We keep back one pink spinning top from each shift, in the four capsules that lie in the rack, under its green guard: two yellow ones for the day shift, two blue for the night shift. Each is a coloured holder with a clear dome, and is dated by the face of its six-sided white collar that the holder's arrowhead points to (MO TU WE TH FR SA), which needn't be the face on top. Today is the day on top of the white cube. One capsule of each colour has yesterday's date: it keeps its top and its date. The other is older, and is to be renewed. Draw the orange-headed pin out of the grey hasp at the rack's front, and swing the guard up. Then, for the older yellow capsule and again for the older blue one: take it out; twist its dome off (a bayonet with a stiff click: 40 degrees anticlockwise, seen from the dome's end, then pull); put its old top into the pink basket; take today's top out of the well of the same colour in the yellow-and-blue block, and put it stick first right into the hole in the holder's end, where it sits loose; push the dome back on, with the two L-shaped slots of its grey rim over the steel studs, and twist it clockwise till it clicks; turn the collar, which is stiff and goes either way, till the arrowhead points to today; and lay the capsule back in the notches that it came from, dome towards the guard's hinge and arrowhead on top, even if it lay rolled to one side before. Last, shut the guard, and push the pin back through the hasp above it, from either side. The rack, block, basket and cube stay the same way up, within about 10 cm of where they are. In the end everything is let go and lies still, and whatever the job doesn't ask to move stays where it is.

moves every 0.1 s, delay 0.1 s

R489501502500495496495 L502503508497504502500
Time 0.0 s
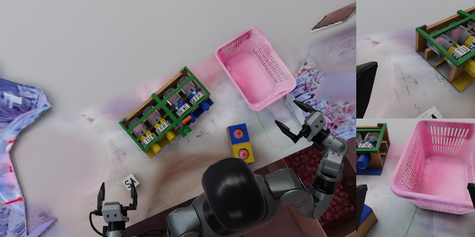C581 R585742298432530567571505570082e603741226 L457743244496527596600499504082e497752192

R479501504500490493495 L504506517493507504500
R456504505501480485485 L512513534487514511486
R440507504502473480488 L519519547484520516486e473489498
R428513500504467477480 L531525552485521523480e481492499
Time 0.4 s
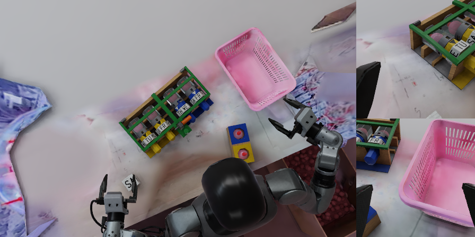C581 R575742300426537557560497580070e605740232 L459746251504536593600506494073e493751192

R425518496506464478486 L540529551489521527487
R427523492507463481480 L548530544497518531482
R429526490508462483487 L551529538501517535488
R432530489508459488485 L554525529507516537484
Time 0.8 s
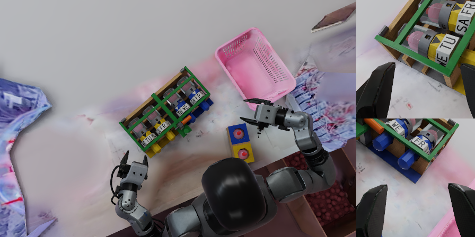C581 R546747299419554522510476597042e607737254 L473758268508551586587539469046e491749191

R435534489508457491491 L555521524511516539489
R442534489508459494494 L555516517515516540488
R449533490508461496500 L553514512516516540494
R462527493507468498500 L550511507517517538500
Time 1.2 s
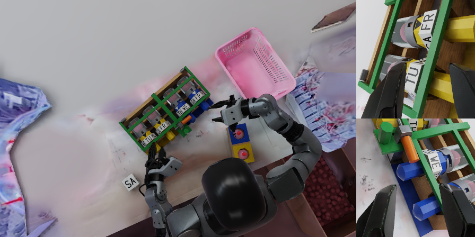C581 R526755297419558492468467589034e598737270 L487765274501543590559573465032e496748187

R471521496506473500500 L546509505517517536500
R482514498505481500500 L539506502516515531500
R486508500504486501500 L534504499514513527500e510501499
R493503501503492501500 L526502498511510520500
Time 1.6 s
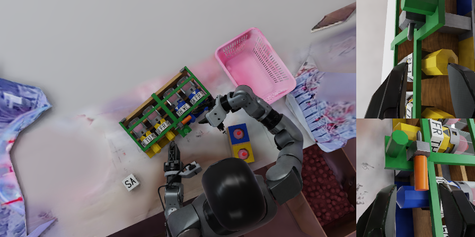C581 R516763295425559470442463572033e586738277 L501769275502524597514596476031e500747185

R496499501502496501500 L520501499508508515500
R498496502 L512500499505505508500
R497494502e501494504 L508499500503503503500
R497494502e501494504 L505497501
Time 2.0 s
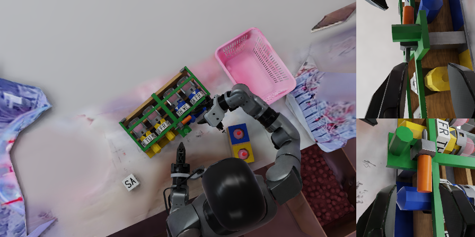C581 R516764295426560468440463570033e585738278 L505770275505518598499598482031e501747185

R496493501 L504497501
R495493501 L504497500
R496493502 L504497500
R496492502 L504497500
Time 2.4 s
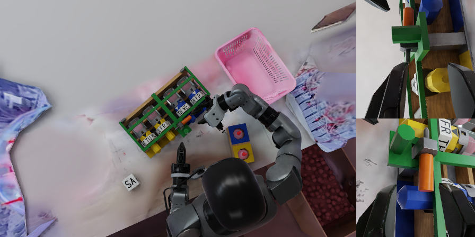C581 R516764295427560468439463570033e585737279 L505770275506518598499598482031e501747185

R496492502 L504497500
R496492502 L504497500
R496492502 L504497500
R496492502 L503497501
R496492502 L502498501
R497494501
R498496501
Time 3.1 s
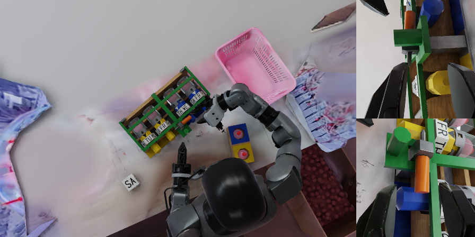C581 R515763295426559468439462570033e585737279 L506770275506518598499598482031e501747185

R499497501
R499498500
R499498500
R499498500
R500498500
R500498500
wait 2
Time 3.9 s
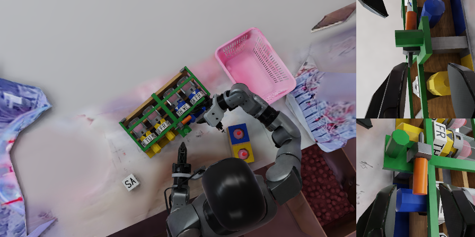C581 R515763295426559468439461570033e585737279 L506769275506517598499598483031e501747185

R494504501500501501500
R489510501501502501500
R484516500501503500493
R483520499501503499493
R486517498501502498493
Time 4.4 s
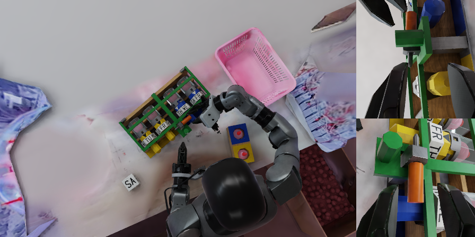C581 R510766295424557470442460571027e582739279 L506769275506517598499598483031e501747185

R491514499
R496509500
R498505500
R500503500
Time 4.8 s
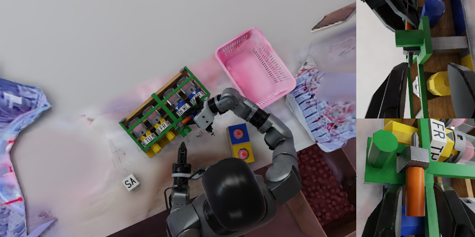C581 R508769295424558472443460572024e580740278 L506769275506517598499598483031e501747185

R499502499
R499502500501499500482
R499502500501499500482
R499502500500499500492
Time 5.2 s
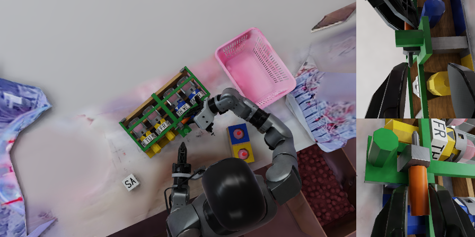C581 R508769294424558471442460571015e580740278 L506769275506517598499598483031e501747185

R499502500500500499493
R499501500500500499493
R499501500500501499493
R501501502502501497490
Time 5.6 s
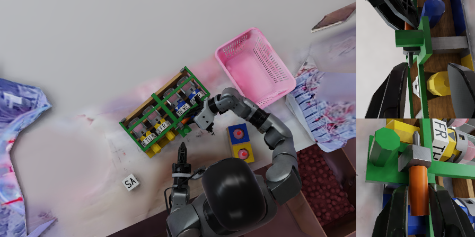C581 R508769294424558471442460571015e580740279 L506769275506517598499598483031e501747185

R503500504503502496490
R508500509505502495490
R512499513505502494490
R517499517504501496490
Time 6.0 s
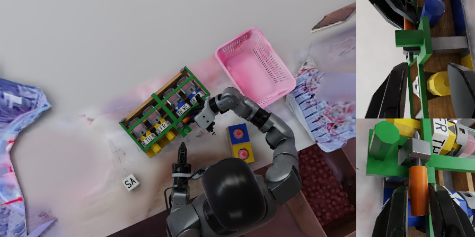C581 R510769297427563474441461571015e581739279 L506769275506517598499598483031e501747185

R521499519502501498490
R531495513498508501490
R539490506494515504490
R549481494490524507490
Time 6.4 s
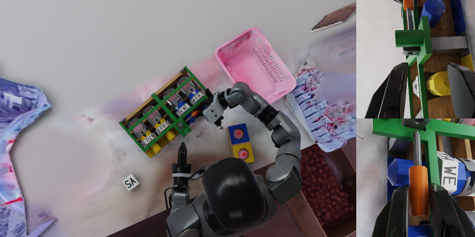C581 R522769301426564480447463576015e590737275 L506769275506517598499598483031e501747185

R552473489488530509490
R555472487488532509490
R551472488489532509490e543485442
R552480488489533507490e532484437
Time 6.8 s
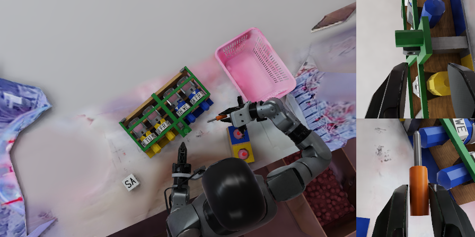C581 R542764295418557499482476596015e608733258 L506769275506517598499598483031e501747185

R555486489489534504490
R558501488488537500490
R560513487487539497490
R556529489487537494490
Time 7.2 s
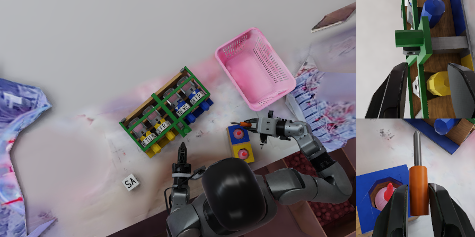C581 R562764289422557526527493596015e614727236 L506769275506517598499598483031e501747185

R551540490488535491490
R539544493490527490490
R533546491490522490490
R521538492492513492490
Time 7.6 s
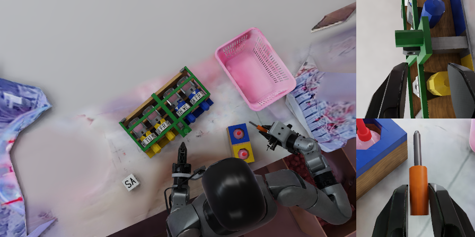C581 R575775288438565543556499583015e612727225 L506769275506517598499598483031e501747185

R514531491494508495490
R508523492496503496490
R506518492497501498490
R504511493
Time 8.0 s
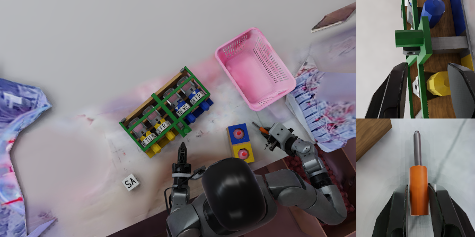C581 R578783287444570546563500577014e610729225 L506769275506517598499598483031e501747185

R503508493
R503506493
R503505493
R503505493498500498515
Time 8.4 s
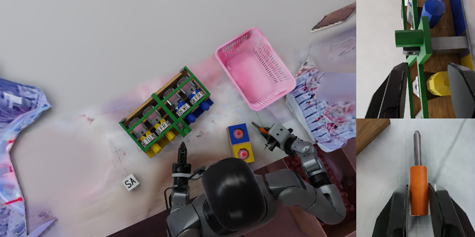C581 R578784287444569546563500577014e610730225 L506769275506517598499598483031e501747185

R503505493498500498515
R503505493498500498511
R503505493
R503505493
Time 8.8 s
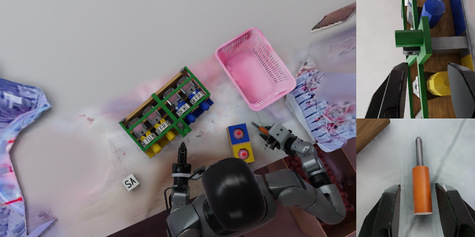C581 R578784287445570546563500577027e610730225 L506769275506517598499598483031e501747185

R503505493
R503505493
R503505493
R503504493
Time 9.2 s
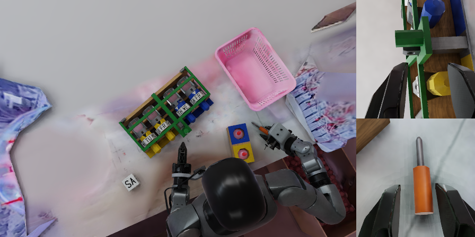C581 R578784287445570545563500577027e610730225 L506769275506517598499598483031e501747185

R502504494
R501502496
R501502497
R501501497
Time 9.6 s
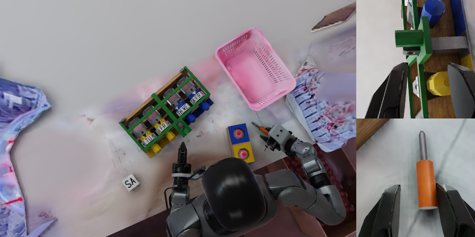C581 R579785286445571545563500577027e610730224 L506769275506517598499598483031e501747185

R501501497
R501501497
R501501498
R500501498
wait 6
R502495499 L500501504
R502488499 L500503509
R503482500 L501506515499501501492
R501479501 L502508518499501501492
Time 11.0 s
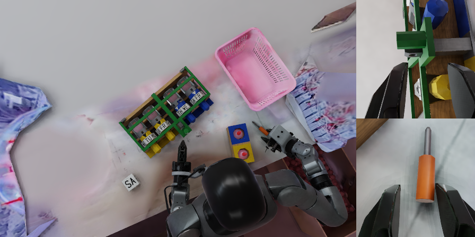C581 R580783285446572544563500577027e611728223 L506769278506516598499599484028e501749187

R501486501 L502508514498501500494
R500492502 L501507509
R500497502 L501504504
R500498502 L500502502
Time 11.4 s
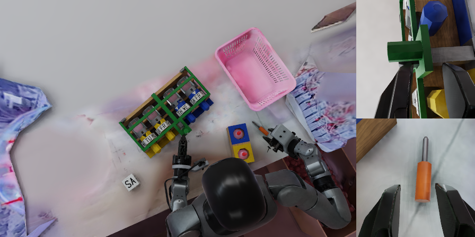C581 R580780285446572544563500577027e611726223 L506771282507518598498598483023e501752191

R500498502 L501498500500500498500
R501498502 L500495500500500497500
R500498502 L500484501500501491500
R500498502 L499473502500501487500
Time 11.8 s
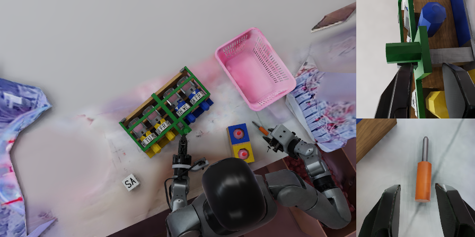C581 R580780285446572544563500577027e611726223 L507770282509518598502598482023e500752191

R500498501 L496460505500501480500
R500498502 L494450509500501476500
R500498502 L490445514500501472500
R501499502 L486443517499501470500
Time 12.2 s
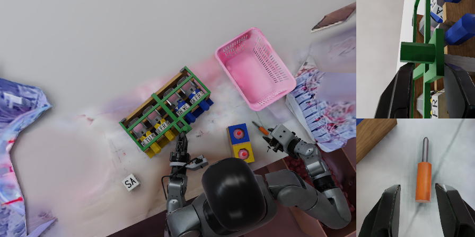C581 R580780285446572544563500577027e611726223 L506757285515518597526594479022e499753195

R501498502 L482448520497501468500
R501498502 L480452522496502466500
R501498502 L477459526494502464500
R500499502 L475465528492502462500e493505572
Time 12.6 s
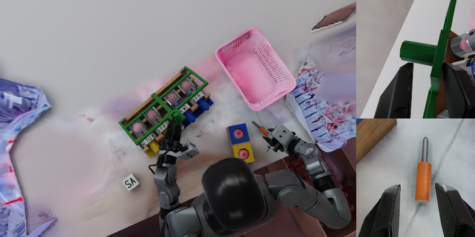C581 R580780285446572544563500577027e611726223 L500741293521514597554581477022e496757208

R500499501 L472471532490502460500e492495573
L469478534488503458500
L468485536487504457500
L466491537486503456500
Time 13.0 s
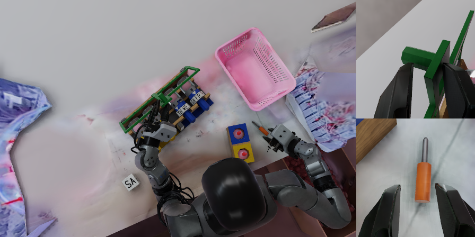C581 R580780285446572544563500577027e611726223 L489727306529510595586540469023e492755235

L469497534487503460500
L472501531487503464500
L479504524490503472500
L483502520492502478500
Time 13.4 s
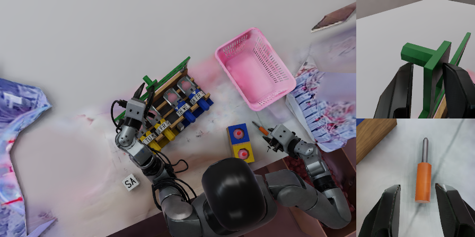C581 R579779285446571544563500577027e611726223 L480727317536511593593497464023e488746248

L489500513495502485500
L492497510498501489500
L497495505500501494500
L499493503
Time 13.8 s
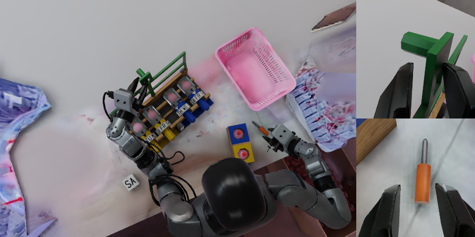C581 R579779285446571545563500577027e611726223 L476729321538512592592481465023e486743251

L501491502
L501490501
L501489501
L501489501
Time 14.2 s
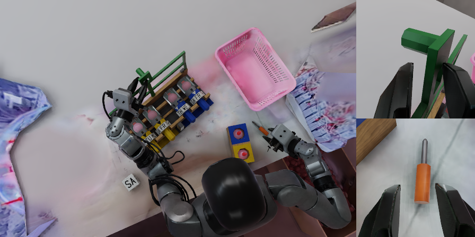C581 R580779285446571545563500577027e611726223 L476730321538512592591480465023e486742251

L501489501
L501489501
L501489501
L501489501
L501489501
L500492501
L500495501
L500498501
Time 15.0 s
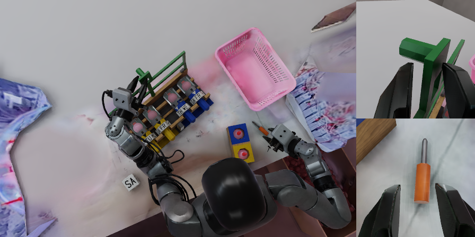C581 R580779285446571545563500577027e611726223 L476727321539510592591481464023e486742251

hold
hold
R495494500500495502500 L498499497
R489489499501491503500 L496499494
R476476498503481506506 L492498483500500501505
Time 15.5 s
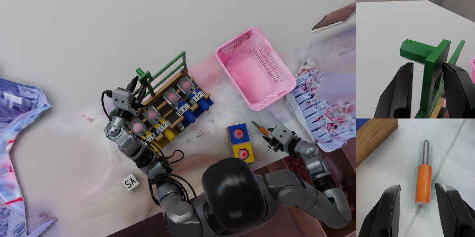C581 R579778285444571543561501579027e612725224 L476727321538510592591482464023e486742251

R465466496504473509506 L490499473499500501505
R460460496505468511505 L500505465498499508508
R461461495505469511500 L512512463497499515505
R471471496504478509500 L524521459498498527510
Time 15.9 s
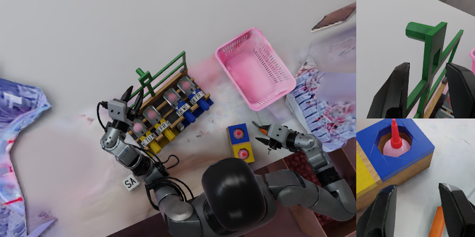C581 R567766284425562522530501596034e615723230 L475730310536514592593487465031e484747243

R480480497502485506500 L528526457500497535508
R490490498501493503500 L525526458505497538512
R495494499501496502500 L520521461510498538508
R498497499 L511515465512500532511e528516436
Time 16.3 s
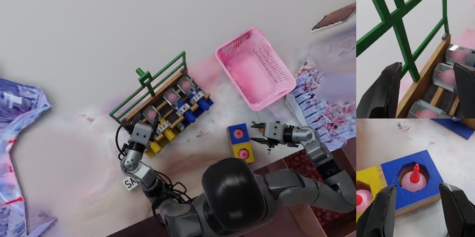C581 R562762283420558513517501599034e616723234 L482741294525526593592524468045e490756225

R498498500 L506511467513502528507e527506441
L501507463511506520511
L497507457508508515507
L492504455501510504505
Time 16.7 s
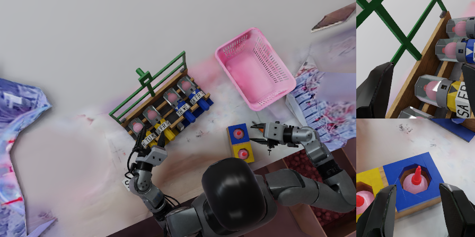C581 R562761283419558513516500599034e616723234 L484746283523522595582549469056e497758208

L491501455495512495500
L492498464493510490500
L494499473492508489500
L496501485494503492500e488489484
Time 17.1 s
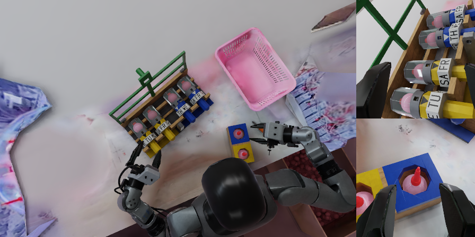C581 R562761283419557513516500599034e616723234 L482745269538524589578544455059e495755199

L496503491496501496500e492491486
L497503495498499498500
L498502498
L498503497
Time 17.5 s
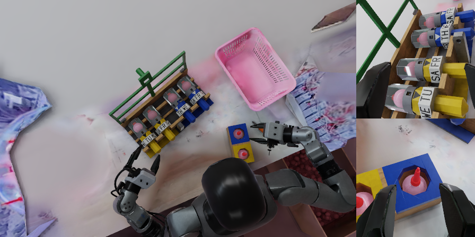C581 R562761283419557513516500599034e616723234 L481745268540525588578541453059e493753196

L498503497
L498504497
L498504497
L498504497
L498504497
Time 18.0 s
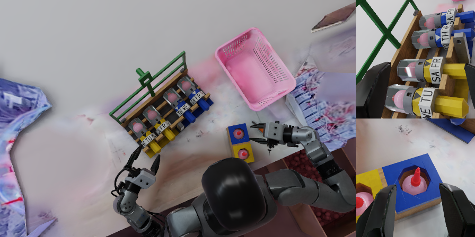C581 R562761283419557513516500599034e616723234 L481745268540525588578541453059e493753196

L498504497
L498503498
L498502498
L498503498
L498503498
L498503498
L498502498
L498502498
L498502498
L498502499
L498502499
L499501499
L499501498
L499501498
L499501499
R496505501 L499501499
R492509501 L499501499
R486519501499500499495 L499501498
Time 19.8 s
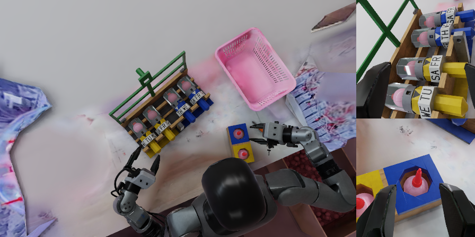C581 R560762283418556513516501599034e615725235 L481745268540525588579540453059e493753196

R483525501499500498495 L499501499
R483526500499500498492 L499501499
R486523499499500498495 L499501499
R491517498499500498495 L499501499
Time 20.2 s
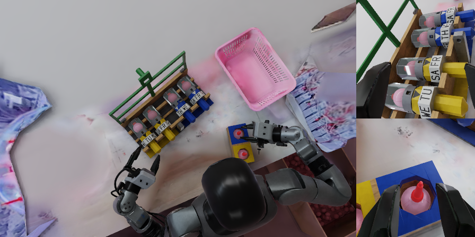C581 R554769284418556513516501599026e614729238 L481745268540525588579540453059e493753196

R494512499 L499501499
R497507499 L499501499
R499503500 L499501498
R500502499500500499495 L499501498
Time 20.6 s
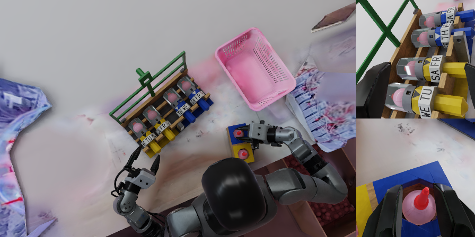C581 R552772283419557512516502599024e613731239 L481745268540525588579540453059e493753196

R501501500500500499495
R500501500501500499490
R500501500501500499491
R500501500501500499492
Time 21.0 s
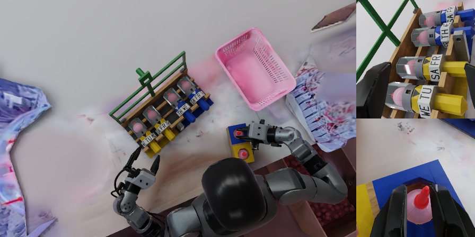C581 R552772284419557513517502599014e613731239 L481746268540525588579540453059e493753196

R500500499500499499494
R500500499500499499495
R500500499500499499495
R500500500500500499495
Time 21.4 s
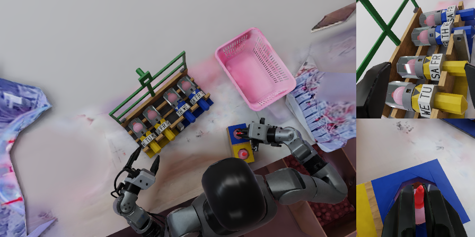C581 R552772284419558513517501599006e613731239 L481746267539526588579540453059e493753196

hold
R500500499501499500505
hold
hold
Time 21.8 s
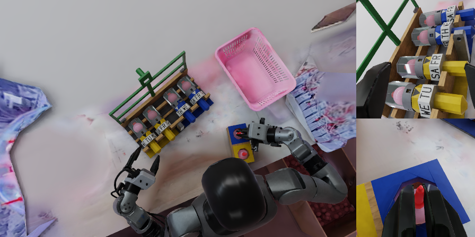C581 R552772284419558513517501599006e613731239 L481746267539526588579540453059e493753196

hold
R500497500
R500494500
R500487500
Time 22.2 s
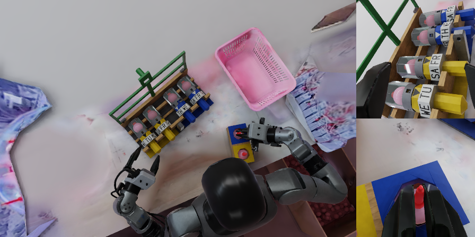C581 R552771284420558513516500599006e613731239 L481746267539526588579540453059e493753196

R500482501
R499476501
R499473501
R495470499500498501500
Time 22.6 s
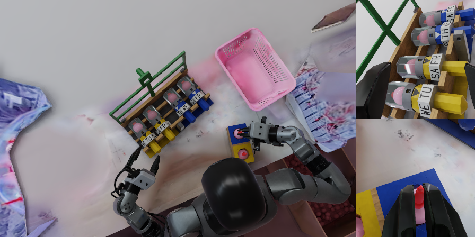C581 R552766284420558513516500599006e614729240 L481746267539526588579540453059e493753196

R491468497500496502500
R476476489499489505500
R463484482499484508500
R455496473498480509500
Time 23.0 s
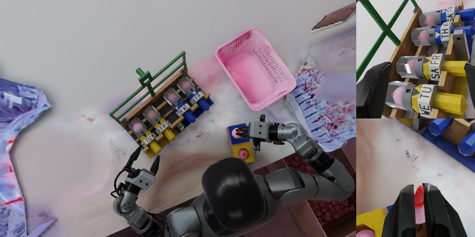C581 R545756282416554504505500600006e614728245 L481746267539526588579540453059e493753196

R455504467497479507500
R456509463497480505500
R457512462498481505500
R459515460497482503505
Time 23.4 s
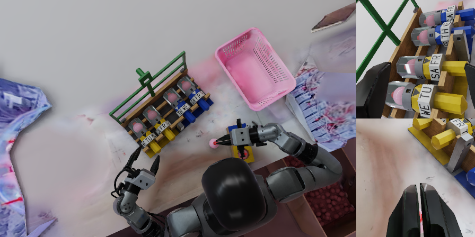C581 R531756273412546485484500599001e610733254 L481746267539526588579540453059e493753196

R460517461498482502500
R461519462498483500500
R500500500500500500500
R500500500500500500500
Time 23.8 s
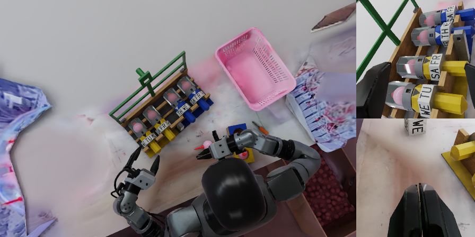C581 R517759261414541468465500594000e600742261 L481746267539526588579540453059e493753196

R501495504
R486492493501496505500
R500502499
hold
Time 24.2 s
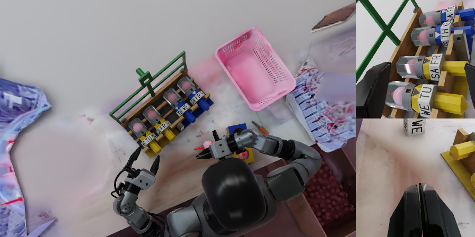C581 R517759262414540469466500594000e601741261 L481746267539526588579540453059e493753196

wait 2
R509498506501504500514 L507505501497502500494
R519496512500509501508 L514510501494504500494
R538489525501518503517 L531523502487510501479
R550481535501524505512 L542532503482513503483e489491491
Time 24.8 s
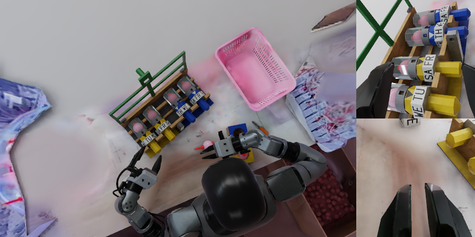C581 R523760264413542475474502596011e605738256 L484748267543529586577537449051e492752195

R559477544503528506524 L552538503478517504471e483491496
R560472549505530507517 L557540503477518503480
R559475550505529505515 L558541502477517502477
R558477547505528504507 L557541501477517503487
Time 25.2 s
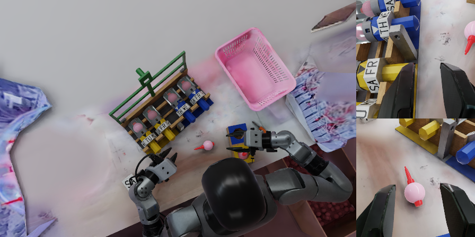C581 R546755279408539510512503599038e615727238 L504761268558552562561523424012e486751197

R544482536504521504500 L551539499478515503488
R534487526503516503500 L546537498479514503500
R517492514502508502500 L534530497483509502500
R509496507501504501500 L523523497488506502500
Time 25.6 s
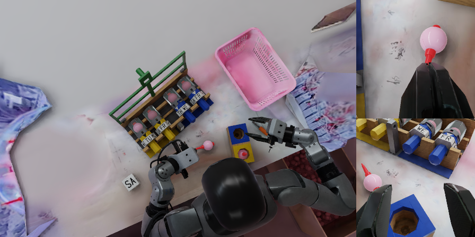C581 R558751288411536529531501595041e615724232 L520772269566565538546506411000e482753208

R503498503 L512513497493503501500
R503498502 L504507500497501501500
R502498502 L500503501
R502498502 L499501502
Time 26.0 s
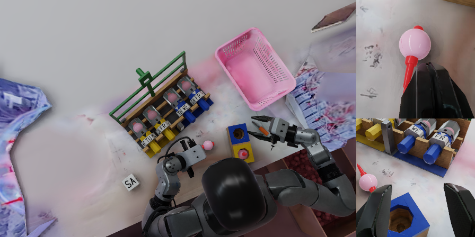C581 R559750288411535529532500595041e615724231 L523775268567567532543500410000e482754212

R502499502 L499500502
R502499502 L499500502
R502499502 L499500502
R502499502 L499500502
R502499502 L499500502
R501498501
R501498501
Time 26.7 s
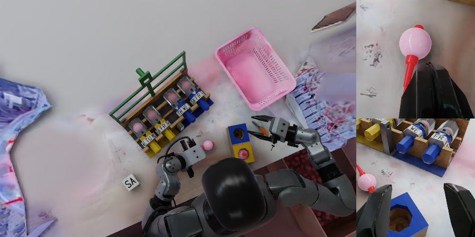C581 R559751289411535530532500595041e615724231 L523775268566568532544500410000e482754212

R501498501
hold
hold
hold
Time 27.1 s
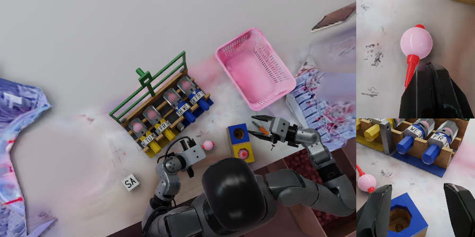C581 R559750289411535530532500595041e615724231 L523775268566568532544500410000e482754212

hold
hold
hold
L503506501
L505511501501501501500
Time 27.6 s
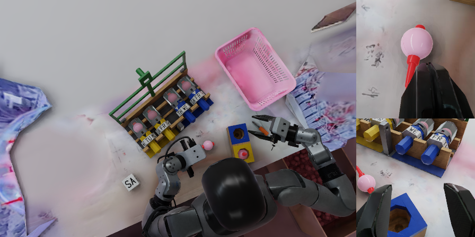C581 R559750289411535530532500595041e615723231 L523775268566568532544501410000e483754212

L506518501
L505521500
L503518500
L501514500
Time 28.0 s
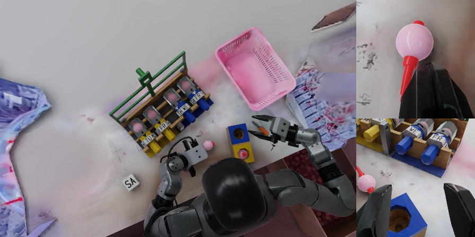C581 R559750289411535530532500595041e615723231 L525781268566568533543502410000e484754211

L501507500
L501503500
L500501501501499500500
L499501503502498501500
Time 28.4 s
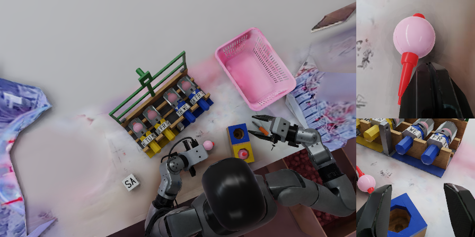C581 R559750289411535530532500595041e615723231 L525783269565568533543502410000e485755210

L497501506504497504500
L495500509505497505500
L493500511507495508500
L493499513509494510500
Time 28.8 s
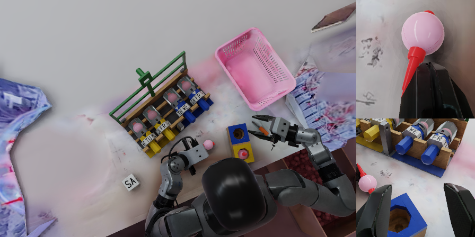C581 R559750289411535530532500595041e615723231 L524784271561570538546508411000e485755210

L494499514509493512500
L495499515508493512500
L497499516506493511500
L499501515503492509500
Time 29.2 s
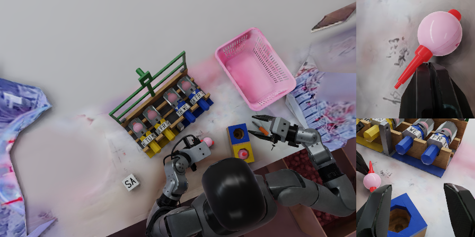C581 R559750289411535530532500595041e615723231 L522783277546573550551525417000e487756213

L501501514501491507500
L501503513500491505500
L502503512499491505500
L503503512498491505500
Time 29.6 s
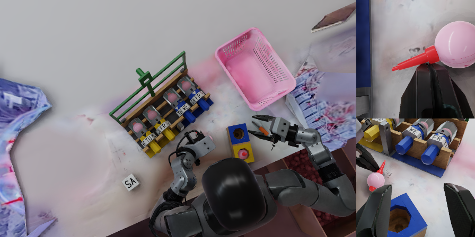C581 R559750289411535530532500595041e615723231 L522783282537575555556530422000e489757218

L506502511498494504500
L508503508498497504500
L511504506498507502500
L513503505499516500500
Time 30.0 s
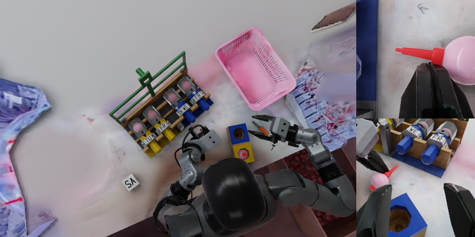C581 R559750289411535530532500595041e615723231 L525783286531577556558532425000e492758225

L517502502499524498500
L518500501499526497500
L519499500498526497500
L518499498498525497500
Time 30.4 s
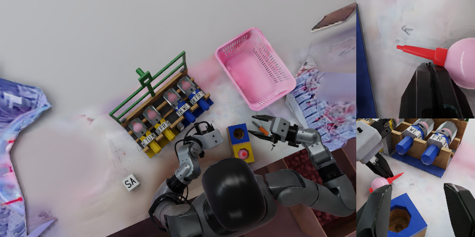C581 R559750289411535530532500595041e615723231 L530784287546577544534530411000e489756229

L516500497498523497500
L515500496498521497500
L511499497499516498500
L508499497499512498500
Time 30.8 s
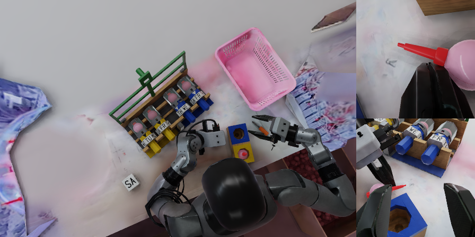C581 R559750289411535530532500595041e615723231 L535784286557577531513528405000e487754233

L505499498499507498500
L503499499499504499500
hold
hold
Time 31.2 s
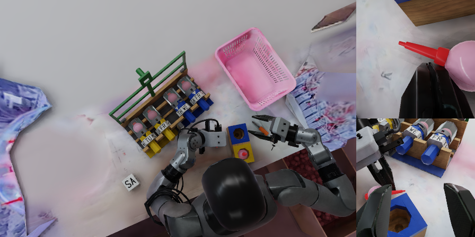C581 R559750289411535530532500595041e615723231 L537784285560576525505527404000e486753234

hold
hold
hold
hold
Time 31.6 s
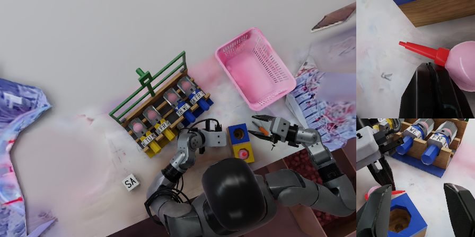C581 R559750289411535530532500595041e615723231 L537784285560576525505527404000e486753234

hold
hold
R493503502499502499500 L498496502
R487505505498504498500 L496492502
R472512508494508496500 L492481502500499499514
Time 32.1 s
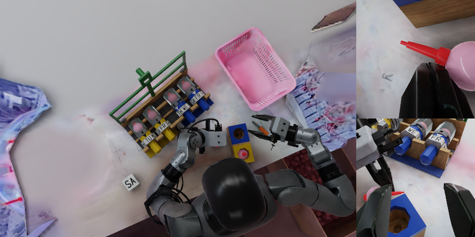C581 R558750290412535532534500594041e615724232 L537783285560576524505527404000e486753235

R462517510490512495500 L490472500500498499505
R454523506486514495500 L477466491501490493510
R453528501484515495500 L465465482502483488506
R456533494485515493500 L452465475503475482523
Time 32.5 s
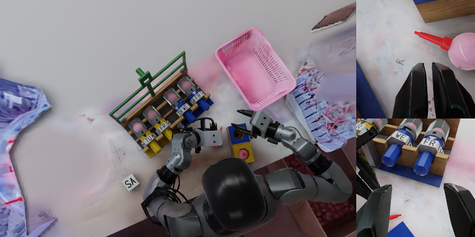C581 R543754296420542543550507586041e612731243 L529775282562573529516525404012e483752228

R458535490487515492500 L448462475505472480517
R461534487491513490500 L445463476506471479525
R462532488495512488500 L444462478507471481516
R464530490499510487500 L442463477507471481523
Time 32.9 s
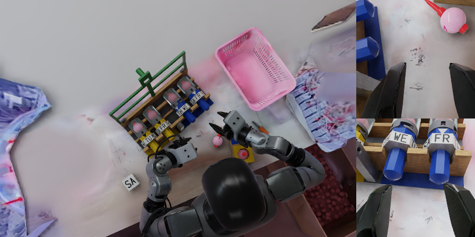C581 R528763295432551553566512574041e599745253 L511765273564556553553517417043e483752206

R466529492501510486500e449524510 L441464474506471481515
R475523496503508487500 L442467473505472482511
R480517497503506489500 L445470472504473483500
R490510498503503493500 L458479478502480487500e505489480
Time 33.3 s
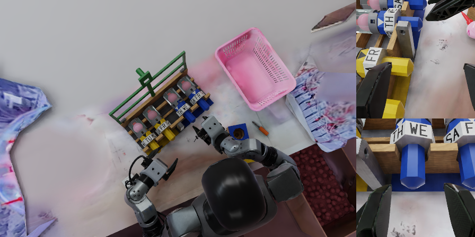C581 R518771294446559560576503565041e585752256 L491753264553538576580507441059e490751194

R494504498502500496500 L470487483500485489500e500487482
R498500499502499498500 L485494491499493494500
R497498498 L493497496500496497500
R496497499 L497502497
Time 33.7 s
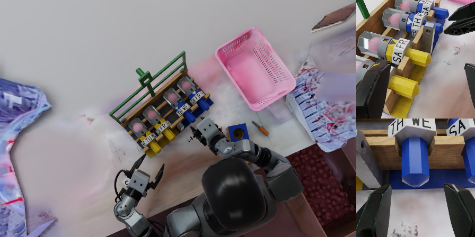C581 R518773294449560561577501564041e582753256 L484749261546533582587500451059e490749190

R496497498 L499503497
R496497498 L499503498
R496497498 L499503498
R496497498 L499503498
R496497498 L499503498
R496497498 L500503498
R496498498 L500503498
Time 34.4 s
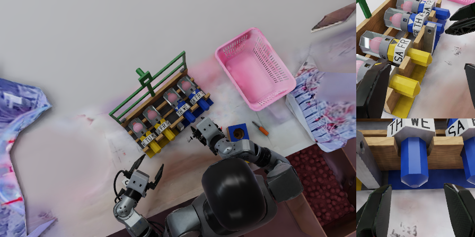C581 R518772294449560561577500564041e582753256 L484749261546533582587500451059e490749190

R497498499 L500502498
R498498500 L500502498
L500502499
L500502499
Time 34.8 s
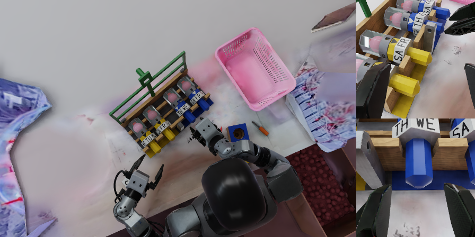C581 R517772293448560561576500565041e581753256 L484749261546533583588500452059e490748190

L500502499
L500502499
L500502498
L500502499
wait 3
R497505505
R494510510501500501500
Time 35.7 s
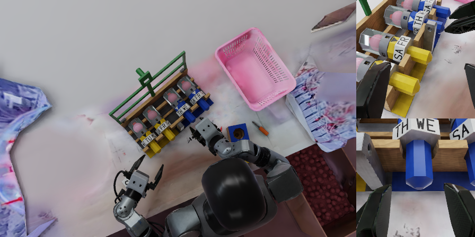C581 R516772294448559561576499565041e581753257 L484750260546534582588499452059e491748189

R490517514
R489519516501502501500
R492516514500502500495 Le497493493
R494512510500501500495 Le497492492
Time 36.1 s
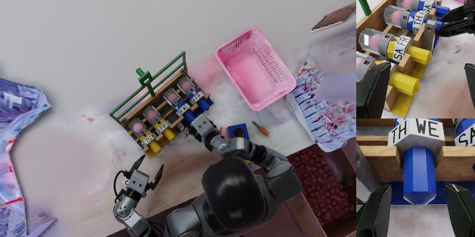C581 R513776298447558562576499565041e580753258 L484750260545534582588499452059e490748189

R498507505
R499504503 L501498501
hold
hold
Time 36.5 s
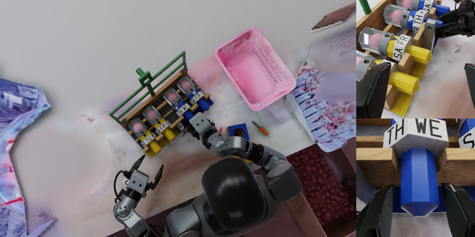C581 R512779299448558562576499565038e579753259 L484750260546534582588499452059e490746188

R500500501500501500475
R500500501500501500475
R500500501500500500486
R501500501500500500487
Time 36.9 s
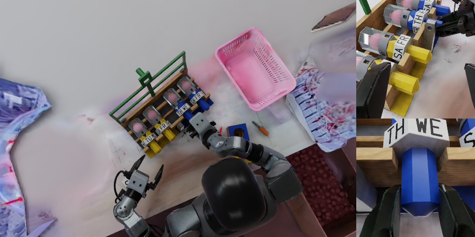C581 R512779299448558562576500564026e579753259 L484750260546534582588499452059e490746188

R501500501500500500487
R500500501500500500487
R500495502
R499491502
R499479503
R498467503
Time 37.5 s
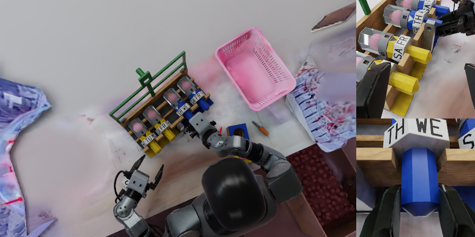C581 R512777300449560562576498565026e578753260 L484750260546534582588499452059e490746188

R501460501501497503490
R505459499501493504490
R513467495502484506490
R518472492503477508490 Le497495496
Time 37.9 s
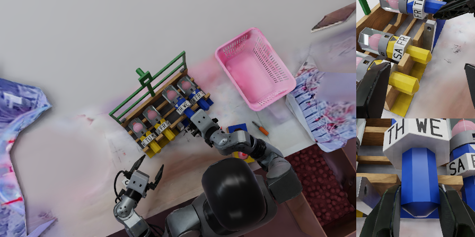C581 R513765299442557558571500571026e581750263 L484750260546534582588499452059e490746187

R520478488504473508490 Le497494495
R514475486504472511490
R512474486507471512490 L503497503501504502500
R513474488510472511490 L506494505501508506500
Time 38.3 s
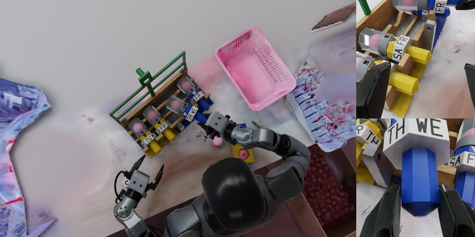C581 R522762294423553536544502590026e597742264 L484749260546534582587500451059e487744187

R512475485515469510490 L516490510502518514507
R513476485518468509490 L526487513503525520507
R515483485523467507490 L534489511505531524511
R515488485526468505490 L538493508506533524508
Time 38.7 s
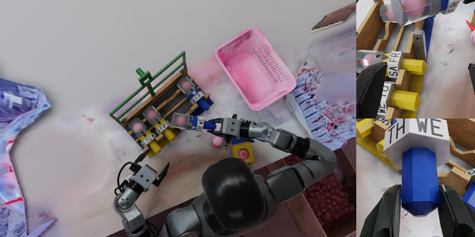C581 R527758287411544514512493599026e608733260 L490745264557540572573516434067e480743191

R513493486528471504490 L538496504508531521506
R513498488527474502490 L536497502510529518500e478487518
R510500492521481501490 L526498501508521511500e486490512
R508501495516487500490 L517498501507515508500
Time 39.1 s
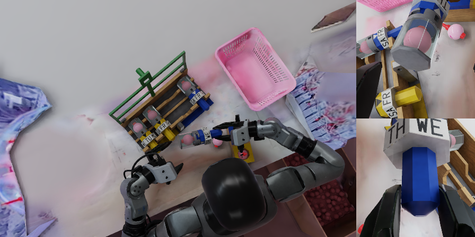C581 R532757281409540493477463590026e611729257 L504743265570549551534540415074e472739198

R505499498509494500490 L507499502504506503500
R503498501504498500490 L501501502502502502500
R502497503 L499501502
R501497503 L498500502
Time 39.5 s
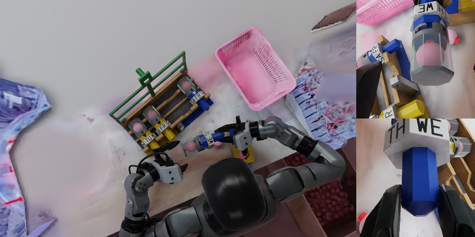C581 R533758280410542490471457586026e612729257 L507742265573549549528543414074e470738200

R501496504 L497500502
R501496503 L497500502
R501496503 L497500502
R501496503 L497500502
R501496504 L497500502
R501496504 L497500502
R500496503 L498500502
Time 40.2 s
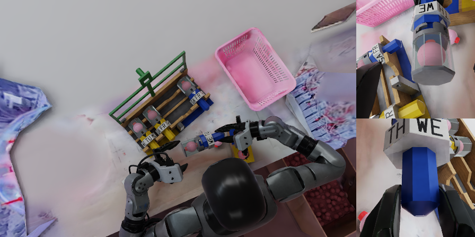C581 R533758280410542490471457586026e612729257 L507742265572549549528543414074e470738200

R500497503
R500497503
R500497503
R500497503
R500497503
R500497503
R500497502
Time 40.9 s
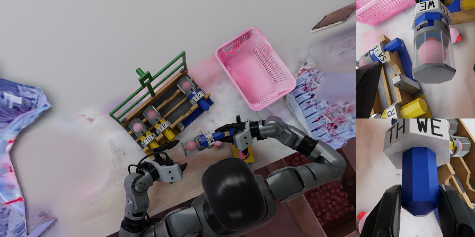C581 R533757280409542491472457586026e612729257 L506742266572549549528544415074e470738200

hold
hold
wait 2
L503506502
L506510505499501500500
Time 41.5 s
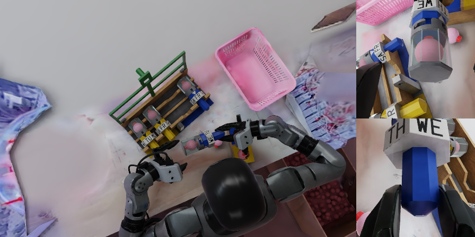C581 R533757281409541491472456586026e612729257 L506743266572549549529544415074e470738200

L512518509498502499491
L516524512497503498491
L516524511497503498489
L515520509498502499494
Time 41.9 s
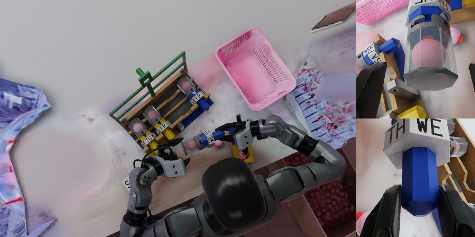C581 R533757281409541491472456586026e612729257 L510748269573550547528542413065e469740203

L512513506499502499494
L509509504
L505504502
L504501501e498498501
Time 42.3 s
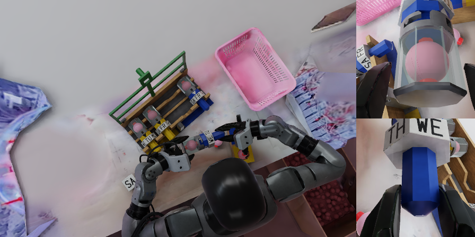C581 R533757281409541491472456586026e612729257 L513754272574550545527539412058e470741206

L503499500
L502498499
L503497499501501499472
L502498499500501499472
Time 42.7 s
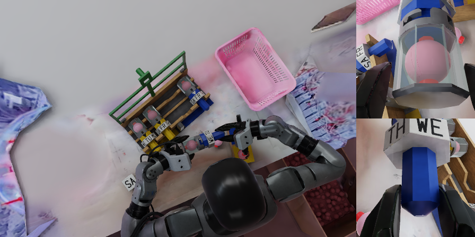C581 R533757281409541491472457586026e612729257 L513754272573551545527540412053e469741206

L502498499500501499483
L502498499500501499485
L503498498500501499485
L502498499500501499485
R500500500504500501490 L502498498497500498490
R500500501507501503490 L502498498494500497490
R500500501513501505490 L503499498488499495490
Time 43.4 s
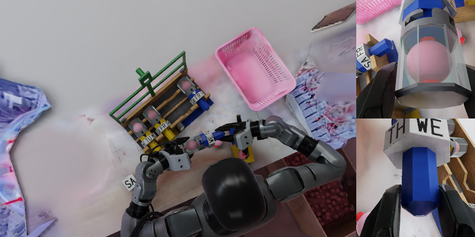C581 R533757281409540492473455585026e612729256 L513754272574551545527539412046e469741207

R500500502517502506490 L502499498484498494490
R500500501519502506490 L503500497481498492490
R500500501519502506490 L502501497481498492490
R500501500516501505490 L502501497484499493490
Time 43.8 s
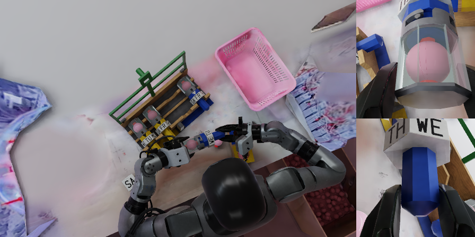C581 R533756282406533504481436575026e612731252 L513753272576554537532518407046e467740212

R500501500512500503490 L502501497488499494490
R500501499507500501490 L502500498493499496490
R500501499503500500490 L502499499497500498490
L502499499
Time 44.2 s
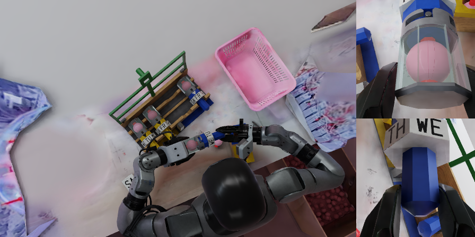C581 R533756282405530507483429568026e612732250 L514754271578554532534507406046e467740214

L502499499
L502499499
L501499499
L501499499
L501498500
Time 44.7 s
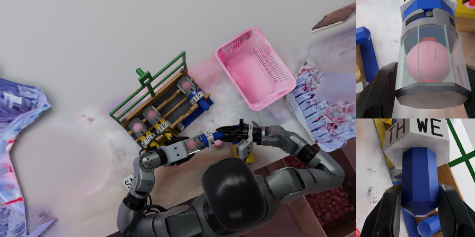C581 R533756282405530507483428568026e612732250 L514754271578554532534507406046e467740214

L501498500
L502498499
L502499499
L502499499
L502499499
L502499499
L502499499
L502499499
L502499499
L501499499
hold
L499498499
L498498498501501500490
R503501502 L494497497503501500490
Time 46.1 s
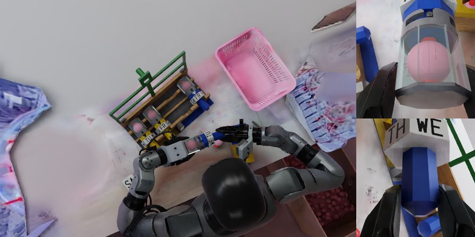C581 R533756282405530507483428568026e612732250 L513754271578554532534506406046e467740214

R507501504 L490496497504501501490
R514503508 L485496497504500502490
R520504512 L482496498503499502490
R522503515500504500490 L481496498503499502490
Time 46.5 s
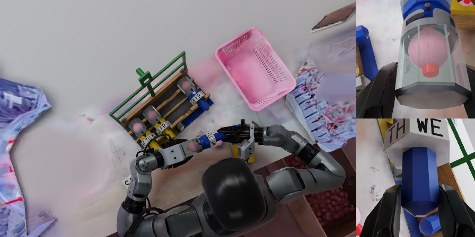C581 R535757282405530506481428567026e612731250 L511753269579553531532508406046e467739211

R522500517501505501490 L481496498
R522498534504517501490 L483507496502492499490
R522493548508528502490 L485517494501485497490
R529489562507538500490 L487536491502472495490
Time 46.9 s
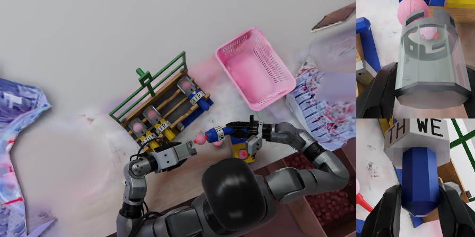C581 R542758288406530517488427568026e614729248 L507755266579551534536506407046e469739204

R536487566506540498490 L488547490504463494490
R544486567500540497490e499504492 L489551489504461495490
R548486565496539497490e498505499 L489549490504464497490
R554491561490537494490 L493540492502476498490
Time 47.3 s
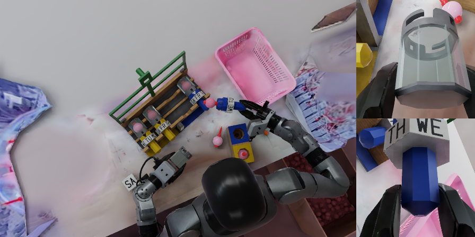C581 R556756312428533560519425564026e614729246 L503773262559542569576500435046e487744187

R557494557487535491490 L497533493501486499490
R558503551483533488490 L499522496500495501490
R557511545480531486490 L500517496
R548518534479525483490 L501509497
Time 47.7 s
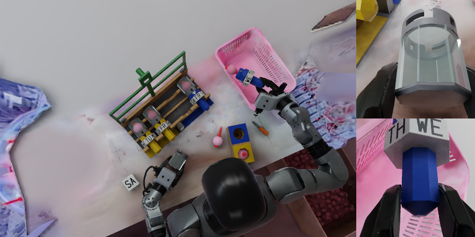C581 R573755329458552574533433566026e613728254 L502781261550540577584500445046e495745184

R540524524478521482490 L501505498
R525521513479513481490 L501502498
R516517508479509479490 L501502498
R509510505481505479490 L501502498500500501517
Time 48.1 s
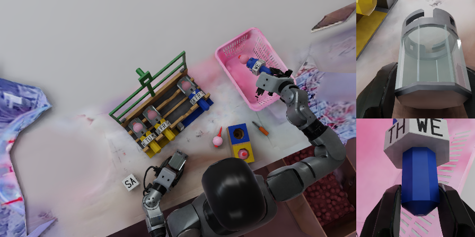C581 R579761336481576562531445577026e608722268 L502782261550540577584500445046e495745184

R509505505483504479490 L501502498500500501517
R511501505485504481490 L501502498499500501513
R510497507486504481490 L501503497
R509493508487504482490 L501503497
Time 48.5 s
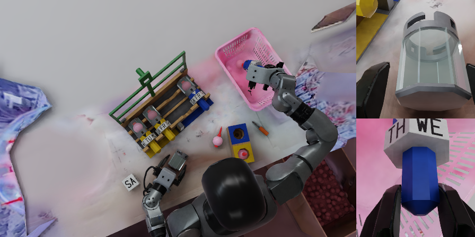C581 R577761337497589546520455587026e600717279 L502782261550540577584500446061e495746184

R507491509487504482490 L502502497
R508492508490504485490 L502503497
R509492508493504488490 L502503497
R510493506497504493490 L502503497
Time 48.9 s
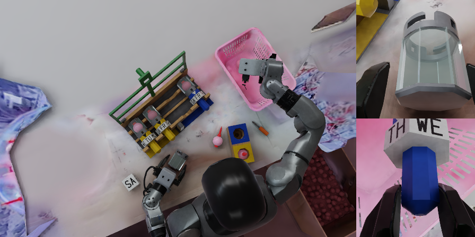C581 R576760338512594532513466593026e592714286 L502782261550540577584500446061e495746184

R508493506501503496490 L501503497
R506489506502503499490 L501502497
R504484506503502500490 L501503497
R503480506503502500490 L501503497
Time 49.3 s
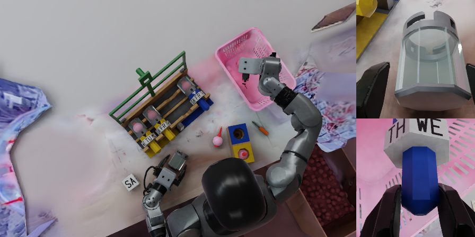C581 R576759338515594530513469594026e590713287 L502782261550540577584500446061e495746184

R504479507504502500490 L501503497
R503483507504502500490 L501503497
R504488506503502500490 L501503497
R503490506503502500490 L501503497
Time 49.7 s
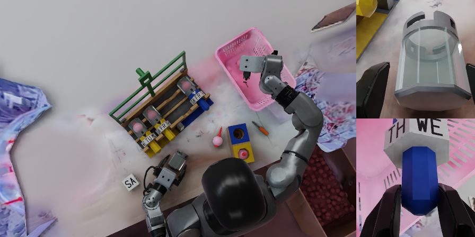C581 R577757338516594529513468594026e590711287 L502782261550540577584500446061e495745184

R503490506504502500490 L501503497
R504490507504502500490 L501503497
R503490507504502500490 L501502497
R504490507504502500490 L501501498
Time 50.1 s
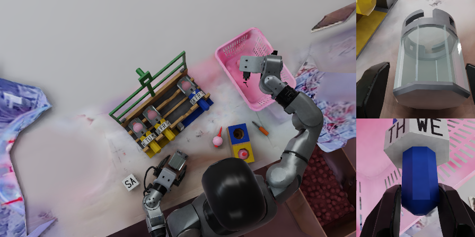C581 R577757338516594529513469594026e590711287 L502782261550541577584500446061e495745184

R504490507504502500490
R504490506504502500490
R504491506504502500490
R504491507504502500490
R504491507503503500490
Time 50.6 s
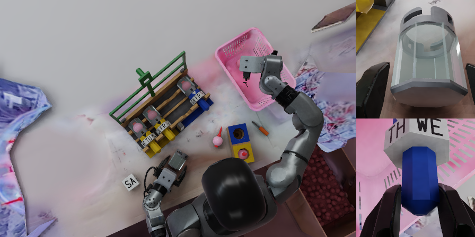C581 R577756338516594530512468594026e590711287 L502782260550541577584500446061e495745184

R504491507503503500490
R504491506503503500490
R503491506504502500490
R503491506504502501490
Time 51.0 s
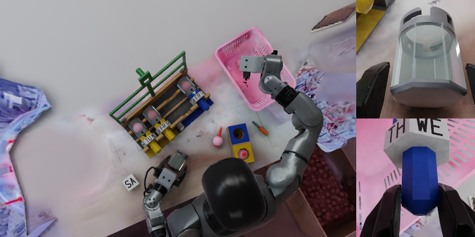C581 R577756338516594530513468594026e590711287 L503782260550541577584500446061e495745184

R503491506504502501490
R503491506504502501490
R503490507504502501490
R503490507503503501490
R504490506503503501490
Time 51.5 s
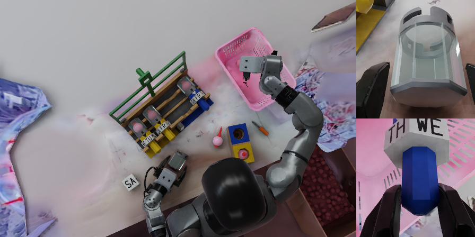C581 R577757338516594530512468594026e590711287 L503782260550541577584500446061e495745184

R503491506503503501490
R503491506504502501490
R503491506504502500490
R503491506504502501490
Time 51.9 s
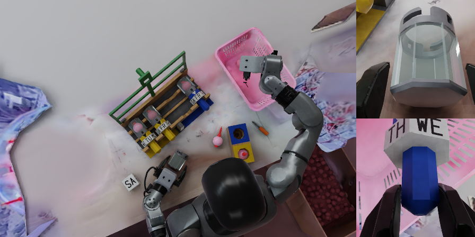C581 R577757338516594530512468594026e590711287 L503782260550541577584500446061e495745184

R503490506503503501490
R503490507503503501490
R504487505504503501490 L498493497
R503484503505502502490 L495487493
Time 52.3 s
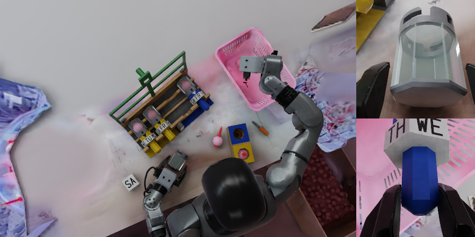C581 R577756338516594529513468594026e591711286 L503782260550542576584500445061e495744183

R490478496509500510490 L496474494505505501500
R476476490513498517490 L498463497510510502500
R460475482515491526490 L509456509521521505505
R449474479516486530490 L518453519528529507505
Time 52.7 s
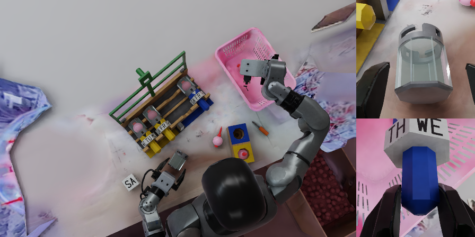C581 R573754334505593536514464592026e595712284 L502774258555538574579506439062e492742183

R446476472513479533490 L524454524533534509506
R445476468510473533490 L527458521532535509500
R448481459506468533490e525517469 L526461519530533508500
R450483455504466533490e521519469 L524465517527531507500
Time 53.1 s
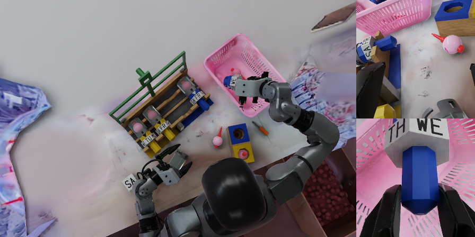C581 R555754319459585535502463593026e605720273 L511756268582518555542546422069e484748196

R456489449501467532490 L517475512519524505500
R459492447500468531490 L512484508513517503500
R466496446500471528490 L505493503506508501500
R472499450500475525490 L502496501503503500500
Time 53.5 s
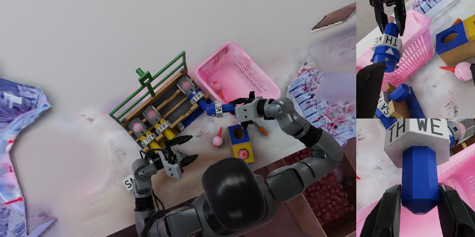C581 R543755301427567512484466592026e610727263 L516749271591515538522562424069e479751208

R479502457500480521490 L499497500
R483506461500483517490 L499497501
R488506470500488512490 L499497501
R491505477500492509490 L499497501e493495501
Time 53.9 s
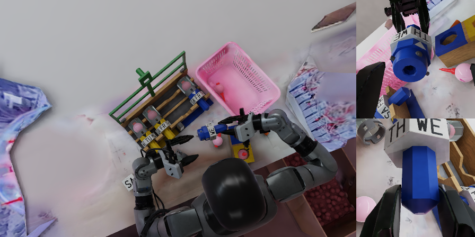C581 R535756285412546492472461588026e609735255 L517750271592515537521562424069e479751208

R496502489500496505490 L499496501e493495501
R499501496 L499496502
L499495503
L499496503
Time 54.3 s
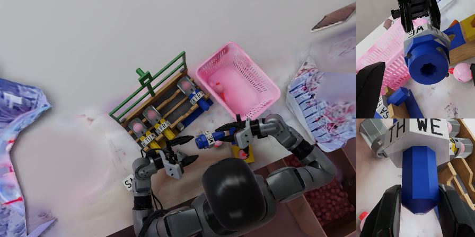C581 R533757280410541487469460586026e608737253 L517750271592515537520562424069e477750208

L499496503
L499496503
L498496503
L498496503
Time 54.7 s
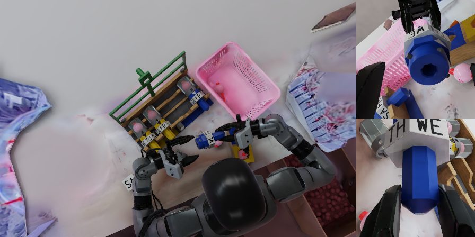C581 R533757281410541488470460586026e608737253 L517750271592515537520562424069e477750208

L498496503
L498496502
L498496502
L498497502
L498497502
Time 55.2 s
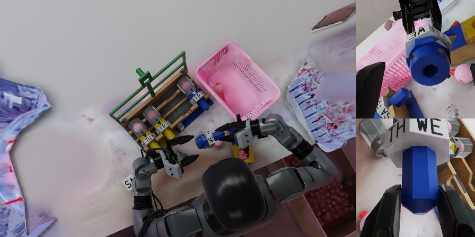C581 R533757281410541488470460586026e608737252 L517749271592514537520562424069e477750208

L499497502
L499498502
L499498502
L499498502
L499498502
L499498502
L499498501
L499499501
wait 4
L504502502
L508505504499501499500
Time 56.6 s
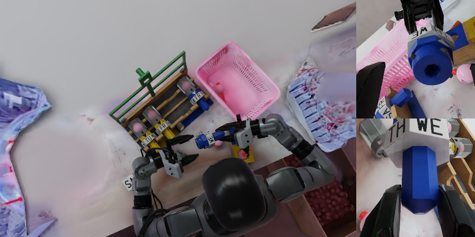C581 R533757281410541488470460586026e608737253 L517749271592514537521563425069e478750209

L517510508
L523515510
L525514510498501500495
L524513509498501501495
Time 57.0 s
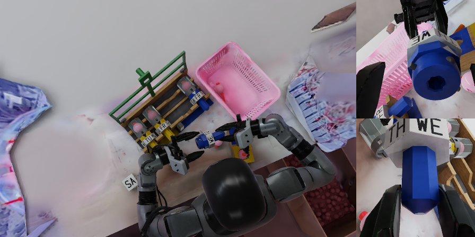C581 R533757281410541488470460586026e608737253 L522751274592512537522563425068e480752212

L519509507498501501495
L515508505
L509505502
L505504501
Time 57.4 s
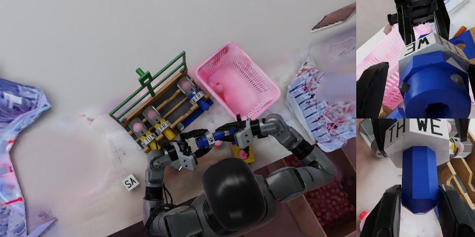C581 R533757281410541488470460586026e608737253 L529753277593512536521562424063e483755215

L502503500
L502502499
L502502499500500501472
L502501499500501501472
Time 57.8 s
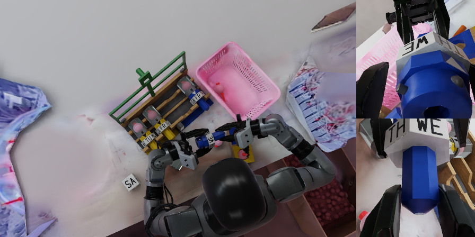C581 R533757281410541488470460586026e608737253 L529754277592512536521561424052e483755215

L502501499500501501483
L502501499500501501486
L502501499500501501486
L502501499500501501486
R499500500505500502490 L502501499491499497490
R499500501509501503490 L502501499482498493490
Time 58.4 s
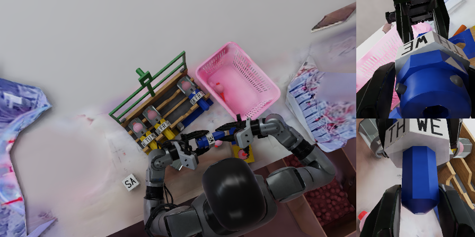C581 R533757281409541488470459586026e608737251 L529754277592513536521560423050e483755215

R499499501518502507490 L502500499465496486490
R499498502524503509490 L502500499454494482490
R499498502527504510490 L502500498447493479490
R499498502529504510490 L502500498446493478490e502501506
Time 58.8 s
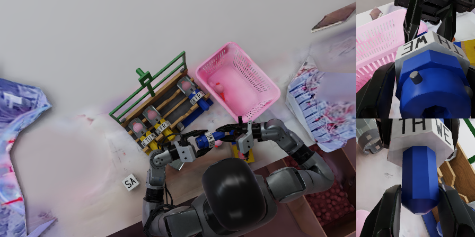C581 R533757281406533500478438575026e607739246 L529754277592513536534514407050e483754215

R499499502529504510490 L502500499446493479490e505503512
R499499501528503510490 L502501499445493479490
R499500499523502508490 L502501497455495483490
R499501498518501506490 L502502495464496486490
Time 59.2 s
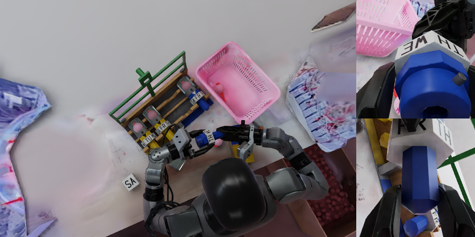C581 R533756283403519515491415552026e605743241 L529753278592513537538450422050e484755218

R499502497510500503490 L502501495479499492490
R499502497504499500490 L501501496490500497490
R499502497 L502501497497502499490
R499502498 L502500498
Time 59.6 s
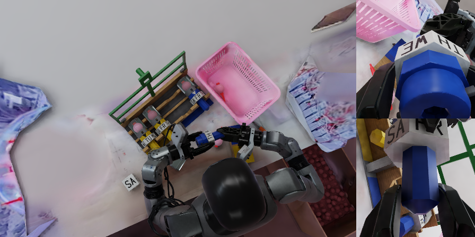C581 R533756283402515517494411545026e603744239 L529754277592513537536436433050e485756221

R499502498 L502500498
R499501498 L502500498
R499501498 L502500498
R499501498 L502500498
R499501498 L502500498
R499501498 L502500498
R499501498 L502500498
R499501498 L501499498
R499501498 L502500498
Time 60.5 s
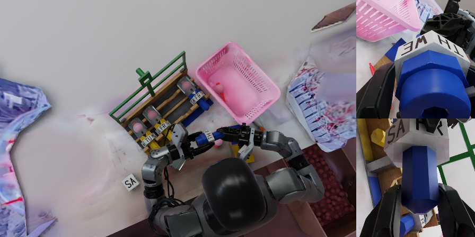C581 R533756283403515516493411545026e603744239 L529754277592513537536435433050e485756221

R499501498 L501500498
R499501498 L501500498
R500501498 L501500498
R500501498 L502499498
R499501498e497503497 L502499498
L501499498
L501499499
L502499499
L502499499
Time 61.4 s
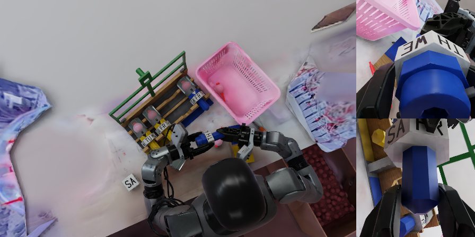C581 R533756282403515516493411545026e602744238 L529754277592513536536435433050e485756221

L502499499500501500519
L502499499500501500519
L501499500500500500514
R500498502
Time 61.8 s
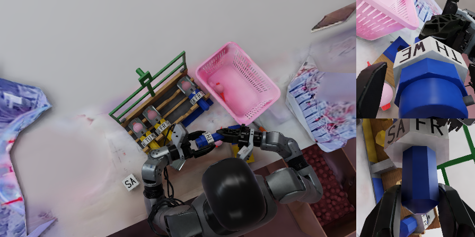C581 R533757282403517515492411544026e602745238 L529754277593513535535435433067e485756221

R500498502
hold
hold
L493499497
L486498495
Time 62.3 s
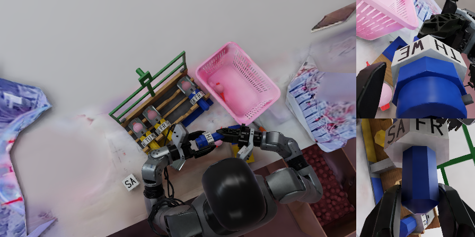C581 R533756282403516515492411544026e603744239 L529754277592513536535435433067e484755220

R505498502497500500490 L477497490501499501500
R511498504494499498490 L471496489502499502500
R522497508487498495490 L488507494505496513500
R531496512482498493490 L507518501508493524500
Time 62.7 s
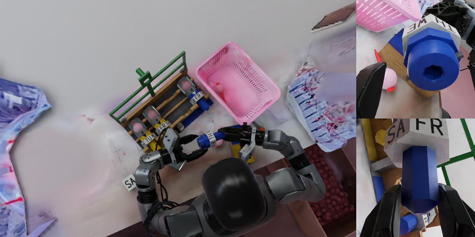C581 R536756283403520512489414550026e606740241 L521754273591518537539437433067e482754217

R538493516478498491490 L524532504510490535493
R541491518476499492490 L529541503509489540493
R538491517478499493490 L525539499512489537493
R533491515480500495490 L518534496514490532500
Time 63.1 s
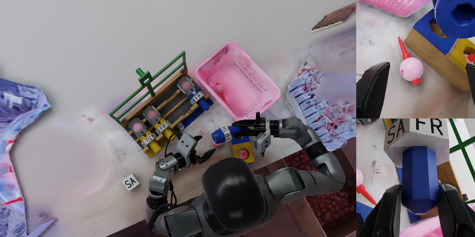C581 R550755288406534502477433571026e613730249 L530766274572547551568467434060e486755213

R524493510486499496490 L510524495515493522500
R518494508490500497490 L507514497516495515500
R510496505495500499490 L504508498513497509500
R505498503 L503505499510497506500
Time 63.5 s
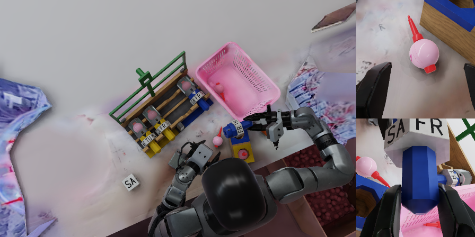C581 R556753290407537496475446580026e615724253 L533773272557552563577493436058e487755205

R503499502 L502502500506498503500
R502499502 L501502500503499502500e495497499
R502499502 Le495498501
R502498502 L501502499
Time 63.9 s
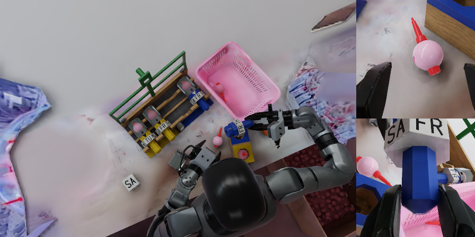C581 R556753290407537495475446580026e615723253 L532774273554551568578500438058e486753203

R502499502 L502501498
R502499502 L502501498
R502499502 L502500498
R501499502 L502501498
R501499502 L501501498
R502499502 L501501498
R502499502 L501501498
R502499502 L501501498
R502499502 L501501498
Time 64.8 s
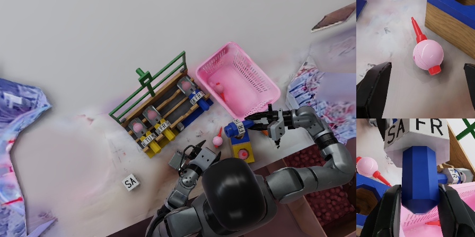C581 R556753290407536495475446580026e615723253 L533774272554550567578499438058e485753204

R502499502
R502499502
R501498502
R501498502
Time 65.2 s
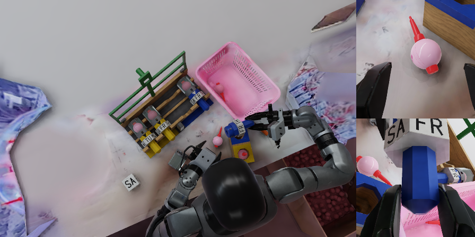C581 R557753290407537495475446580026e615723253 L533774272555550567578499437058e485753203

hold
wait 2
L502504504502500499500
L505508506504500497500
L509516511507500495500
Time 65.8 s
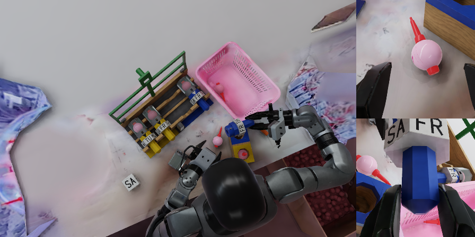C581 R557753290407537496474445580026e615723253 L533775273555549568578499438058e486753203

L513520515509500493500
L513518515508500494492
L512515513505500496492
L509508509503501498493
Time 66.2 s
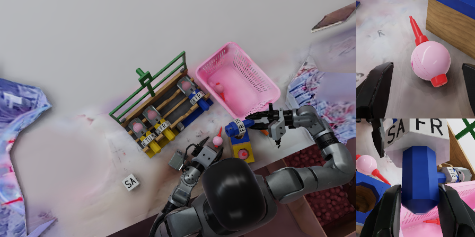C581 R557753290407537496474445580026e615723253 L536781277557540572579499438053e488755204

L507506507
L504503504
L502501502
hold
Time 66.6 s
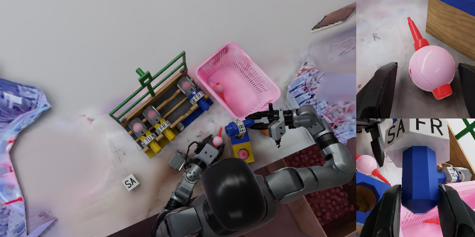C581 R557753290407537496474445580026e615723253 L538783279558539572578500438049e490756206

hold
L501499501500500500471
L501499501500500500471
L501499500500500500483
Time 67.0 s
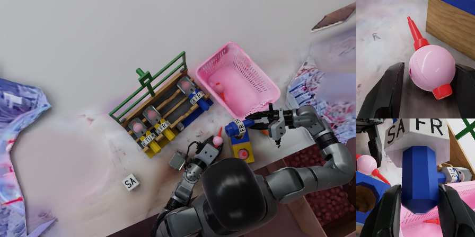C581 R557753290407537496474445580026e615723253 L538783279558539572578500438033e490756206

L501499500500500500488
L501499500500500500488
L501499500500500500488
L500493500
L499486500
R493501497 L486478492497504506490
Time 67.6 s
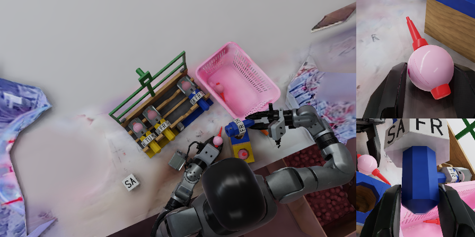C581 R557753290407537496474445580026e615723253 L539782279558539572578500437033e489755206

R486503494 L473474485493506512490
R469507487 L455471477490515516490
R457510481 L448468474488521517490
R451511477 L443468477491528516490
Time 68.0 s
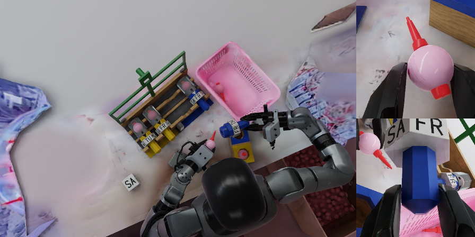C581 R548754288407536497476445580026e614725253 L525774272559556558566507425033e477748207

R453511477 L448464482494531512490
R464510482 L454460489501535511490
R475509486 L460456496508537511490
R487506491 L474457501514535512490
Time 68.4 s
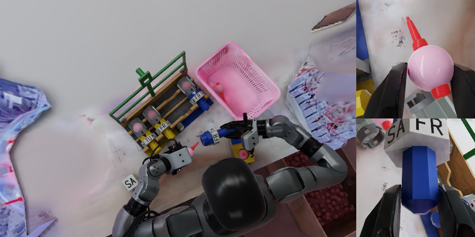C581 R535756283407537497475445580026e612729254 L509762266568568528528512405033e464733210

R494503494 L483461504518531513490
R497501495 L491471505517521511490
R498501496 L495479505514513509490
R498501496 L496488504508505505490
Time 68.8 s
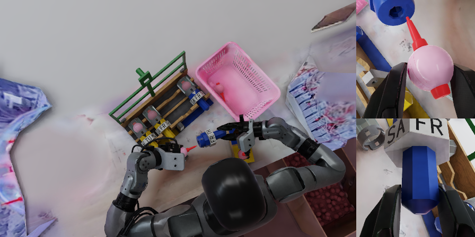C581 R534757282407537497475445580026e612730254 L506752266567572519495530405033e461727213

R498501496 L496492504505502503490
R498501496 L496495504
R498501496 L496496505
R498501496 L496496505
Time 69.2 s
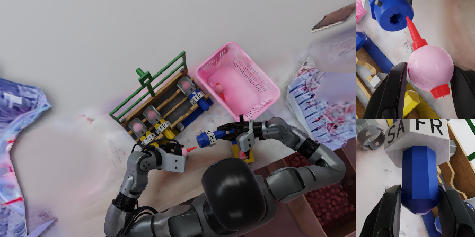C581 R534757282407537497475445580026e612730254 L506751266566572519492533406033e461727214

R498501496 L496496504
R498500497 L496496504
R499500498 L496496504
L496496504
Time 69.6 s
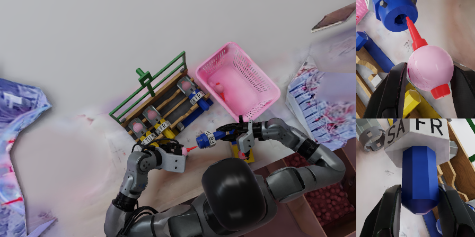C581 R534757281407537496474445580026e612730254 L506750266566572519491533406033e461727214

L496496504
L496496504
L496497504
L496497504
L497498503
L497498503
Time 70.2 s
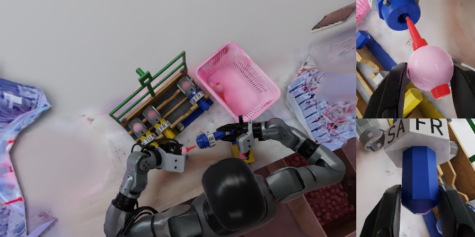C581 R534757281407537496474445579026e612730254 L505750267566573520492533406033e461726214

L498498502
L498498502
L498499502
L498499502
L498499502
L498499502
L498499502
L499499501
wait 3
L499502501
L499505501
L500507502500499500490
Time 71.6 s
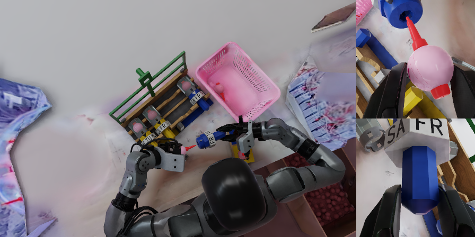C581 R534757281407537496474445579026e612730254 L505750267566573521492534406033e461727214

L500508502
L500506501
L500503501
hold
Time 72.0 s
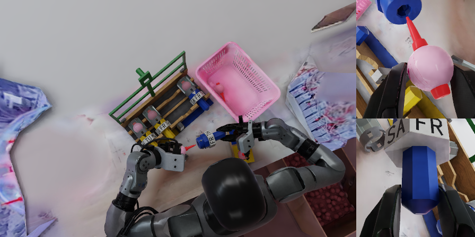C581 R534757281407537496474445579026e612730254 L505752267565573521493534406033e461727213

Le499497498
Le499496498
hold
hold
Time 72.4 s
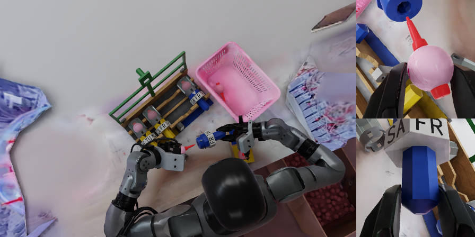C581 R534757281407537496474445579026e612730254 L505753268564573522493534406033e461726213

hold
hold
L502500500500499499490
L504500500
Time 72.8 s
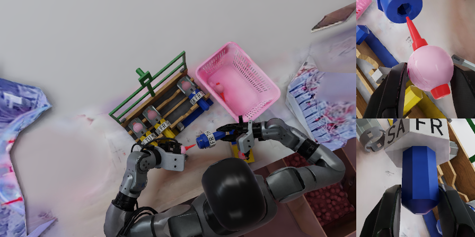C581 R534757281407537496474445579026e612730254 L505752268565573522494534406033e461726213

L505501500
L506501500500499499490
L506501500
L506501500
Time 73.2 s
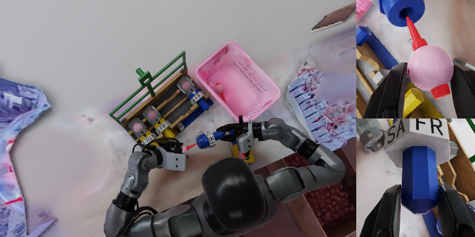C581 R534757281407537496474445579026e612730254 L506752268565572523495535406033e461726214

L504502499
L503501500
hold
hold
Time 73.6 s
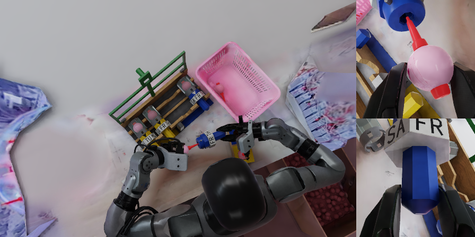C581 R534757281407537496474445579026e612730254 L507753268566572523495534406033e461727214

hold
hold
hold
hold
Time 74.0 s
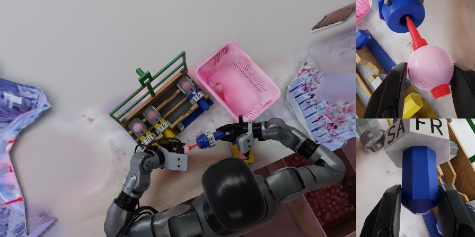C581 R534757281407537496474445579026e612730254 L508753268566572523495534406033e461727214

L501500501
L503501502
L503501501
L503501501
L504501501
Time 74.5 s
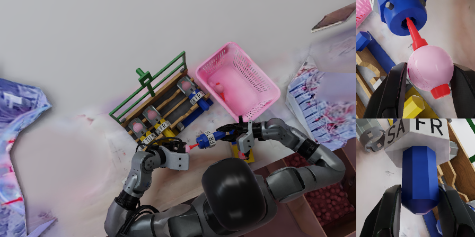C581 R534757281407537496474445579026e612730254 L508753268566572523495534406033e461727215

L505501502
L505502502
L503502501
L503502501
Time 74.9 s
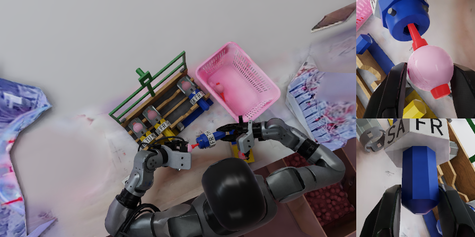C581 R534757281407537496474445579026e612730254 L510753269566572523495534406033e461728216

L503501501
L505501502
L505501502
L504501501
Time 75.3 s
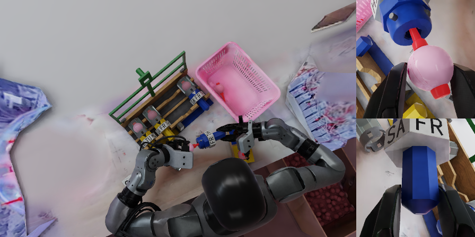C581 R534757281407537496474445579026e612730254 L512753270566572523495534406033e461729218

L503502501
L503502501
L505501502
L505501502
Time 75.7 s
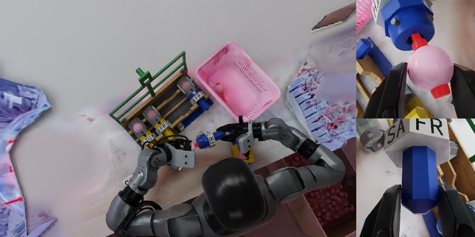C581 R534757281407537496474445579026e612730254 L513753270566572523495534406033e461729219

L504501501
L503502501
L504501501
L505501501
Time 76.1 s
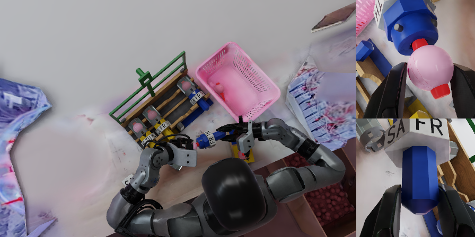C581 R534757281407537496474445579026e612730254 L514754271566572523495534406033e461730221

L505501501
L504501500
L505501501
L506501501e499497504
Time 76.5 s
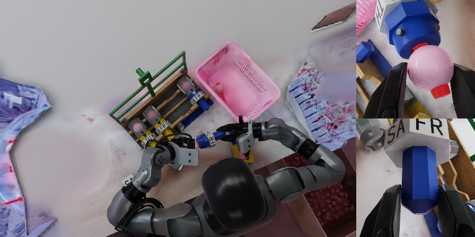C581 R534757281408538496474445580026e612730254 L515754272565573523496534406033e462730222

R499498500 L500500500500500500490
R498497499 L500500500
R498497499
R498498499
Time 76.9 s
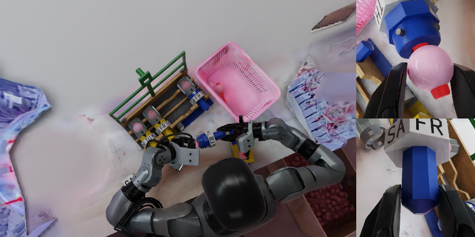C581 R534758282408538496474446580026e612730254 L515754272564573523495534406033e461729223

R498498499
R499498499 L501500500499500500525
R499498499 L501500500500500500525
R499498499 L500500500500500500517
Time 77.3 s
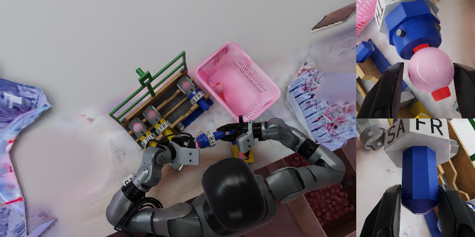C581 R534757281407538496474445580026e612730254 L515754272564573523495534406054e461729223

hold
hold
hold
hold
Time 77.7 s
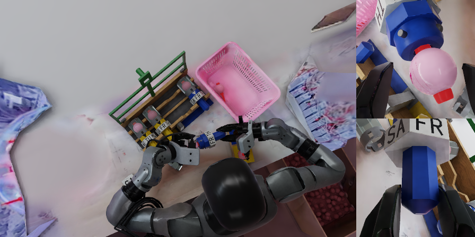C581 R534757281407537496474445579026e612730254 L515754272565573523495534406056e461729222

L493499497
L487498495
L480499493500497496500
L478499493501495492500
L480505494502487484506
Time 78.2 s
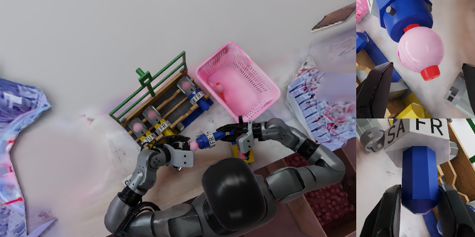C581 R534757281407537496474445579026e612730254 L510756269565572523499531405056e461728216

L484507498505481478506
L485511494503475475509
L483511490502471475506
L482513481498467479509
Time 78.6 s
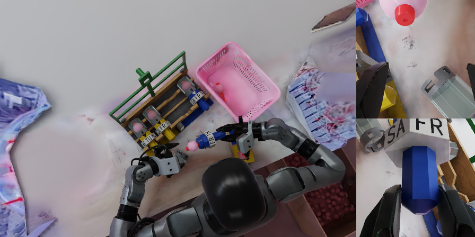C581 R534757281407537496474445579026e612730254 L504763264574552542535523409066e467729198

L481515475496465482507
L483517475495465486506e539500456
L486519478495466487500e541503463
L491517484495475491500
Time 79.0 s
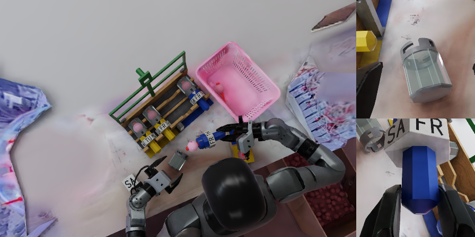C581 R534757281407537496474445579026e612730254 L498770255559542569575505434074e477729183

L495515488495484494500
L499508494497493497500
L503505496498498498500
L504502497
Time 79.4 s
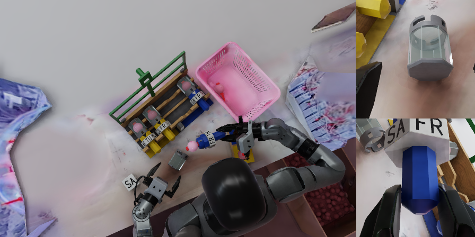C581 R534757281407537496474445579026e612730254 L496773253550542576583500445074e483730179

L504502497
L503502497
L503501497
L504501497
L504501497
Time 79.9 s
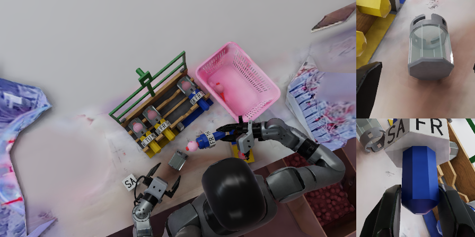C581 R534757281407537496474445579026e612730254 L496773253550542576583500445074e483730179

L504501497
L504501497
L504501497
L504501497
L504501497
L503500498
L502499499
hold
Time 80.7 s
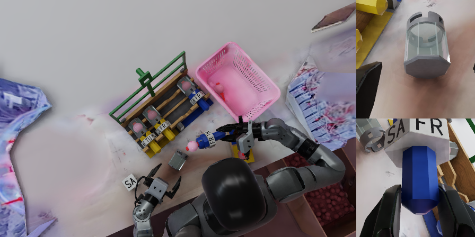C581 R534757281407537496474445579026e612730254 L496773252551542575583499444074e483730179

hold
L503503504
L506507507
L510513513500500500491
L512519514498500500491
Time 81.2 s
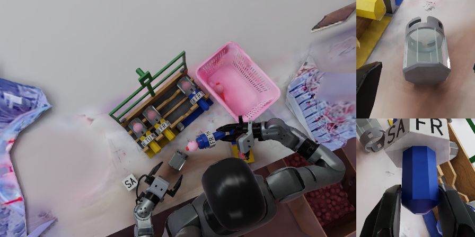C581 R534757281407537496474445579026e612730254 L498774254551541575583500444073e483732180

L513519515498500500491
L513518513
L510514509
L507511506
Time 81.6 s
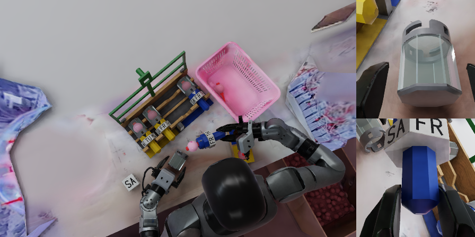C581 R534757281407537496474445579026e612730254 L502779260552541575582500443063e484738183

L504507502
L502504501
R500500500506501502490 L501502500499500500468
R500499501511502504490 L500501500499500500468
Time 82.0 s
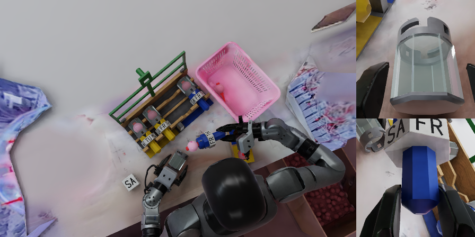C581 R534757281407537496475445579026e612731253 L503781261552542575582499443057e484740185

R500499501524503508490 L500501500499500500480
R500498501533504512490 L501501500500500500485
R500499501538505513490 L501501500500500500485
R501501500538504512490 L500501500500500500485
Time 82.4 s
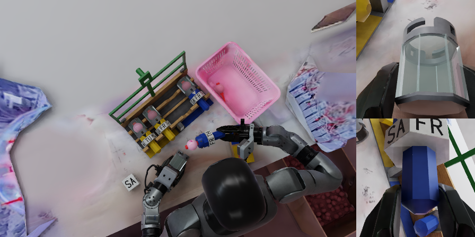C581 R533755283403522513490419558026e610736246 L503781261552542575582499443046e484739185

R501502498536504511490 L500494500
R501503497533503510490 L500488500500501500490
R501504497528503508490 L498472503505510506490
R501505497524503506490 L495458507512519510490
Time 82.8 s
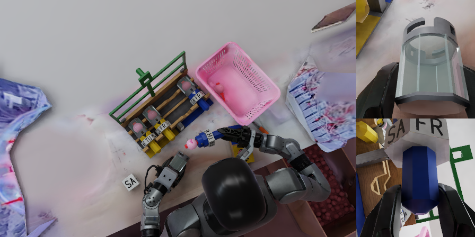C581 R533754283403499524506402521026e605742239 L503778261553543573581502441046e481737185

R501504497517502504490 L491450506519528517490
R501504497512501503490 L488447505525531520490
R501504497506500501490 L489449504530529525490e488494508
R500504498 L490453503532525528490e494499506
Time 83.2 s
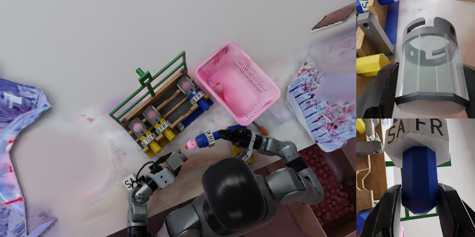C581 R533754283404491525510401503026e602744237 L500762262568540562551534421046e475733187

R499503499 L496460503532519528490
R499502499 L500465503530515526490
R499502499 L504474503523510520490
R500502498 L503481504517507514490
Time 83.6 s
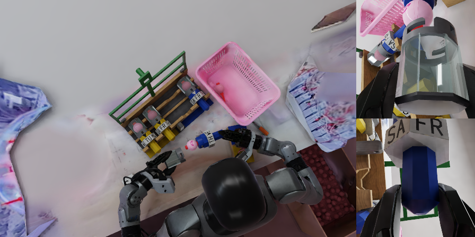C581 R533755283403491524510401502026e602744237 L499751262568539561524567430046e474733188

R500502498 L501488503510503508490
R500502498 L500493503505501503490
R499502498 L499496502
R499502498 L499497502
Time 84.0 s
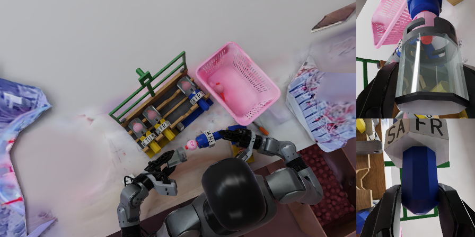C581 R533755283403491524510401502026e602744237 L500748263568539562514576437046e474733189

R499501499 L499497502
R499501499 L499497502
R499501498 L499497502
R499501499 L498497502
L498497502
R499501498 L498497502
R499501499 L498497502
R499501499 L498497502
R499501498 L499498502
R499501499 L499498501
R499501499
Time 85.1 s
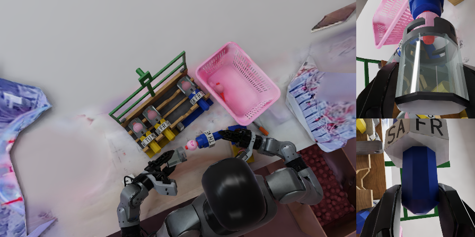C581 R533755283404491525510401502026e602744237 L500747263567539563514577438046e474733189

R499501498
R499501499
R499501499
R499501499
R499501499
R499501499
R499501498
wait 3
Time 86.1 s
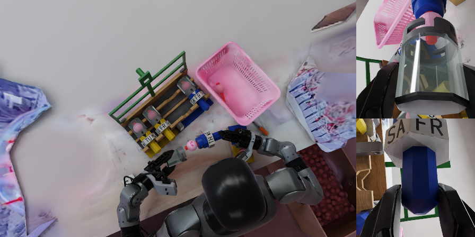C581 R533755283403491524510401503026e602745237 L500747263567539563514577438046e474733189

L500502502
L501503503501500499490
L501504502
L502506501
L502506502500501500490
L503506503500501499490
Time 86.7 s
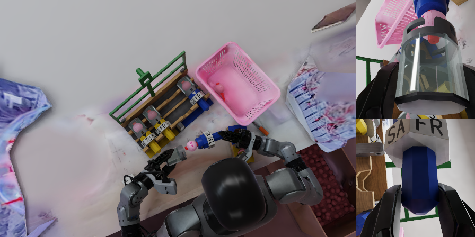C581 R533755282403491524510401503026e602744237 L500748264568537563515577438046e474734190

L502506503
L502505501
L502505502499501499490
L503505502
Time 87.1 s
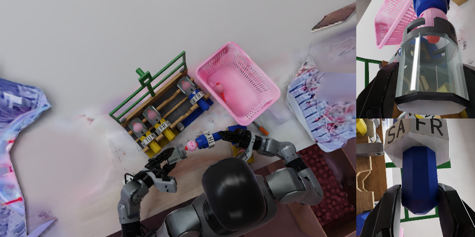C581 R533755282403491524510401503026e602744237 L500749265569536563516577438046e474736191

L503506503500501499490
L503507502500501499490
L502506502
L502505502500501499490
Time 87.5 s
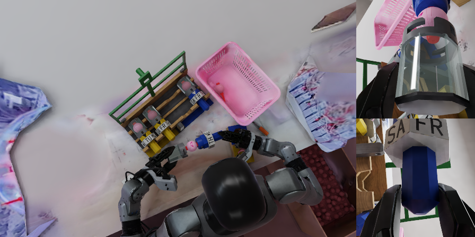C581 R533755282403491524510401503026e602744237 L501750267570535563517577438046e473737192

L503505502
L503505502500501499490
L504506502
L503504502
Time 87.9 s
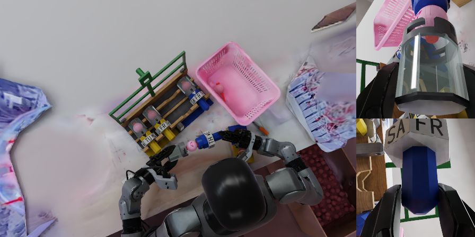C581 R533755282403491524510401503026e602744237 L501751268570534562518577438046e474738193

L504503501500501499490
L505503501
L506503502
L507503502
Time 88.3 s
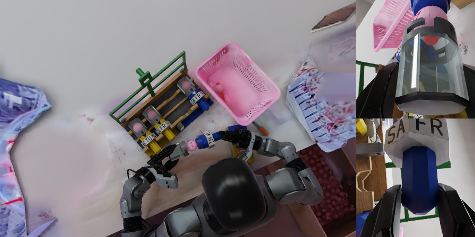C581 R533755282403491524510401503026e602744237 L502752268571533562519576438046e474739194

L507502502
L508502501
L508502502
L508501502
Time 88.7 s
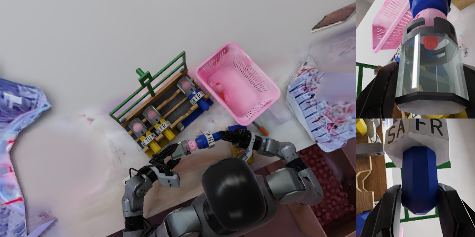C581 R533755282403491524510401503026e602744237 L504753269571533562519576438046e474739194

L506501501
L507501501
L507501501
L508501501
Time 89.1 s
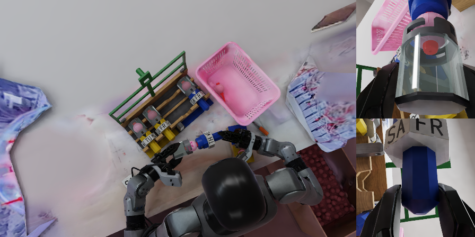C581 R533755282403491524510401503026e602744237 L506753269571533562519576438046e474740195

L508501501
L507501501
L507501501
L507501501
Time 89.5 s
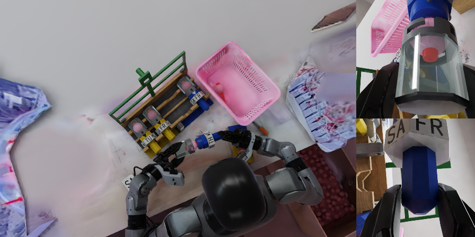C581 R533755282403491524510401503026e602744237 L507753270571533562519576438046e475741195

L508501502
L508501502
L507501501
L507501501
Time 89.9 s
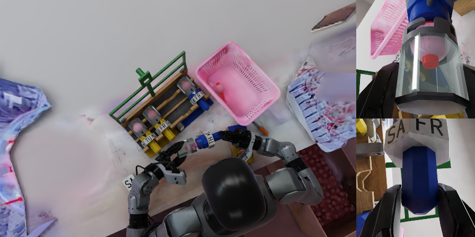C581 R533755282403491524510401503026e602744237 L509753271571533562519576438046e475742196

L507500501
L508500501
L508501501
L507500501
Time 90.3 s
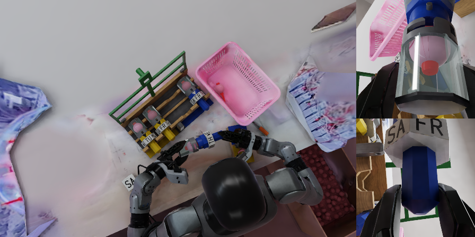C581 R533755282403491524510401503026e602744237 L510753271571533562519576438046e475742196

L507501501
L507500501
L508501501
L509501501
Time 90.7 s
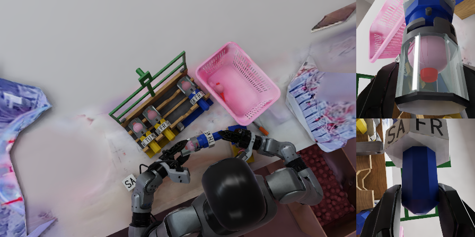C581 R533755283404491525510401503026e602744237 L511754272571533562519576438046e476743197

L507501501
L507501501
L508500500
L510500500
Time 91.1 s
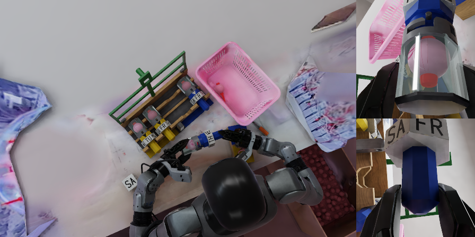C581 R534755283404492526509400502026e602744237 L512754273570534563519576438046e476744197

R499499498 L500500500500500500490
L500500500
hold
hold
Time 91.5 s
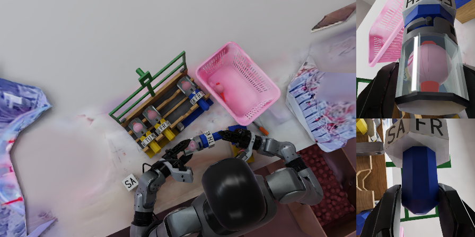C581 R533755283403491525510401503026e602745237 L513754272571533562518576438046e476744197

hold
L500500501500500501490
L500500501500501502490
L502500502
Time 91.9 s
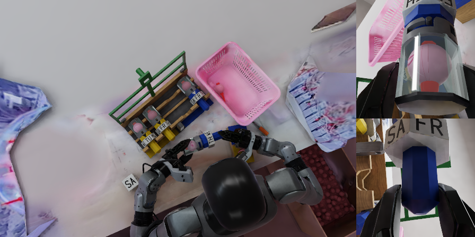C581 R533755283404491525510401503026e602745237 L513753272571533562518576438046e476744198

L503501502500502502490
L504501502
L505501501
L506502501
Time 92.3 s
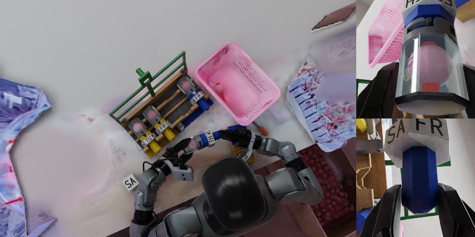C581 R533755283404491525510401502026e602745237 L514754273571534561517576438046e476744199

L507501501
L506501501
R499499498 L507500501
R499498498 L508500501
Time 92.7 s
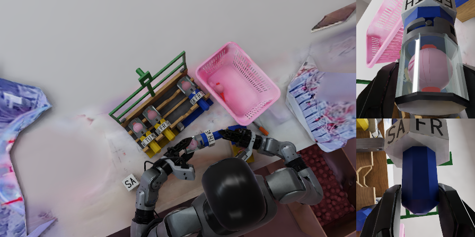C581 R534756284404492526509400503026e602744237 L515754274570536562517576437046e476745199

R499498497 L507499500
R498498497 L506499500
R498498497 L505498499
R498498497 L505498499
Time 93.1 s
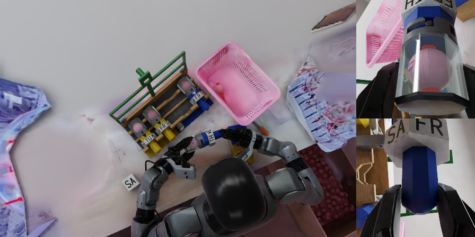C581 R534756284404492527509400502026e602744237 L515754274570536562517576437046e476745200

R497498496 L505498499
R497498496 L505499499
R497498497 L505499499
R497498496 L505499499
R497498496 L500500500500500500490
R497497496
R497498496
R497497496
R497497496 L502500500
R497497496 L503500500
R497498496497498500490 L504500501504501501490
R497498496494497499490 L505500501508502503490
R497498496488496497490 L505499501515503505490
R497497495484495496490 L505499499518504507490
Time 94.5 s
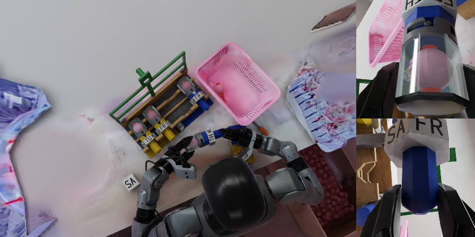C581 R535756284404496527506401508026e603743237 L515755275569534564515580442046e477746199

R497497495482495495490 L504499499520505508490
R496497494482496495490 L503498499520505508490
R496497495485496497490 L501498498514504506490
R496497494488497498490 L498499496509503504490
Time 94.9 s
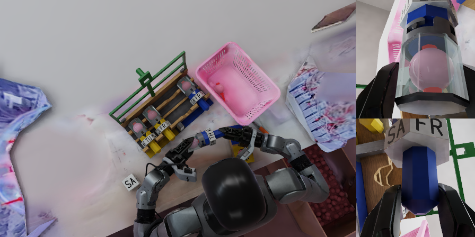C581 R535757284403507525499403526026e605742239 L515754275568526568507591459046e478747199

R497497495493497499490 L497499496504502502490
R498497496497498500490 L496499497
R499497497 L498500499
R499498498 L499501499
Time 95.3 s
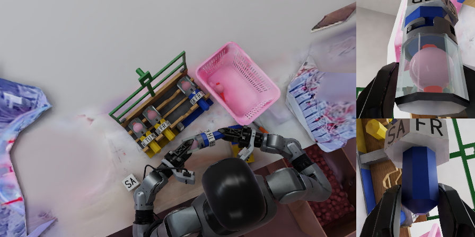C581 R534757283403511522497406534026e606740240 L515754274570524568503593464046e478746198

R499498499
R499498499
R499498499
R499498499
R499498499
R499498499
R499498499
R499498499
R499498499
R499498499
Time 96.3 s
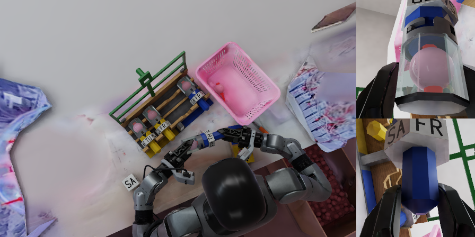C581 R534757283403511521496406534026e606741240 L514754274570523568503593464046e478746198

R500498500 L500500500500500500523
R500498499 L500500500500500500523
L501499499500501500517
R503503508499504498490 L502499499
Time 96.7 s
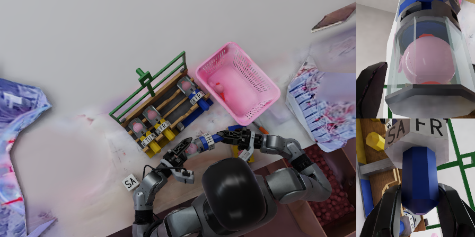C581 R533755281402509517497406534026e606741240 L514754274568524569504593464067e478746198

R503503507499503498490 L502499499
R503504507499503498490 L503498498
R503505507500503498490 L503498498
R503505507500503498490 L501496492
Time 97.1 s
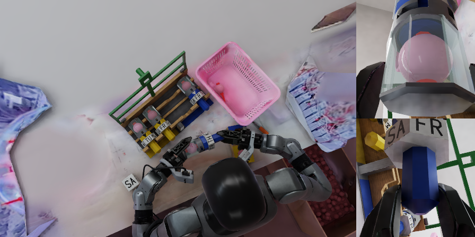C581 R533755281402509517498406534026e607740240 L513754275568524569504593463067e478746198

R503505507500503498490 L498494486
R502502509493503500490 L493489477500501498500
R501499510486502502490 L490484472500500496500
R498495514471503506490 L483484476494494488500
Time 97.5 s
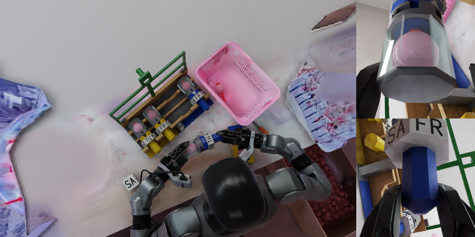C581 R532754280402509516497407538026e607740241 L511754270568525569505592461067e478742193

R496491520461505508490 L479488483487489481500
R493489525453509510490 L474493490479485474500
R491490529449513509490 L472498493474482471500
R486501518449510505490 L471493496475480468494
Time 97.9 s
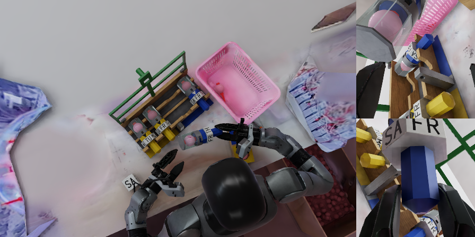C581 R529750286401504517510438577026e607740246 L501752263562524575537575445068e478732185

R484509514448510501490 L471493497475479468494
R482514514449512500490 L472492497475480468494
R480518512450513499490 L472493497475480468500
R480523512450515498490 L474493497478482471500e499479495
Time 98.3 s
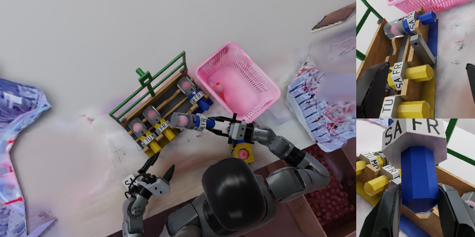C581 R523751291404511526525493597026e603743250 L491752261551530581573534441061e477723181

R481526510451516497490 L476493498480483473500e499483497
R482527508452516498490e466523505 L483493499486488481500
R483527509454517499490e460523503 L489495499490492486500
R486526509459516499490 L495495500496496494500
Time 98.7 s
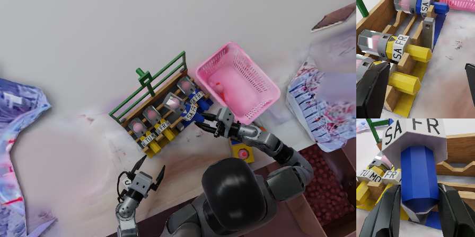C581 R516756294409524534541540582026e595748253 L484751260546534582587504450061e476718180

R489528509462514498490 L498496500499498497500
R493521506472509499490 L500496501
R495515504480506500490 L500497501
R498509501490502499490 L500497501
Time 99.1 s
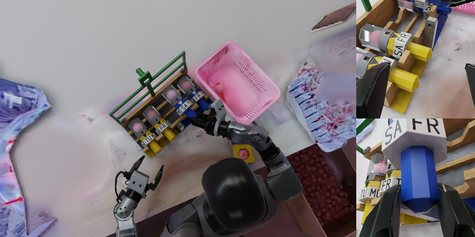C581 R512763297415537537552568551026e584754253 L483750260545535582588498453061e476716180

R498505500495500499490 L501497501
R499502499 L501498501
L501498500
R499501499 L501497500
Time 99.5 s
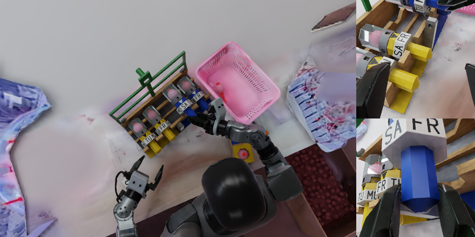C581 R511764298416540537554572544026e582754253 L483750260545535582588498453061e476716180

R498501499 L501498500
R498501499 L501498500
R498501499 L501497501
R499501499 L501497501
L501497500
L500498500
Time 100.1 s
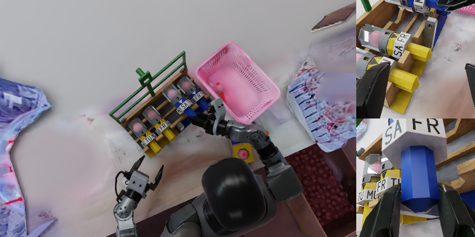C581 R511765298416541537554572544026e582754253 L484750260545535582588498453061e476716180

L500498500
L500498501
L500498501
L500498500
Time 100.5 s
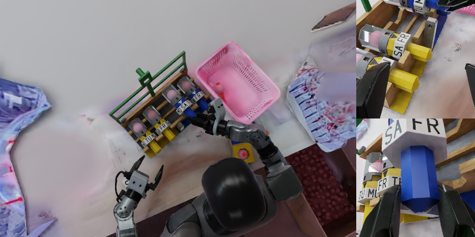C581 R511765298416540536553572545026e582754253 L484750260545535582588498453061e476716180

hold
hold
hold
hold
L500498500
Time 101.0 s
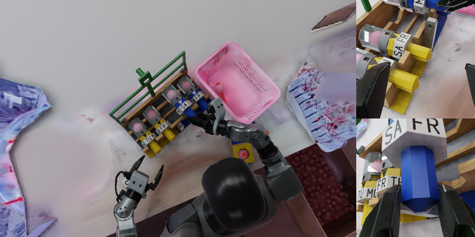C581 R511765298416541536554571545026e582754253 L484750260545535582588498453061e476716180

hold
hold
hold
hold
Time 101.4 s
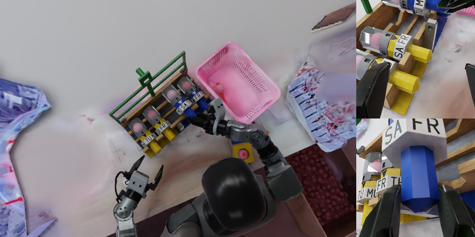C581 R511765298416541536554571545026e582754253 L483750260545534583588499453061e476716180

hold
R498503500500501499490
R497507501499502499490
R497514501498502498490
R497518501498502498490
R498521499
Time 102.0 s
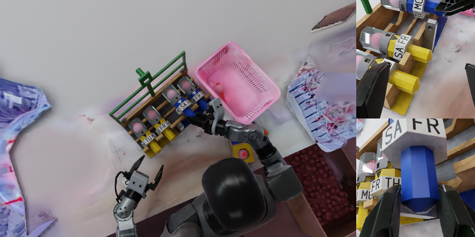C581 R511768298417542537556571543026e581754253 L483750260545534583588499453061e476716180

R499522499
R500521499
R499519499
R499514499
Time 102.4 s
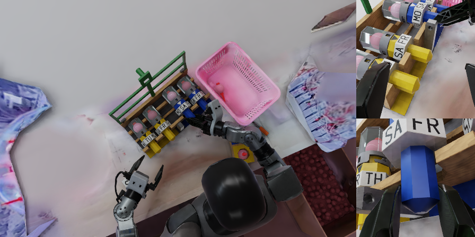C581 R511775298418543537556571542026e581754251 L483750260545534583588499453061e476716180

R499510498
R500505498
R500503498
R500502498
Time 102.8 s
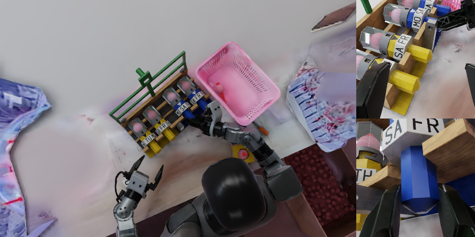C581 R510777298418543537556571543026e581754251 L483750260545534583588499453061e476716180

R500502498
R500502498500500500518
R500502498500500500518
R500502498500500499514
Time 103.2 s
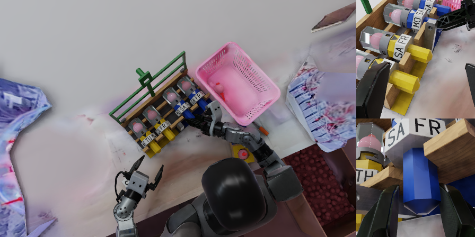C581 R510777299417541538555571543041e581754251 L483750260545534583588499453061e476716180

R501504498
R501504498
R501504498
R501504498
R501504498
R501504498
R501503498
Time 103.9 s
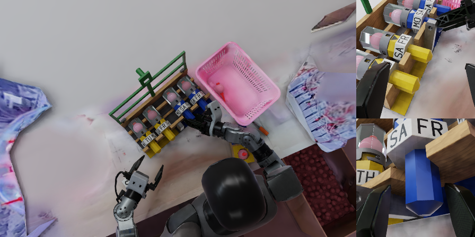C581 R510777298417542538556571543043e581755251 L483750260545534583588499453061e476716180

R501503498
R501502499
R500502499
R500501499
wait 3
R506497499
R512492500
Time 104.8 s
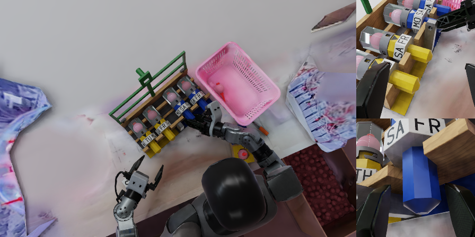C581 R510778298418543538557570543043e582754251 L483750260545534583588499453061e476716180

R517482501501500498500
R519475503502500495500
R514472503504499489489
R509473504506499483489
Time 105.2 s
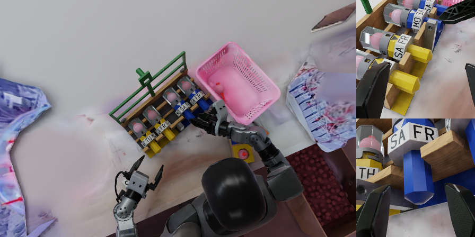C581 R516771299421548538562565544039e584753254 L483750260545534583588499453061e476716180

R511478509509498477476
R518485512511497472482
R524496515514497469482
R526502515516497468491
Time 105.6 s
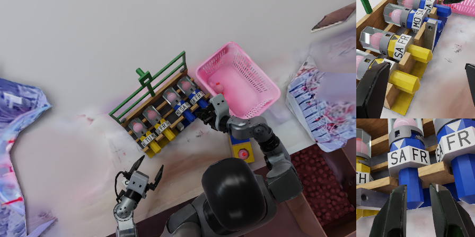C581 R521764304438564545576536554012e582750263 L483750260545534583588499453061e476716180

R523507514515498471500
R518506511513499476500
R510506514508500485500
R505506517505500491500
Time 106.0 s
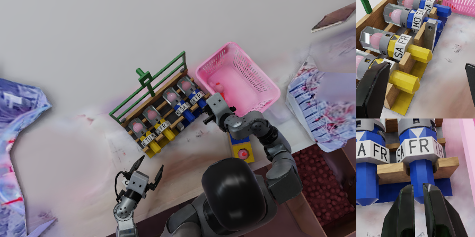C581 R526766307456572554580504560006e581747270 L483750260545534583588499453061e476716180

R504505521503501496500
R505505520e507490510
R509502518e511489509 L500504502500495496500
R510500516 L500507503500489492500
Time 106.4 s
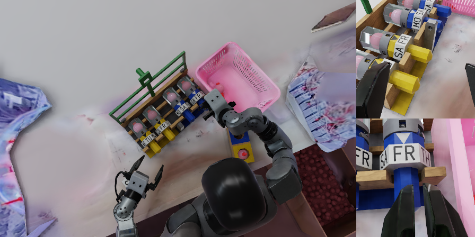C581 R528768312458572555580500560006e582745272 L483750260544534583588499453061e477717180

R511498514 L500516505499477482493
R514498517 L501522505498469475493
R518497520 L502528506498463469490
R520497521501503500500 L504531506497462467494
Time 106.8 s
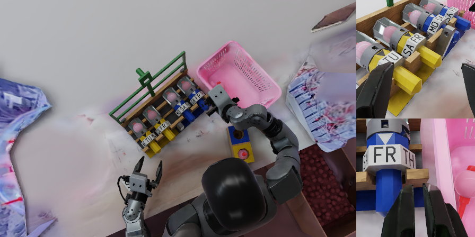C581 R532769316458573554579500561006e587742274 L482756262520525595596477486052e483724177

R521496521 L505532506497462466492
R520496521 L506533505496463466494
R521496522501503501500 L507531504497465469495
R520496522501503501500 L508529504497468471500e546531510
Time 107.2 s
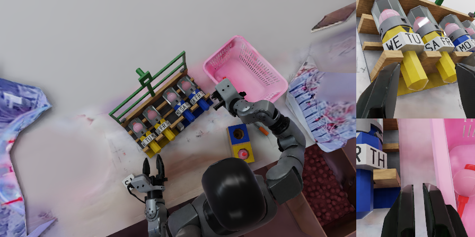C581 R537769321458574553579500561006e591739275 L481766264483526595576442530043e496736177

R518496520502503501500 L508521503498477479500
R515495517502503501500 L507516503498485485500
R510495513502503501500 L508509502498495493500
R507495510502503501500 L506504502499498496500
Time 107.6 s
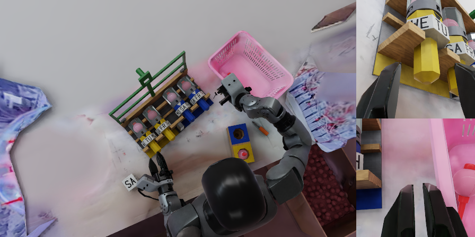C581 R541769324458574553579500561006e593737275 L482771265466533588553429546042e506743180

R505495508502503501500 L506501501
R505494508502503501500 L505500501
R505494508502502501500 L505499502
R505494508 L505499502
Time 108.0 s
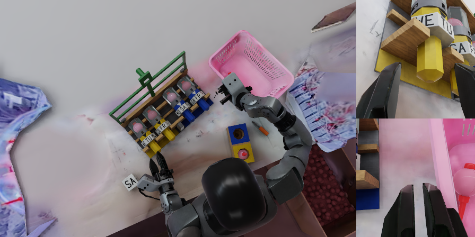C581 R541769324458573553579501561006e593736275 L482772265466533588553430547042e507743180

R505495508502503501500 L506499502
R505495508502503500500 L506499502
R505495508502503500500 L505499502
R505495507502503500500 L505499502
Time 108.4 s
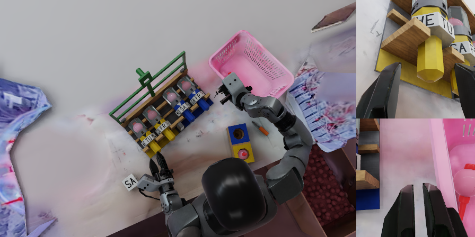C581 R541769324458573553579501561006e594736275 L482772265466534588553430548042e507743180

R504495507502503501500 L505499502
R504495507 L506499502
R504494507 L506499502
R504494507 L506499502
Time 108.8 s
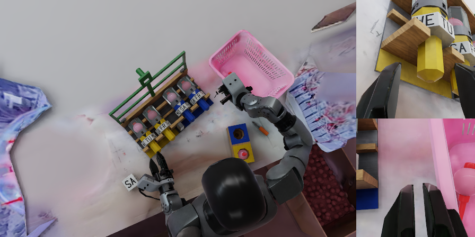C581 R542770324458573554580501561006e594736275 L482772265466534588553430548042e507743180

R504494507 L505499502
R504494507 L505499502
R504493508 L504499502
R503493507 L504499501
R504494507 L503499501
R504494507 L503499501
R503494507 L503499501
R503493508 L504499501
R504493507 L504499501
R503493507 L503499501
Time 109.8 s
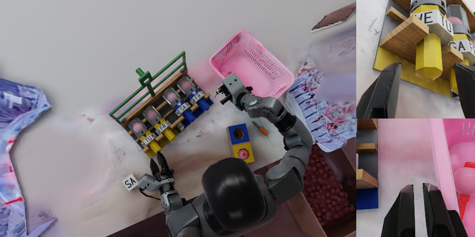C581 R542770324458573554580501561006e594736275 L482772265466534588553429547042e507743180

R503493507 L502499501
R503494507 L502499501
R501488505 L503503507501501500500
R498483502 L505507514502502499500
R496473486502494502514 L505512519
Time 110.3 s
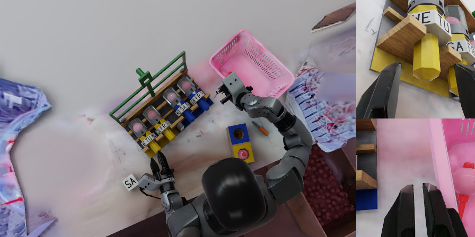C581 R542768324459573555580500560006e594736275 L483772268467532589553429546042e506745182

R495466471502486503514 L504515520
R496460454501475505533 L503513516499502499495
R494458442500468507526 L502511511499502499495
R494461444501467508530 L503507505
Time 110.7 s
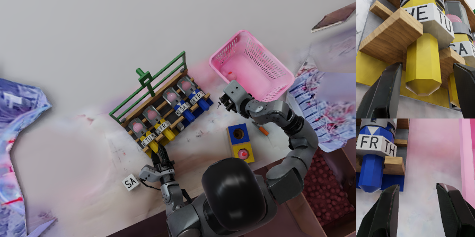C581 R540758310444572542562503578042e599732273 L483776274468531589553428544038e506749187

R492465451502469508518e524475489 L503504503
R494472465503473508519e520479489 L503501502
R495476475505476507511 L503500502
R495478479507474509511 L503500502500501499475
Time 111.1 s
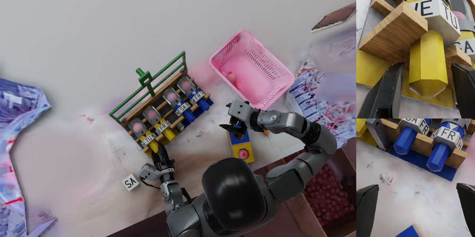C581 R538750294429568519533508594065e606726269 L483777274468532589553428545038e506750188

R499480481509473508507 L503500502500501500475
R501482485511471508500 L503500502500501500485
R501483486513470508500 L503499502500501499487
R503487489513472507500 L503499502500501499487
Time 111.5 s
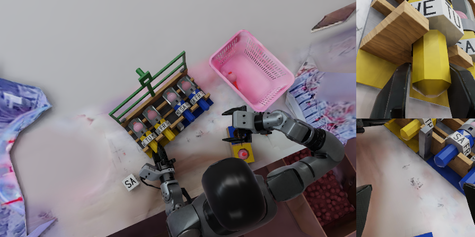C581 R537745284419559496498505600074e610724265 L483777274468532589553428545026e506750188

R504492491512474505500 L503499502501501499487
R504494495510480504500 L503494503
R504496498508485503500 L503489503
R504497501505493502500 L502476504
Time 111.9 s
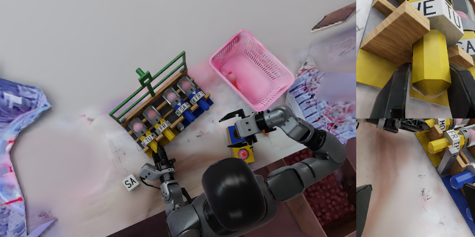C581 R537742279419555477468493595074e611724264 L483777274468533589553429546026e505750188

R503498504503498501500 L501463504
R502499506 L503458504504505506490
R502498507 L506459504506508511490
R502498506e502493501 L512470503509516522490
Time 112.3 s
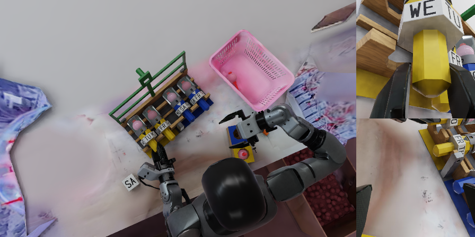C581 R537742278420554474463490593074e611724263 L484767274470532590556430544026e502748186

R502498506e502493501 L515477503513522532490
R501498506 L519483502515527538490
R500498505 L521487502515529540490
R501498505 L522487501516529540490
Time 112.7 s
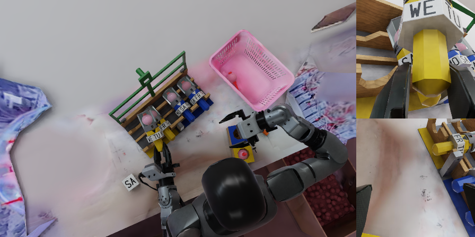C581 R538742279420555474463490592074e611723263 L489761274491511599589457513026e498745184

R501498505 L521488500516529541490e489503506
R501498505 L520488499516528541490e488505509
R501498505 L520489499515528541490
R501498505 L520490498515529541490
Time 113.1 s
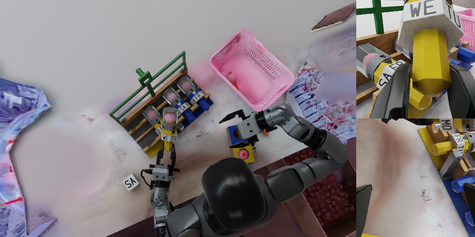C581 R538742279420555474463490593074e611723263 L497759274524497597597503476026e492746186

R501498505 L520491498515529540490
R501498505 L519491497515528540490
R501498504 L519492497515527539490
R501498502 L517492497514525537490
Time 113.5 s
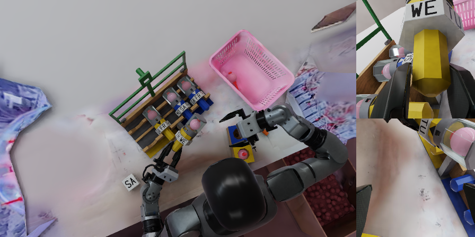C581 R538742280420554475464490593074e611723263 L504757273558503582570551449026e484746192

R501499501 L515493498513524534490
L511494498510518525490e488500515
Re501494501 L508493499508513517490e493501511
Re501494501 L503493500506505507490
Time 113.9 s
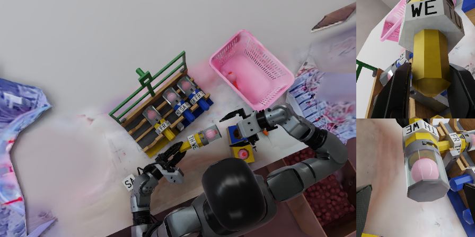C581 R538742280420554476465489593074e611723263 L508757272572516568537573443026e478745196

L500493501504502503490
L499493502503500500490
L499493502
L499493503
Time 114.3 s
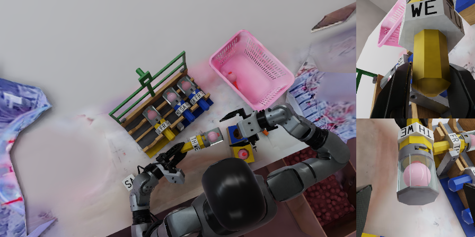C581 R538742280420554476465489593074e612721263 L509756272574518565532576443026e478746197

L499493503
L498493503
L498493502
L498493502
L498493503
L499493503
L499493503
L499493503
L498493502
L498494502
L498494502
L499494502
L499494502
L499494502
L499494502
L499495502
L498495502
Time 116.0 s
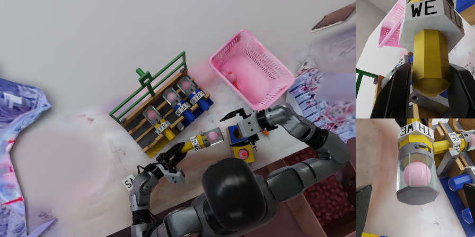C581 R538742280420555476465489593074e612722263 L509756272574518565531576443026e478746197

L498495502
L498495502
L498495502
R496505500 L498495502
R493511499499500500500 L499495502
R487521499498500501491 L499497501
R483528499497500501491
R482527497498500500489
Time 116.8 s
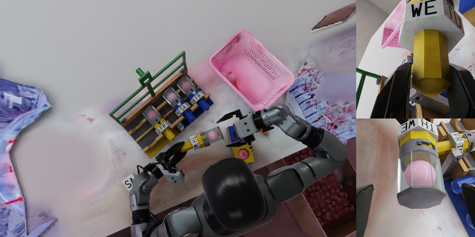C581 R534747280419552474465491593067e610725265 L509755273574517566532577444026e478746198

R485524496499500499494
R489517496500500499494
R492511498
R496506499
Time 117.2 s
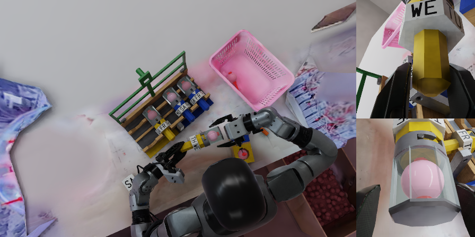C581 R530753278419552474465493593059e607729266 L509755273573517566532577445026e478746198

R498502500
hold
hold
R499500500501500500472
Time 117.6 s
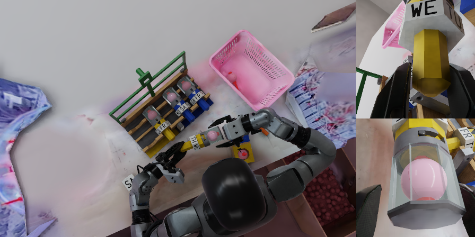C581 R529754278419553474465493593059e606730266 L509755273573517566532577445026e478746198

R499500500501500500472
R499500500501499500483
R499500499500499500485
R499500499500499500485
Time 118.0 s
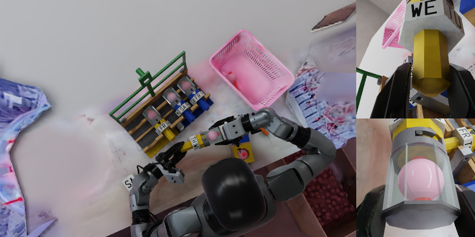C581 R529754279419553474465492593046e606730267 L509755273574517566532577445026e478746198

R499500499500500500485
R499500499504499501490 L500500500497501499490
R499500499507499502490 L501500500494501498490
R500500499513498505490 L501500500488502495490
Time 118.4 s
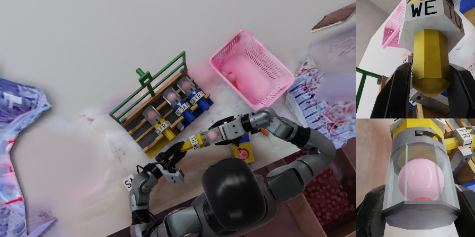C581 R529754279418552475465490593046e607730266 L508755272574518565532575442026e477745198

R500499500517497506490 L502500500484502493490
R499498501520497507490 L501499500482502492490
R499497501520497507490 L501500500482501492490
R499498500516497505490 L501500500485501493490
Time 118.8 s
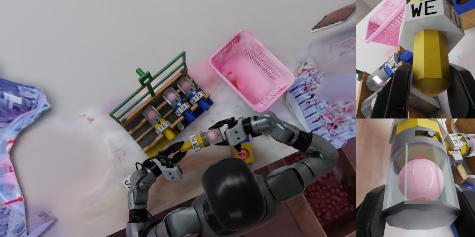C581 R529754279415551483465472590046e608730263 L509755272577524559534562430026e474743199

R500498499513497504490 L501500500489501495490
R500499499508498502490 L500499501494500497490
R500499498504498501490 L501499500497501499490
R499499498
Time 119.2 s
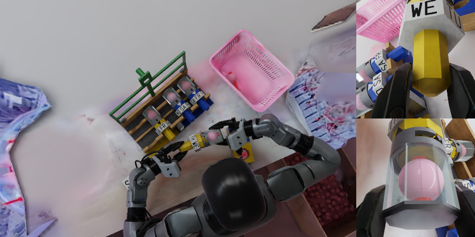C581 R529754280414549488465459584046e609731260 L509756272579527555537551422026e472741200

R500500497
R500500497
R500500497
R500500497
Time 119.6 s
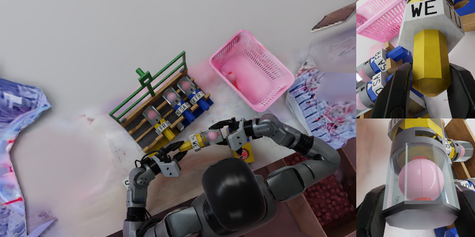C581 R529754280414549489465458584046e609731260 L509756272579528555537551422026e472741200

R500500497
R500500497
R500500497
R500500497
R500500497
R500500498
R500500498
R500500498
R500500498
R500500498
R500500498
R500500498
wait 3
R501499499
R503499500
R507499502501500500490 L496501499
R510499504 L492502498
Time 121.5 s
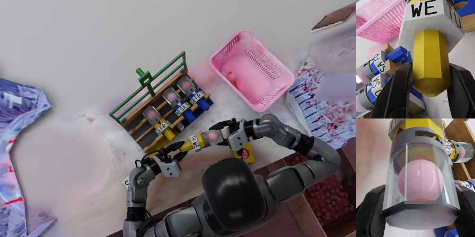C581 R529754279413549488465457583046e610730260 L509755272579527554536551422026e472741200

R514499506 L484503497
R516500509 L477505496499497500490
R516498509 L475502494
R515497510 L474500494501497500490
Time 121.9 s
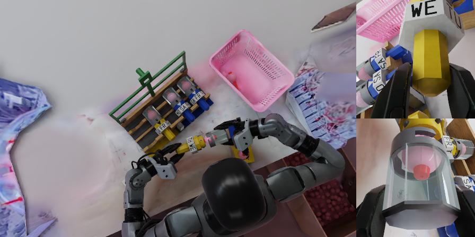C581 R534753280414549487464457583046e612729257 L506756270580527554536551422026e472740199

R521500510501507503490 L478495495503498501490
R525502511503514506490 L484493494504499501490
R536505513504527511490 L491497494
R544507515505536514490 L494501496
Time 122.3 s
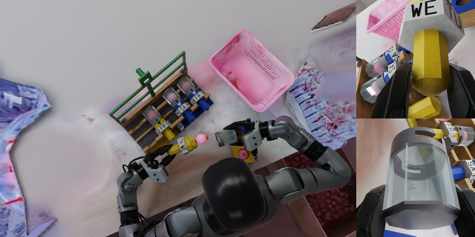C581 R543756280411546498476459588046e614727245 L499752269578521558539556427026e471739198

R551508516502543516490 L497505497
R554508516499544517490 L497506497497500502490
R554509513493543517490 L498506497497500502490
R554511510488543517490 L498506497497500502490
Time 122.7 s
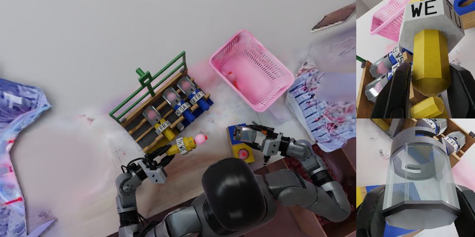C581 R559760283413531537524461589046e612727226 L499751269578521558539556427026e471739197

R553513507484544515490 L498506497497500502490
R554517505482545514490 L498506497497500502490
R553525500481545511490e478496471 L498506497497500502490
R552531497480546509490e477499474 L499506497497500502490
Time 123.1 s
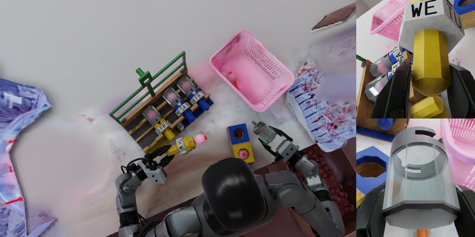C581 R576765284436528571570484570046e605726214 L499751269578521559539556427026e472739197

R548536493483542506490 L499506497497501502490
R543536491487537503490 L499507497497501502490
R531533491491526501490 L498507497497501502490
R521531491493518500490 L498507497497500502490
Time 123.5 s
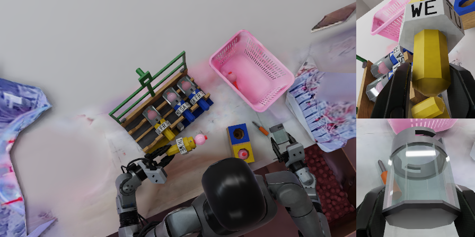C581 R590775283470537588595499532046e598728207 L499751269578521559539557427026e471739197

R512522494496509500490 L498507497497500502490
R507518495497505499490 L498507497497500502490
R505510496 L498507498497500502490
R504506496 L498507498497500502490
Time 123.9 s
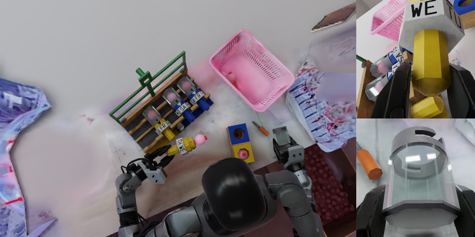C581 R593782282479540589597501523046e595731207 L499751269578521559539557427026e472739197

R504504496 L499507498497500502490
R503503497 L499507497497500502490
R503503497499502499517 L499507497497501502490
R503503497499502499517 L499507497497501502490
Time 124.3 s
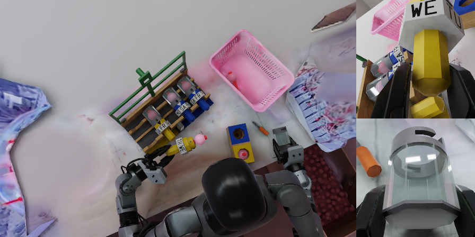C581 R593782282479540589597501522047e595731208 L499751269578521559539557428026e472739197

R503503497499502500513 L498507497497501502490
R504504496 L498507497497500502490
R504504496 L498507497497500501490
R504504496 L499507497497500501490
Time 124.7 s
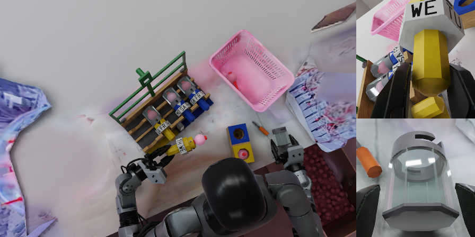C581 R593782282479540589597500523061e595731208 L498751269578521559539557427026e471739197

R504503497 L499507498497500501490
R504503497 L498507497496500502490
R504503497 L498507497496500502490
R504503497 L498507497497500502490
R504503497 L499506498497500502490
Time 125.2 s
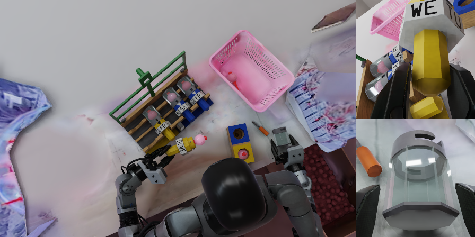C581 R593782282479540589597500523061e595731207 L499751269578521559539556427026e472738197

R503503497 L499506498497500502490
R502503497 L499506498497501502490
R502502498 L498507498497501502490
R502502498 L498507497497500502490
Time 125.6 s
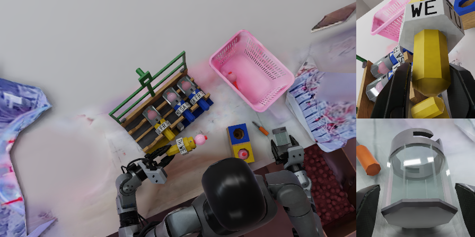C581 R594782281480540589598501522061e595731207 L499751269578521559539557428026e472738197

R502502498 L498508496496500501490
R501502499 L499508497496500501490
R501501499 L499506498497501502490
L499506498497501502490
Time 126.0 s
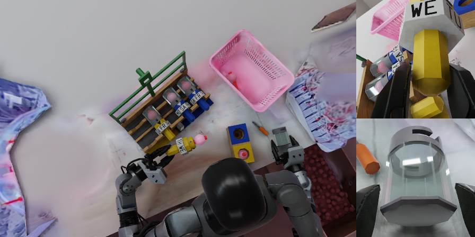C581 R594783281480541589598501521061e595731207 L499751269578521559539557427026e472738197

L499507497497501502490
L499507497497500501490
L499508497497500501490
L499508497497500501490
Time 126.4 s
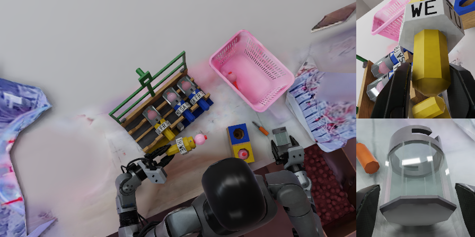C581 R594783281480541589598501521061e595731207 L499751269578521559539557428026e471739197

L498508497496501502490
L498508497496501502490
L499508497496501502490
L499507497496500501490
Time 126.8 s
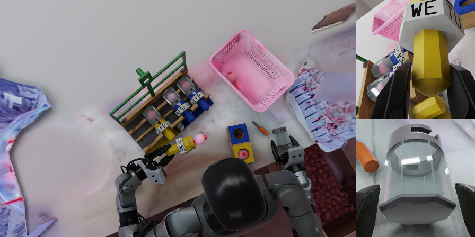C581 R594783281481541589598501521061e595731207 L498751269578521559539557428026e471739197

L499507497496500501490
L499507497496500501490
L499507497497500501490
L499507497497500502490
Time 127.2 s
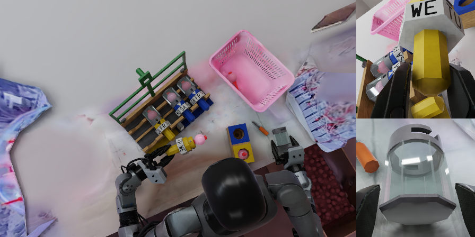C581 R594783281481541589598501521061e595731207 L498752269578522559539556427026e471739197

L499505498
L499505498
L499505498
L499505498
R501493496 L510507502
R502486491 L521508507
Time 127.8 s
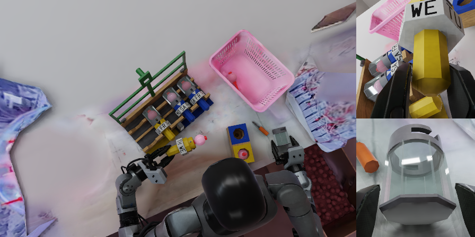C581 R594782280481541589598501521061e595729206 L499752269578522559539556427026e472739197

R497471487504494501500 L529510509
R491459486509488502500 L529512508497501501490
R471448493519476501500 L519511504497501501490
R455444498527468500500 L509509500497501502490
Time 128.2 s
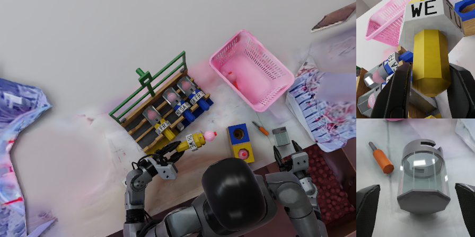C581 R591771275469535589595500532061e596724204 L508753272578521559539556427026e473741199

R438452504528462495500 L503506499498501502490
R430462504526461490500 L501505498
R425472506522459484496 L501505498
R425478506519458480500 L501505498
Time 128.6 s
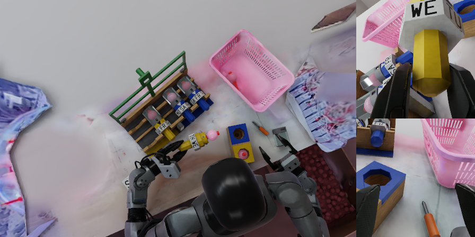C581 R568756277433512573570478568060e599726208 L508753273578522558539556427026e473742199

R432483505514457477500e522518533 L501505498
R440484503511457475500e528518548 L500505498
R453484501507458475500 L500505498
R462484499505460476500 L501505498
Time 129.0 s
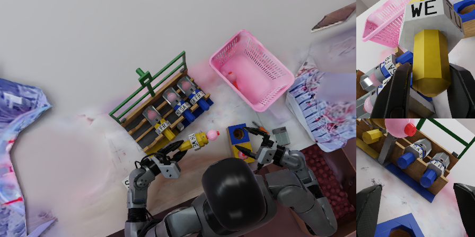C581 R546750279409527531515452587058e607731223 L508753273578522558539556427026e473742199

R474484498501466481500 L501505498
R482485497499471484500 L500505498
R490488497498479488500 L501505498
R493490498498485492500 L501505498
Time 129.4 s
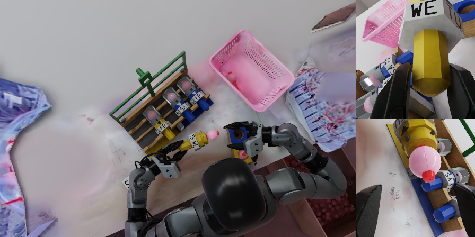C581 R538745278411545498474451583058e613731244 L508753273578522558539556427026e473742199

R497496499498493496500 L500505498
R499498502499497498500 L500505498
R501499503 L501505498
R500499504 L501505498
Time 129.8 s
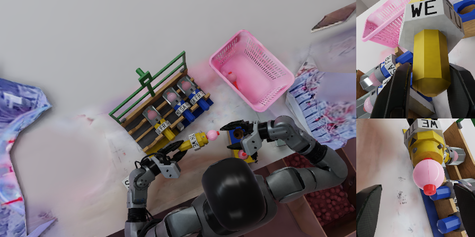C581 R537744276414550488463455581058e613729252 L508753273578522558539556427026e473742199

R500498504 L501505498
R500498504 L500505498
R500498505 L500505498
R500498504 L500504498
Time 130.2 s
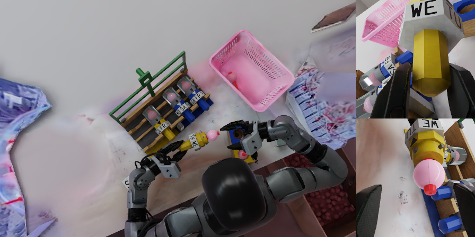C581 R537744276414550488463456582058e613729253 L509754272578523558539556427026e473742199

R500498504 L500504498
R500497504 L500504498
R499497504 L500504499
R499497504 L500504499
R500497504 L500504499
R500498504 L500503499
R500498504 L500503499
R499497504 L500502499
R500497504 L500502499
R500497504 L500502499
R500497504 L500502499
R499497504 L500502499
R499497504 L500502499
R500498504
R500498504
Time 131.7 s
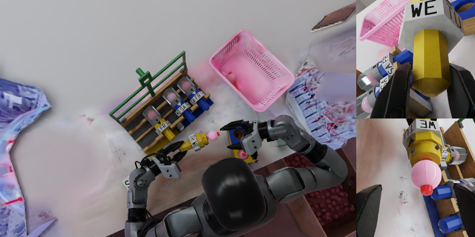C581 R537744276414550488463456582058e613729253 L509754272578523558538556426026e473742199

R500497504
R499497504
R499497504
R495501505
R490504507502501501500
R483511509502501502494
R478516511502502502494
R479516509502502501493
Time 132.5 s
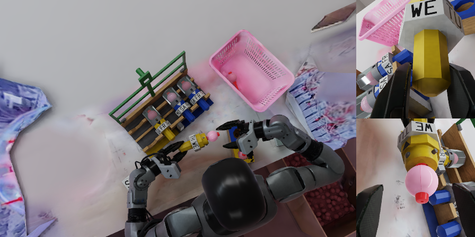C581 R533746277413548488464455581054e611731255 L509755272578524558538555426026e473742199

R482515506
R488511504501501499495
R491507505
R496503505
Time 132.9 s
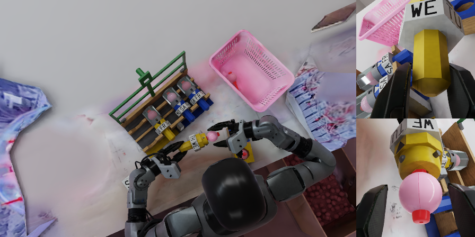C581 R527751278413548488464455582047e608734259 L509755272578524558538555426026e473742199

R498500505
R499498505503501500474
R499498505503501500474
R499498505503500500485
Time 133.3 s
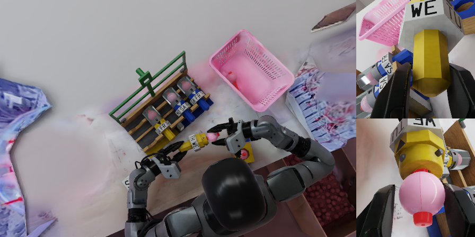C581 R527752278413548488464455582034e607735259 L509755272578524557538555426026e473742199

R499498504503500500489
R499498504502500500489
R499498504502500500489
R504497506
R509496508
R518494512
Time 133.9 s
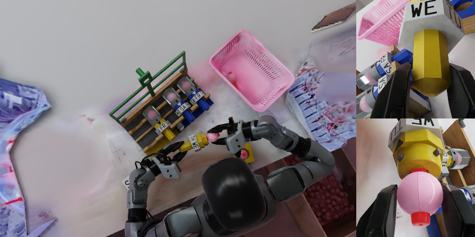C581 R528752278413548489465455582032e608734259 L509755272578524557537555425026e473742199

R523493514
R526494527501504498490
R527496538500508495490
R528499558495516489490
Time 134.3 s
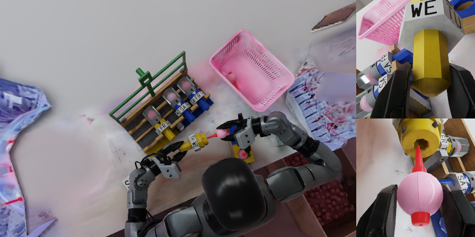C581 R536752283414551490465458583032e610731257 L509755272578524558538555426026e473742199

R529499570492523486490
R532500578487531483490
R534502576483537482490
R536502571480541481490
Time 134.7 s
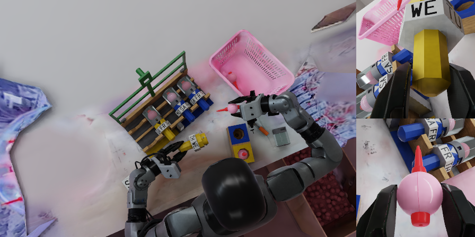C581 R547753308426567507486475596032e608725267 L509755272578524558538555426026e473742199

R538503567478544481490
R540505558479546483490
R542507551480547484490
R540511538485543486490
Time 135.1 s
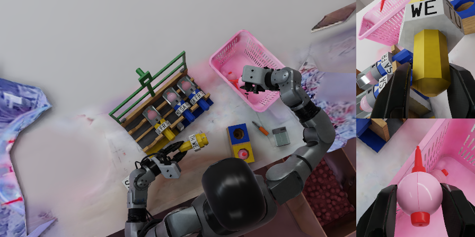C581 R558754328449584520532497595032e600719279 L509755272578524558538555426026e473742199

R536511530488538488490
R526519519494525492490
R516523514499516496490
R508528510502507499490
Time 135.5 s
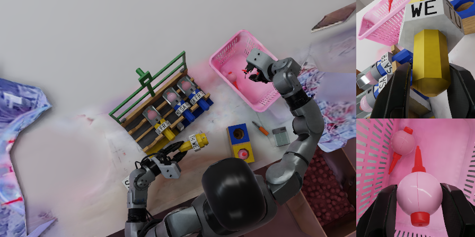C581 R566762333465591521559504580032e594719284 L509755272578524558538555426026e473742199

R502526511504503501490
R499522512505501501490
R499519512505501501490
R499511512506501501490
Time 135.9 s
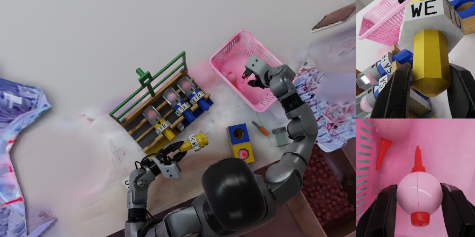C581 R568776332467592521562505578032e593725282 L509755272578524558538555426026e473742199

R500505512505501501490
R499497512505501501490
R500496509503501500490
R500494508503501500519
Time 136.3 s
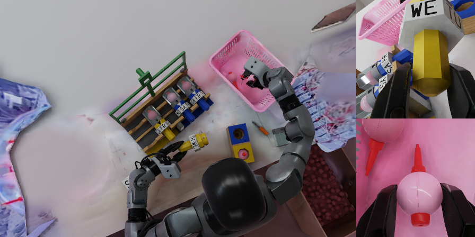C581 R568779334466591523562503578032e592728282 L509755272578524558538555426026e473742199

R500494507503501500519
R499493507503500500514
R497491508503500500500
R497490509503500501500
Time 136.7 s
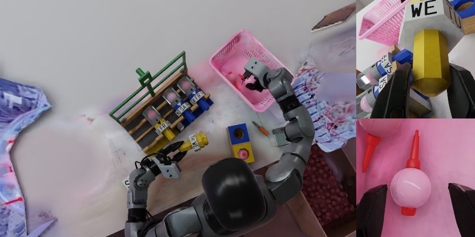C581 R568781333467592523563503578049e592728281 L509755272578524558538555426026e473742199

R497490509503500500500
R498490509504500500500
R497489509504500500500
R497489509504500501500
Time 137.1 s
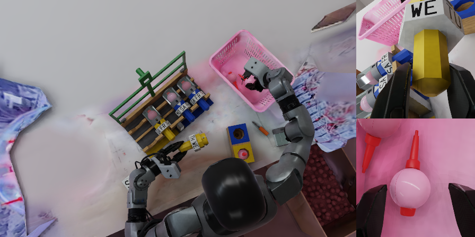C581 R568781333467592523563503578050e592728281 L509755272578524558538555426026e473742199

R497489509503500501500
R497489510504500501500
R498489510504500501500
R498490510504500501500
R498490510504500501500
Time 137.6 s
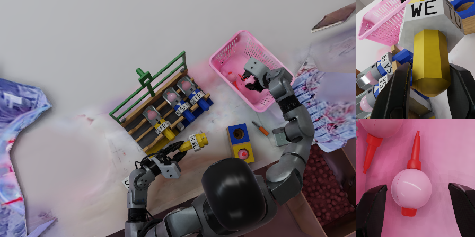C581 R568781333467592523562503578050e592728281 L509755272578524558538555426026e473742199

R498490509503501500500
R498490509503501500500
R498490509503501500500
R498490509504500501500
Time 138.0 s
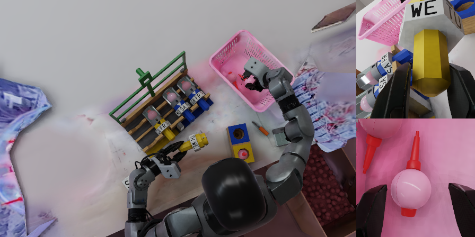C581 R568781333467592523563503578050e592728281 L509755272578524558538555426026e473742199

R498490509504500501500
R498490509504500501500
R496488510504500501500
R497488510504500501500
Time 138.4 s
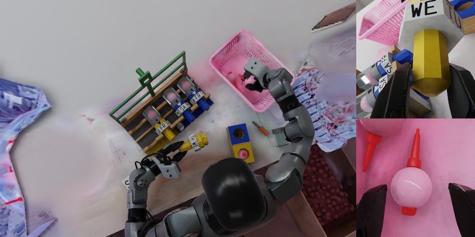C581 R568781333467592522563503578050e592728281 L509755272578524558538555426026e473742199

R497489510504500501500
R497489510504500501500
R497488510504500501500
R497489510504500501500
R497489510504500501500
R497489510504500501500
R497489510504500501500
R497489510504500501500
R499491508
R500494505
R500497503
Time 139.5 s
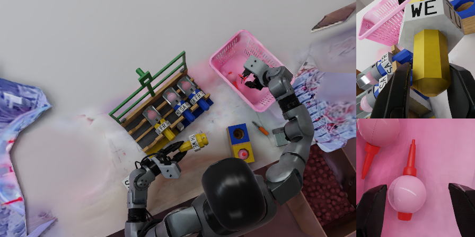C581 R567779335466591525562502578050e592728282 L509755272578524558538555426026e473742199

R500497502
R500497502
R500497502
R500497502
R501490501502500501500
R501482501503500503500
R501469499505499507500
R499460497506498510500
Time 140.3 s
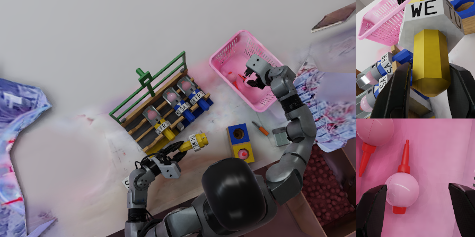C581 R569775336466590528563500578050e594727281 L509755272578524558538555426026e473742199

R499453497507498511500
R497451498508498512500
R493457494510494512500
R489462491511489512500
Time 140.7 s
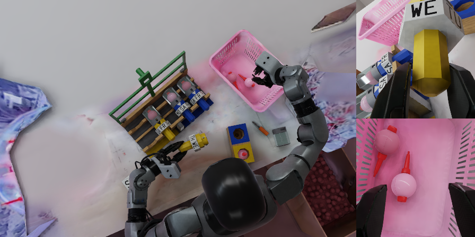C581 R570760334455582535561500579050e601724276 L509755272578524558538555426026e473742199

R475476480517477512505
R464486473522468511505
R454492461527462513507
R449489457529461514505
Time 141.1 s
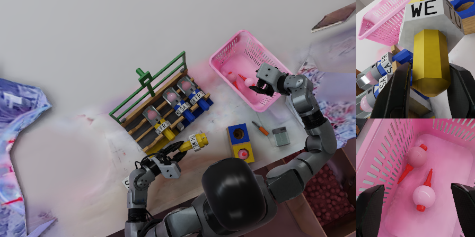C581 R563758326438571532539493592055e606727269 L509755272578524558538555426026e473742199

R451488449530462515508
R453487445529463516506
R456487440528464517508
R458488437526465517505
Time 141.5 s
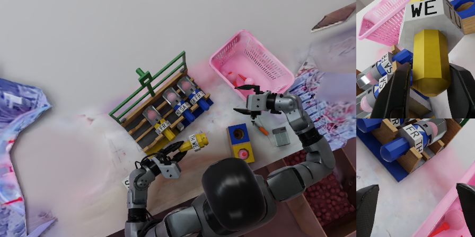C581 R547756309415549519502466594064e607735258 L509755272578524558538555426026e473742199

R461490434524464518505
R464489433522463519500
R471491439518465518500
R477492446515467517500
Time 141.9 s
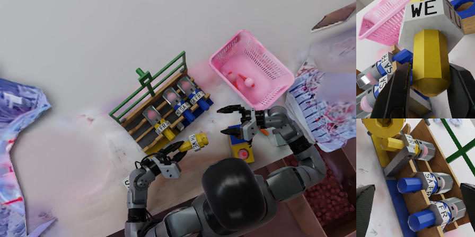C581 R533751288404527493477438575069e603742254 L509755272578524558538555426026e473742199

R486495460510475512500
R491497471506482509500
R496499484502491505500
R498499491499495503500
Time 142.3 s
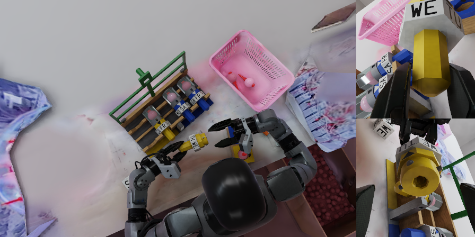C581 R528749276406518469467425557069e599745256 L509755272578524558538555426026e473742199

R500499495498498501500
R499499496
R499498497
R499498497
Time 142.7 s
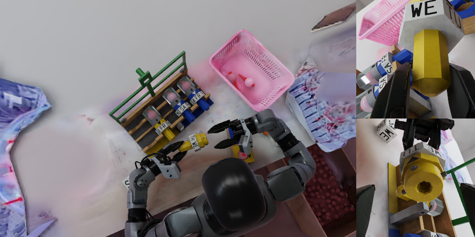C581 R528750275407517467466424556069e598745257 L509755272578524558538555426026e473742199

R499498497
R499498497
R499498497
R500498497
R500499498
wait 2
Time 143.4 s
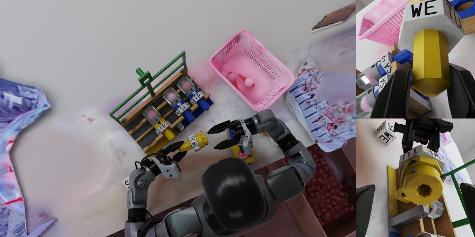C581 R528749275407516467467425557069e598746257 L509755272578524558538555426026e473742199

hold
R494501499
R488502499498499501500
R478505499498499501500
R472508500497499500500
R471510497498499499494
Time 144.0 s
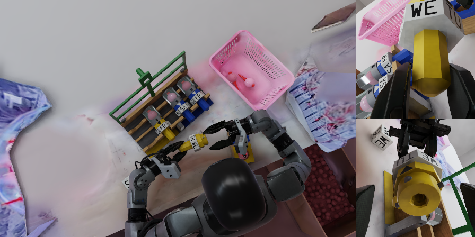C581 R521749275407512465468425558069e594748258 L509755272578524558538555426026e473742199

R474510495499500498495
R481509494500500498495
R485506496
R492503497
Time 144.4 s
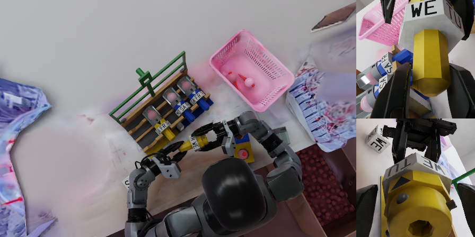C581 R514752273407512464468427560064e589750258 L509755272578524558538555426026e473742199

R496503499
R499502499
hold
R499501499500500500472
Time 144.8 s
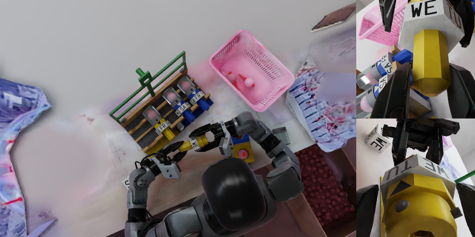C581 R513752273407513464467427559063e588751258 L509755272578524558538555426026e473742199

R499501499500500500472
R499501499500500500484
R499500500500500500486
R499500500500500500486
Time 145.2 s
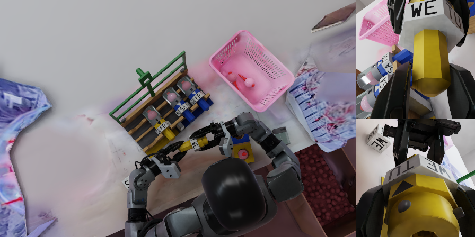C581 R513752273407513464467427559050e588751258 L509755272578524558538555426026e473742199

R499500500500500500486
R499500500491501496490 L500500500502500501490
R499500500482502492490 L500500500503499501490
R499500499466504486490 L500500500507499503490
R499500499455506482490 L501500500510499504490
R499500499447507480490 L501500500511499505490
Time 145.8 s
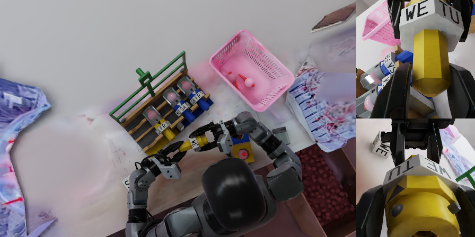C581 R513752273408514464462454580050e589750258 L508755272577522560538560430026e474743198

R500499499445507479490 L501499500512499505490
R500499499445506479490 L501499500512499504490
R500498499446506479490 L501498500512499504490
R500498498446506479490 L501498499512499504490
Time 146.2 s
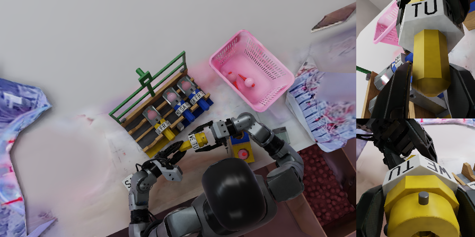C581 R513753273408513464466514593050e590749259 L508755273574519564536569438026e477745198

R501498498446506479490e482504507 L502498499512499504490
R501498498455505483490e481506504 L502498499510500503490
R502498499465504487490 L503498499508500503490
R502498498480502493490 L503498498505501501490
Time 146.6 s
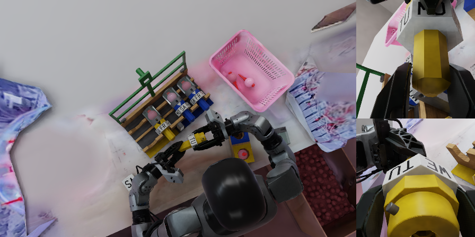C581 R512753273408513464483569570050e585750261 L508755273572515567533578447026e479746198

R501497499491500497490 L503498499503501500490
R500497499 L502498499
R500497500 L502498499
R500498499 L502498499
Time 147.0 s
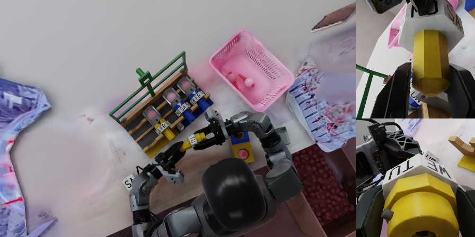C581 R513753273408514464487578562050e583751262 L508755273572514568532580449026e479747198

R500498499 L502498499
R500498499 L502498499
R500498499 L502499499
R500498499 L502499499
R500498499 L502499499
R500498500 L502499499
R500498500 L502499499
L502499500
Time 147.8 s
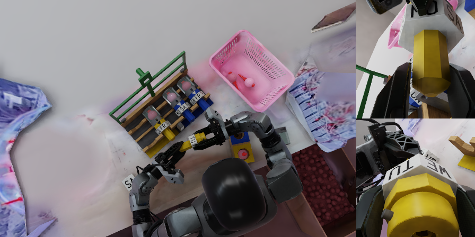C581 R513753273408513464487578562050e583751262 L508755273573514567532580449026e479747198

hold
hold
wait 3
R499499500500500501519
R499499500500500501519
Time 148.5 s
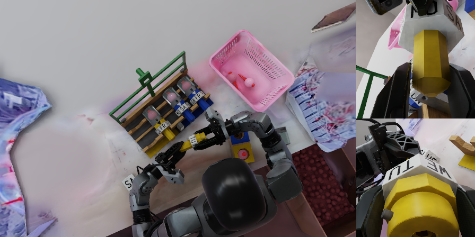C581 R513752273408512463486578561053e583751262 L509754273573512567533580449026e479747198

R500501501500501500514
R501503501 L497501501
R501503501 L497501501
R501504501
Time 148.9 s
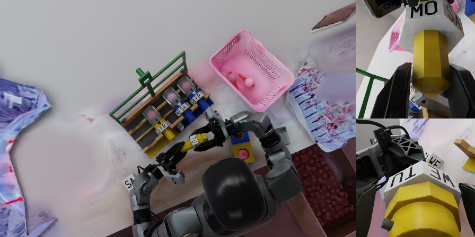C581 R512751273408510463484578561067e583751262 L509754273573512567533580449026e479747198

R501504501
R508503504
R515502507
R527502511502501497500 L492496501497497499490
R534501513503501497500 L486491501495496497490
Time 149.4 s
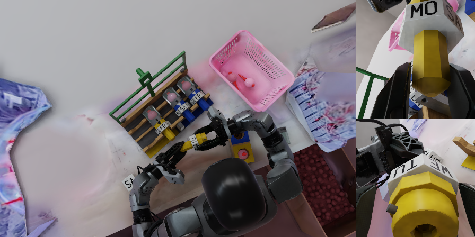C581 R517751274408511462485578561067e587749262 L508754273573513567533579449026e478745197

R536512507514499494493 L470480503489492494490
R534521500525498492493 L458472505485489491490
R534531491537497491484 L453468505482487489490
R535532485542496492488 L454467506484486488490
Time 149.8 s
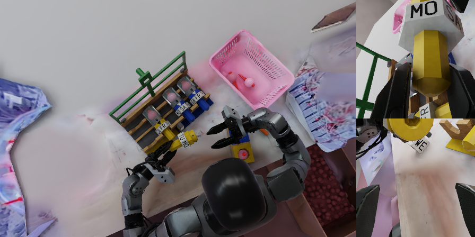C581 R530757274410526465489565576056e599744257 L496747273567520572544567440026e473738195

R541525484542498494482 L465474505488489491490
R545516486540500495488 L474480504492492494490
R550505492535502494490 L486489502497496497490
R551499496532502493500 L492494501e500501501
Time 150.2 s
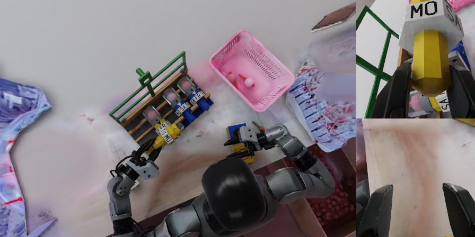C581 R543764267412542477492535593039e609737241 L487741274562524575555556437026e469731194

R548496500527502491500 L495498501
R545496501522503490500 L495499501
R536497502517502490500 L496500501
R530499502512502492500e503478484 L496500501
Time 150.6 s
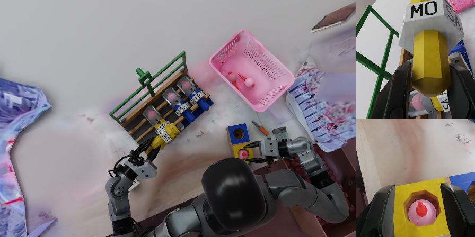C581 R559762265416553494497506600036e612727225 L487740275562523575556555438026e469732194

R519501502507501494500e503484493 L496500501
R511502501503501496500 L496500501
R505501501501502498500 L496500501
R505503500500502497500 L496500501
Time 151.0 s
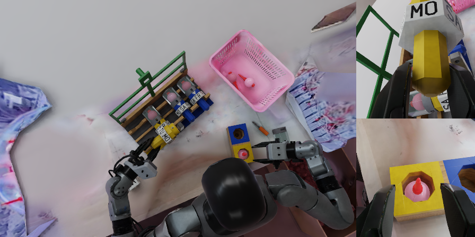C581 R563762265417556497496500600036e612724222 L487740275562523575556555438026e469732194

R505503500499502497500 L496500501
R504503500499502497500 L496500501
R504503500499502497500 L497500500
R504503500500502497500 L497500500
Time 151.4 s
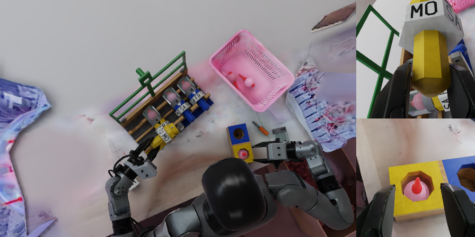C581 R563762266417556497497500600036e612724222 L486740275561523575556555438026e469732194

R504503499 L497500500
R505503499 L498500500
R505503499 L498500500
R505503499 L498500500
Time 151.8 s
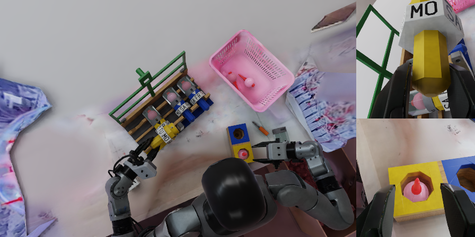C581 R563761266417556498498500600036e612724222 L486740275561523576556555438026e469732194

R505503499 L498500500
R505504499 L498500500
R505504499
R504504499
R505504499499501497500
R505504499499501497500
R505504499499501497500
R505504499499501497500
R505504500499501497500
R504503500
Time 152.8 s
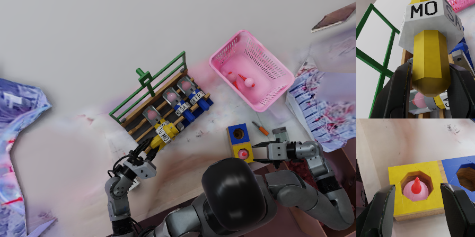C581 R563762266418556498497500600036e612723222 L486740275561524576556555438026e469732194

R504503500
R503503500
R503503499
R500507499
R496512499
R490521499499501498495
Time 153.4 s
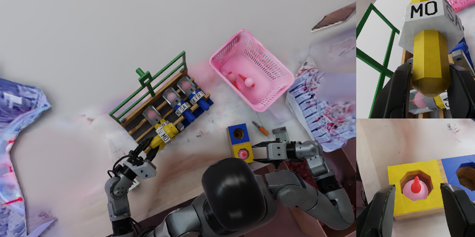C581 R562763266418557498497500600036e612725223 L486740275561524576556555438026e469732194

R487527498499501498495
R487526497498501498494
R489523496498501497494
R493517496498500497494
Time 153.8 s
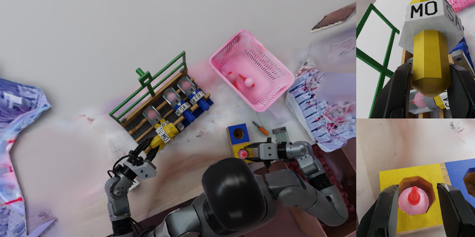C581 R557769266417556498498499600029e611729224 L486740275561524576556555438026e469732194

R496513497499500497494
R499508497499501498494
R501506497499501498494
R502504498
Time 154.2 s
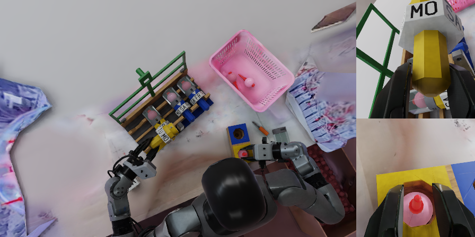C581 R555772266418557498498500600020e610731225 L486740275561524576556555438026e469732194

R503504498
R503504498499501498494
R502503498499500498495
R502503498499500498494
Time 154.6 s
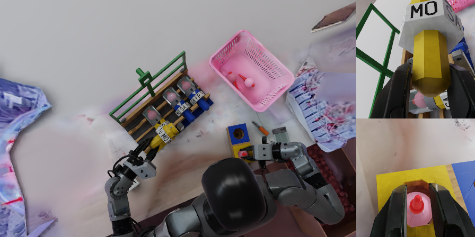C581 R555772266418557498498500600015e610731225 L486740275561524576556555438026e469732194

R502503498499500498495
R502503498500500498495
R502503498500500498495
R502502498500500498495
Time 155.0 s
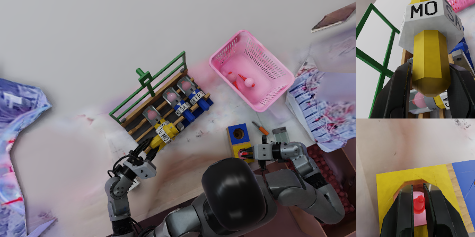C581 R555772266418557498498500600006e610731225 L486740275561524576556555438026e469732194

R502502498500500499495
R502502498
R502502499
R502502499499501498507
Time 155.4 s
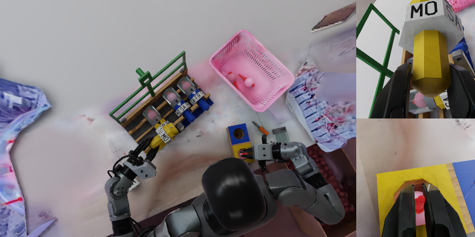C581 R555772266418557498497500600005e610731225 L486740275561524576556555438026e469732194

R502502499
R502502498
R502502498
R502498498
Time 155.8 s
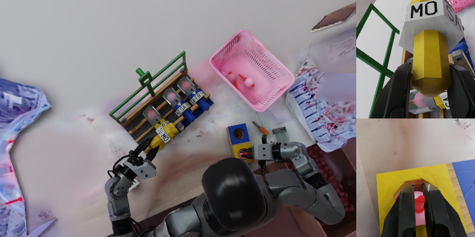C581 R555772266418557498498501600006e610730225 L486740275561524576556555438026e469732194

R502495499
R502488499
R501482500
R501476500
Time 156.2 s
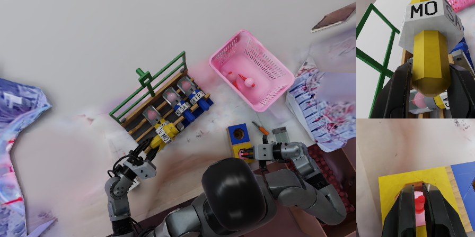C581 R556770266419558498498501600006e611729225 L486740275561524576556555438026e469732194

R501472500
R492470503501497502500
R483470506502494504500
R467482509501489504500
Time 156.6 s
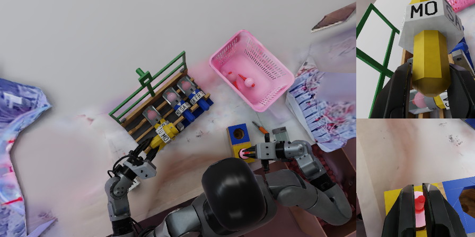C581 R554760266418557497496500600006e612727228 L486740275561524576556555438026e469732194

R456494511499487503500e502515564
R450510507497487499500e492518574
R452520502494489495500
R454528497494492491500
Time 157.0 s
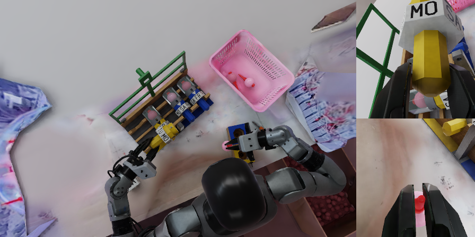C581 R538756271417553484478495597006e611732248 L486740275561524576556555438026e469732194

R456532494495492488500
R463532492498494488500
R469529493500495488500
R479523495501496490500
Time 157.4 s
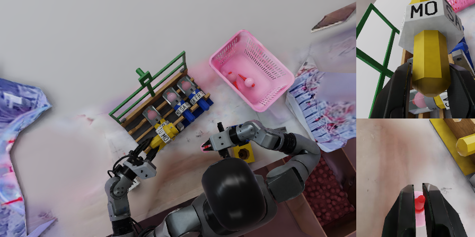C581 R520764269425560472466501594006e597740267 L486740275561524576556555438026e469732194

R484517499503497493500
R493511502502500495500
R497505503502501498500
R499502505
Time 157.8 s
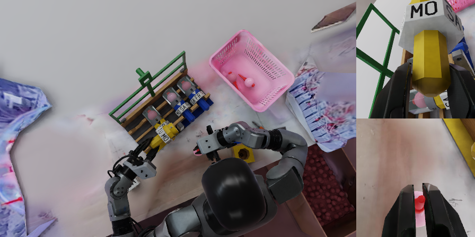C581 R516768267430564470463504593006e590742271 L486740275561524576556555438026e469732194

R499500505
R499500505
R499499505503501500500
R499499505503501500500
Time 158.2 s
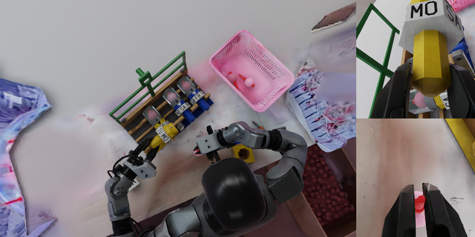C581 R516769267430565470463504593006e590742271 L486740275561524576556555438026e469732194

R499499505503501500500
R498499504503501501500
R498498504503501501500
R498498503
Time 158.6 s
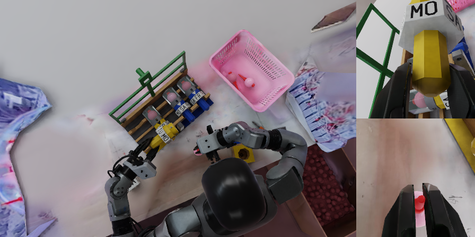C581 R516769268430565471464503593006e590742271 L486740275561524576556555438026e469732194

R499499503
R499499503
R499499503
R499499503
R499499503
R499499503
R499499503
R499499502
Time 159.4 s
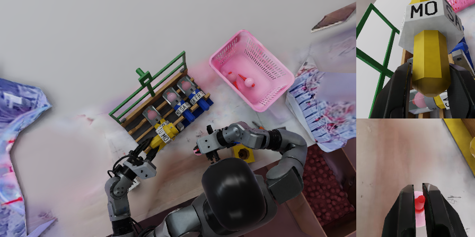C581 R516769268430565471464503593006e590742271 L486740275561524576556555438026e469732194

R499499502
hold
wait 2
R500503501500500501508
R500506502
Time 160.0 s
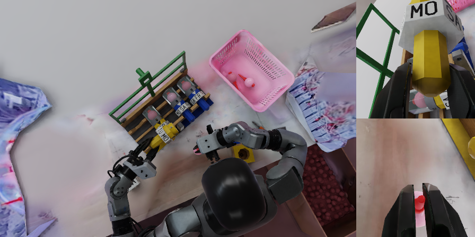C581 R516769268430565472464502593006e590742271 L486740275561524576556555438026e469732194

R500510502
R500511502
R497509499501500499500
R494506497501500498500
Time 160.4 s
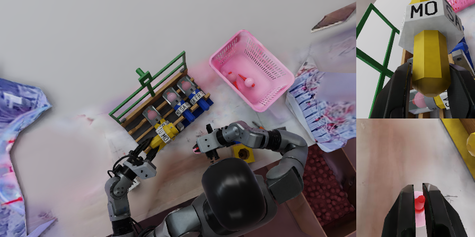C581 R515771269429565472464501593006e590742271 L486740275561524576556555438026e469732194

R488505494501500496500
R486506493501500494500
R485510492502501492500
R487514493502501491500
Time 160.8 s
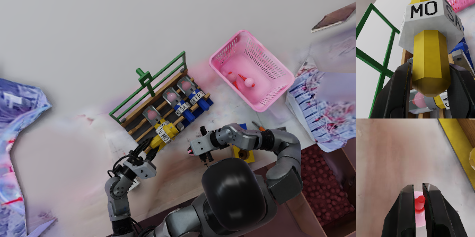C581 R510772267431567473463500593006e584744272 L486740275561524576556555438026e469732194

R488516494502501491500
R489518495502501492500
R490520495502501491500
R492524496502502489500
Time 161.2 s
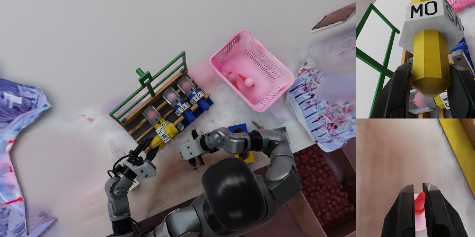C581 R502774264434571475462498593006e575745274 L486740275561524576556555438026e469732194

R497524498502502489500
R502523499501503489500
R506518501501502491500
R503509501501501495500
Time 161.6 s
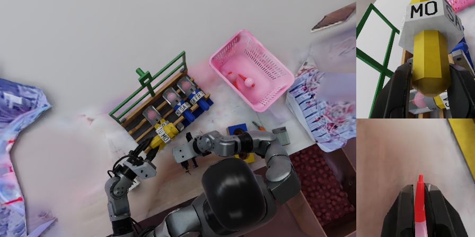C581 R501780264440577477463500593006e570746274 L486740275561524576556555438026e469732194

R504506501500501497524
R504505501500501497524
R502502500500500499515
hold
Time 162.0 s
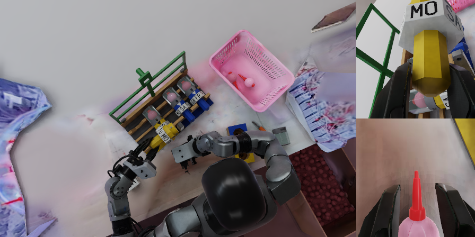C581 R502781264443579478464501593029e569745274 L486740275561524576556555438026e469732194

hold
hold
hold
R502494500500500500511
R504488501500500500511
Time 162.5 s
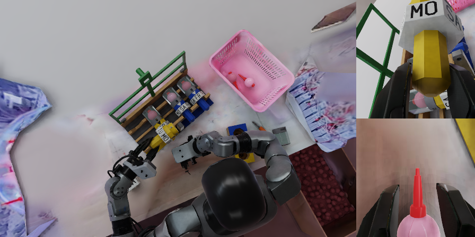C581 R502782264443579478464501593033e571745274 L486740275561524576556555438026e469732194

R512482504498500505519
R519480506495500510513
R527484508492500519511
R528486508490498527505
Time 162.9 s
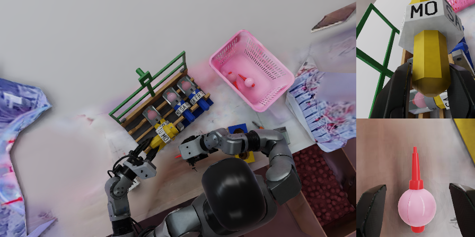C581 R508778267439576477466502594052e577745273 L486740275561524576556555438026e469732194

R524488509491498527505
R515486509494498525500
R506488506497499516500
R502492504499499508500
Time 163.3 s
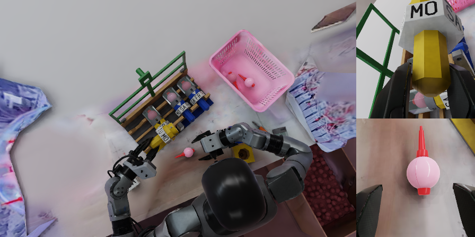C581 R518776269421554469465502594057e595744265 L486740275561524576556555438026e469732194

R499494501499499503500
R500498501
hold
hold
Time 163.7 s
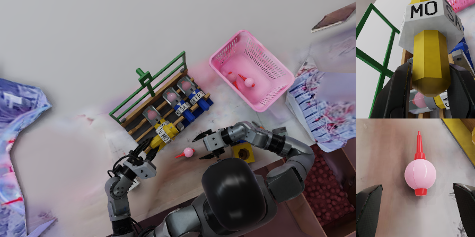C581 R517775269421552469464501593057e596743264 L486740275561524576556555438026e469732194

R500498500
R500498500
hold
hold
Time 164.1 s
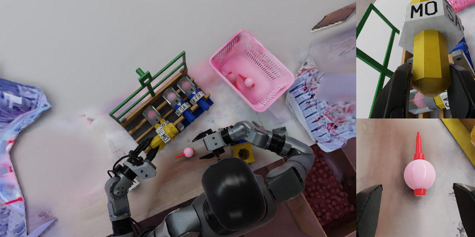C581 R517775269420551468464501593057e596743264 L486740275561524576556555438026e469732194

hold
hold
hold
R494507498499500502500
R488514497498500505500
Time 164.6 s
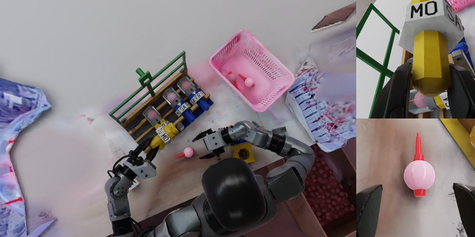C581 R517775269420551468464501593057e595744264 L486740275561524576556555438026e469732194

R483521494498500506494
R481524493499500505494
R484519493500499502493
R488514494
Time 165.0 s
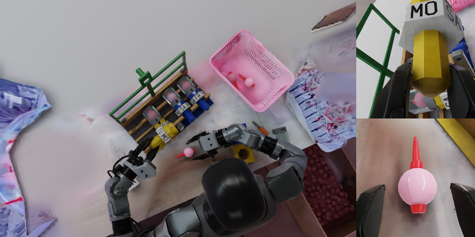C581 R511780268416544467465502594052e591747262 L486740275561524576556555438026e469732194

R495508496
R498504496
R499502497
R499501497
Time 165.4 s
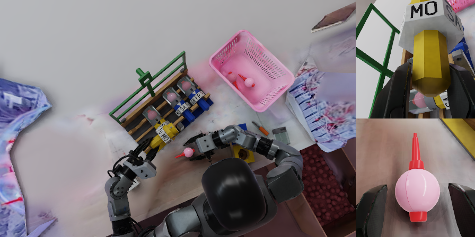C581 R509783267416544467464502593049e588749262 L486740275561524576556555438026e469732194

R499501497501499500471
R499501497501499500471
R499501497501499500483
R499501497500499500489
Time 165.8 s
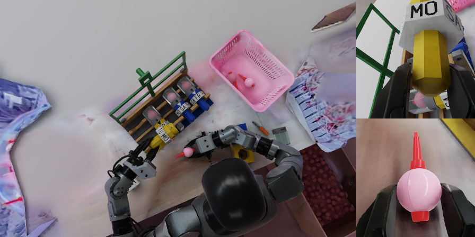C581 R509783267416544468464501593033e588749262 L486740275561524576556555438026e469732194

R499501497500499500489
R500501498500500500489
R500494498 L507505499500502500490
R501488498500500499490 L514510499500505500490
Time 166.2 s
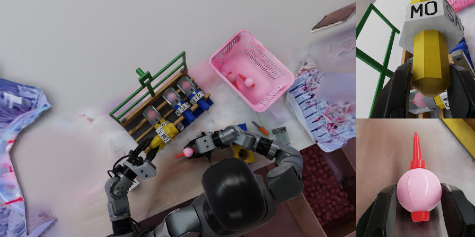C581 R509783267416544468464501593033e589748263 L486740275561524576556555438026e469733195

R516480504501500491490 L531521497500510500490
R531475511501501485490 L544529496500515500490
R548470518503501478490 L550534494499517500490
R555467522504502476490 L549534493499517501490
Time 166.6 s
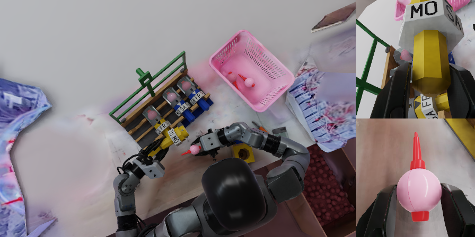C581 R519776271424558470465504594033e596741266 L498748274571523567547556431026e471737196

R556461525506501478490 L537528493499512501490
R552455526507501482490 L527521495499509501490
R533448522507500490490 L515511497499505500490
R517444518506500496490 L508505498
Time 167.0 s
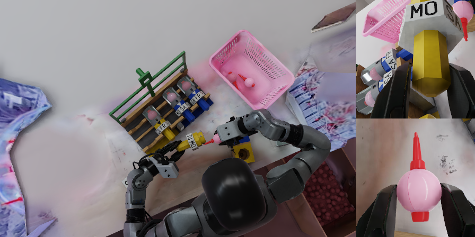C581 R538762280441577475467505594033e603728272 L508755273578524558538556426026e473741199

R502454509503499501490 L504502498
R498466505501500502490 L503500499
R497483502 L503501499
R500492503 L503501499
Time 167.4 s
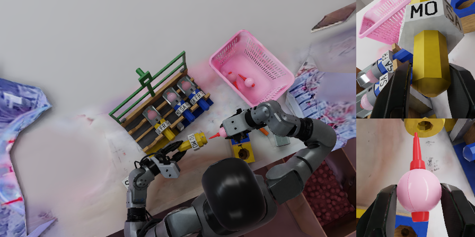C581 R538750281440577476464502593033e604722275 L508755272578524558538555426026e473742199

R501498503 L503500499
R501498504 L503500499
R501499504 L503500499
R501499504 L503500499
R501499504 L503500499
R501499504 L503500499
R500498504 L503500499
R500498504 L503500499
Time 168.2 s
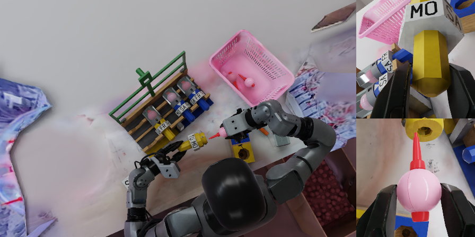C581 R538749281440576475464502593032e603722275 L508755272578524558538555426026e473742199

R500498504
R501499504
R501499504
R500499504
R500498504
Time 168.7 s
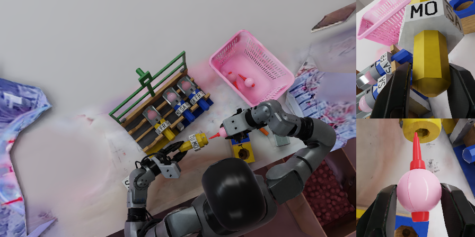C581 R538749281440576475465502593032e603722275 L509755272578524557538555426026e473742199

R500498504
R500499504
R500499504
R500499504
R501499504
R501499504
R500499504
R500498504
R500498503
R501499503
R501499504
R500502504501502500490
R500504504501503500490
R500507504501504500490
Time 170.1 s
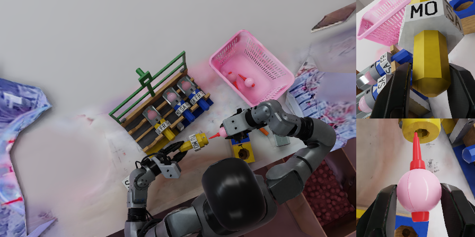C581 R538749281440576476465502594032e603722275 L509755272578524557538555426026e473742199

R500508504501504499490
R500506504501503499490
R501503503
R501501503
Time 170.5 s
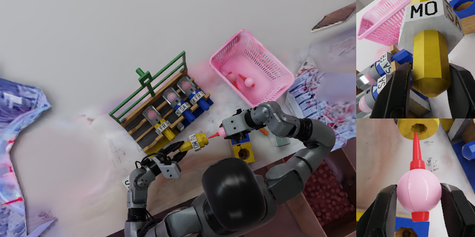C581 R537751282440576477468502595032e604723275 L509755272578524557538555426026e473742199

R501501503
R500500503
R500500503
R501500503
R501500503
R501500503
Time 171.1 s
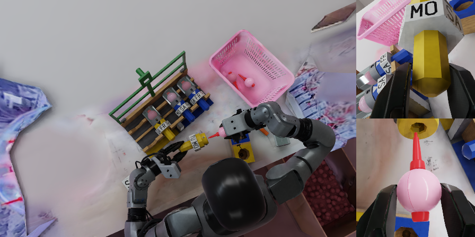C581 R537752282440577478468502595032e603723275 L509755272578524557538555426026e473742199

R500500503
R500500503
R500500503
R500500503
R500500503
R500500503
R500499503
R500500503
R500500502
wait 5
R499500500
R497500499500499500490
R496500498
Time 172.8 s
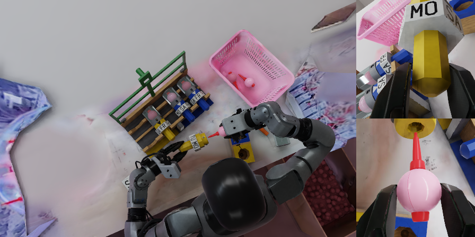C581 R537751282440577479468501595032e603723275 L509755272578524557538555426026e473742199

R496500497500499499490
R498501498
R500501498
R501501498
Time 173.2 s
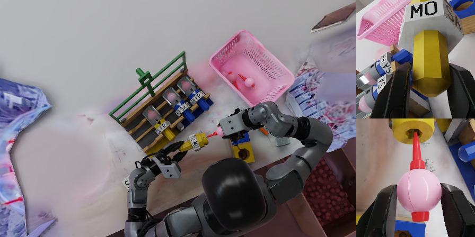C581 R536751282440577479468501595032e602723276 L509755272578524557538555426026e473742199

hold
R500500498
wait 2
R500500498
R498501497
R497501497
R495501496
R494502496
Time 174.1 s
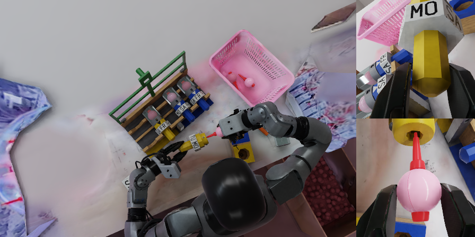C581 R535752282440577479468501595032e601724277 L509755272578524557538555426026e473742199

R493502495
R494502495
R494502495e495497505
R494502495e495497505
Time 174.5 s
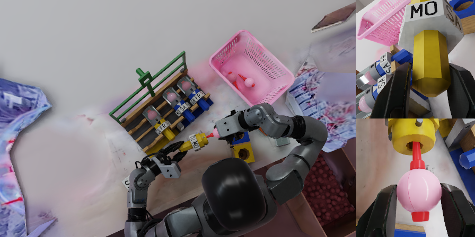C581 R533752281440577479468501595032e599724278 L509755272578524557538555426026e473742199

R496502496
R496502497
R495502497
R494502497
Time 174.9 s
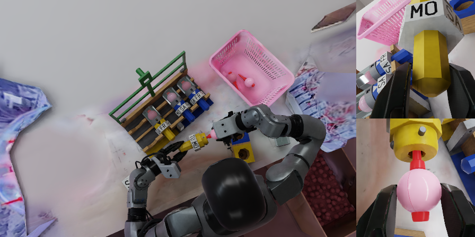C581 R531752280440577479467501595032e597724280 L509755272578524557538555426026e473742199

R497502497
R497502498
R495502497
R494503497
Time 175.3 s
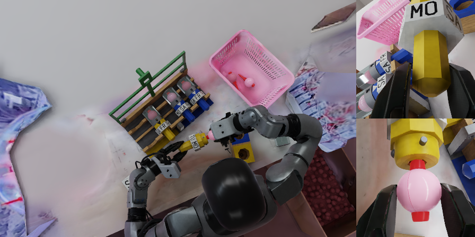C581 R529753279441577478468501595032e596725281 L509756272578524558538555425026e473742199

R500500500
R500500500500500500490 L501498500
L501497500
hold
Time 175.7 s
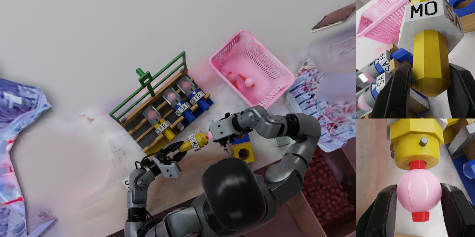C581 R529753279441578478468502595032e595725281 L509756272578524557538555425026e473742199

hold
hold
R500500501500501500525
R500500501500501500525
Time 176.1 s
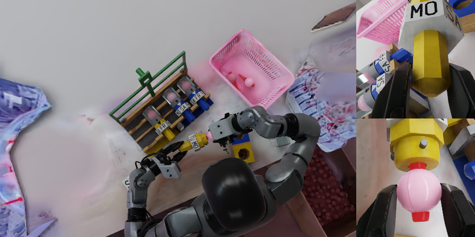C581 R529753279441578479469502595038e594725281 L509755272579524557537555426026e473742199

R500499499500499500517
hold
hold
hold
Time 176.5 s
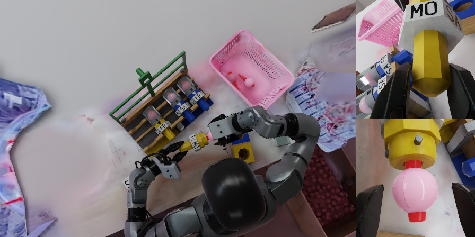C581 R529753280441578480469502595055e594725281 L509755272579523557538555426026e473742199

hold
R506499501
R512498504
R519499508502502503500
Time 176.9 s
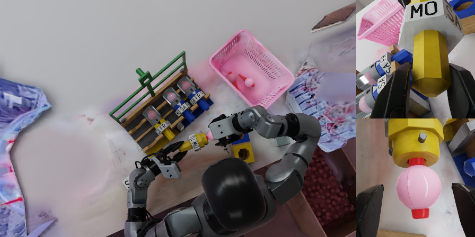C581 R531754279443579478468503595055e598724279 L509755272579524557538555426026e473742199

R520499510505503507500
R516504509511507511500
R509505507516508515500
R507505505518511517505
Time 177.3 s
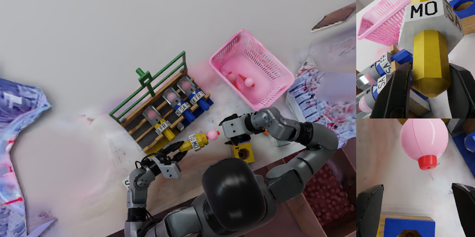C581 R538757281437576485475499597055e607724269 L509755272579524557538555426026e473742199

R508503506519512518505
R512502505519516518505e520499435
R516501505519519518500e513496430
R525499501517525518506
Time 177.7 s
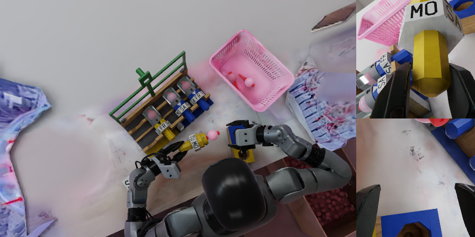C581 R545762281423562514501479598061e614726244 L509755272579524557538555426026e473742199

R532498500515530519505
R542497494511535517507
R547496491508538516500
R554498487502541515506
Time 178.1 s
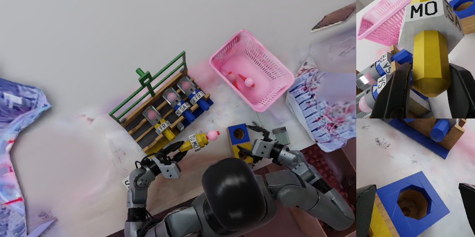C581 R557763280426544550541471587068e611723220 L509755272579524557538555426026e473742199

R558500486499542514500
R561507484494543515500
R563512485491543515500
R559519486489538513500
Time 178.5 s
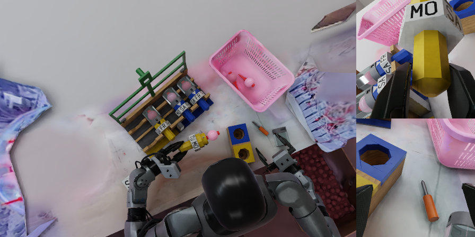C581 R580765276458536583585484550073e600717205 L509755272579524557538555426026e473742199

R554523486488533512500
R540521488490524509500
R529517490492517507500e493503496
R515511491494510504500e494501496
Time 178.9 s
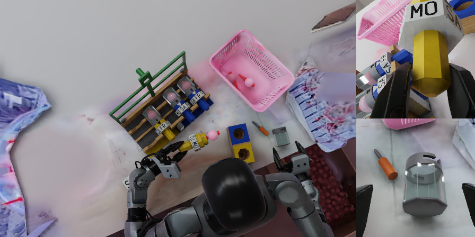C581 R594771274478540589597497525073e597718203 L509755272579524557538555426026e473742199

R509505493496505501500
R504501494497502500500
R503501494
R503501494
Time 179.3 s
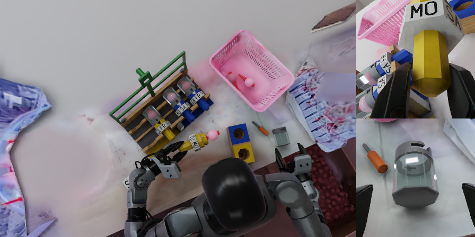C581 R596773273482542589598500520073e596719202 L509755272579524557538555426026e473742199

R503500495
R503500495
R503500495
R502500494
R502500494
R501500496
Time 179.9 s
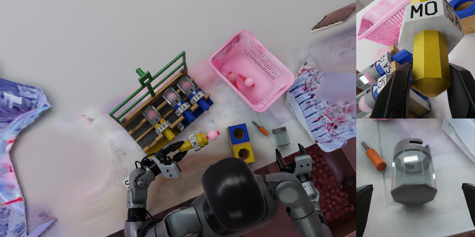C581 R596773273483543589598500519073e596718202 L509755272579524557538555426026e473742199

R501499497
R501499497
R501499497
R501500497
R501500497
R500500497
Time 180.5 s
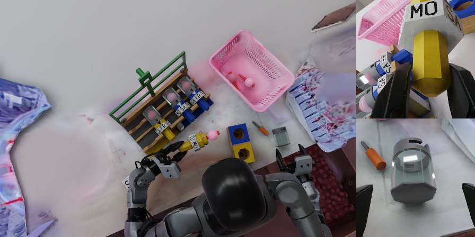C581 R596773272483543589598500519073e596718202 L509755272579524557538555426026e473742199

R500500498
R500500498
R500500498
R500500498
R500500498
R501500497
R501500497
R500500498
hold
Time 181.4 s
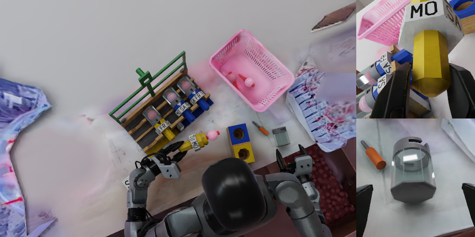C581 R596773272483543589598500519073e596719202 L509755272579524557538555426026e473742199

hold
R499505502
R497509506500499500500
R495516512500499500493
R494522514499498499493
R494521515499499499491
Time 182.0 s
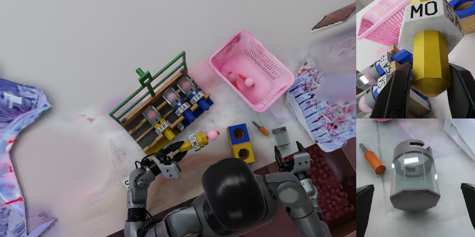C581 R595775276482541589598501519069e597722204 L509755272579524557538555426026e473742199

R496518514498499499495
R497513510
R498511508
R498507503
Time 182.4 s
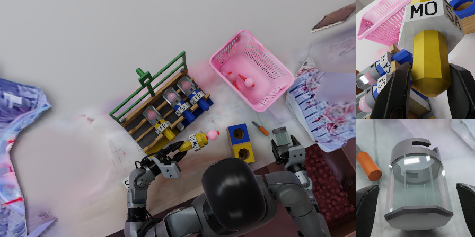C581 R594780282482542589598501520063e598728207 L509755272579524557538555426026e473742199

R499504501
R499502499499499499468
R499502499499499499468
R499501499500499500480
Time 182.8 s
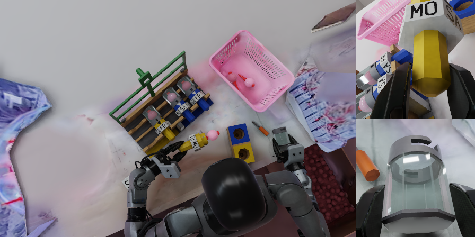C581 R594781282482542589598500520046e598729208 L509755272579524557538555426026e473742199

R499501499500500500485
R499501499500500500485
R499501499499500500485
R498495500
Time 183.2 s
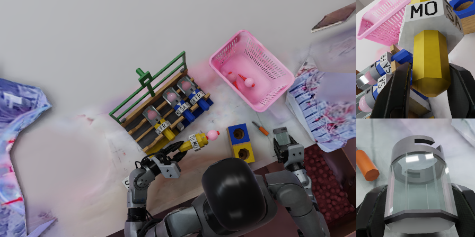C581 R594781282482542589598500520046e598728208 L509755272579524557538555426026e473742199

R497489500500499499490
R487477502505490496490
R478468505511482492490
R466463506517469487490
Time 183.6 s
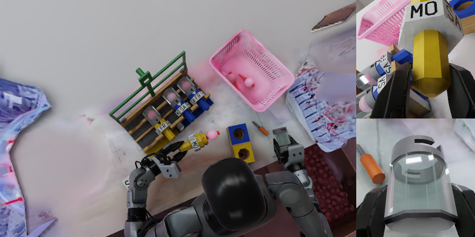C581 R591776282476541588596496528046e600726208 L509755272579524557538555426026e473742199

R458463507520462484490
R455466504521459483490
R454467503522458484490e513504515
R455470500522458485490
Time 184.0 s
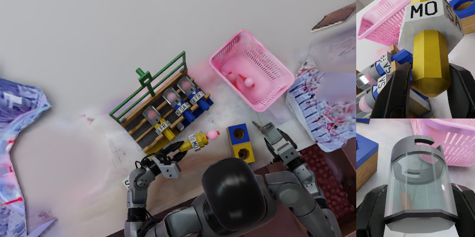C581 R579766284448531580575473560046e604724211 L509755272579524557538555426026e473742199

R457472499522458485490
R458475497522458485490 L500500500507499503490
R459476497523458485490 L500500500514498505490
R460477497524459486490 L500499501526497509490
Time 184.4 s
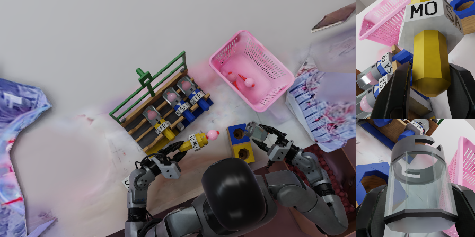C581 R564757284418526552531445578046e610726220 L509755272578522559538558428026e474743199

R461479496524460487490 L500498501534497513490
R464481496523465488490 L501499499530498512490
R468484496522468489490 L501501497522499510490
R476489496516477492490 L501501498512500506490
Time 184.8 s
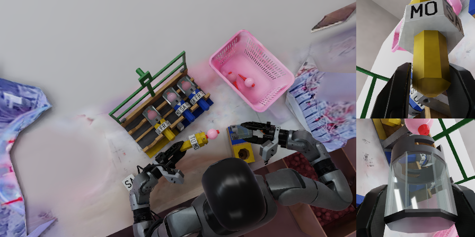C581 R549750283406532514482422560046e614728237 L508754273573508568532584456026e480748199

R483493497511484494490 L501500499506500503490
R492496498505492498490
R496497500503496499490e498504505
R499498501e498505500 L502500500
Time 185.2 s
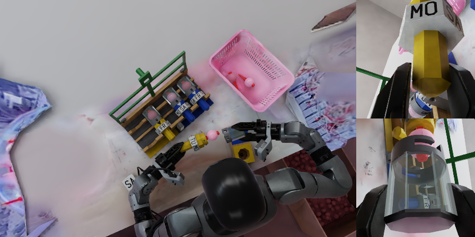C581 R545748282407536504470418550046e615728244 L508755273572507569529587460026e482749199

R499497502 L502500500
R499496502
R499495502
R499495503
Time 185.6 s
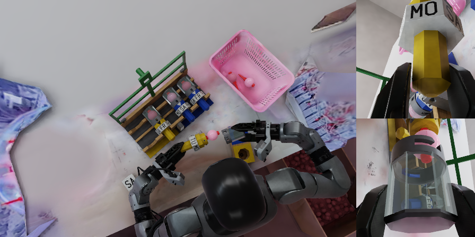C581 R545749282407537504469419549046e614729244 L508754273573506569530587461026e482749199

R499495502
R499495502
R499495502
R498495502
R498495502
R499496502
R499497502
R499497502
R499497502
R499497502
R499497502
R500498501
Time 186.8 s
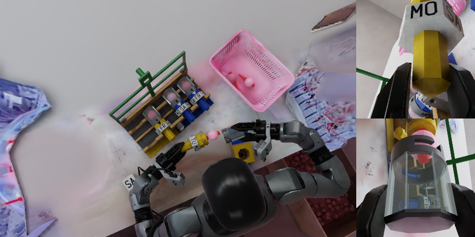C581 R545748282407537504469418549046e614729244 L509755273573506569530587460026e482749199

R500498501
R500498501
R500498501
R500498501
R500498501
R500498501
R498498502
R497499503
R495500504500499501490
R494502504
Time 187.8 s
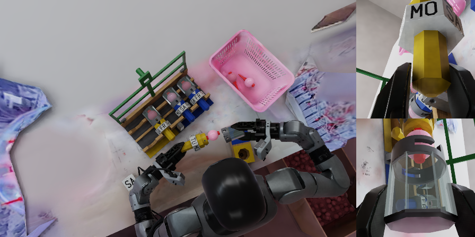C581 R544747283407536504470417548046e614729245 L509755273573506569530587460026e482749199

R494503505500499501490
R494504505500499500490
R494504505
R494505504500498499490
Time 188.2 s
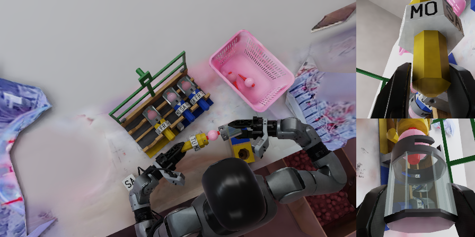C581 R542747284406534502471417547046e613731248 L509755273573506569530587460026e482749199

R494505503
R494505502
R495505501
R494504500
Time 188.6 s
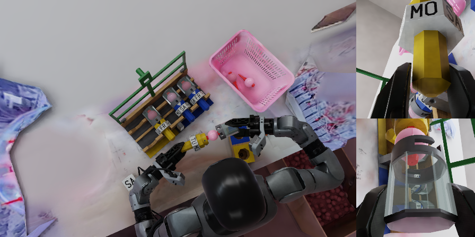C581 R540748285406534501470417547046e612732250 L509754273573506569530587460026e482749199

R493503498
R492502497
R492502497
R492502497
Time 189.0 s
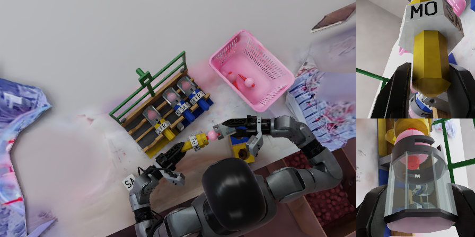C581 R538749285406535501470417547046e611733250 L509754273573506569530587460026e482749199

R492502496
R491502496
R491502497
R491502497
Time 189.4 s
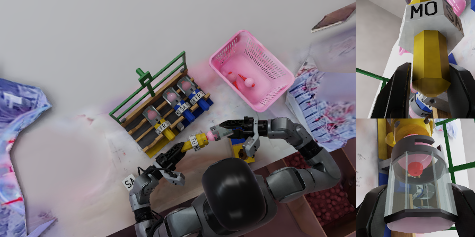C581 R535749284406535501470417547046e610734250 L509754273573506569530587461026e482749199

R492502497
R492501496
R492501496
R491501496
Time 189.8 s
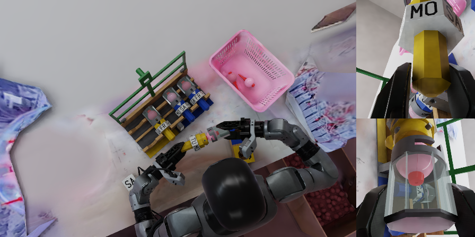C581 R533750283406535501470417547046e609736251 L508754273572506569530587461026e482749199

R491502496
R491502496
R491501496
R492501496
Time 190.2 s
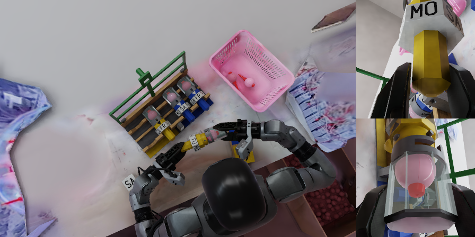C581 R531750282406535502470417548046e608737251 L508755273572506569530587460026e482749199

R491500495 L501499499
R490500493501497501490 L503498498
R500500500500500500490 L504497498
R500500500 L505497498
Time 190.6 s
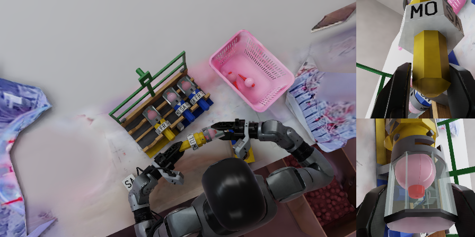C581 R530751283407537503469418548046e608738251 L507755273571508570530586460026e482749199

L505496498502503499490
R498499500 L504496499
R498499500 L504496499
R498499499 L503496498
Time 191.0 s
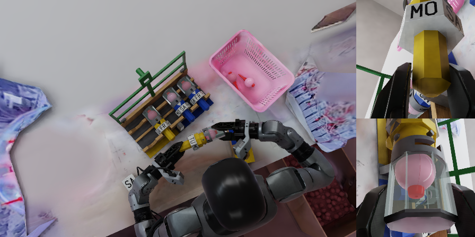C581 R530752283407537503469418548046e608738251 L507756273572508569529586459026e482749199

R498498499 L503496498
R498499499500498501490 L503495498
R498500498499497502490 L503496498
R497500497499497502490 L503496498
R496501495499497502490 L503496499
R493501494499497502490 L503496499
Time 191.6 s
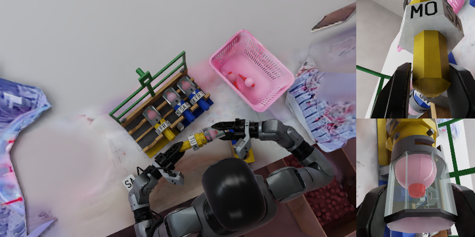C581 R530752283407536502469418549046e608738252 L507756273572508569529586459026e482749199

R491501493500497502490 L503496499
R491500493500497501490 L504495499
R490499492501497501490 L505494498502502499490
R489498490501497502490 L506493498503502499490
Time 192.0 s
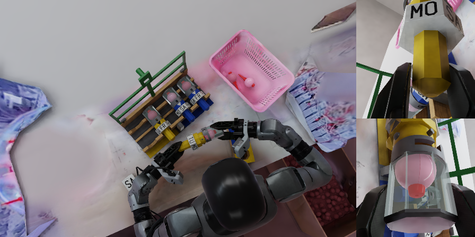C581 R529753284407536502470419550046e607739252 L507756273571510570530586458026e481749199

R500500500500500500490 L507492497503502499490
R500500500 L508491497504503498490
L509491497505504498490
R498500499 L507492498504503498490
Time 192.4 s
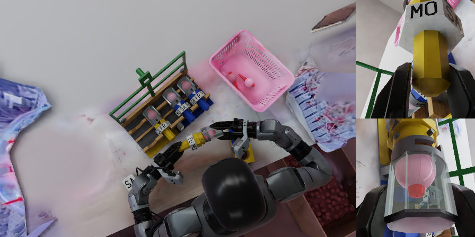C581 R529754284407536502470419550046e607739252 L506757273570511570530586458026e481749199

R498500498 L507492498504503498490
R498500498 L507492498504503499490
R498500498 L507492498504503499490
R498500497 L507492498504503499490
R499500495499498501490 L507492498504503499490
R497500494 L507492498504503499490
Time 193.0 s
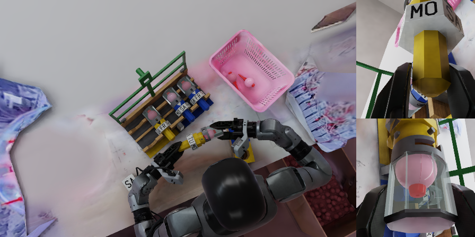C581 R529754284407536502470419551046e607739252 L506757273571510570530586458026e482749199

R496500492499497502490 L507492498504503498490
R493500492499497502490 L506492498504503498490
R491500491499497502490 L506492498504503498490
R491500491500497502490 L506492498504503498490
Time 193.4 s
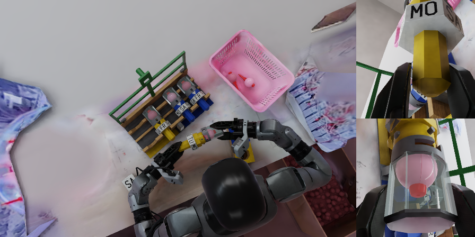C581 R529754284407536502470420552046e607739252 L506757273570511570529586457026e481749199

R490499490501497502490 L507490498504503498490
R488498489501496502490 L508489498505503498490
R500500500500500500490 L509489498505503498490
R500500500 L511488497506504498490
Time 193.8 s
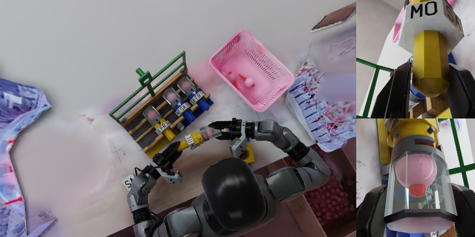C581 R528755284407536504471420553046e606740251 L505758274569512571529585456026e481749199

R501499499 L511488497506504498490
R498500499 L509489497505504498490
R498500498 L509489497505504498490
R498500498 L509489497505504498490
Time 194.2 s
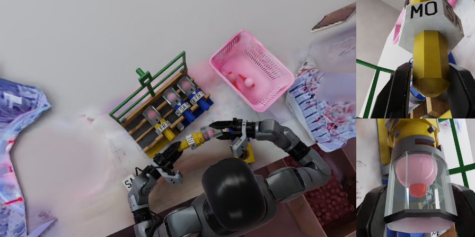C581 R529755284407536503471420553046e606739252 L506758274570512571529585457026e481749199

R498500498 L509489497505504497490
R498500498 L509489497505504498490
R500499499 L509489497505504498490
R503499500 L509489498505503497490
R504499498500496501490 L509489498505503498490
R504499498499494501490 L507489498505503498490
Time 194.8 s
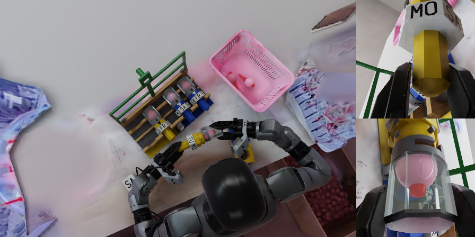C581 R529755284406535502471420553046e607739252 L507757273570511570529585457026e481749199

R502500498499495500490 L506490498505503498490
L505492498504502498490
R498502499 L504493498503502498490
R496503499 L503493498503502498490
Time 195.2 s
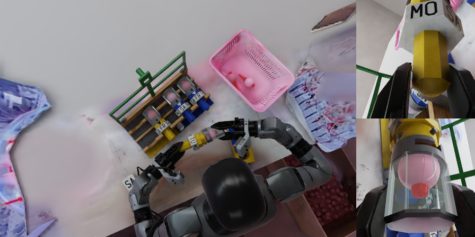C581 R530754283406534498470420552046e607738253 L508756273571510569529586458026e482749199

R493503498 L503493498503502498490
R492502497 L504493498503502498490
R491502496 L505492498504502498490
R492501495 L506491498504502498490
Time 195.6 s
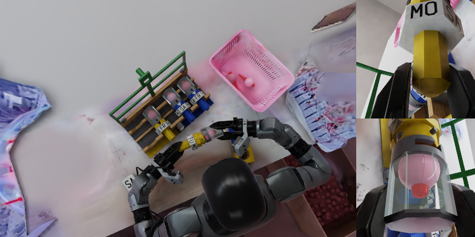C581 R529755284406535499470421553046e606739253 L506757274570511570529586457026e481749199

R491500494 L507491497504503498490
R490500492501497501490 L508490497505503498490
R488499491501497501490 L509489497505504498490
R489499490501496502490 L510489497506504498490
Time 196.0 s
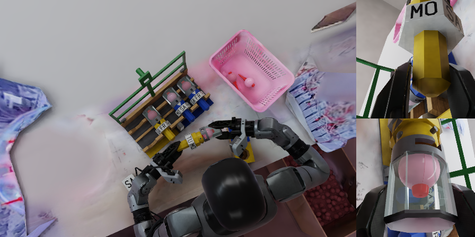C581 R528756284407537501470421554046e605740253 L505758274569512572530585456026e481749199

R489498489501496502490 L512488496506505498490
R488497487501495502490 L512488496506505498490
R486497487501496502490 L511489497505505498490
R500500500500500500490 L512488497506505498490
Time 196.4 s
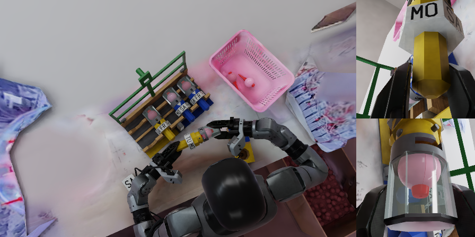C581 R526757285408538503469422554046e605741253 L504758274568513572529585456026e481749198

R500500500 L513487496506506498490
R500498499 L514487496507506497490
R497499499 L512487497507505497490
R497499498 L512488496506505497490
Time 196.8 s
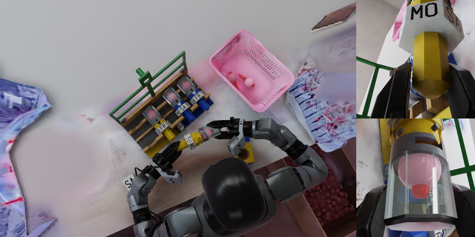C581 R527757285407537502470422554046e605741253 L505758274569513571530585456026e481749199

R497499498 L511488496506505498490
R498500498 L508490497505503499490
L506490498505503499490
L506491498505503499490
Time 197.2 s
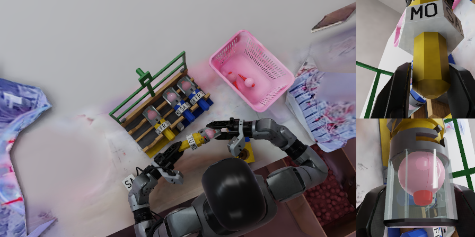C581 R527757284407536501470421554046e605741253 L507757273570511570530585457026e482749199

R498499499 L507491497504503498490
R499498499502498499490 L507491497504503498490
R498497497502497500490 L507491497504503498490
R497496496503496500490 L506491498504503499490
R494497495502497501490 L506491498504503498490
R492498495502498501490 L506491498504502498490
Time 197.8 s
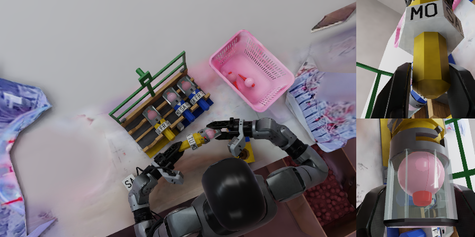C581 R527756284407537500468421552046e605741254 L507757273571510570529586458026e482749199

R492499495 L506492498504502498490
R492500495 L505493498504502499490
R491499494 L506492498504503499490
R492499494 L507492497504503499490
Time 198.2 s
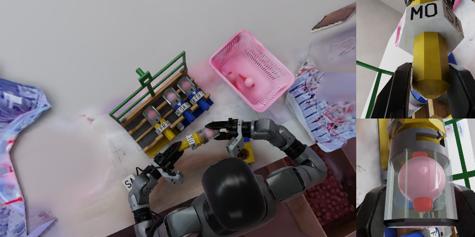C581 R525756284407537501469420552046e604741254 L506757274570510571530585458026e482749199

R491499493501497500490 L508491497504504499490
R489498491501497501490 L508491497504504499490
R490498491501497501490 L508491497505504499490
R491497490501496502490 L509490496505504498490
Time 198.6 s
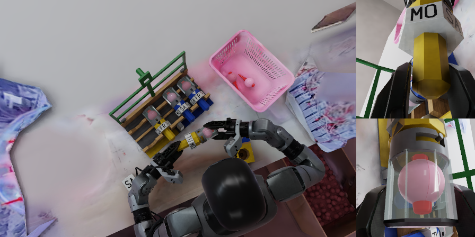C581 R524757284408538503469421553046e603742254 L506757274569511571530585457026e481749199

R491496489501495502490 L510490496505504498490
R491496489501495502490 L510490496505504498490
R492496489501495502490 L510489496505505498490
R493496489501496502490 L510489497505505498490
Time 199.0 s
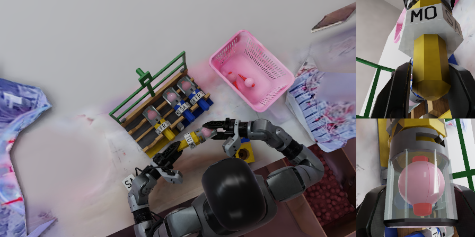C581 R524757284408539503468421553046e603742254 L505757274569511571530585457026e481749199

R493495489501495502490 L510489497505505498490
R493495489501495502490 L510489497505504498490
R493495489501495502490 L510490497505504498490
R493495489501495503490 L510490497505504498490
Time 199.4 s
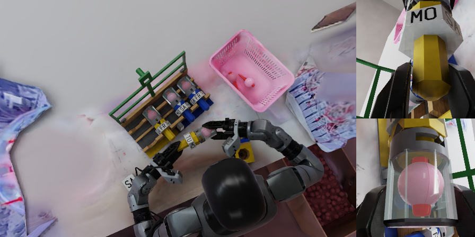C581 R523757284408539503468421553046e603742254 L505757274569512571530585457026e481749199

R493495489501495503490 L510490497505504498490
R493495490500493504490 L510489497505504498490
R494495490500490506490 L510490497505504498490
R493495490498488507490 L510490497505504498490
R492495488497486508490 L509490497505504498490
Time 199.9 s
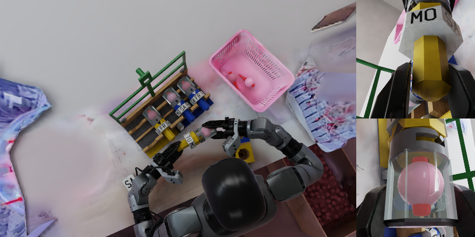C581 R523758285407537499468421552046e602742256 L506757274569511571530585457026e481749199

R490495486498489507490 L509490497505504498490
R488494484499491506490 L509490497505504498490
R487494483500493504490 L509491497505504498490
R486494482500493504490 L509491497505504498490
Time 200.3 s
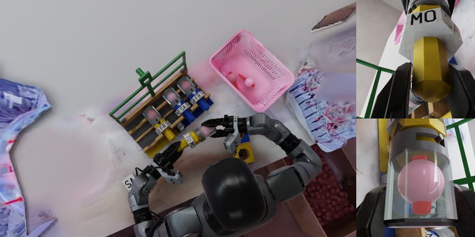C581 R522758285406535495468421553046e601742258 L506757274569511571530585457026e481749199

R487493482501493504490 L510490497505504498490
R488492481501492504490 L510490497505504499490
R488491480501492504490 L510489497505504499490
R488491481501492505490 L510489497505505498490
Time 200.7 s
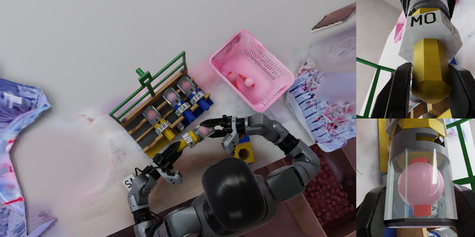C581 R521759285407536496468422553046e600743258 L505758273569512571530585457026e481749198

R489491481501492505490 L511489498506505498490
R489490481501492506490 L511489498506505498490
R490490481501492506490 L511489498505504498490
R490490481501492505490 L511489498505504498490
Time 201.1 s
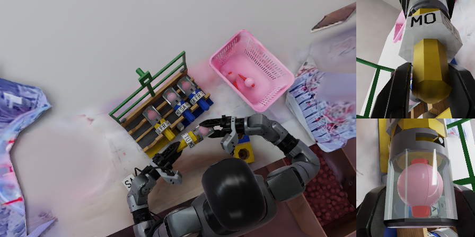C581 R521759285407536496467422553046e600743258 L505758273569512571529585457026e481749198

R490490481501492505490 L511489498505504498490
R490490481501492505490 L511489498505504498490
R490490481501492506490 L511489497505504498490
R491490483501493505490 L510490498505504498490
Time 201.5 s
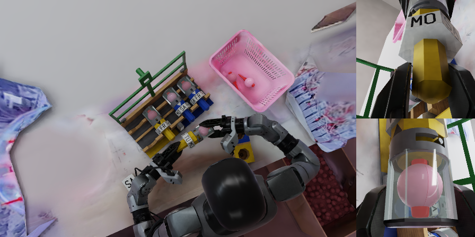C581 R521759285407537496467422553046e600743258 L505758273569513571529585456026e481749198

R491491485501493505490 L508491498505504498490
R493492488500495503490 L507492499504503499490
R494493491499496502490 L505493499504502500490
R494493491494496499490 L505493499509502502490
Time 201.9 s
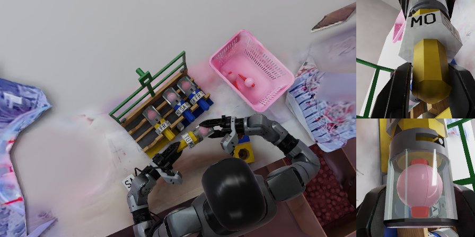C581 R521759285407537496467423554046e600743259 L505758273570513571529585456026e482749199

R494493491490496496490 L505492500514502505490
R494493490487495494490 L505492500518502508490
R494493489484495493490 L505493499519502509490
R494494488484495494490 L505494498519502509490
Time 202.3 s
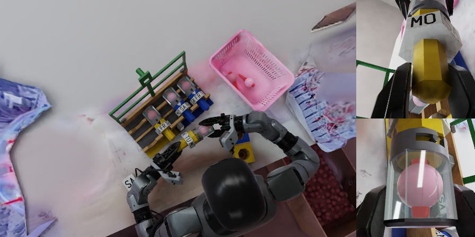C581 R521759286411545490459434563046e599742261 L505757274568508573521593470026e484751200

R494494488484496494490 L505494497518502509490
R495494489489496497490 L504494497513502506490
R496494491494496500490 L503494497509502503490
R496494492498496502490 L503495497505503500490
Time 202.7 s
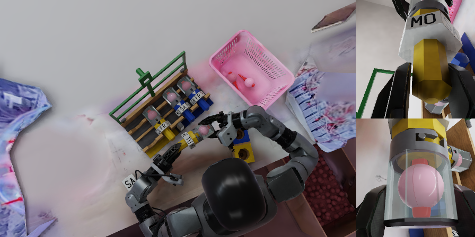C581 R522759284415550483455447572046e599741264 L505757273568505573512598483026e487754202

R496494493499496503490 L502495498504502499490
R496494494500496503490 L502495499503502498490
R496495495500497503490 L503495499502501498490e496498499
R496495495501497502490 L503495500502501498490e497498499
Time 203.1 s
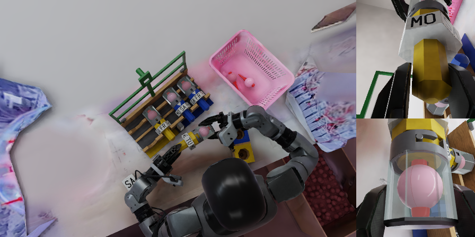C581 R522759284415548481454448572046e599741264 L505757273569504572512598484026e487754202

R496496496501497502490 L503495500
R496496497501498502490 L503495501
R496496496501498502490 L503495500
R496496496 L503495500
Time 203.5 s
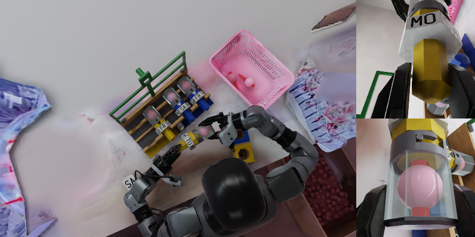C581 R522759284415548480454448572046e599741264 L505757273569504572512598484026e486753202

R496496496501498502490 L503495500
R496496496501497502490 L503495500502501499525
R496496496501498501490 L503495500502501499525
R497496497 L501497501501500499518
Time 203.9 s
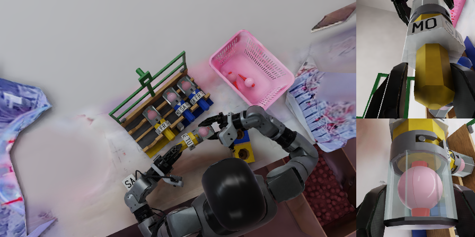C581 R521759283415548479453448571046e599741264 L506755272570502571512598486047e486753202

R497496499
R497496499
R497496500
R497496500
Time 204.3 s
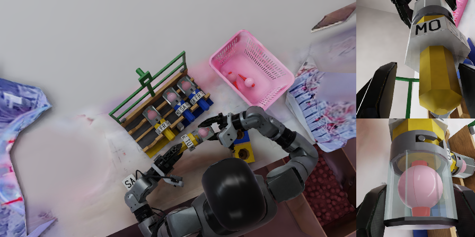C581 R521759283415548479453448572046e598741264 L506755272570501571512598486049e486753202

R497496499 L498500500499497500500
R498496499 L497501500499494501500
R498496499 L495501499498488503500
R498497499 L493502500497483505500
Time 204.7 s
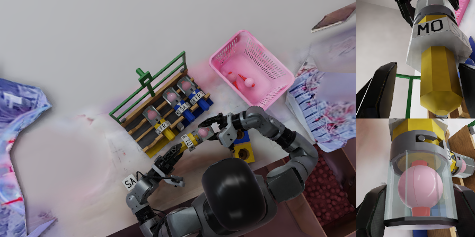C581 R521759283415548479453448572046e598741264 L506755272567501574514598486049e488753200

R497496500 L493503500496484506500
R497496500 L493502500497487506500
R497497500 L495503500498493505500
R498497499 L497503500498497503500
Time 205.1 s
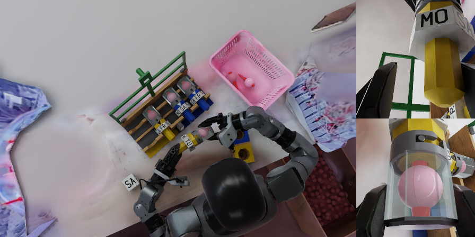C581 R521759283415548479453448572046e598741264 L504754272552505585513598486049e496754195

R498497500 L498504500
R497496500 L499503500
R497496500 L500502499
R497496500 L500502499
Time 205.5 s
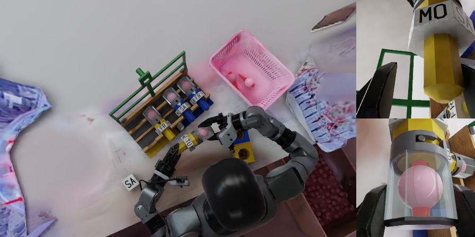C581 R521759283415548479453448572046e598741264 L504755272552507585512598485049e496754195

R498497500 L500502499
R498497500 L500502499
R498497500 L500502499
R498497500 L500502499
R498497500 L500502499
R498497500 L500502499
R498497500 L500502499
R498497500
R498497500
R498497500
R498498500
R499498499
R499499499
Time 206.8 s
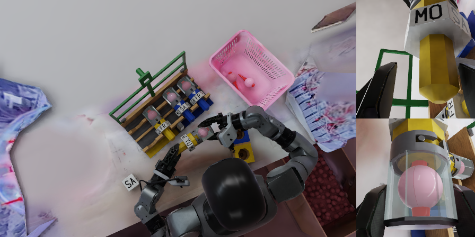C581 R521758283415548479453447571046e598741264 L504755272552507585511598485049e496753195

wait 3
R499498500 L500501500498499500496
R500498501 L499502500496497499500
R500498501 L498502500495496498492
R501498501 L499500500495496497494
R501498501 L500499500497498498500
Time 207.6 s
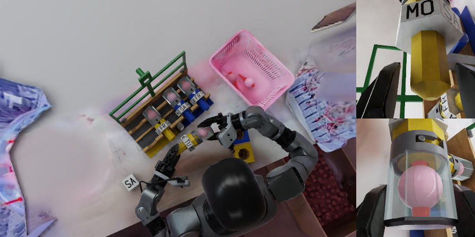C581 R521758282415548479453447571046e598741265 L503757272549512586511597480042e497753194

R500498501 L501498500
R500498502 L501498501
R500499502 L501498501
L501498501500500498472
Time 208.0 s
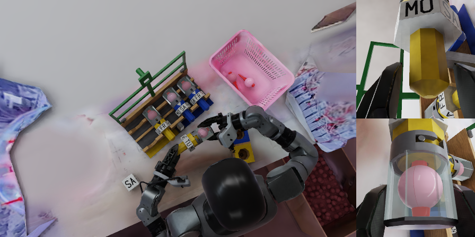C581 R521757282415548479453447570046e598741265 L503757272548514587512597478041e498753193

L501498501500500498472
L501498500501500498483
R500498502 L501499500500500499487
R500498502 L501499500500500499487
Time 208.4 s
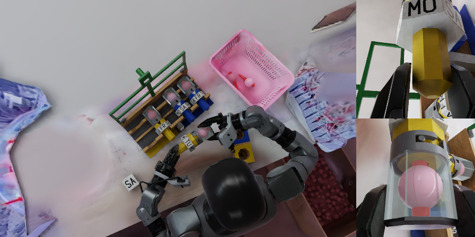C581 R521758282415548479453447571046e598741265 L503756272547514587513597478026e498753193

R500498501 L501499500500500499487
R500499501500500501523
R500499501500500501523
R500500501500500500517 L501498500
R501502501 L501496501
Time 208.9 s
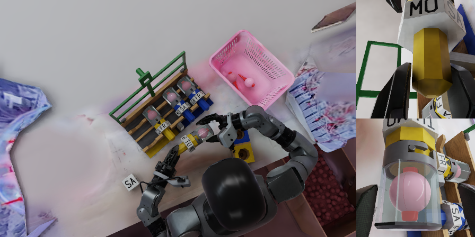C581 R521757282414546479454446570067e598741265 L503757272547515587512596476026e498752193

R502502501 L501496501
R502503501 L501496501
R502503501 L500496501
R508498500 L500496501
R514492500 L500496501
R525484499497503499500 L498494499506501491490
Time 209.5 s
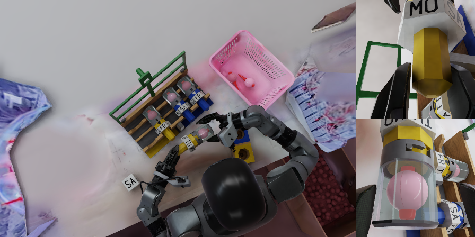C581 R522756283414546479454446570067e600740264 L503757272548515587513596476026e498752193

R532479500494507501500 L496492497509501483490
R541484504485519503500 L490493493509498468490
R546489508478529506500 L485492491507495458490
R549493512473537508494 L480494491503493451490
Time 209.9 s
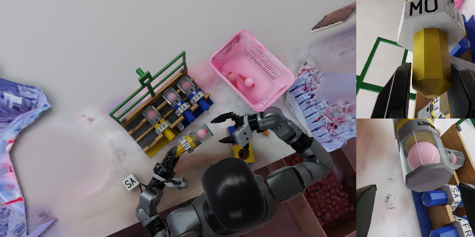C581 R534751283411543486465455582067e607735256 L501756270548499588535592482026e497752193

R550493515473539508494 L478496491500492449490
R547494515474538507495 L477499494497491448490
R545496513475535506500 L477501496495491448490
R534498509481526505500e499492469 L477504500492490449490
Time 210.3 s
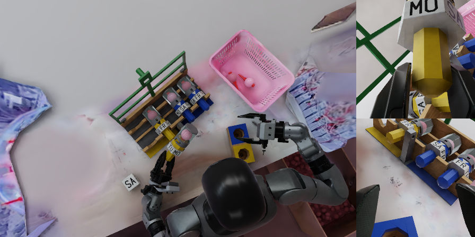C581 R552749287408534520517488598061e613730236 L494756267529475592586550487026e495750190

R525500506486519503500e498495479 L479506501490489449490
R514501502492509501500 L483506504488488450490e509490485
R508503499495504499500 L485505506487488452490e510490485
R504503498497501499500 L488505509486487453490
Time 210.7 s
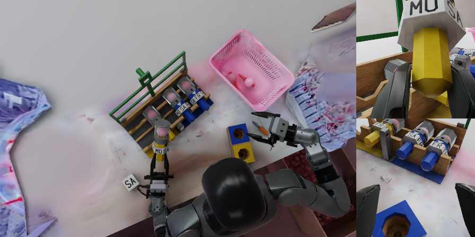C581 R558748289411533531532498595061e613728230 L487759267503480598600498496026e495747186

R503505497497500499500 L491505511485486455490
R502505497 L496504512484485457490
R502505497 L499504513483484459490
R503505497497500498500 L502502512484485465490
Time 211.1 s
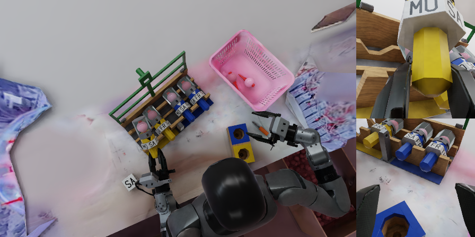C581 R558748289411532531533499594061e613728230 L483763271475510596579444526026e497744183

R503505497497500498500 L503501510486486471490
R503505497 L504499507490490481490e506512511
R503505497 L503498505494493487490
R503505497 L501497503497496495490
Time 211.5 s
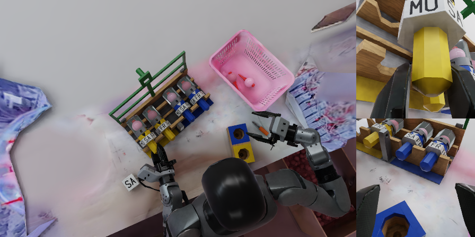C581 R558748289411533531533499594061e613728230 L484765273469534589554430546026e498747185

R502504498 L498495502
R502503498 L498494502
R502504498 L499493502502500502490
R502503498 L499493502503500502490
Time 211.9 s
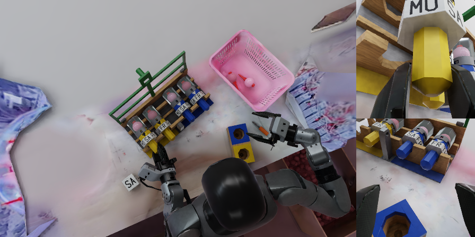C581 R558748289411533531533499594061e613728230 L484765273468537587552430549026e499748186

R502503498 L499493502503500502490
R502503498 L499493503503500502490
R502503498 L499493502503500502490
R501503498 L498493502503500502490
R501503499 L499493502503501502490
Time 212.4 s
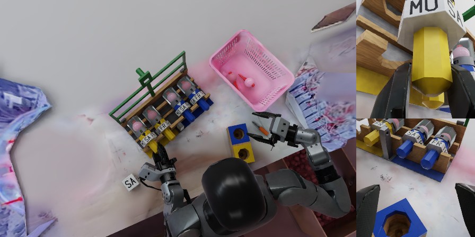C581 R558749289411534531533500594061e613728230 L484765273468537587552429549026e499748186

R501502500 L499493502503501502490
L498493502503500502490
L498493502503500502490
L498493502503500502490
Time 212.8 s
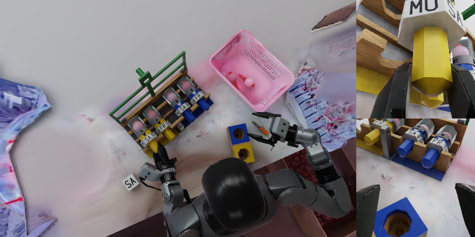C581 R559749289411534531533500595061e613728230 L484765273468536588551429548026e499748186

L498493502503500502490
L497493502503500503490
L497493502503500503490
L497494502502499502490
L498495501
L498495501
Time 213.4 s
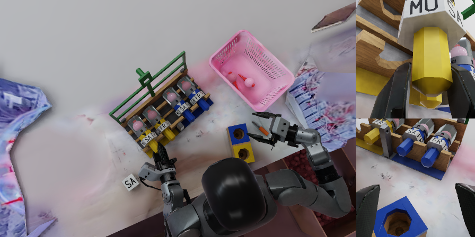C581 R559749289411534531533500594061e613728230 L484765273468536588551429548026e499748186

L498495501502500502490
L498495502502500503490
L498495502502500502490
L498495502502500502490
L498495501
L497499503501499503490
L496502504501499503490
L495510504501499504490
L496515504501499504490
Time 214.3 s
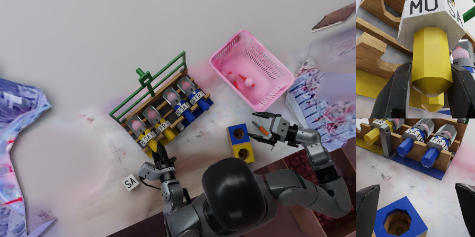C581 R559749289411534531533501594061e613728230 L483766274467535588552429548026e500749187

L497519503501499503490
L498520502
L499517501
L499515501
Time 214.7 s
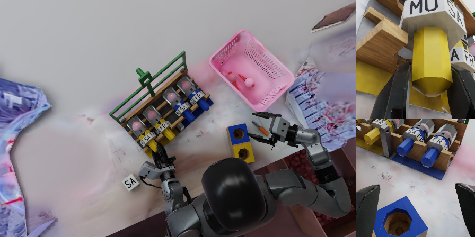C581 R559749289411534531533501594061e613728230 L483774274466536587552430549026e501750188

L500510502
L500507502
L500502502
hold
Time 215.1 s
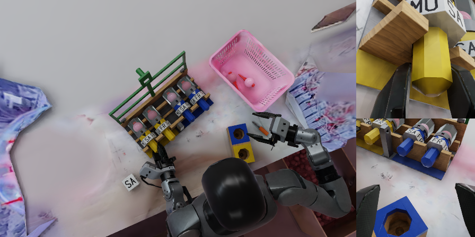C581 R559749289411534531533501594061e613728230 L483777275466535587552430548026e502750189

hold
hold
L500499501500500501518
L500499501500500501518
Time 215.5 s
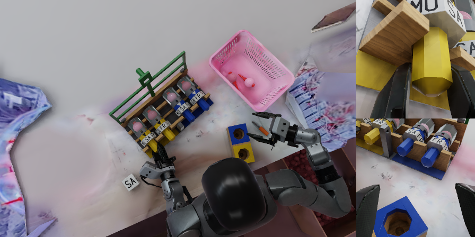C581 R559749289411534531533501594061e613728230 L483777275465534587553430548029e502751189

L501500500500500500514
hold
hold
hold
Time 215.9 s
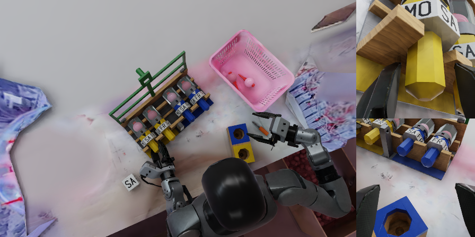C581 R559749289411534531533501594061e613727229 L482777275465533588553430548043e502751189

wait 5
R508509498499504498494 L499496494
R516517496497508495494 L498491489
R532534492494516489484 L499475485503502506500
R543546490492521485486 L500462484507502512500
R549552490492524483484 L503444496514505525500
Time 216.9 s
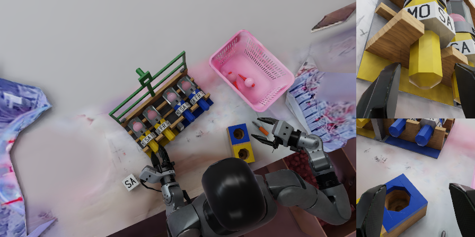C581 R566757287419543539545503589047e612726224 L483773271465532588556432547043e502748185

R547551490492522483491 L507433510519508535500
R536539492494517487495 L509433529517513540495
R526529493495512491500 L508439540513515541495e475520527
R514514496498506495500 L502451551505518536494e456521542
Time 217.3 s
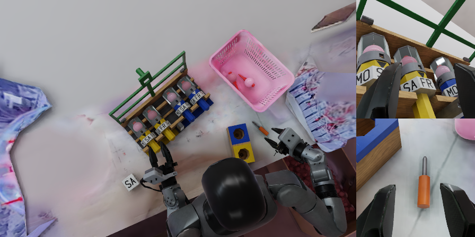C581 R581774283441561552566501575035e608726216 L485749278472496596587456524039e497747188

R507507497499503498500 L495461555499519531500
R502502498 L487468556492523523500
L480472555489525516500
L474478547486525508500
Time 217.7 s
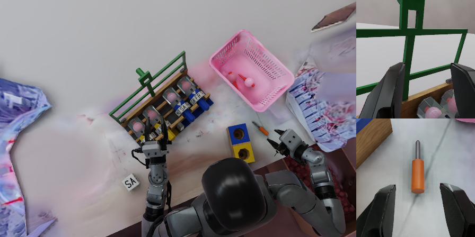C581 R583775283443563553568500573035e607726216 L484734298503493600599491496036e479748206

L471479540487524502500
L472482528489520497500
L474483520491516495500
L481487512493511495500
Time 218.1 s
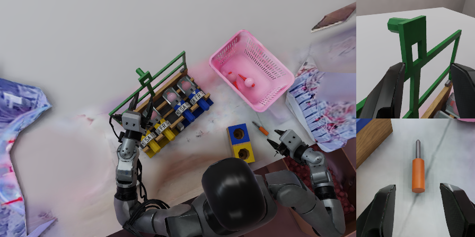C581 R583776283443563553568500573035e607726216 L477728310530507595595491470036e465738221

L485489508495508496500
L491491504498504497500
L493492502
L495491500
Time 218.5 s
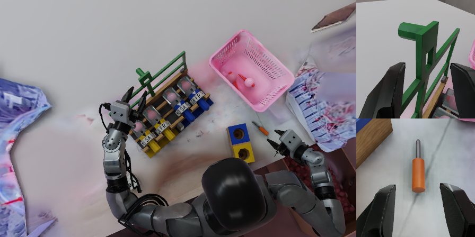C581 R583776283443563553568500573035e607726215 L474728312538512592592487464036e463733226

L495489500
L495488501503499500500
L495488501503499500500
L495488501503499500500
L495487500503499500500
L495487501503499500500
L495487501503499500500
L495487501503499500500
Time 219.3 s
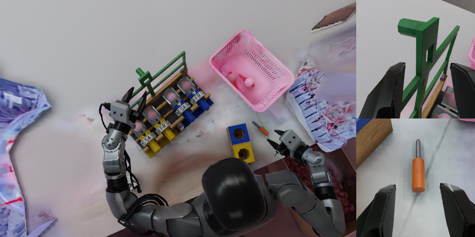C581 R583776283443563553568500573035e607726215 L475728312538512592592486463036e463733226

L495488500503499500500
L495488500503499500500
L495488501503499500500
L495488501503499500500
L495488501503499499500
L495488501503498499500
L495488501503498500500
L495487501503499500500
L496487500503499500500
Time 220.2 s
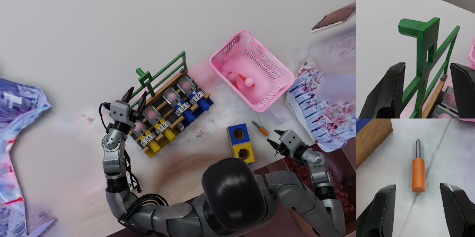C581 R583776283443563553568500573035e607726215 L474728312538512592592486463036e463733226

L495488500503499500500
L495488500503499500500
L495487500504499499500
L495487500504499500500
L495487501504499500500
L495486501504499500500
L495486501503499499500
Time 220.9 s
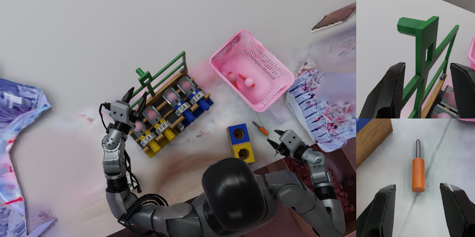C581 R583776283443563553568500573035e607726215 L475729312539512591592486463036e463733226

L495487501503498499500
L495485506504498500500
L496483511505498500500
L497482518505498500493
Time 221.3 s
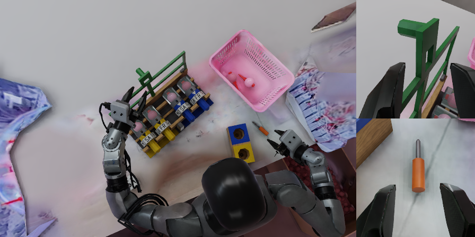C581 R583776283443563553568500573035e607726215 L475728313539512592592486463036e463733227

L498484522505497500493
L498487519504497500494
L497490514503497500500
L495490507503498500500
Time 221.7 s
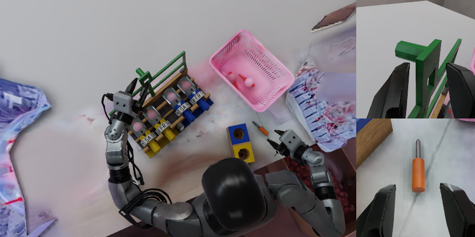C581 R583776283443563553568500573035e607726215 L477726319538510592592487463028e465733233

L495488504503498499500
L497487500504499501500
L500486498505499503500
L504486493506499507495
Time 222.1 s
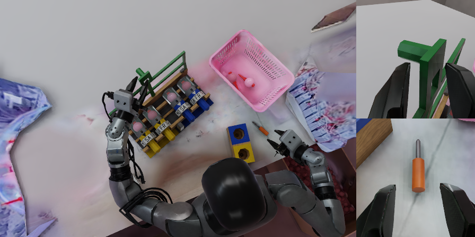C581 R583776283443563553568500573035e607726215 L477727320538510592592488464028e465733233

L506485490507499510495
L511485485509499515500
L514484482511499518500
L520487475513500525500
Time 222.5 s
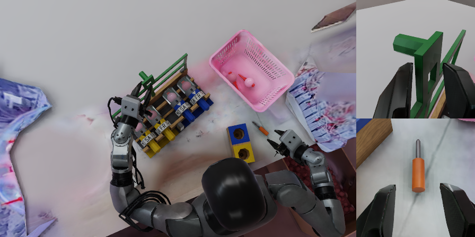C581 R583776283443563553568500573035e607726215 L481728315536512592593504463023e464734227

L523489471515501530500
L528495466516501535500
L530498465517501538500
L530505465517502539495e502497468
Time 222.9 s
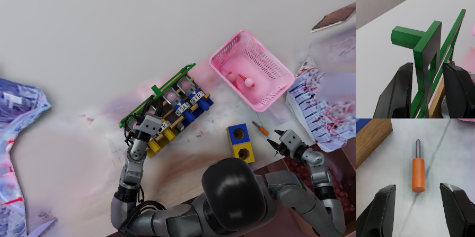C581 R583776283443563553568500573035e607726215 L488732304533515593586536464023e463734217

L530511467516503538495e503497472
L526518471515502536500
L525523473514502536500
L521530477512502534500
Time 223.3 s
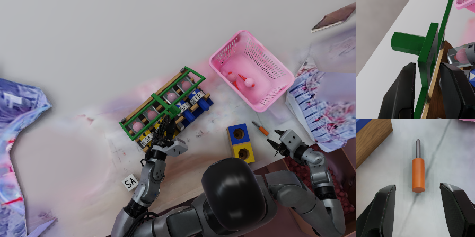C581 R583776283443563553568500573035e607726215 L499741291529515595557577470019e465734207

L519537479511502533500
L514542483509501531500
L510547486507501530500
L505543490506500527500
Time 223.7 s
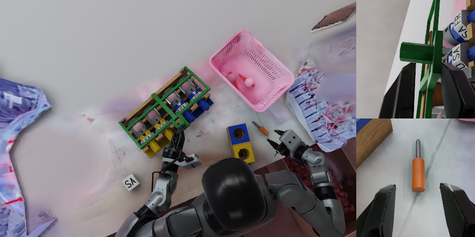C581 R583776283443563553568500573035e607726215 L505753285527515595530593477019e467736204

L502539493505500524500e514518496
L500530497504500518500e512514497
L498523499503501515500
L498515501502501511500
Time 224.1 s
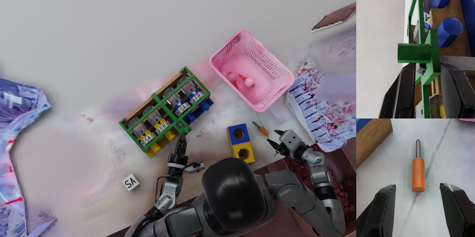C581 R583776283443563553568500573035e607726215 L507766282523517596507598481019e471742203

L498510501502501508500
L497504502502500505500
L496501502502500503500
L497499502
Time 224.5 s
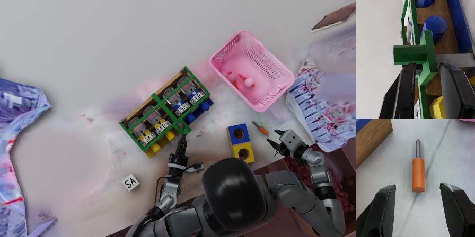C581 R583776283443563553568500573035e607726215 L507770281523518596499598482019e472743203

L497498503
L498498503
L497498502
L497499502
L497499502
L497499502
L497499502
L497499502
L497499502
L497499502
L497499502
L498498502
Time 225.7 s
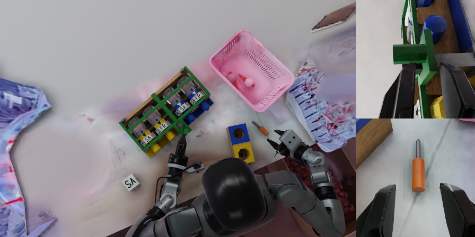C581 R583776283443563553568500573035e607726215 L507770282523517596498599483019e472743203

L498499501
L498499501
L498499501
L499499501
L499499501
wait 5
R498505502498500499500 L498498493
R495510505497501498500 L496497486
R491519508496502496500 L495496478498498497507
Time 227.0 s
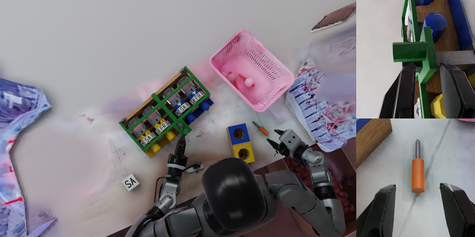C581 R583777283444564553569500573035e607727217 L506770280522518596497598482019e472741202

R488524510495503495500 L494495475496496494507
R488524509495502495492 L494498487489489482512
R490521507496501496492 L493501501483484472508
R493515504497500498494 L489497509481482464513
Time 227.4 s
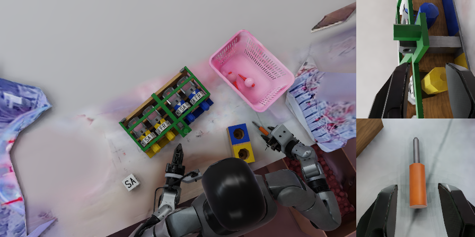C581 R579783287448568552571500571030e607731221 L504769274517523596510596475030e471738197

R497512503 L485494508481482463509
R499507501 L481484504486486464513e500491489
R500506499 L479479501489488465509e500485485
R501505497 L479473497494493468511
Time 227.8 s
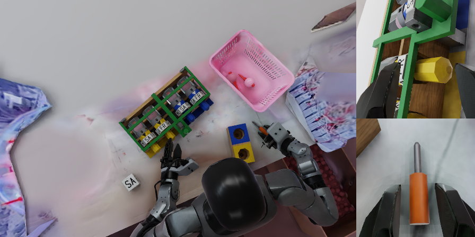C581 R577785289448568552570500571026e607734223 L498767276510538592553576463046e472737195

R501505497 L480468496497496470507
R501505497498501499480 L482468491497499470508
R501505497498500499480 L481467489498500470505
R500505496497500499490 L480468485498501469500
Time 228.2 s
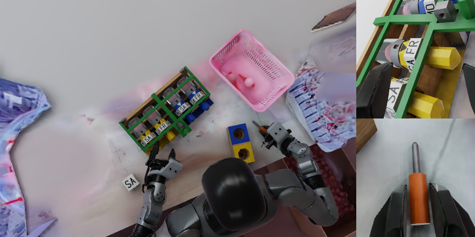C581 R578785290449568553571498570013e607734223 L491760271522542588580544459058e472726187

R500505495497500499494 L480468481498503469500
R500505495497500500494 L483472479497504472500
R500504496497499500494 L485477479496504474500
R500499495 L489483483497503480500
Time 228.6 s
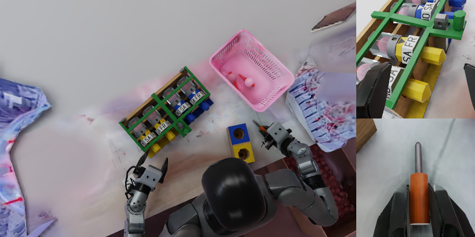C581 R578785290449568553571498570014e607733223 L486752263539538584588512453058e476720181

R500494495 L490488487497501485500
R498479491503496502490 L493492493499500492500
R496465491510491504490 L495495497500499496500
R488450489521483507490 L496498499
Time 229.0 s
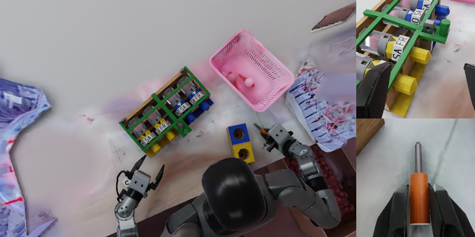C581 R578781285447568551569499573014e607730220 L484749260546534582587500451058e477717180

R482443489528477508490 L497499500
R473443489532471506490 L497499500
R467446491533467502490 L497499500
R455462500528465496490 L497499500
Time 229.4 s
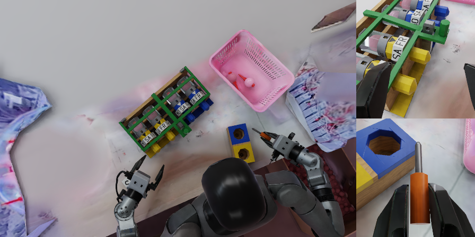C581 R571763281427547550545477586014e607727217 L484749260546534582587500451058e477718180

R446474509524465492490 L497499500
R441492518515467489490 L497499500
R444507521506472488490 L497499500
R449517521500477488490e496525574 L497499500
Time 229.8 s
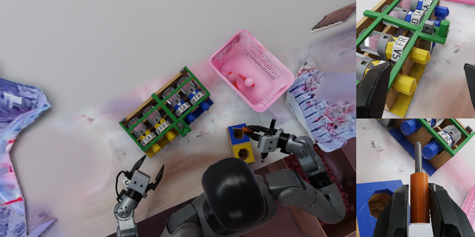C581 R551757288415545528504452588014e609732232 L484749260546534582587500452058e477717180

R455522519496480488490e485522570 L498499500
R458525519493481489490
R459525518493479489490
R461523516493478491490
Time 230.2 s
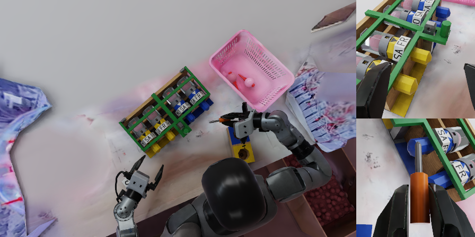C581 R534762296416554505476456586014e603739257 L484749260545534583588500452058e477717180

R463520514494477493490
R468514510496479496490
R474510507498481498490
R480504505500484499490
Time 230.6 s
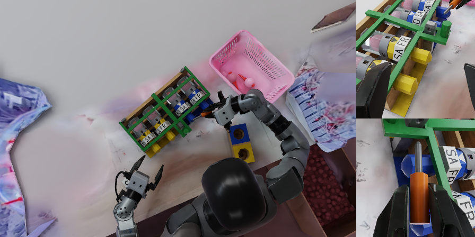C581 R523767299420558483455462581014e591741272 L484749260545534583588500452058e477717180

R482500506501485500490
R486497505502489501490
R488496504502491501490
R493495503502495501490
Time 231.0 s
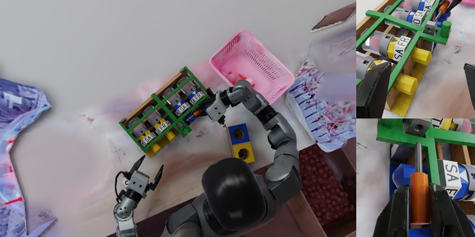C581 R517768300425558469442462572014e582739278 L484749260545534583588500452058e477717180

R495494503501497501490
R497494503
R496492503
R495491503502499502490
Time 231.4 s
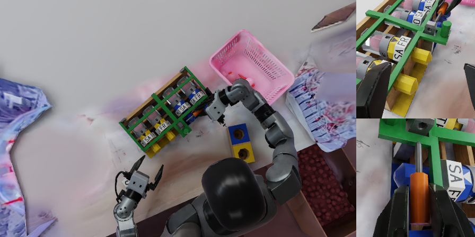C581 R517769300426558468440463571014e580739279 L484749260545534583588500452058e477717180

R495491503502499502490
R495491503502499503490
R495491503502499503490
R495491504502499502490
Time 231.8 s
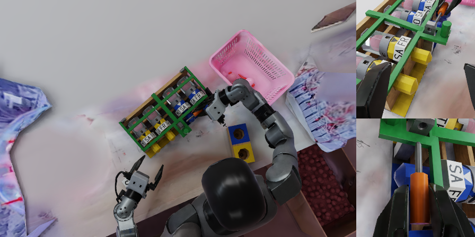C581 R517769300426558468440463571014e580739279 L484749260545534583588500452058e477717180

R495491504
R495491503
R495491503
R495491503
R495491503
R495491503502499502490
R495491503502499502490
R495491503
R495491503
R495491503
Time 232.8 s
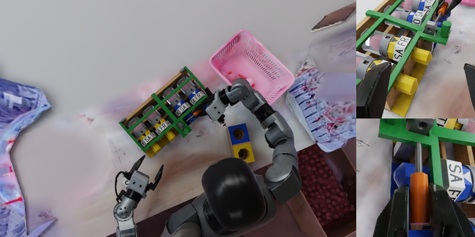C581 R517769301425558468440463571014e580739279 L484749260545534583588500452058e477717180

R496493502
R497495501
R498497501
R499497500
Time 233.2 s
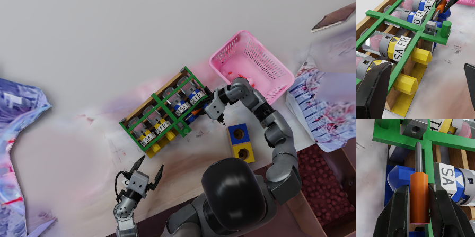C581 R516767301425558468440461570014e580738280 L484749260545534583588500452058e477717180

R499498500
R499498500
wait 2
R499499500
R498500499499500501490
R496500496
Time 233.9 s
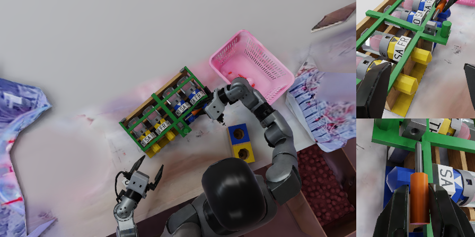C581 R516767301425558468440461570014e580738280 L484749260545534583588500452058e477717180

R494500495499500502490
R496500496
R496501497499500502490
R497501497
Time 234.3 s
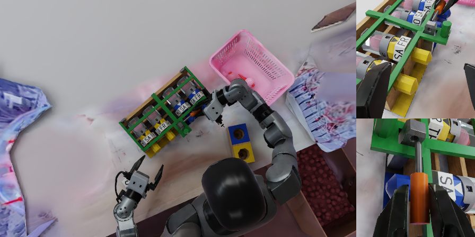C581 R514767300424556467441461570014e579739280 L484749260545534583588500452058e477717180

R498501498e502497502
Re502496503
hold
R498499499
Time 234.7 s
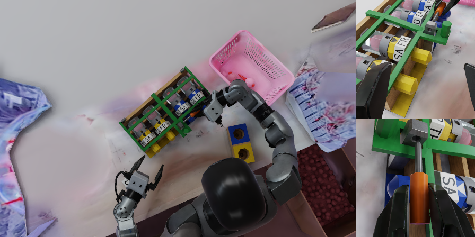C581 R514768299424555467441461571014e580738280 L484749260545534583588500452058e477717180

R498499499
R497499499
R496499497
R495500496
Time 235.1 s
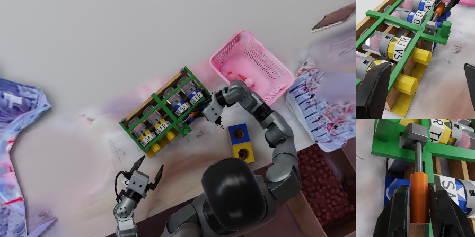C581 R513768299423555467441461571014e580738280 L484749260545534583588500452058e477717180

R495500496
R494500495
R500500500500500500490
R500500500
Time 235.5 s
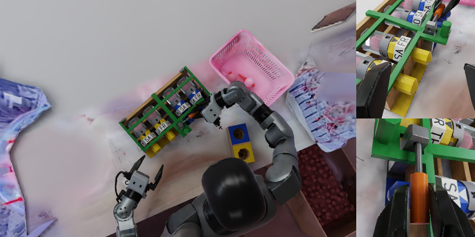C581 R513768298424556467441462571014e580739280 L484749260545534583588500452058e477717180

hold
hold
hold
R500499501500499500490
R500499501500498501490
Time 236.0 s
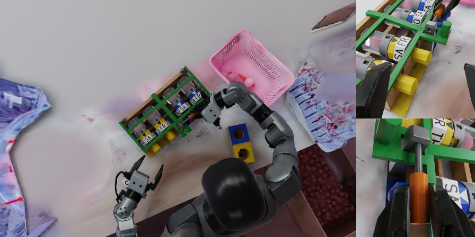C581 R513768298424556467441462571014e580739280 L484749260545534583588500452058e477717180

R499498500499497501490
R497498500499497501490
R495498498
R493498496
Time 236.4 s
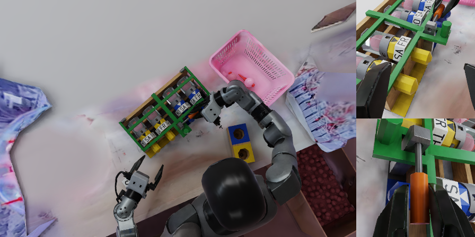C581 R513768298425556464439462570014e579738280 L484749260545534583588500452058e477717180

R492498494
R490497492
R489498492
R490499493
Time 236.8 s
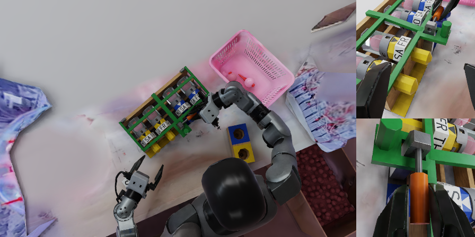C581 R511768297425556464439463570014e578739280 L484749260545534583588500452058e477717180

R492500495
R493500496
R493500495
R494500496
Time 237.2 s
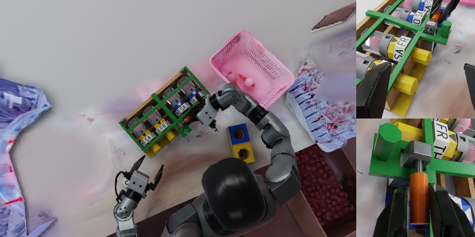C581 R509769295425555464439462570014e577739279 L484749260545534583588500452058e477717180

R494500496
R495500497
R496500497
R497500499
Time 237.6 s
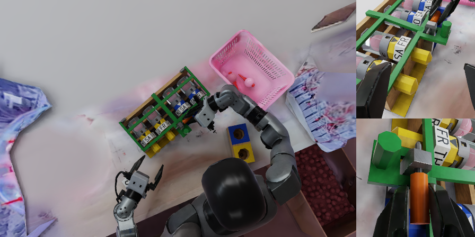C581 R508769294425555463439462570014e577740279 L484749260545534583588500452058e477717180

R498500499
hold
hold
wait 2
R499500500501500500514
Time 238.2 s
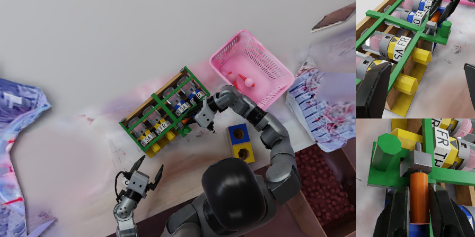C581 R507769294425555464439462569014e577740279 L484749260545534583588500452058e477717180

R499500500501500500512
R499500500501500500509
R501502499
R501502499
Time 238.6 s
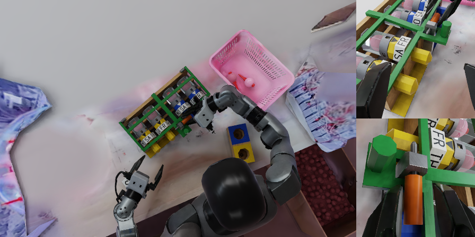C581 R507768294424554465440460569023e577740279 L484749260545534583588500452059e477717180

R501502499
R505496499
R508490499
R518481499497503500500
R526475500495508501500
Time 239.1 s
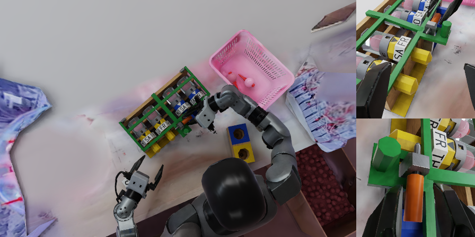C581 R508766294424555465439461569023e580739278 L484749260545534583588500452059e477717180

R541475497490519504514
R550476494486527507514
R555476493484533509519
R554473496485534510512
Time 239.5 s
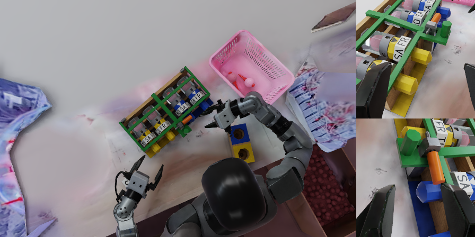C581 R524761292416549478460471587039e596739269 L484749260545534583588500452059e477717180

R554473498486535509516
R556473499487535509510
R555474499488533508508
R554476500489532508500
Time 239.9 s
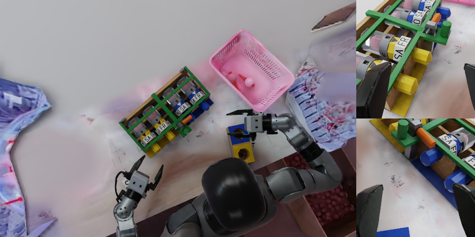C581 R544755289409540507503488599057e611733247 L484749260545534583588500452059e477717180

R542481501492524506500
R531486501494517504500
R516493501497508501500
R509499499497504500500
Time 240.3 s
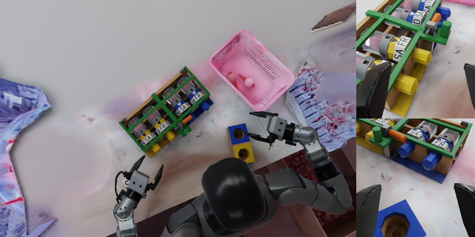C581 R557749289411535529531498595059e614727232 L484749260545534583588500452059e477717180

R504501499
R503503498
R503503498
R503503498
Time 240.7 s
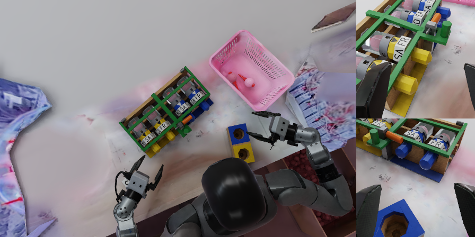C581 R558748290411534531532499595059e614727231 L484749260545534583588500452059e477717180

R504503498
R504503498
R504503498
R503504498
R503504498
R503503498
R503503498
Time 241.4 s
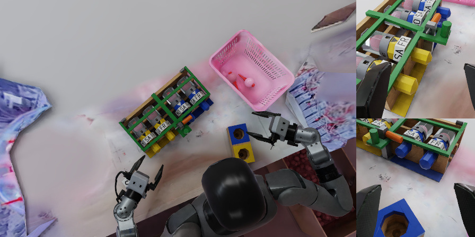C581 R558748290411534531533499595059e614727231 L484749260545534583588500452059e477717180

R503503498
R502502499
R502502499
R502502499
R502502499
R502502499
R502502499
R502502499
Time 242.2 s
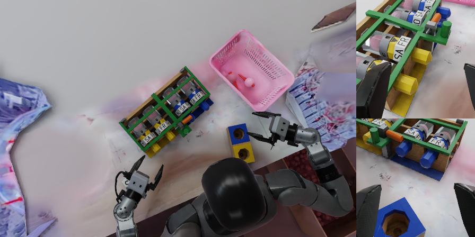C581 R559749289411535531533500595059e614727231 L484749260545534583588500452059e477717180

hold
hold
hold
hold
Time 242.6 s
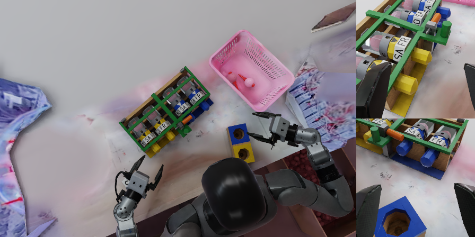C581 R559749289412535531533500595059e614726230 L484749260545534583588500452059e477717180

hold
hold
hold
hold
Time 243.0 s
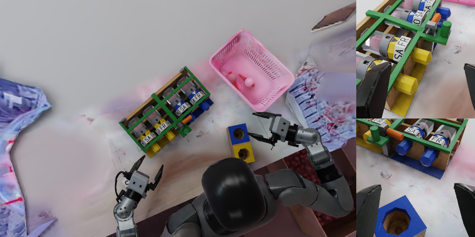C581 R559749289412535531533500594059e614726230 L484749260545534583588500452059e477717180

hold
hold
hold
hold
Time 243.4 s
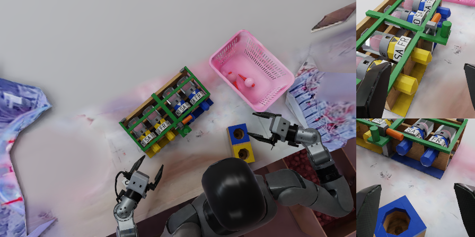C581 R559749289412535531533500594059e614726230 L484749260545534583588500452059e477717180

hold
hold
hold
hold
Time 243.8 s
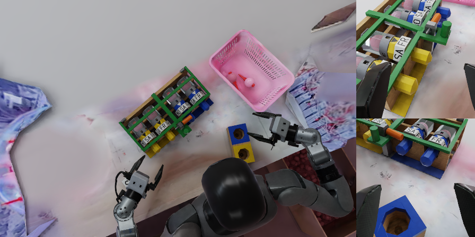C581 R559749289412535531533500594059e614726230 L484749260545534583588500452059e477717180

done
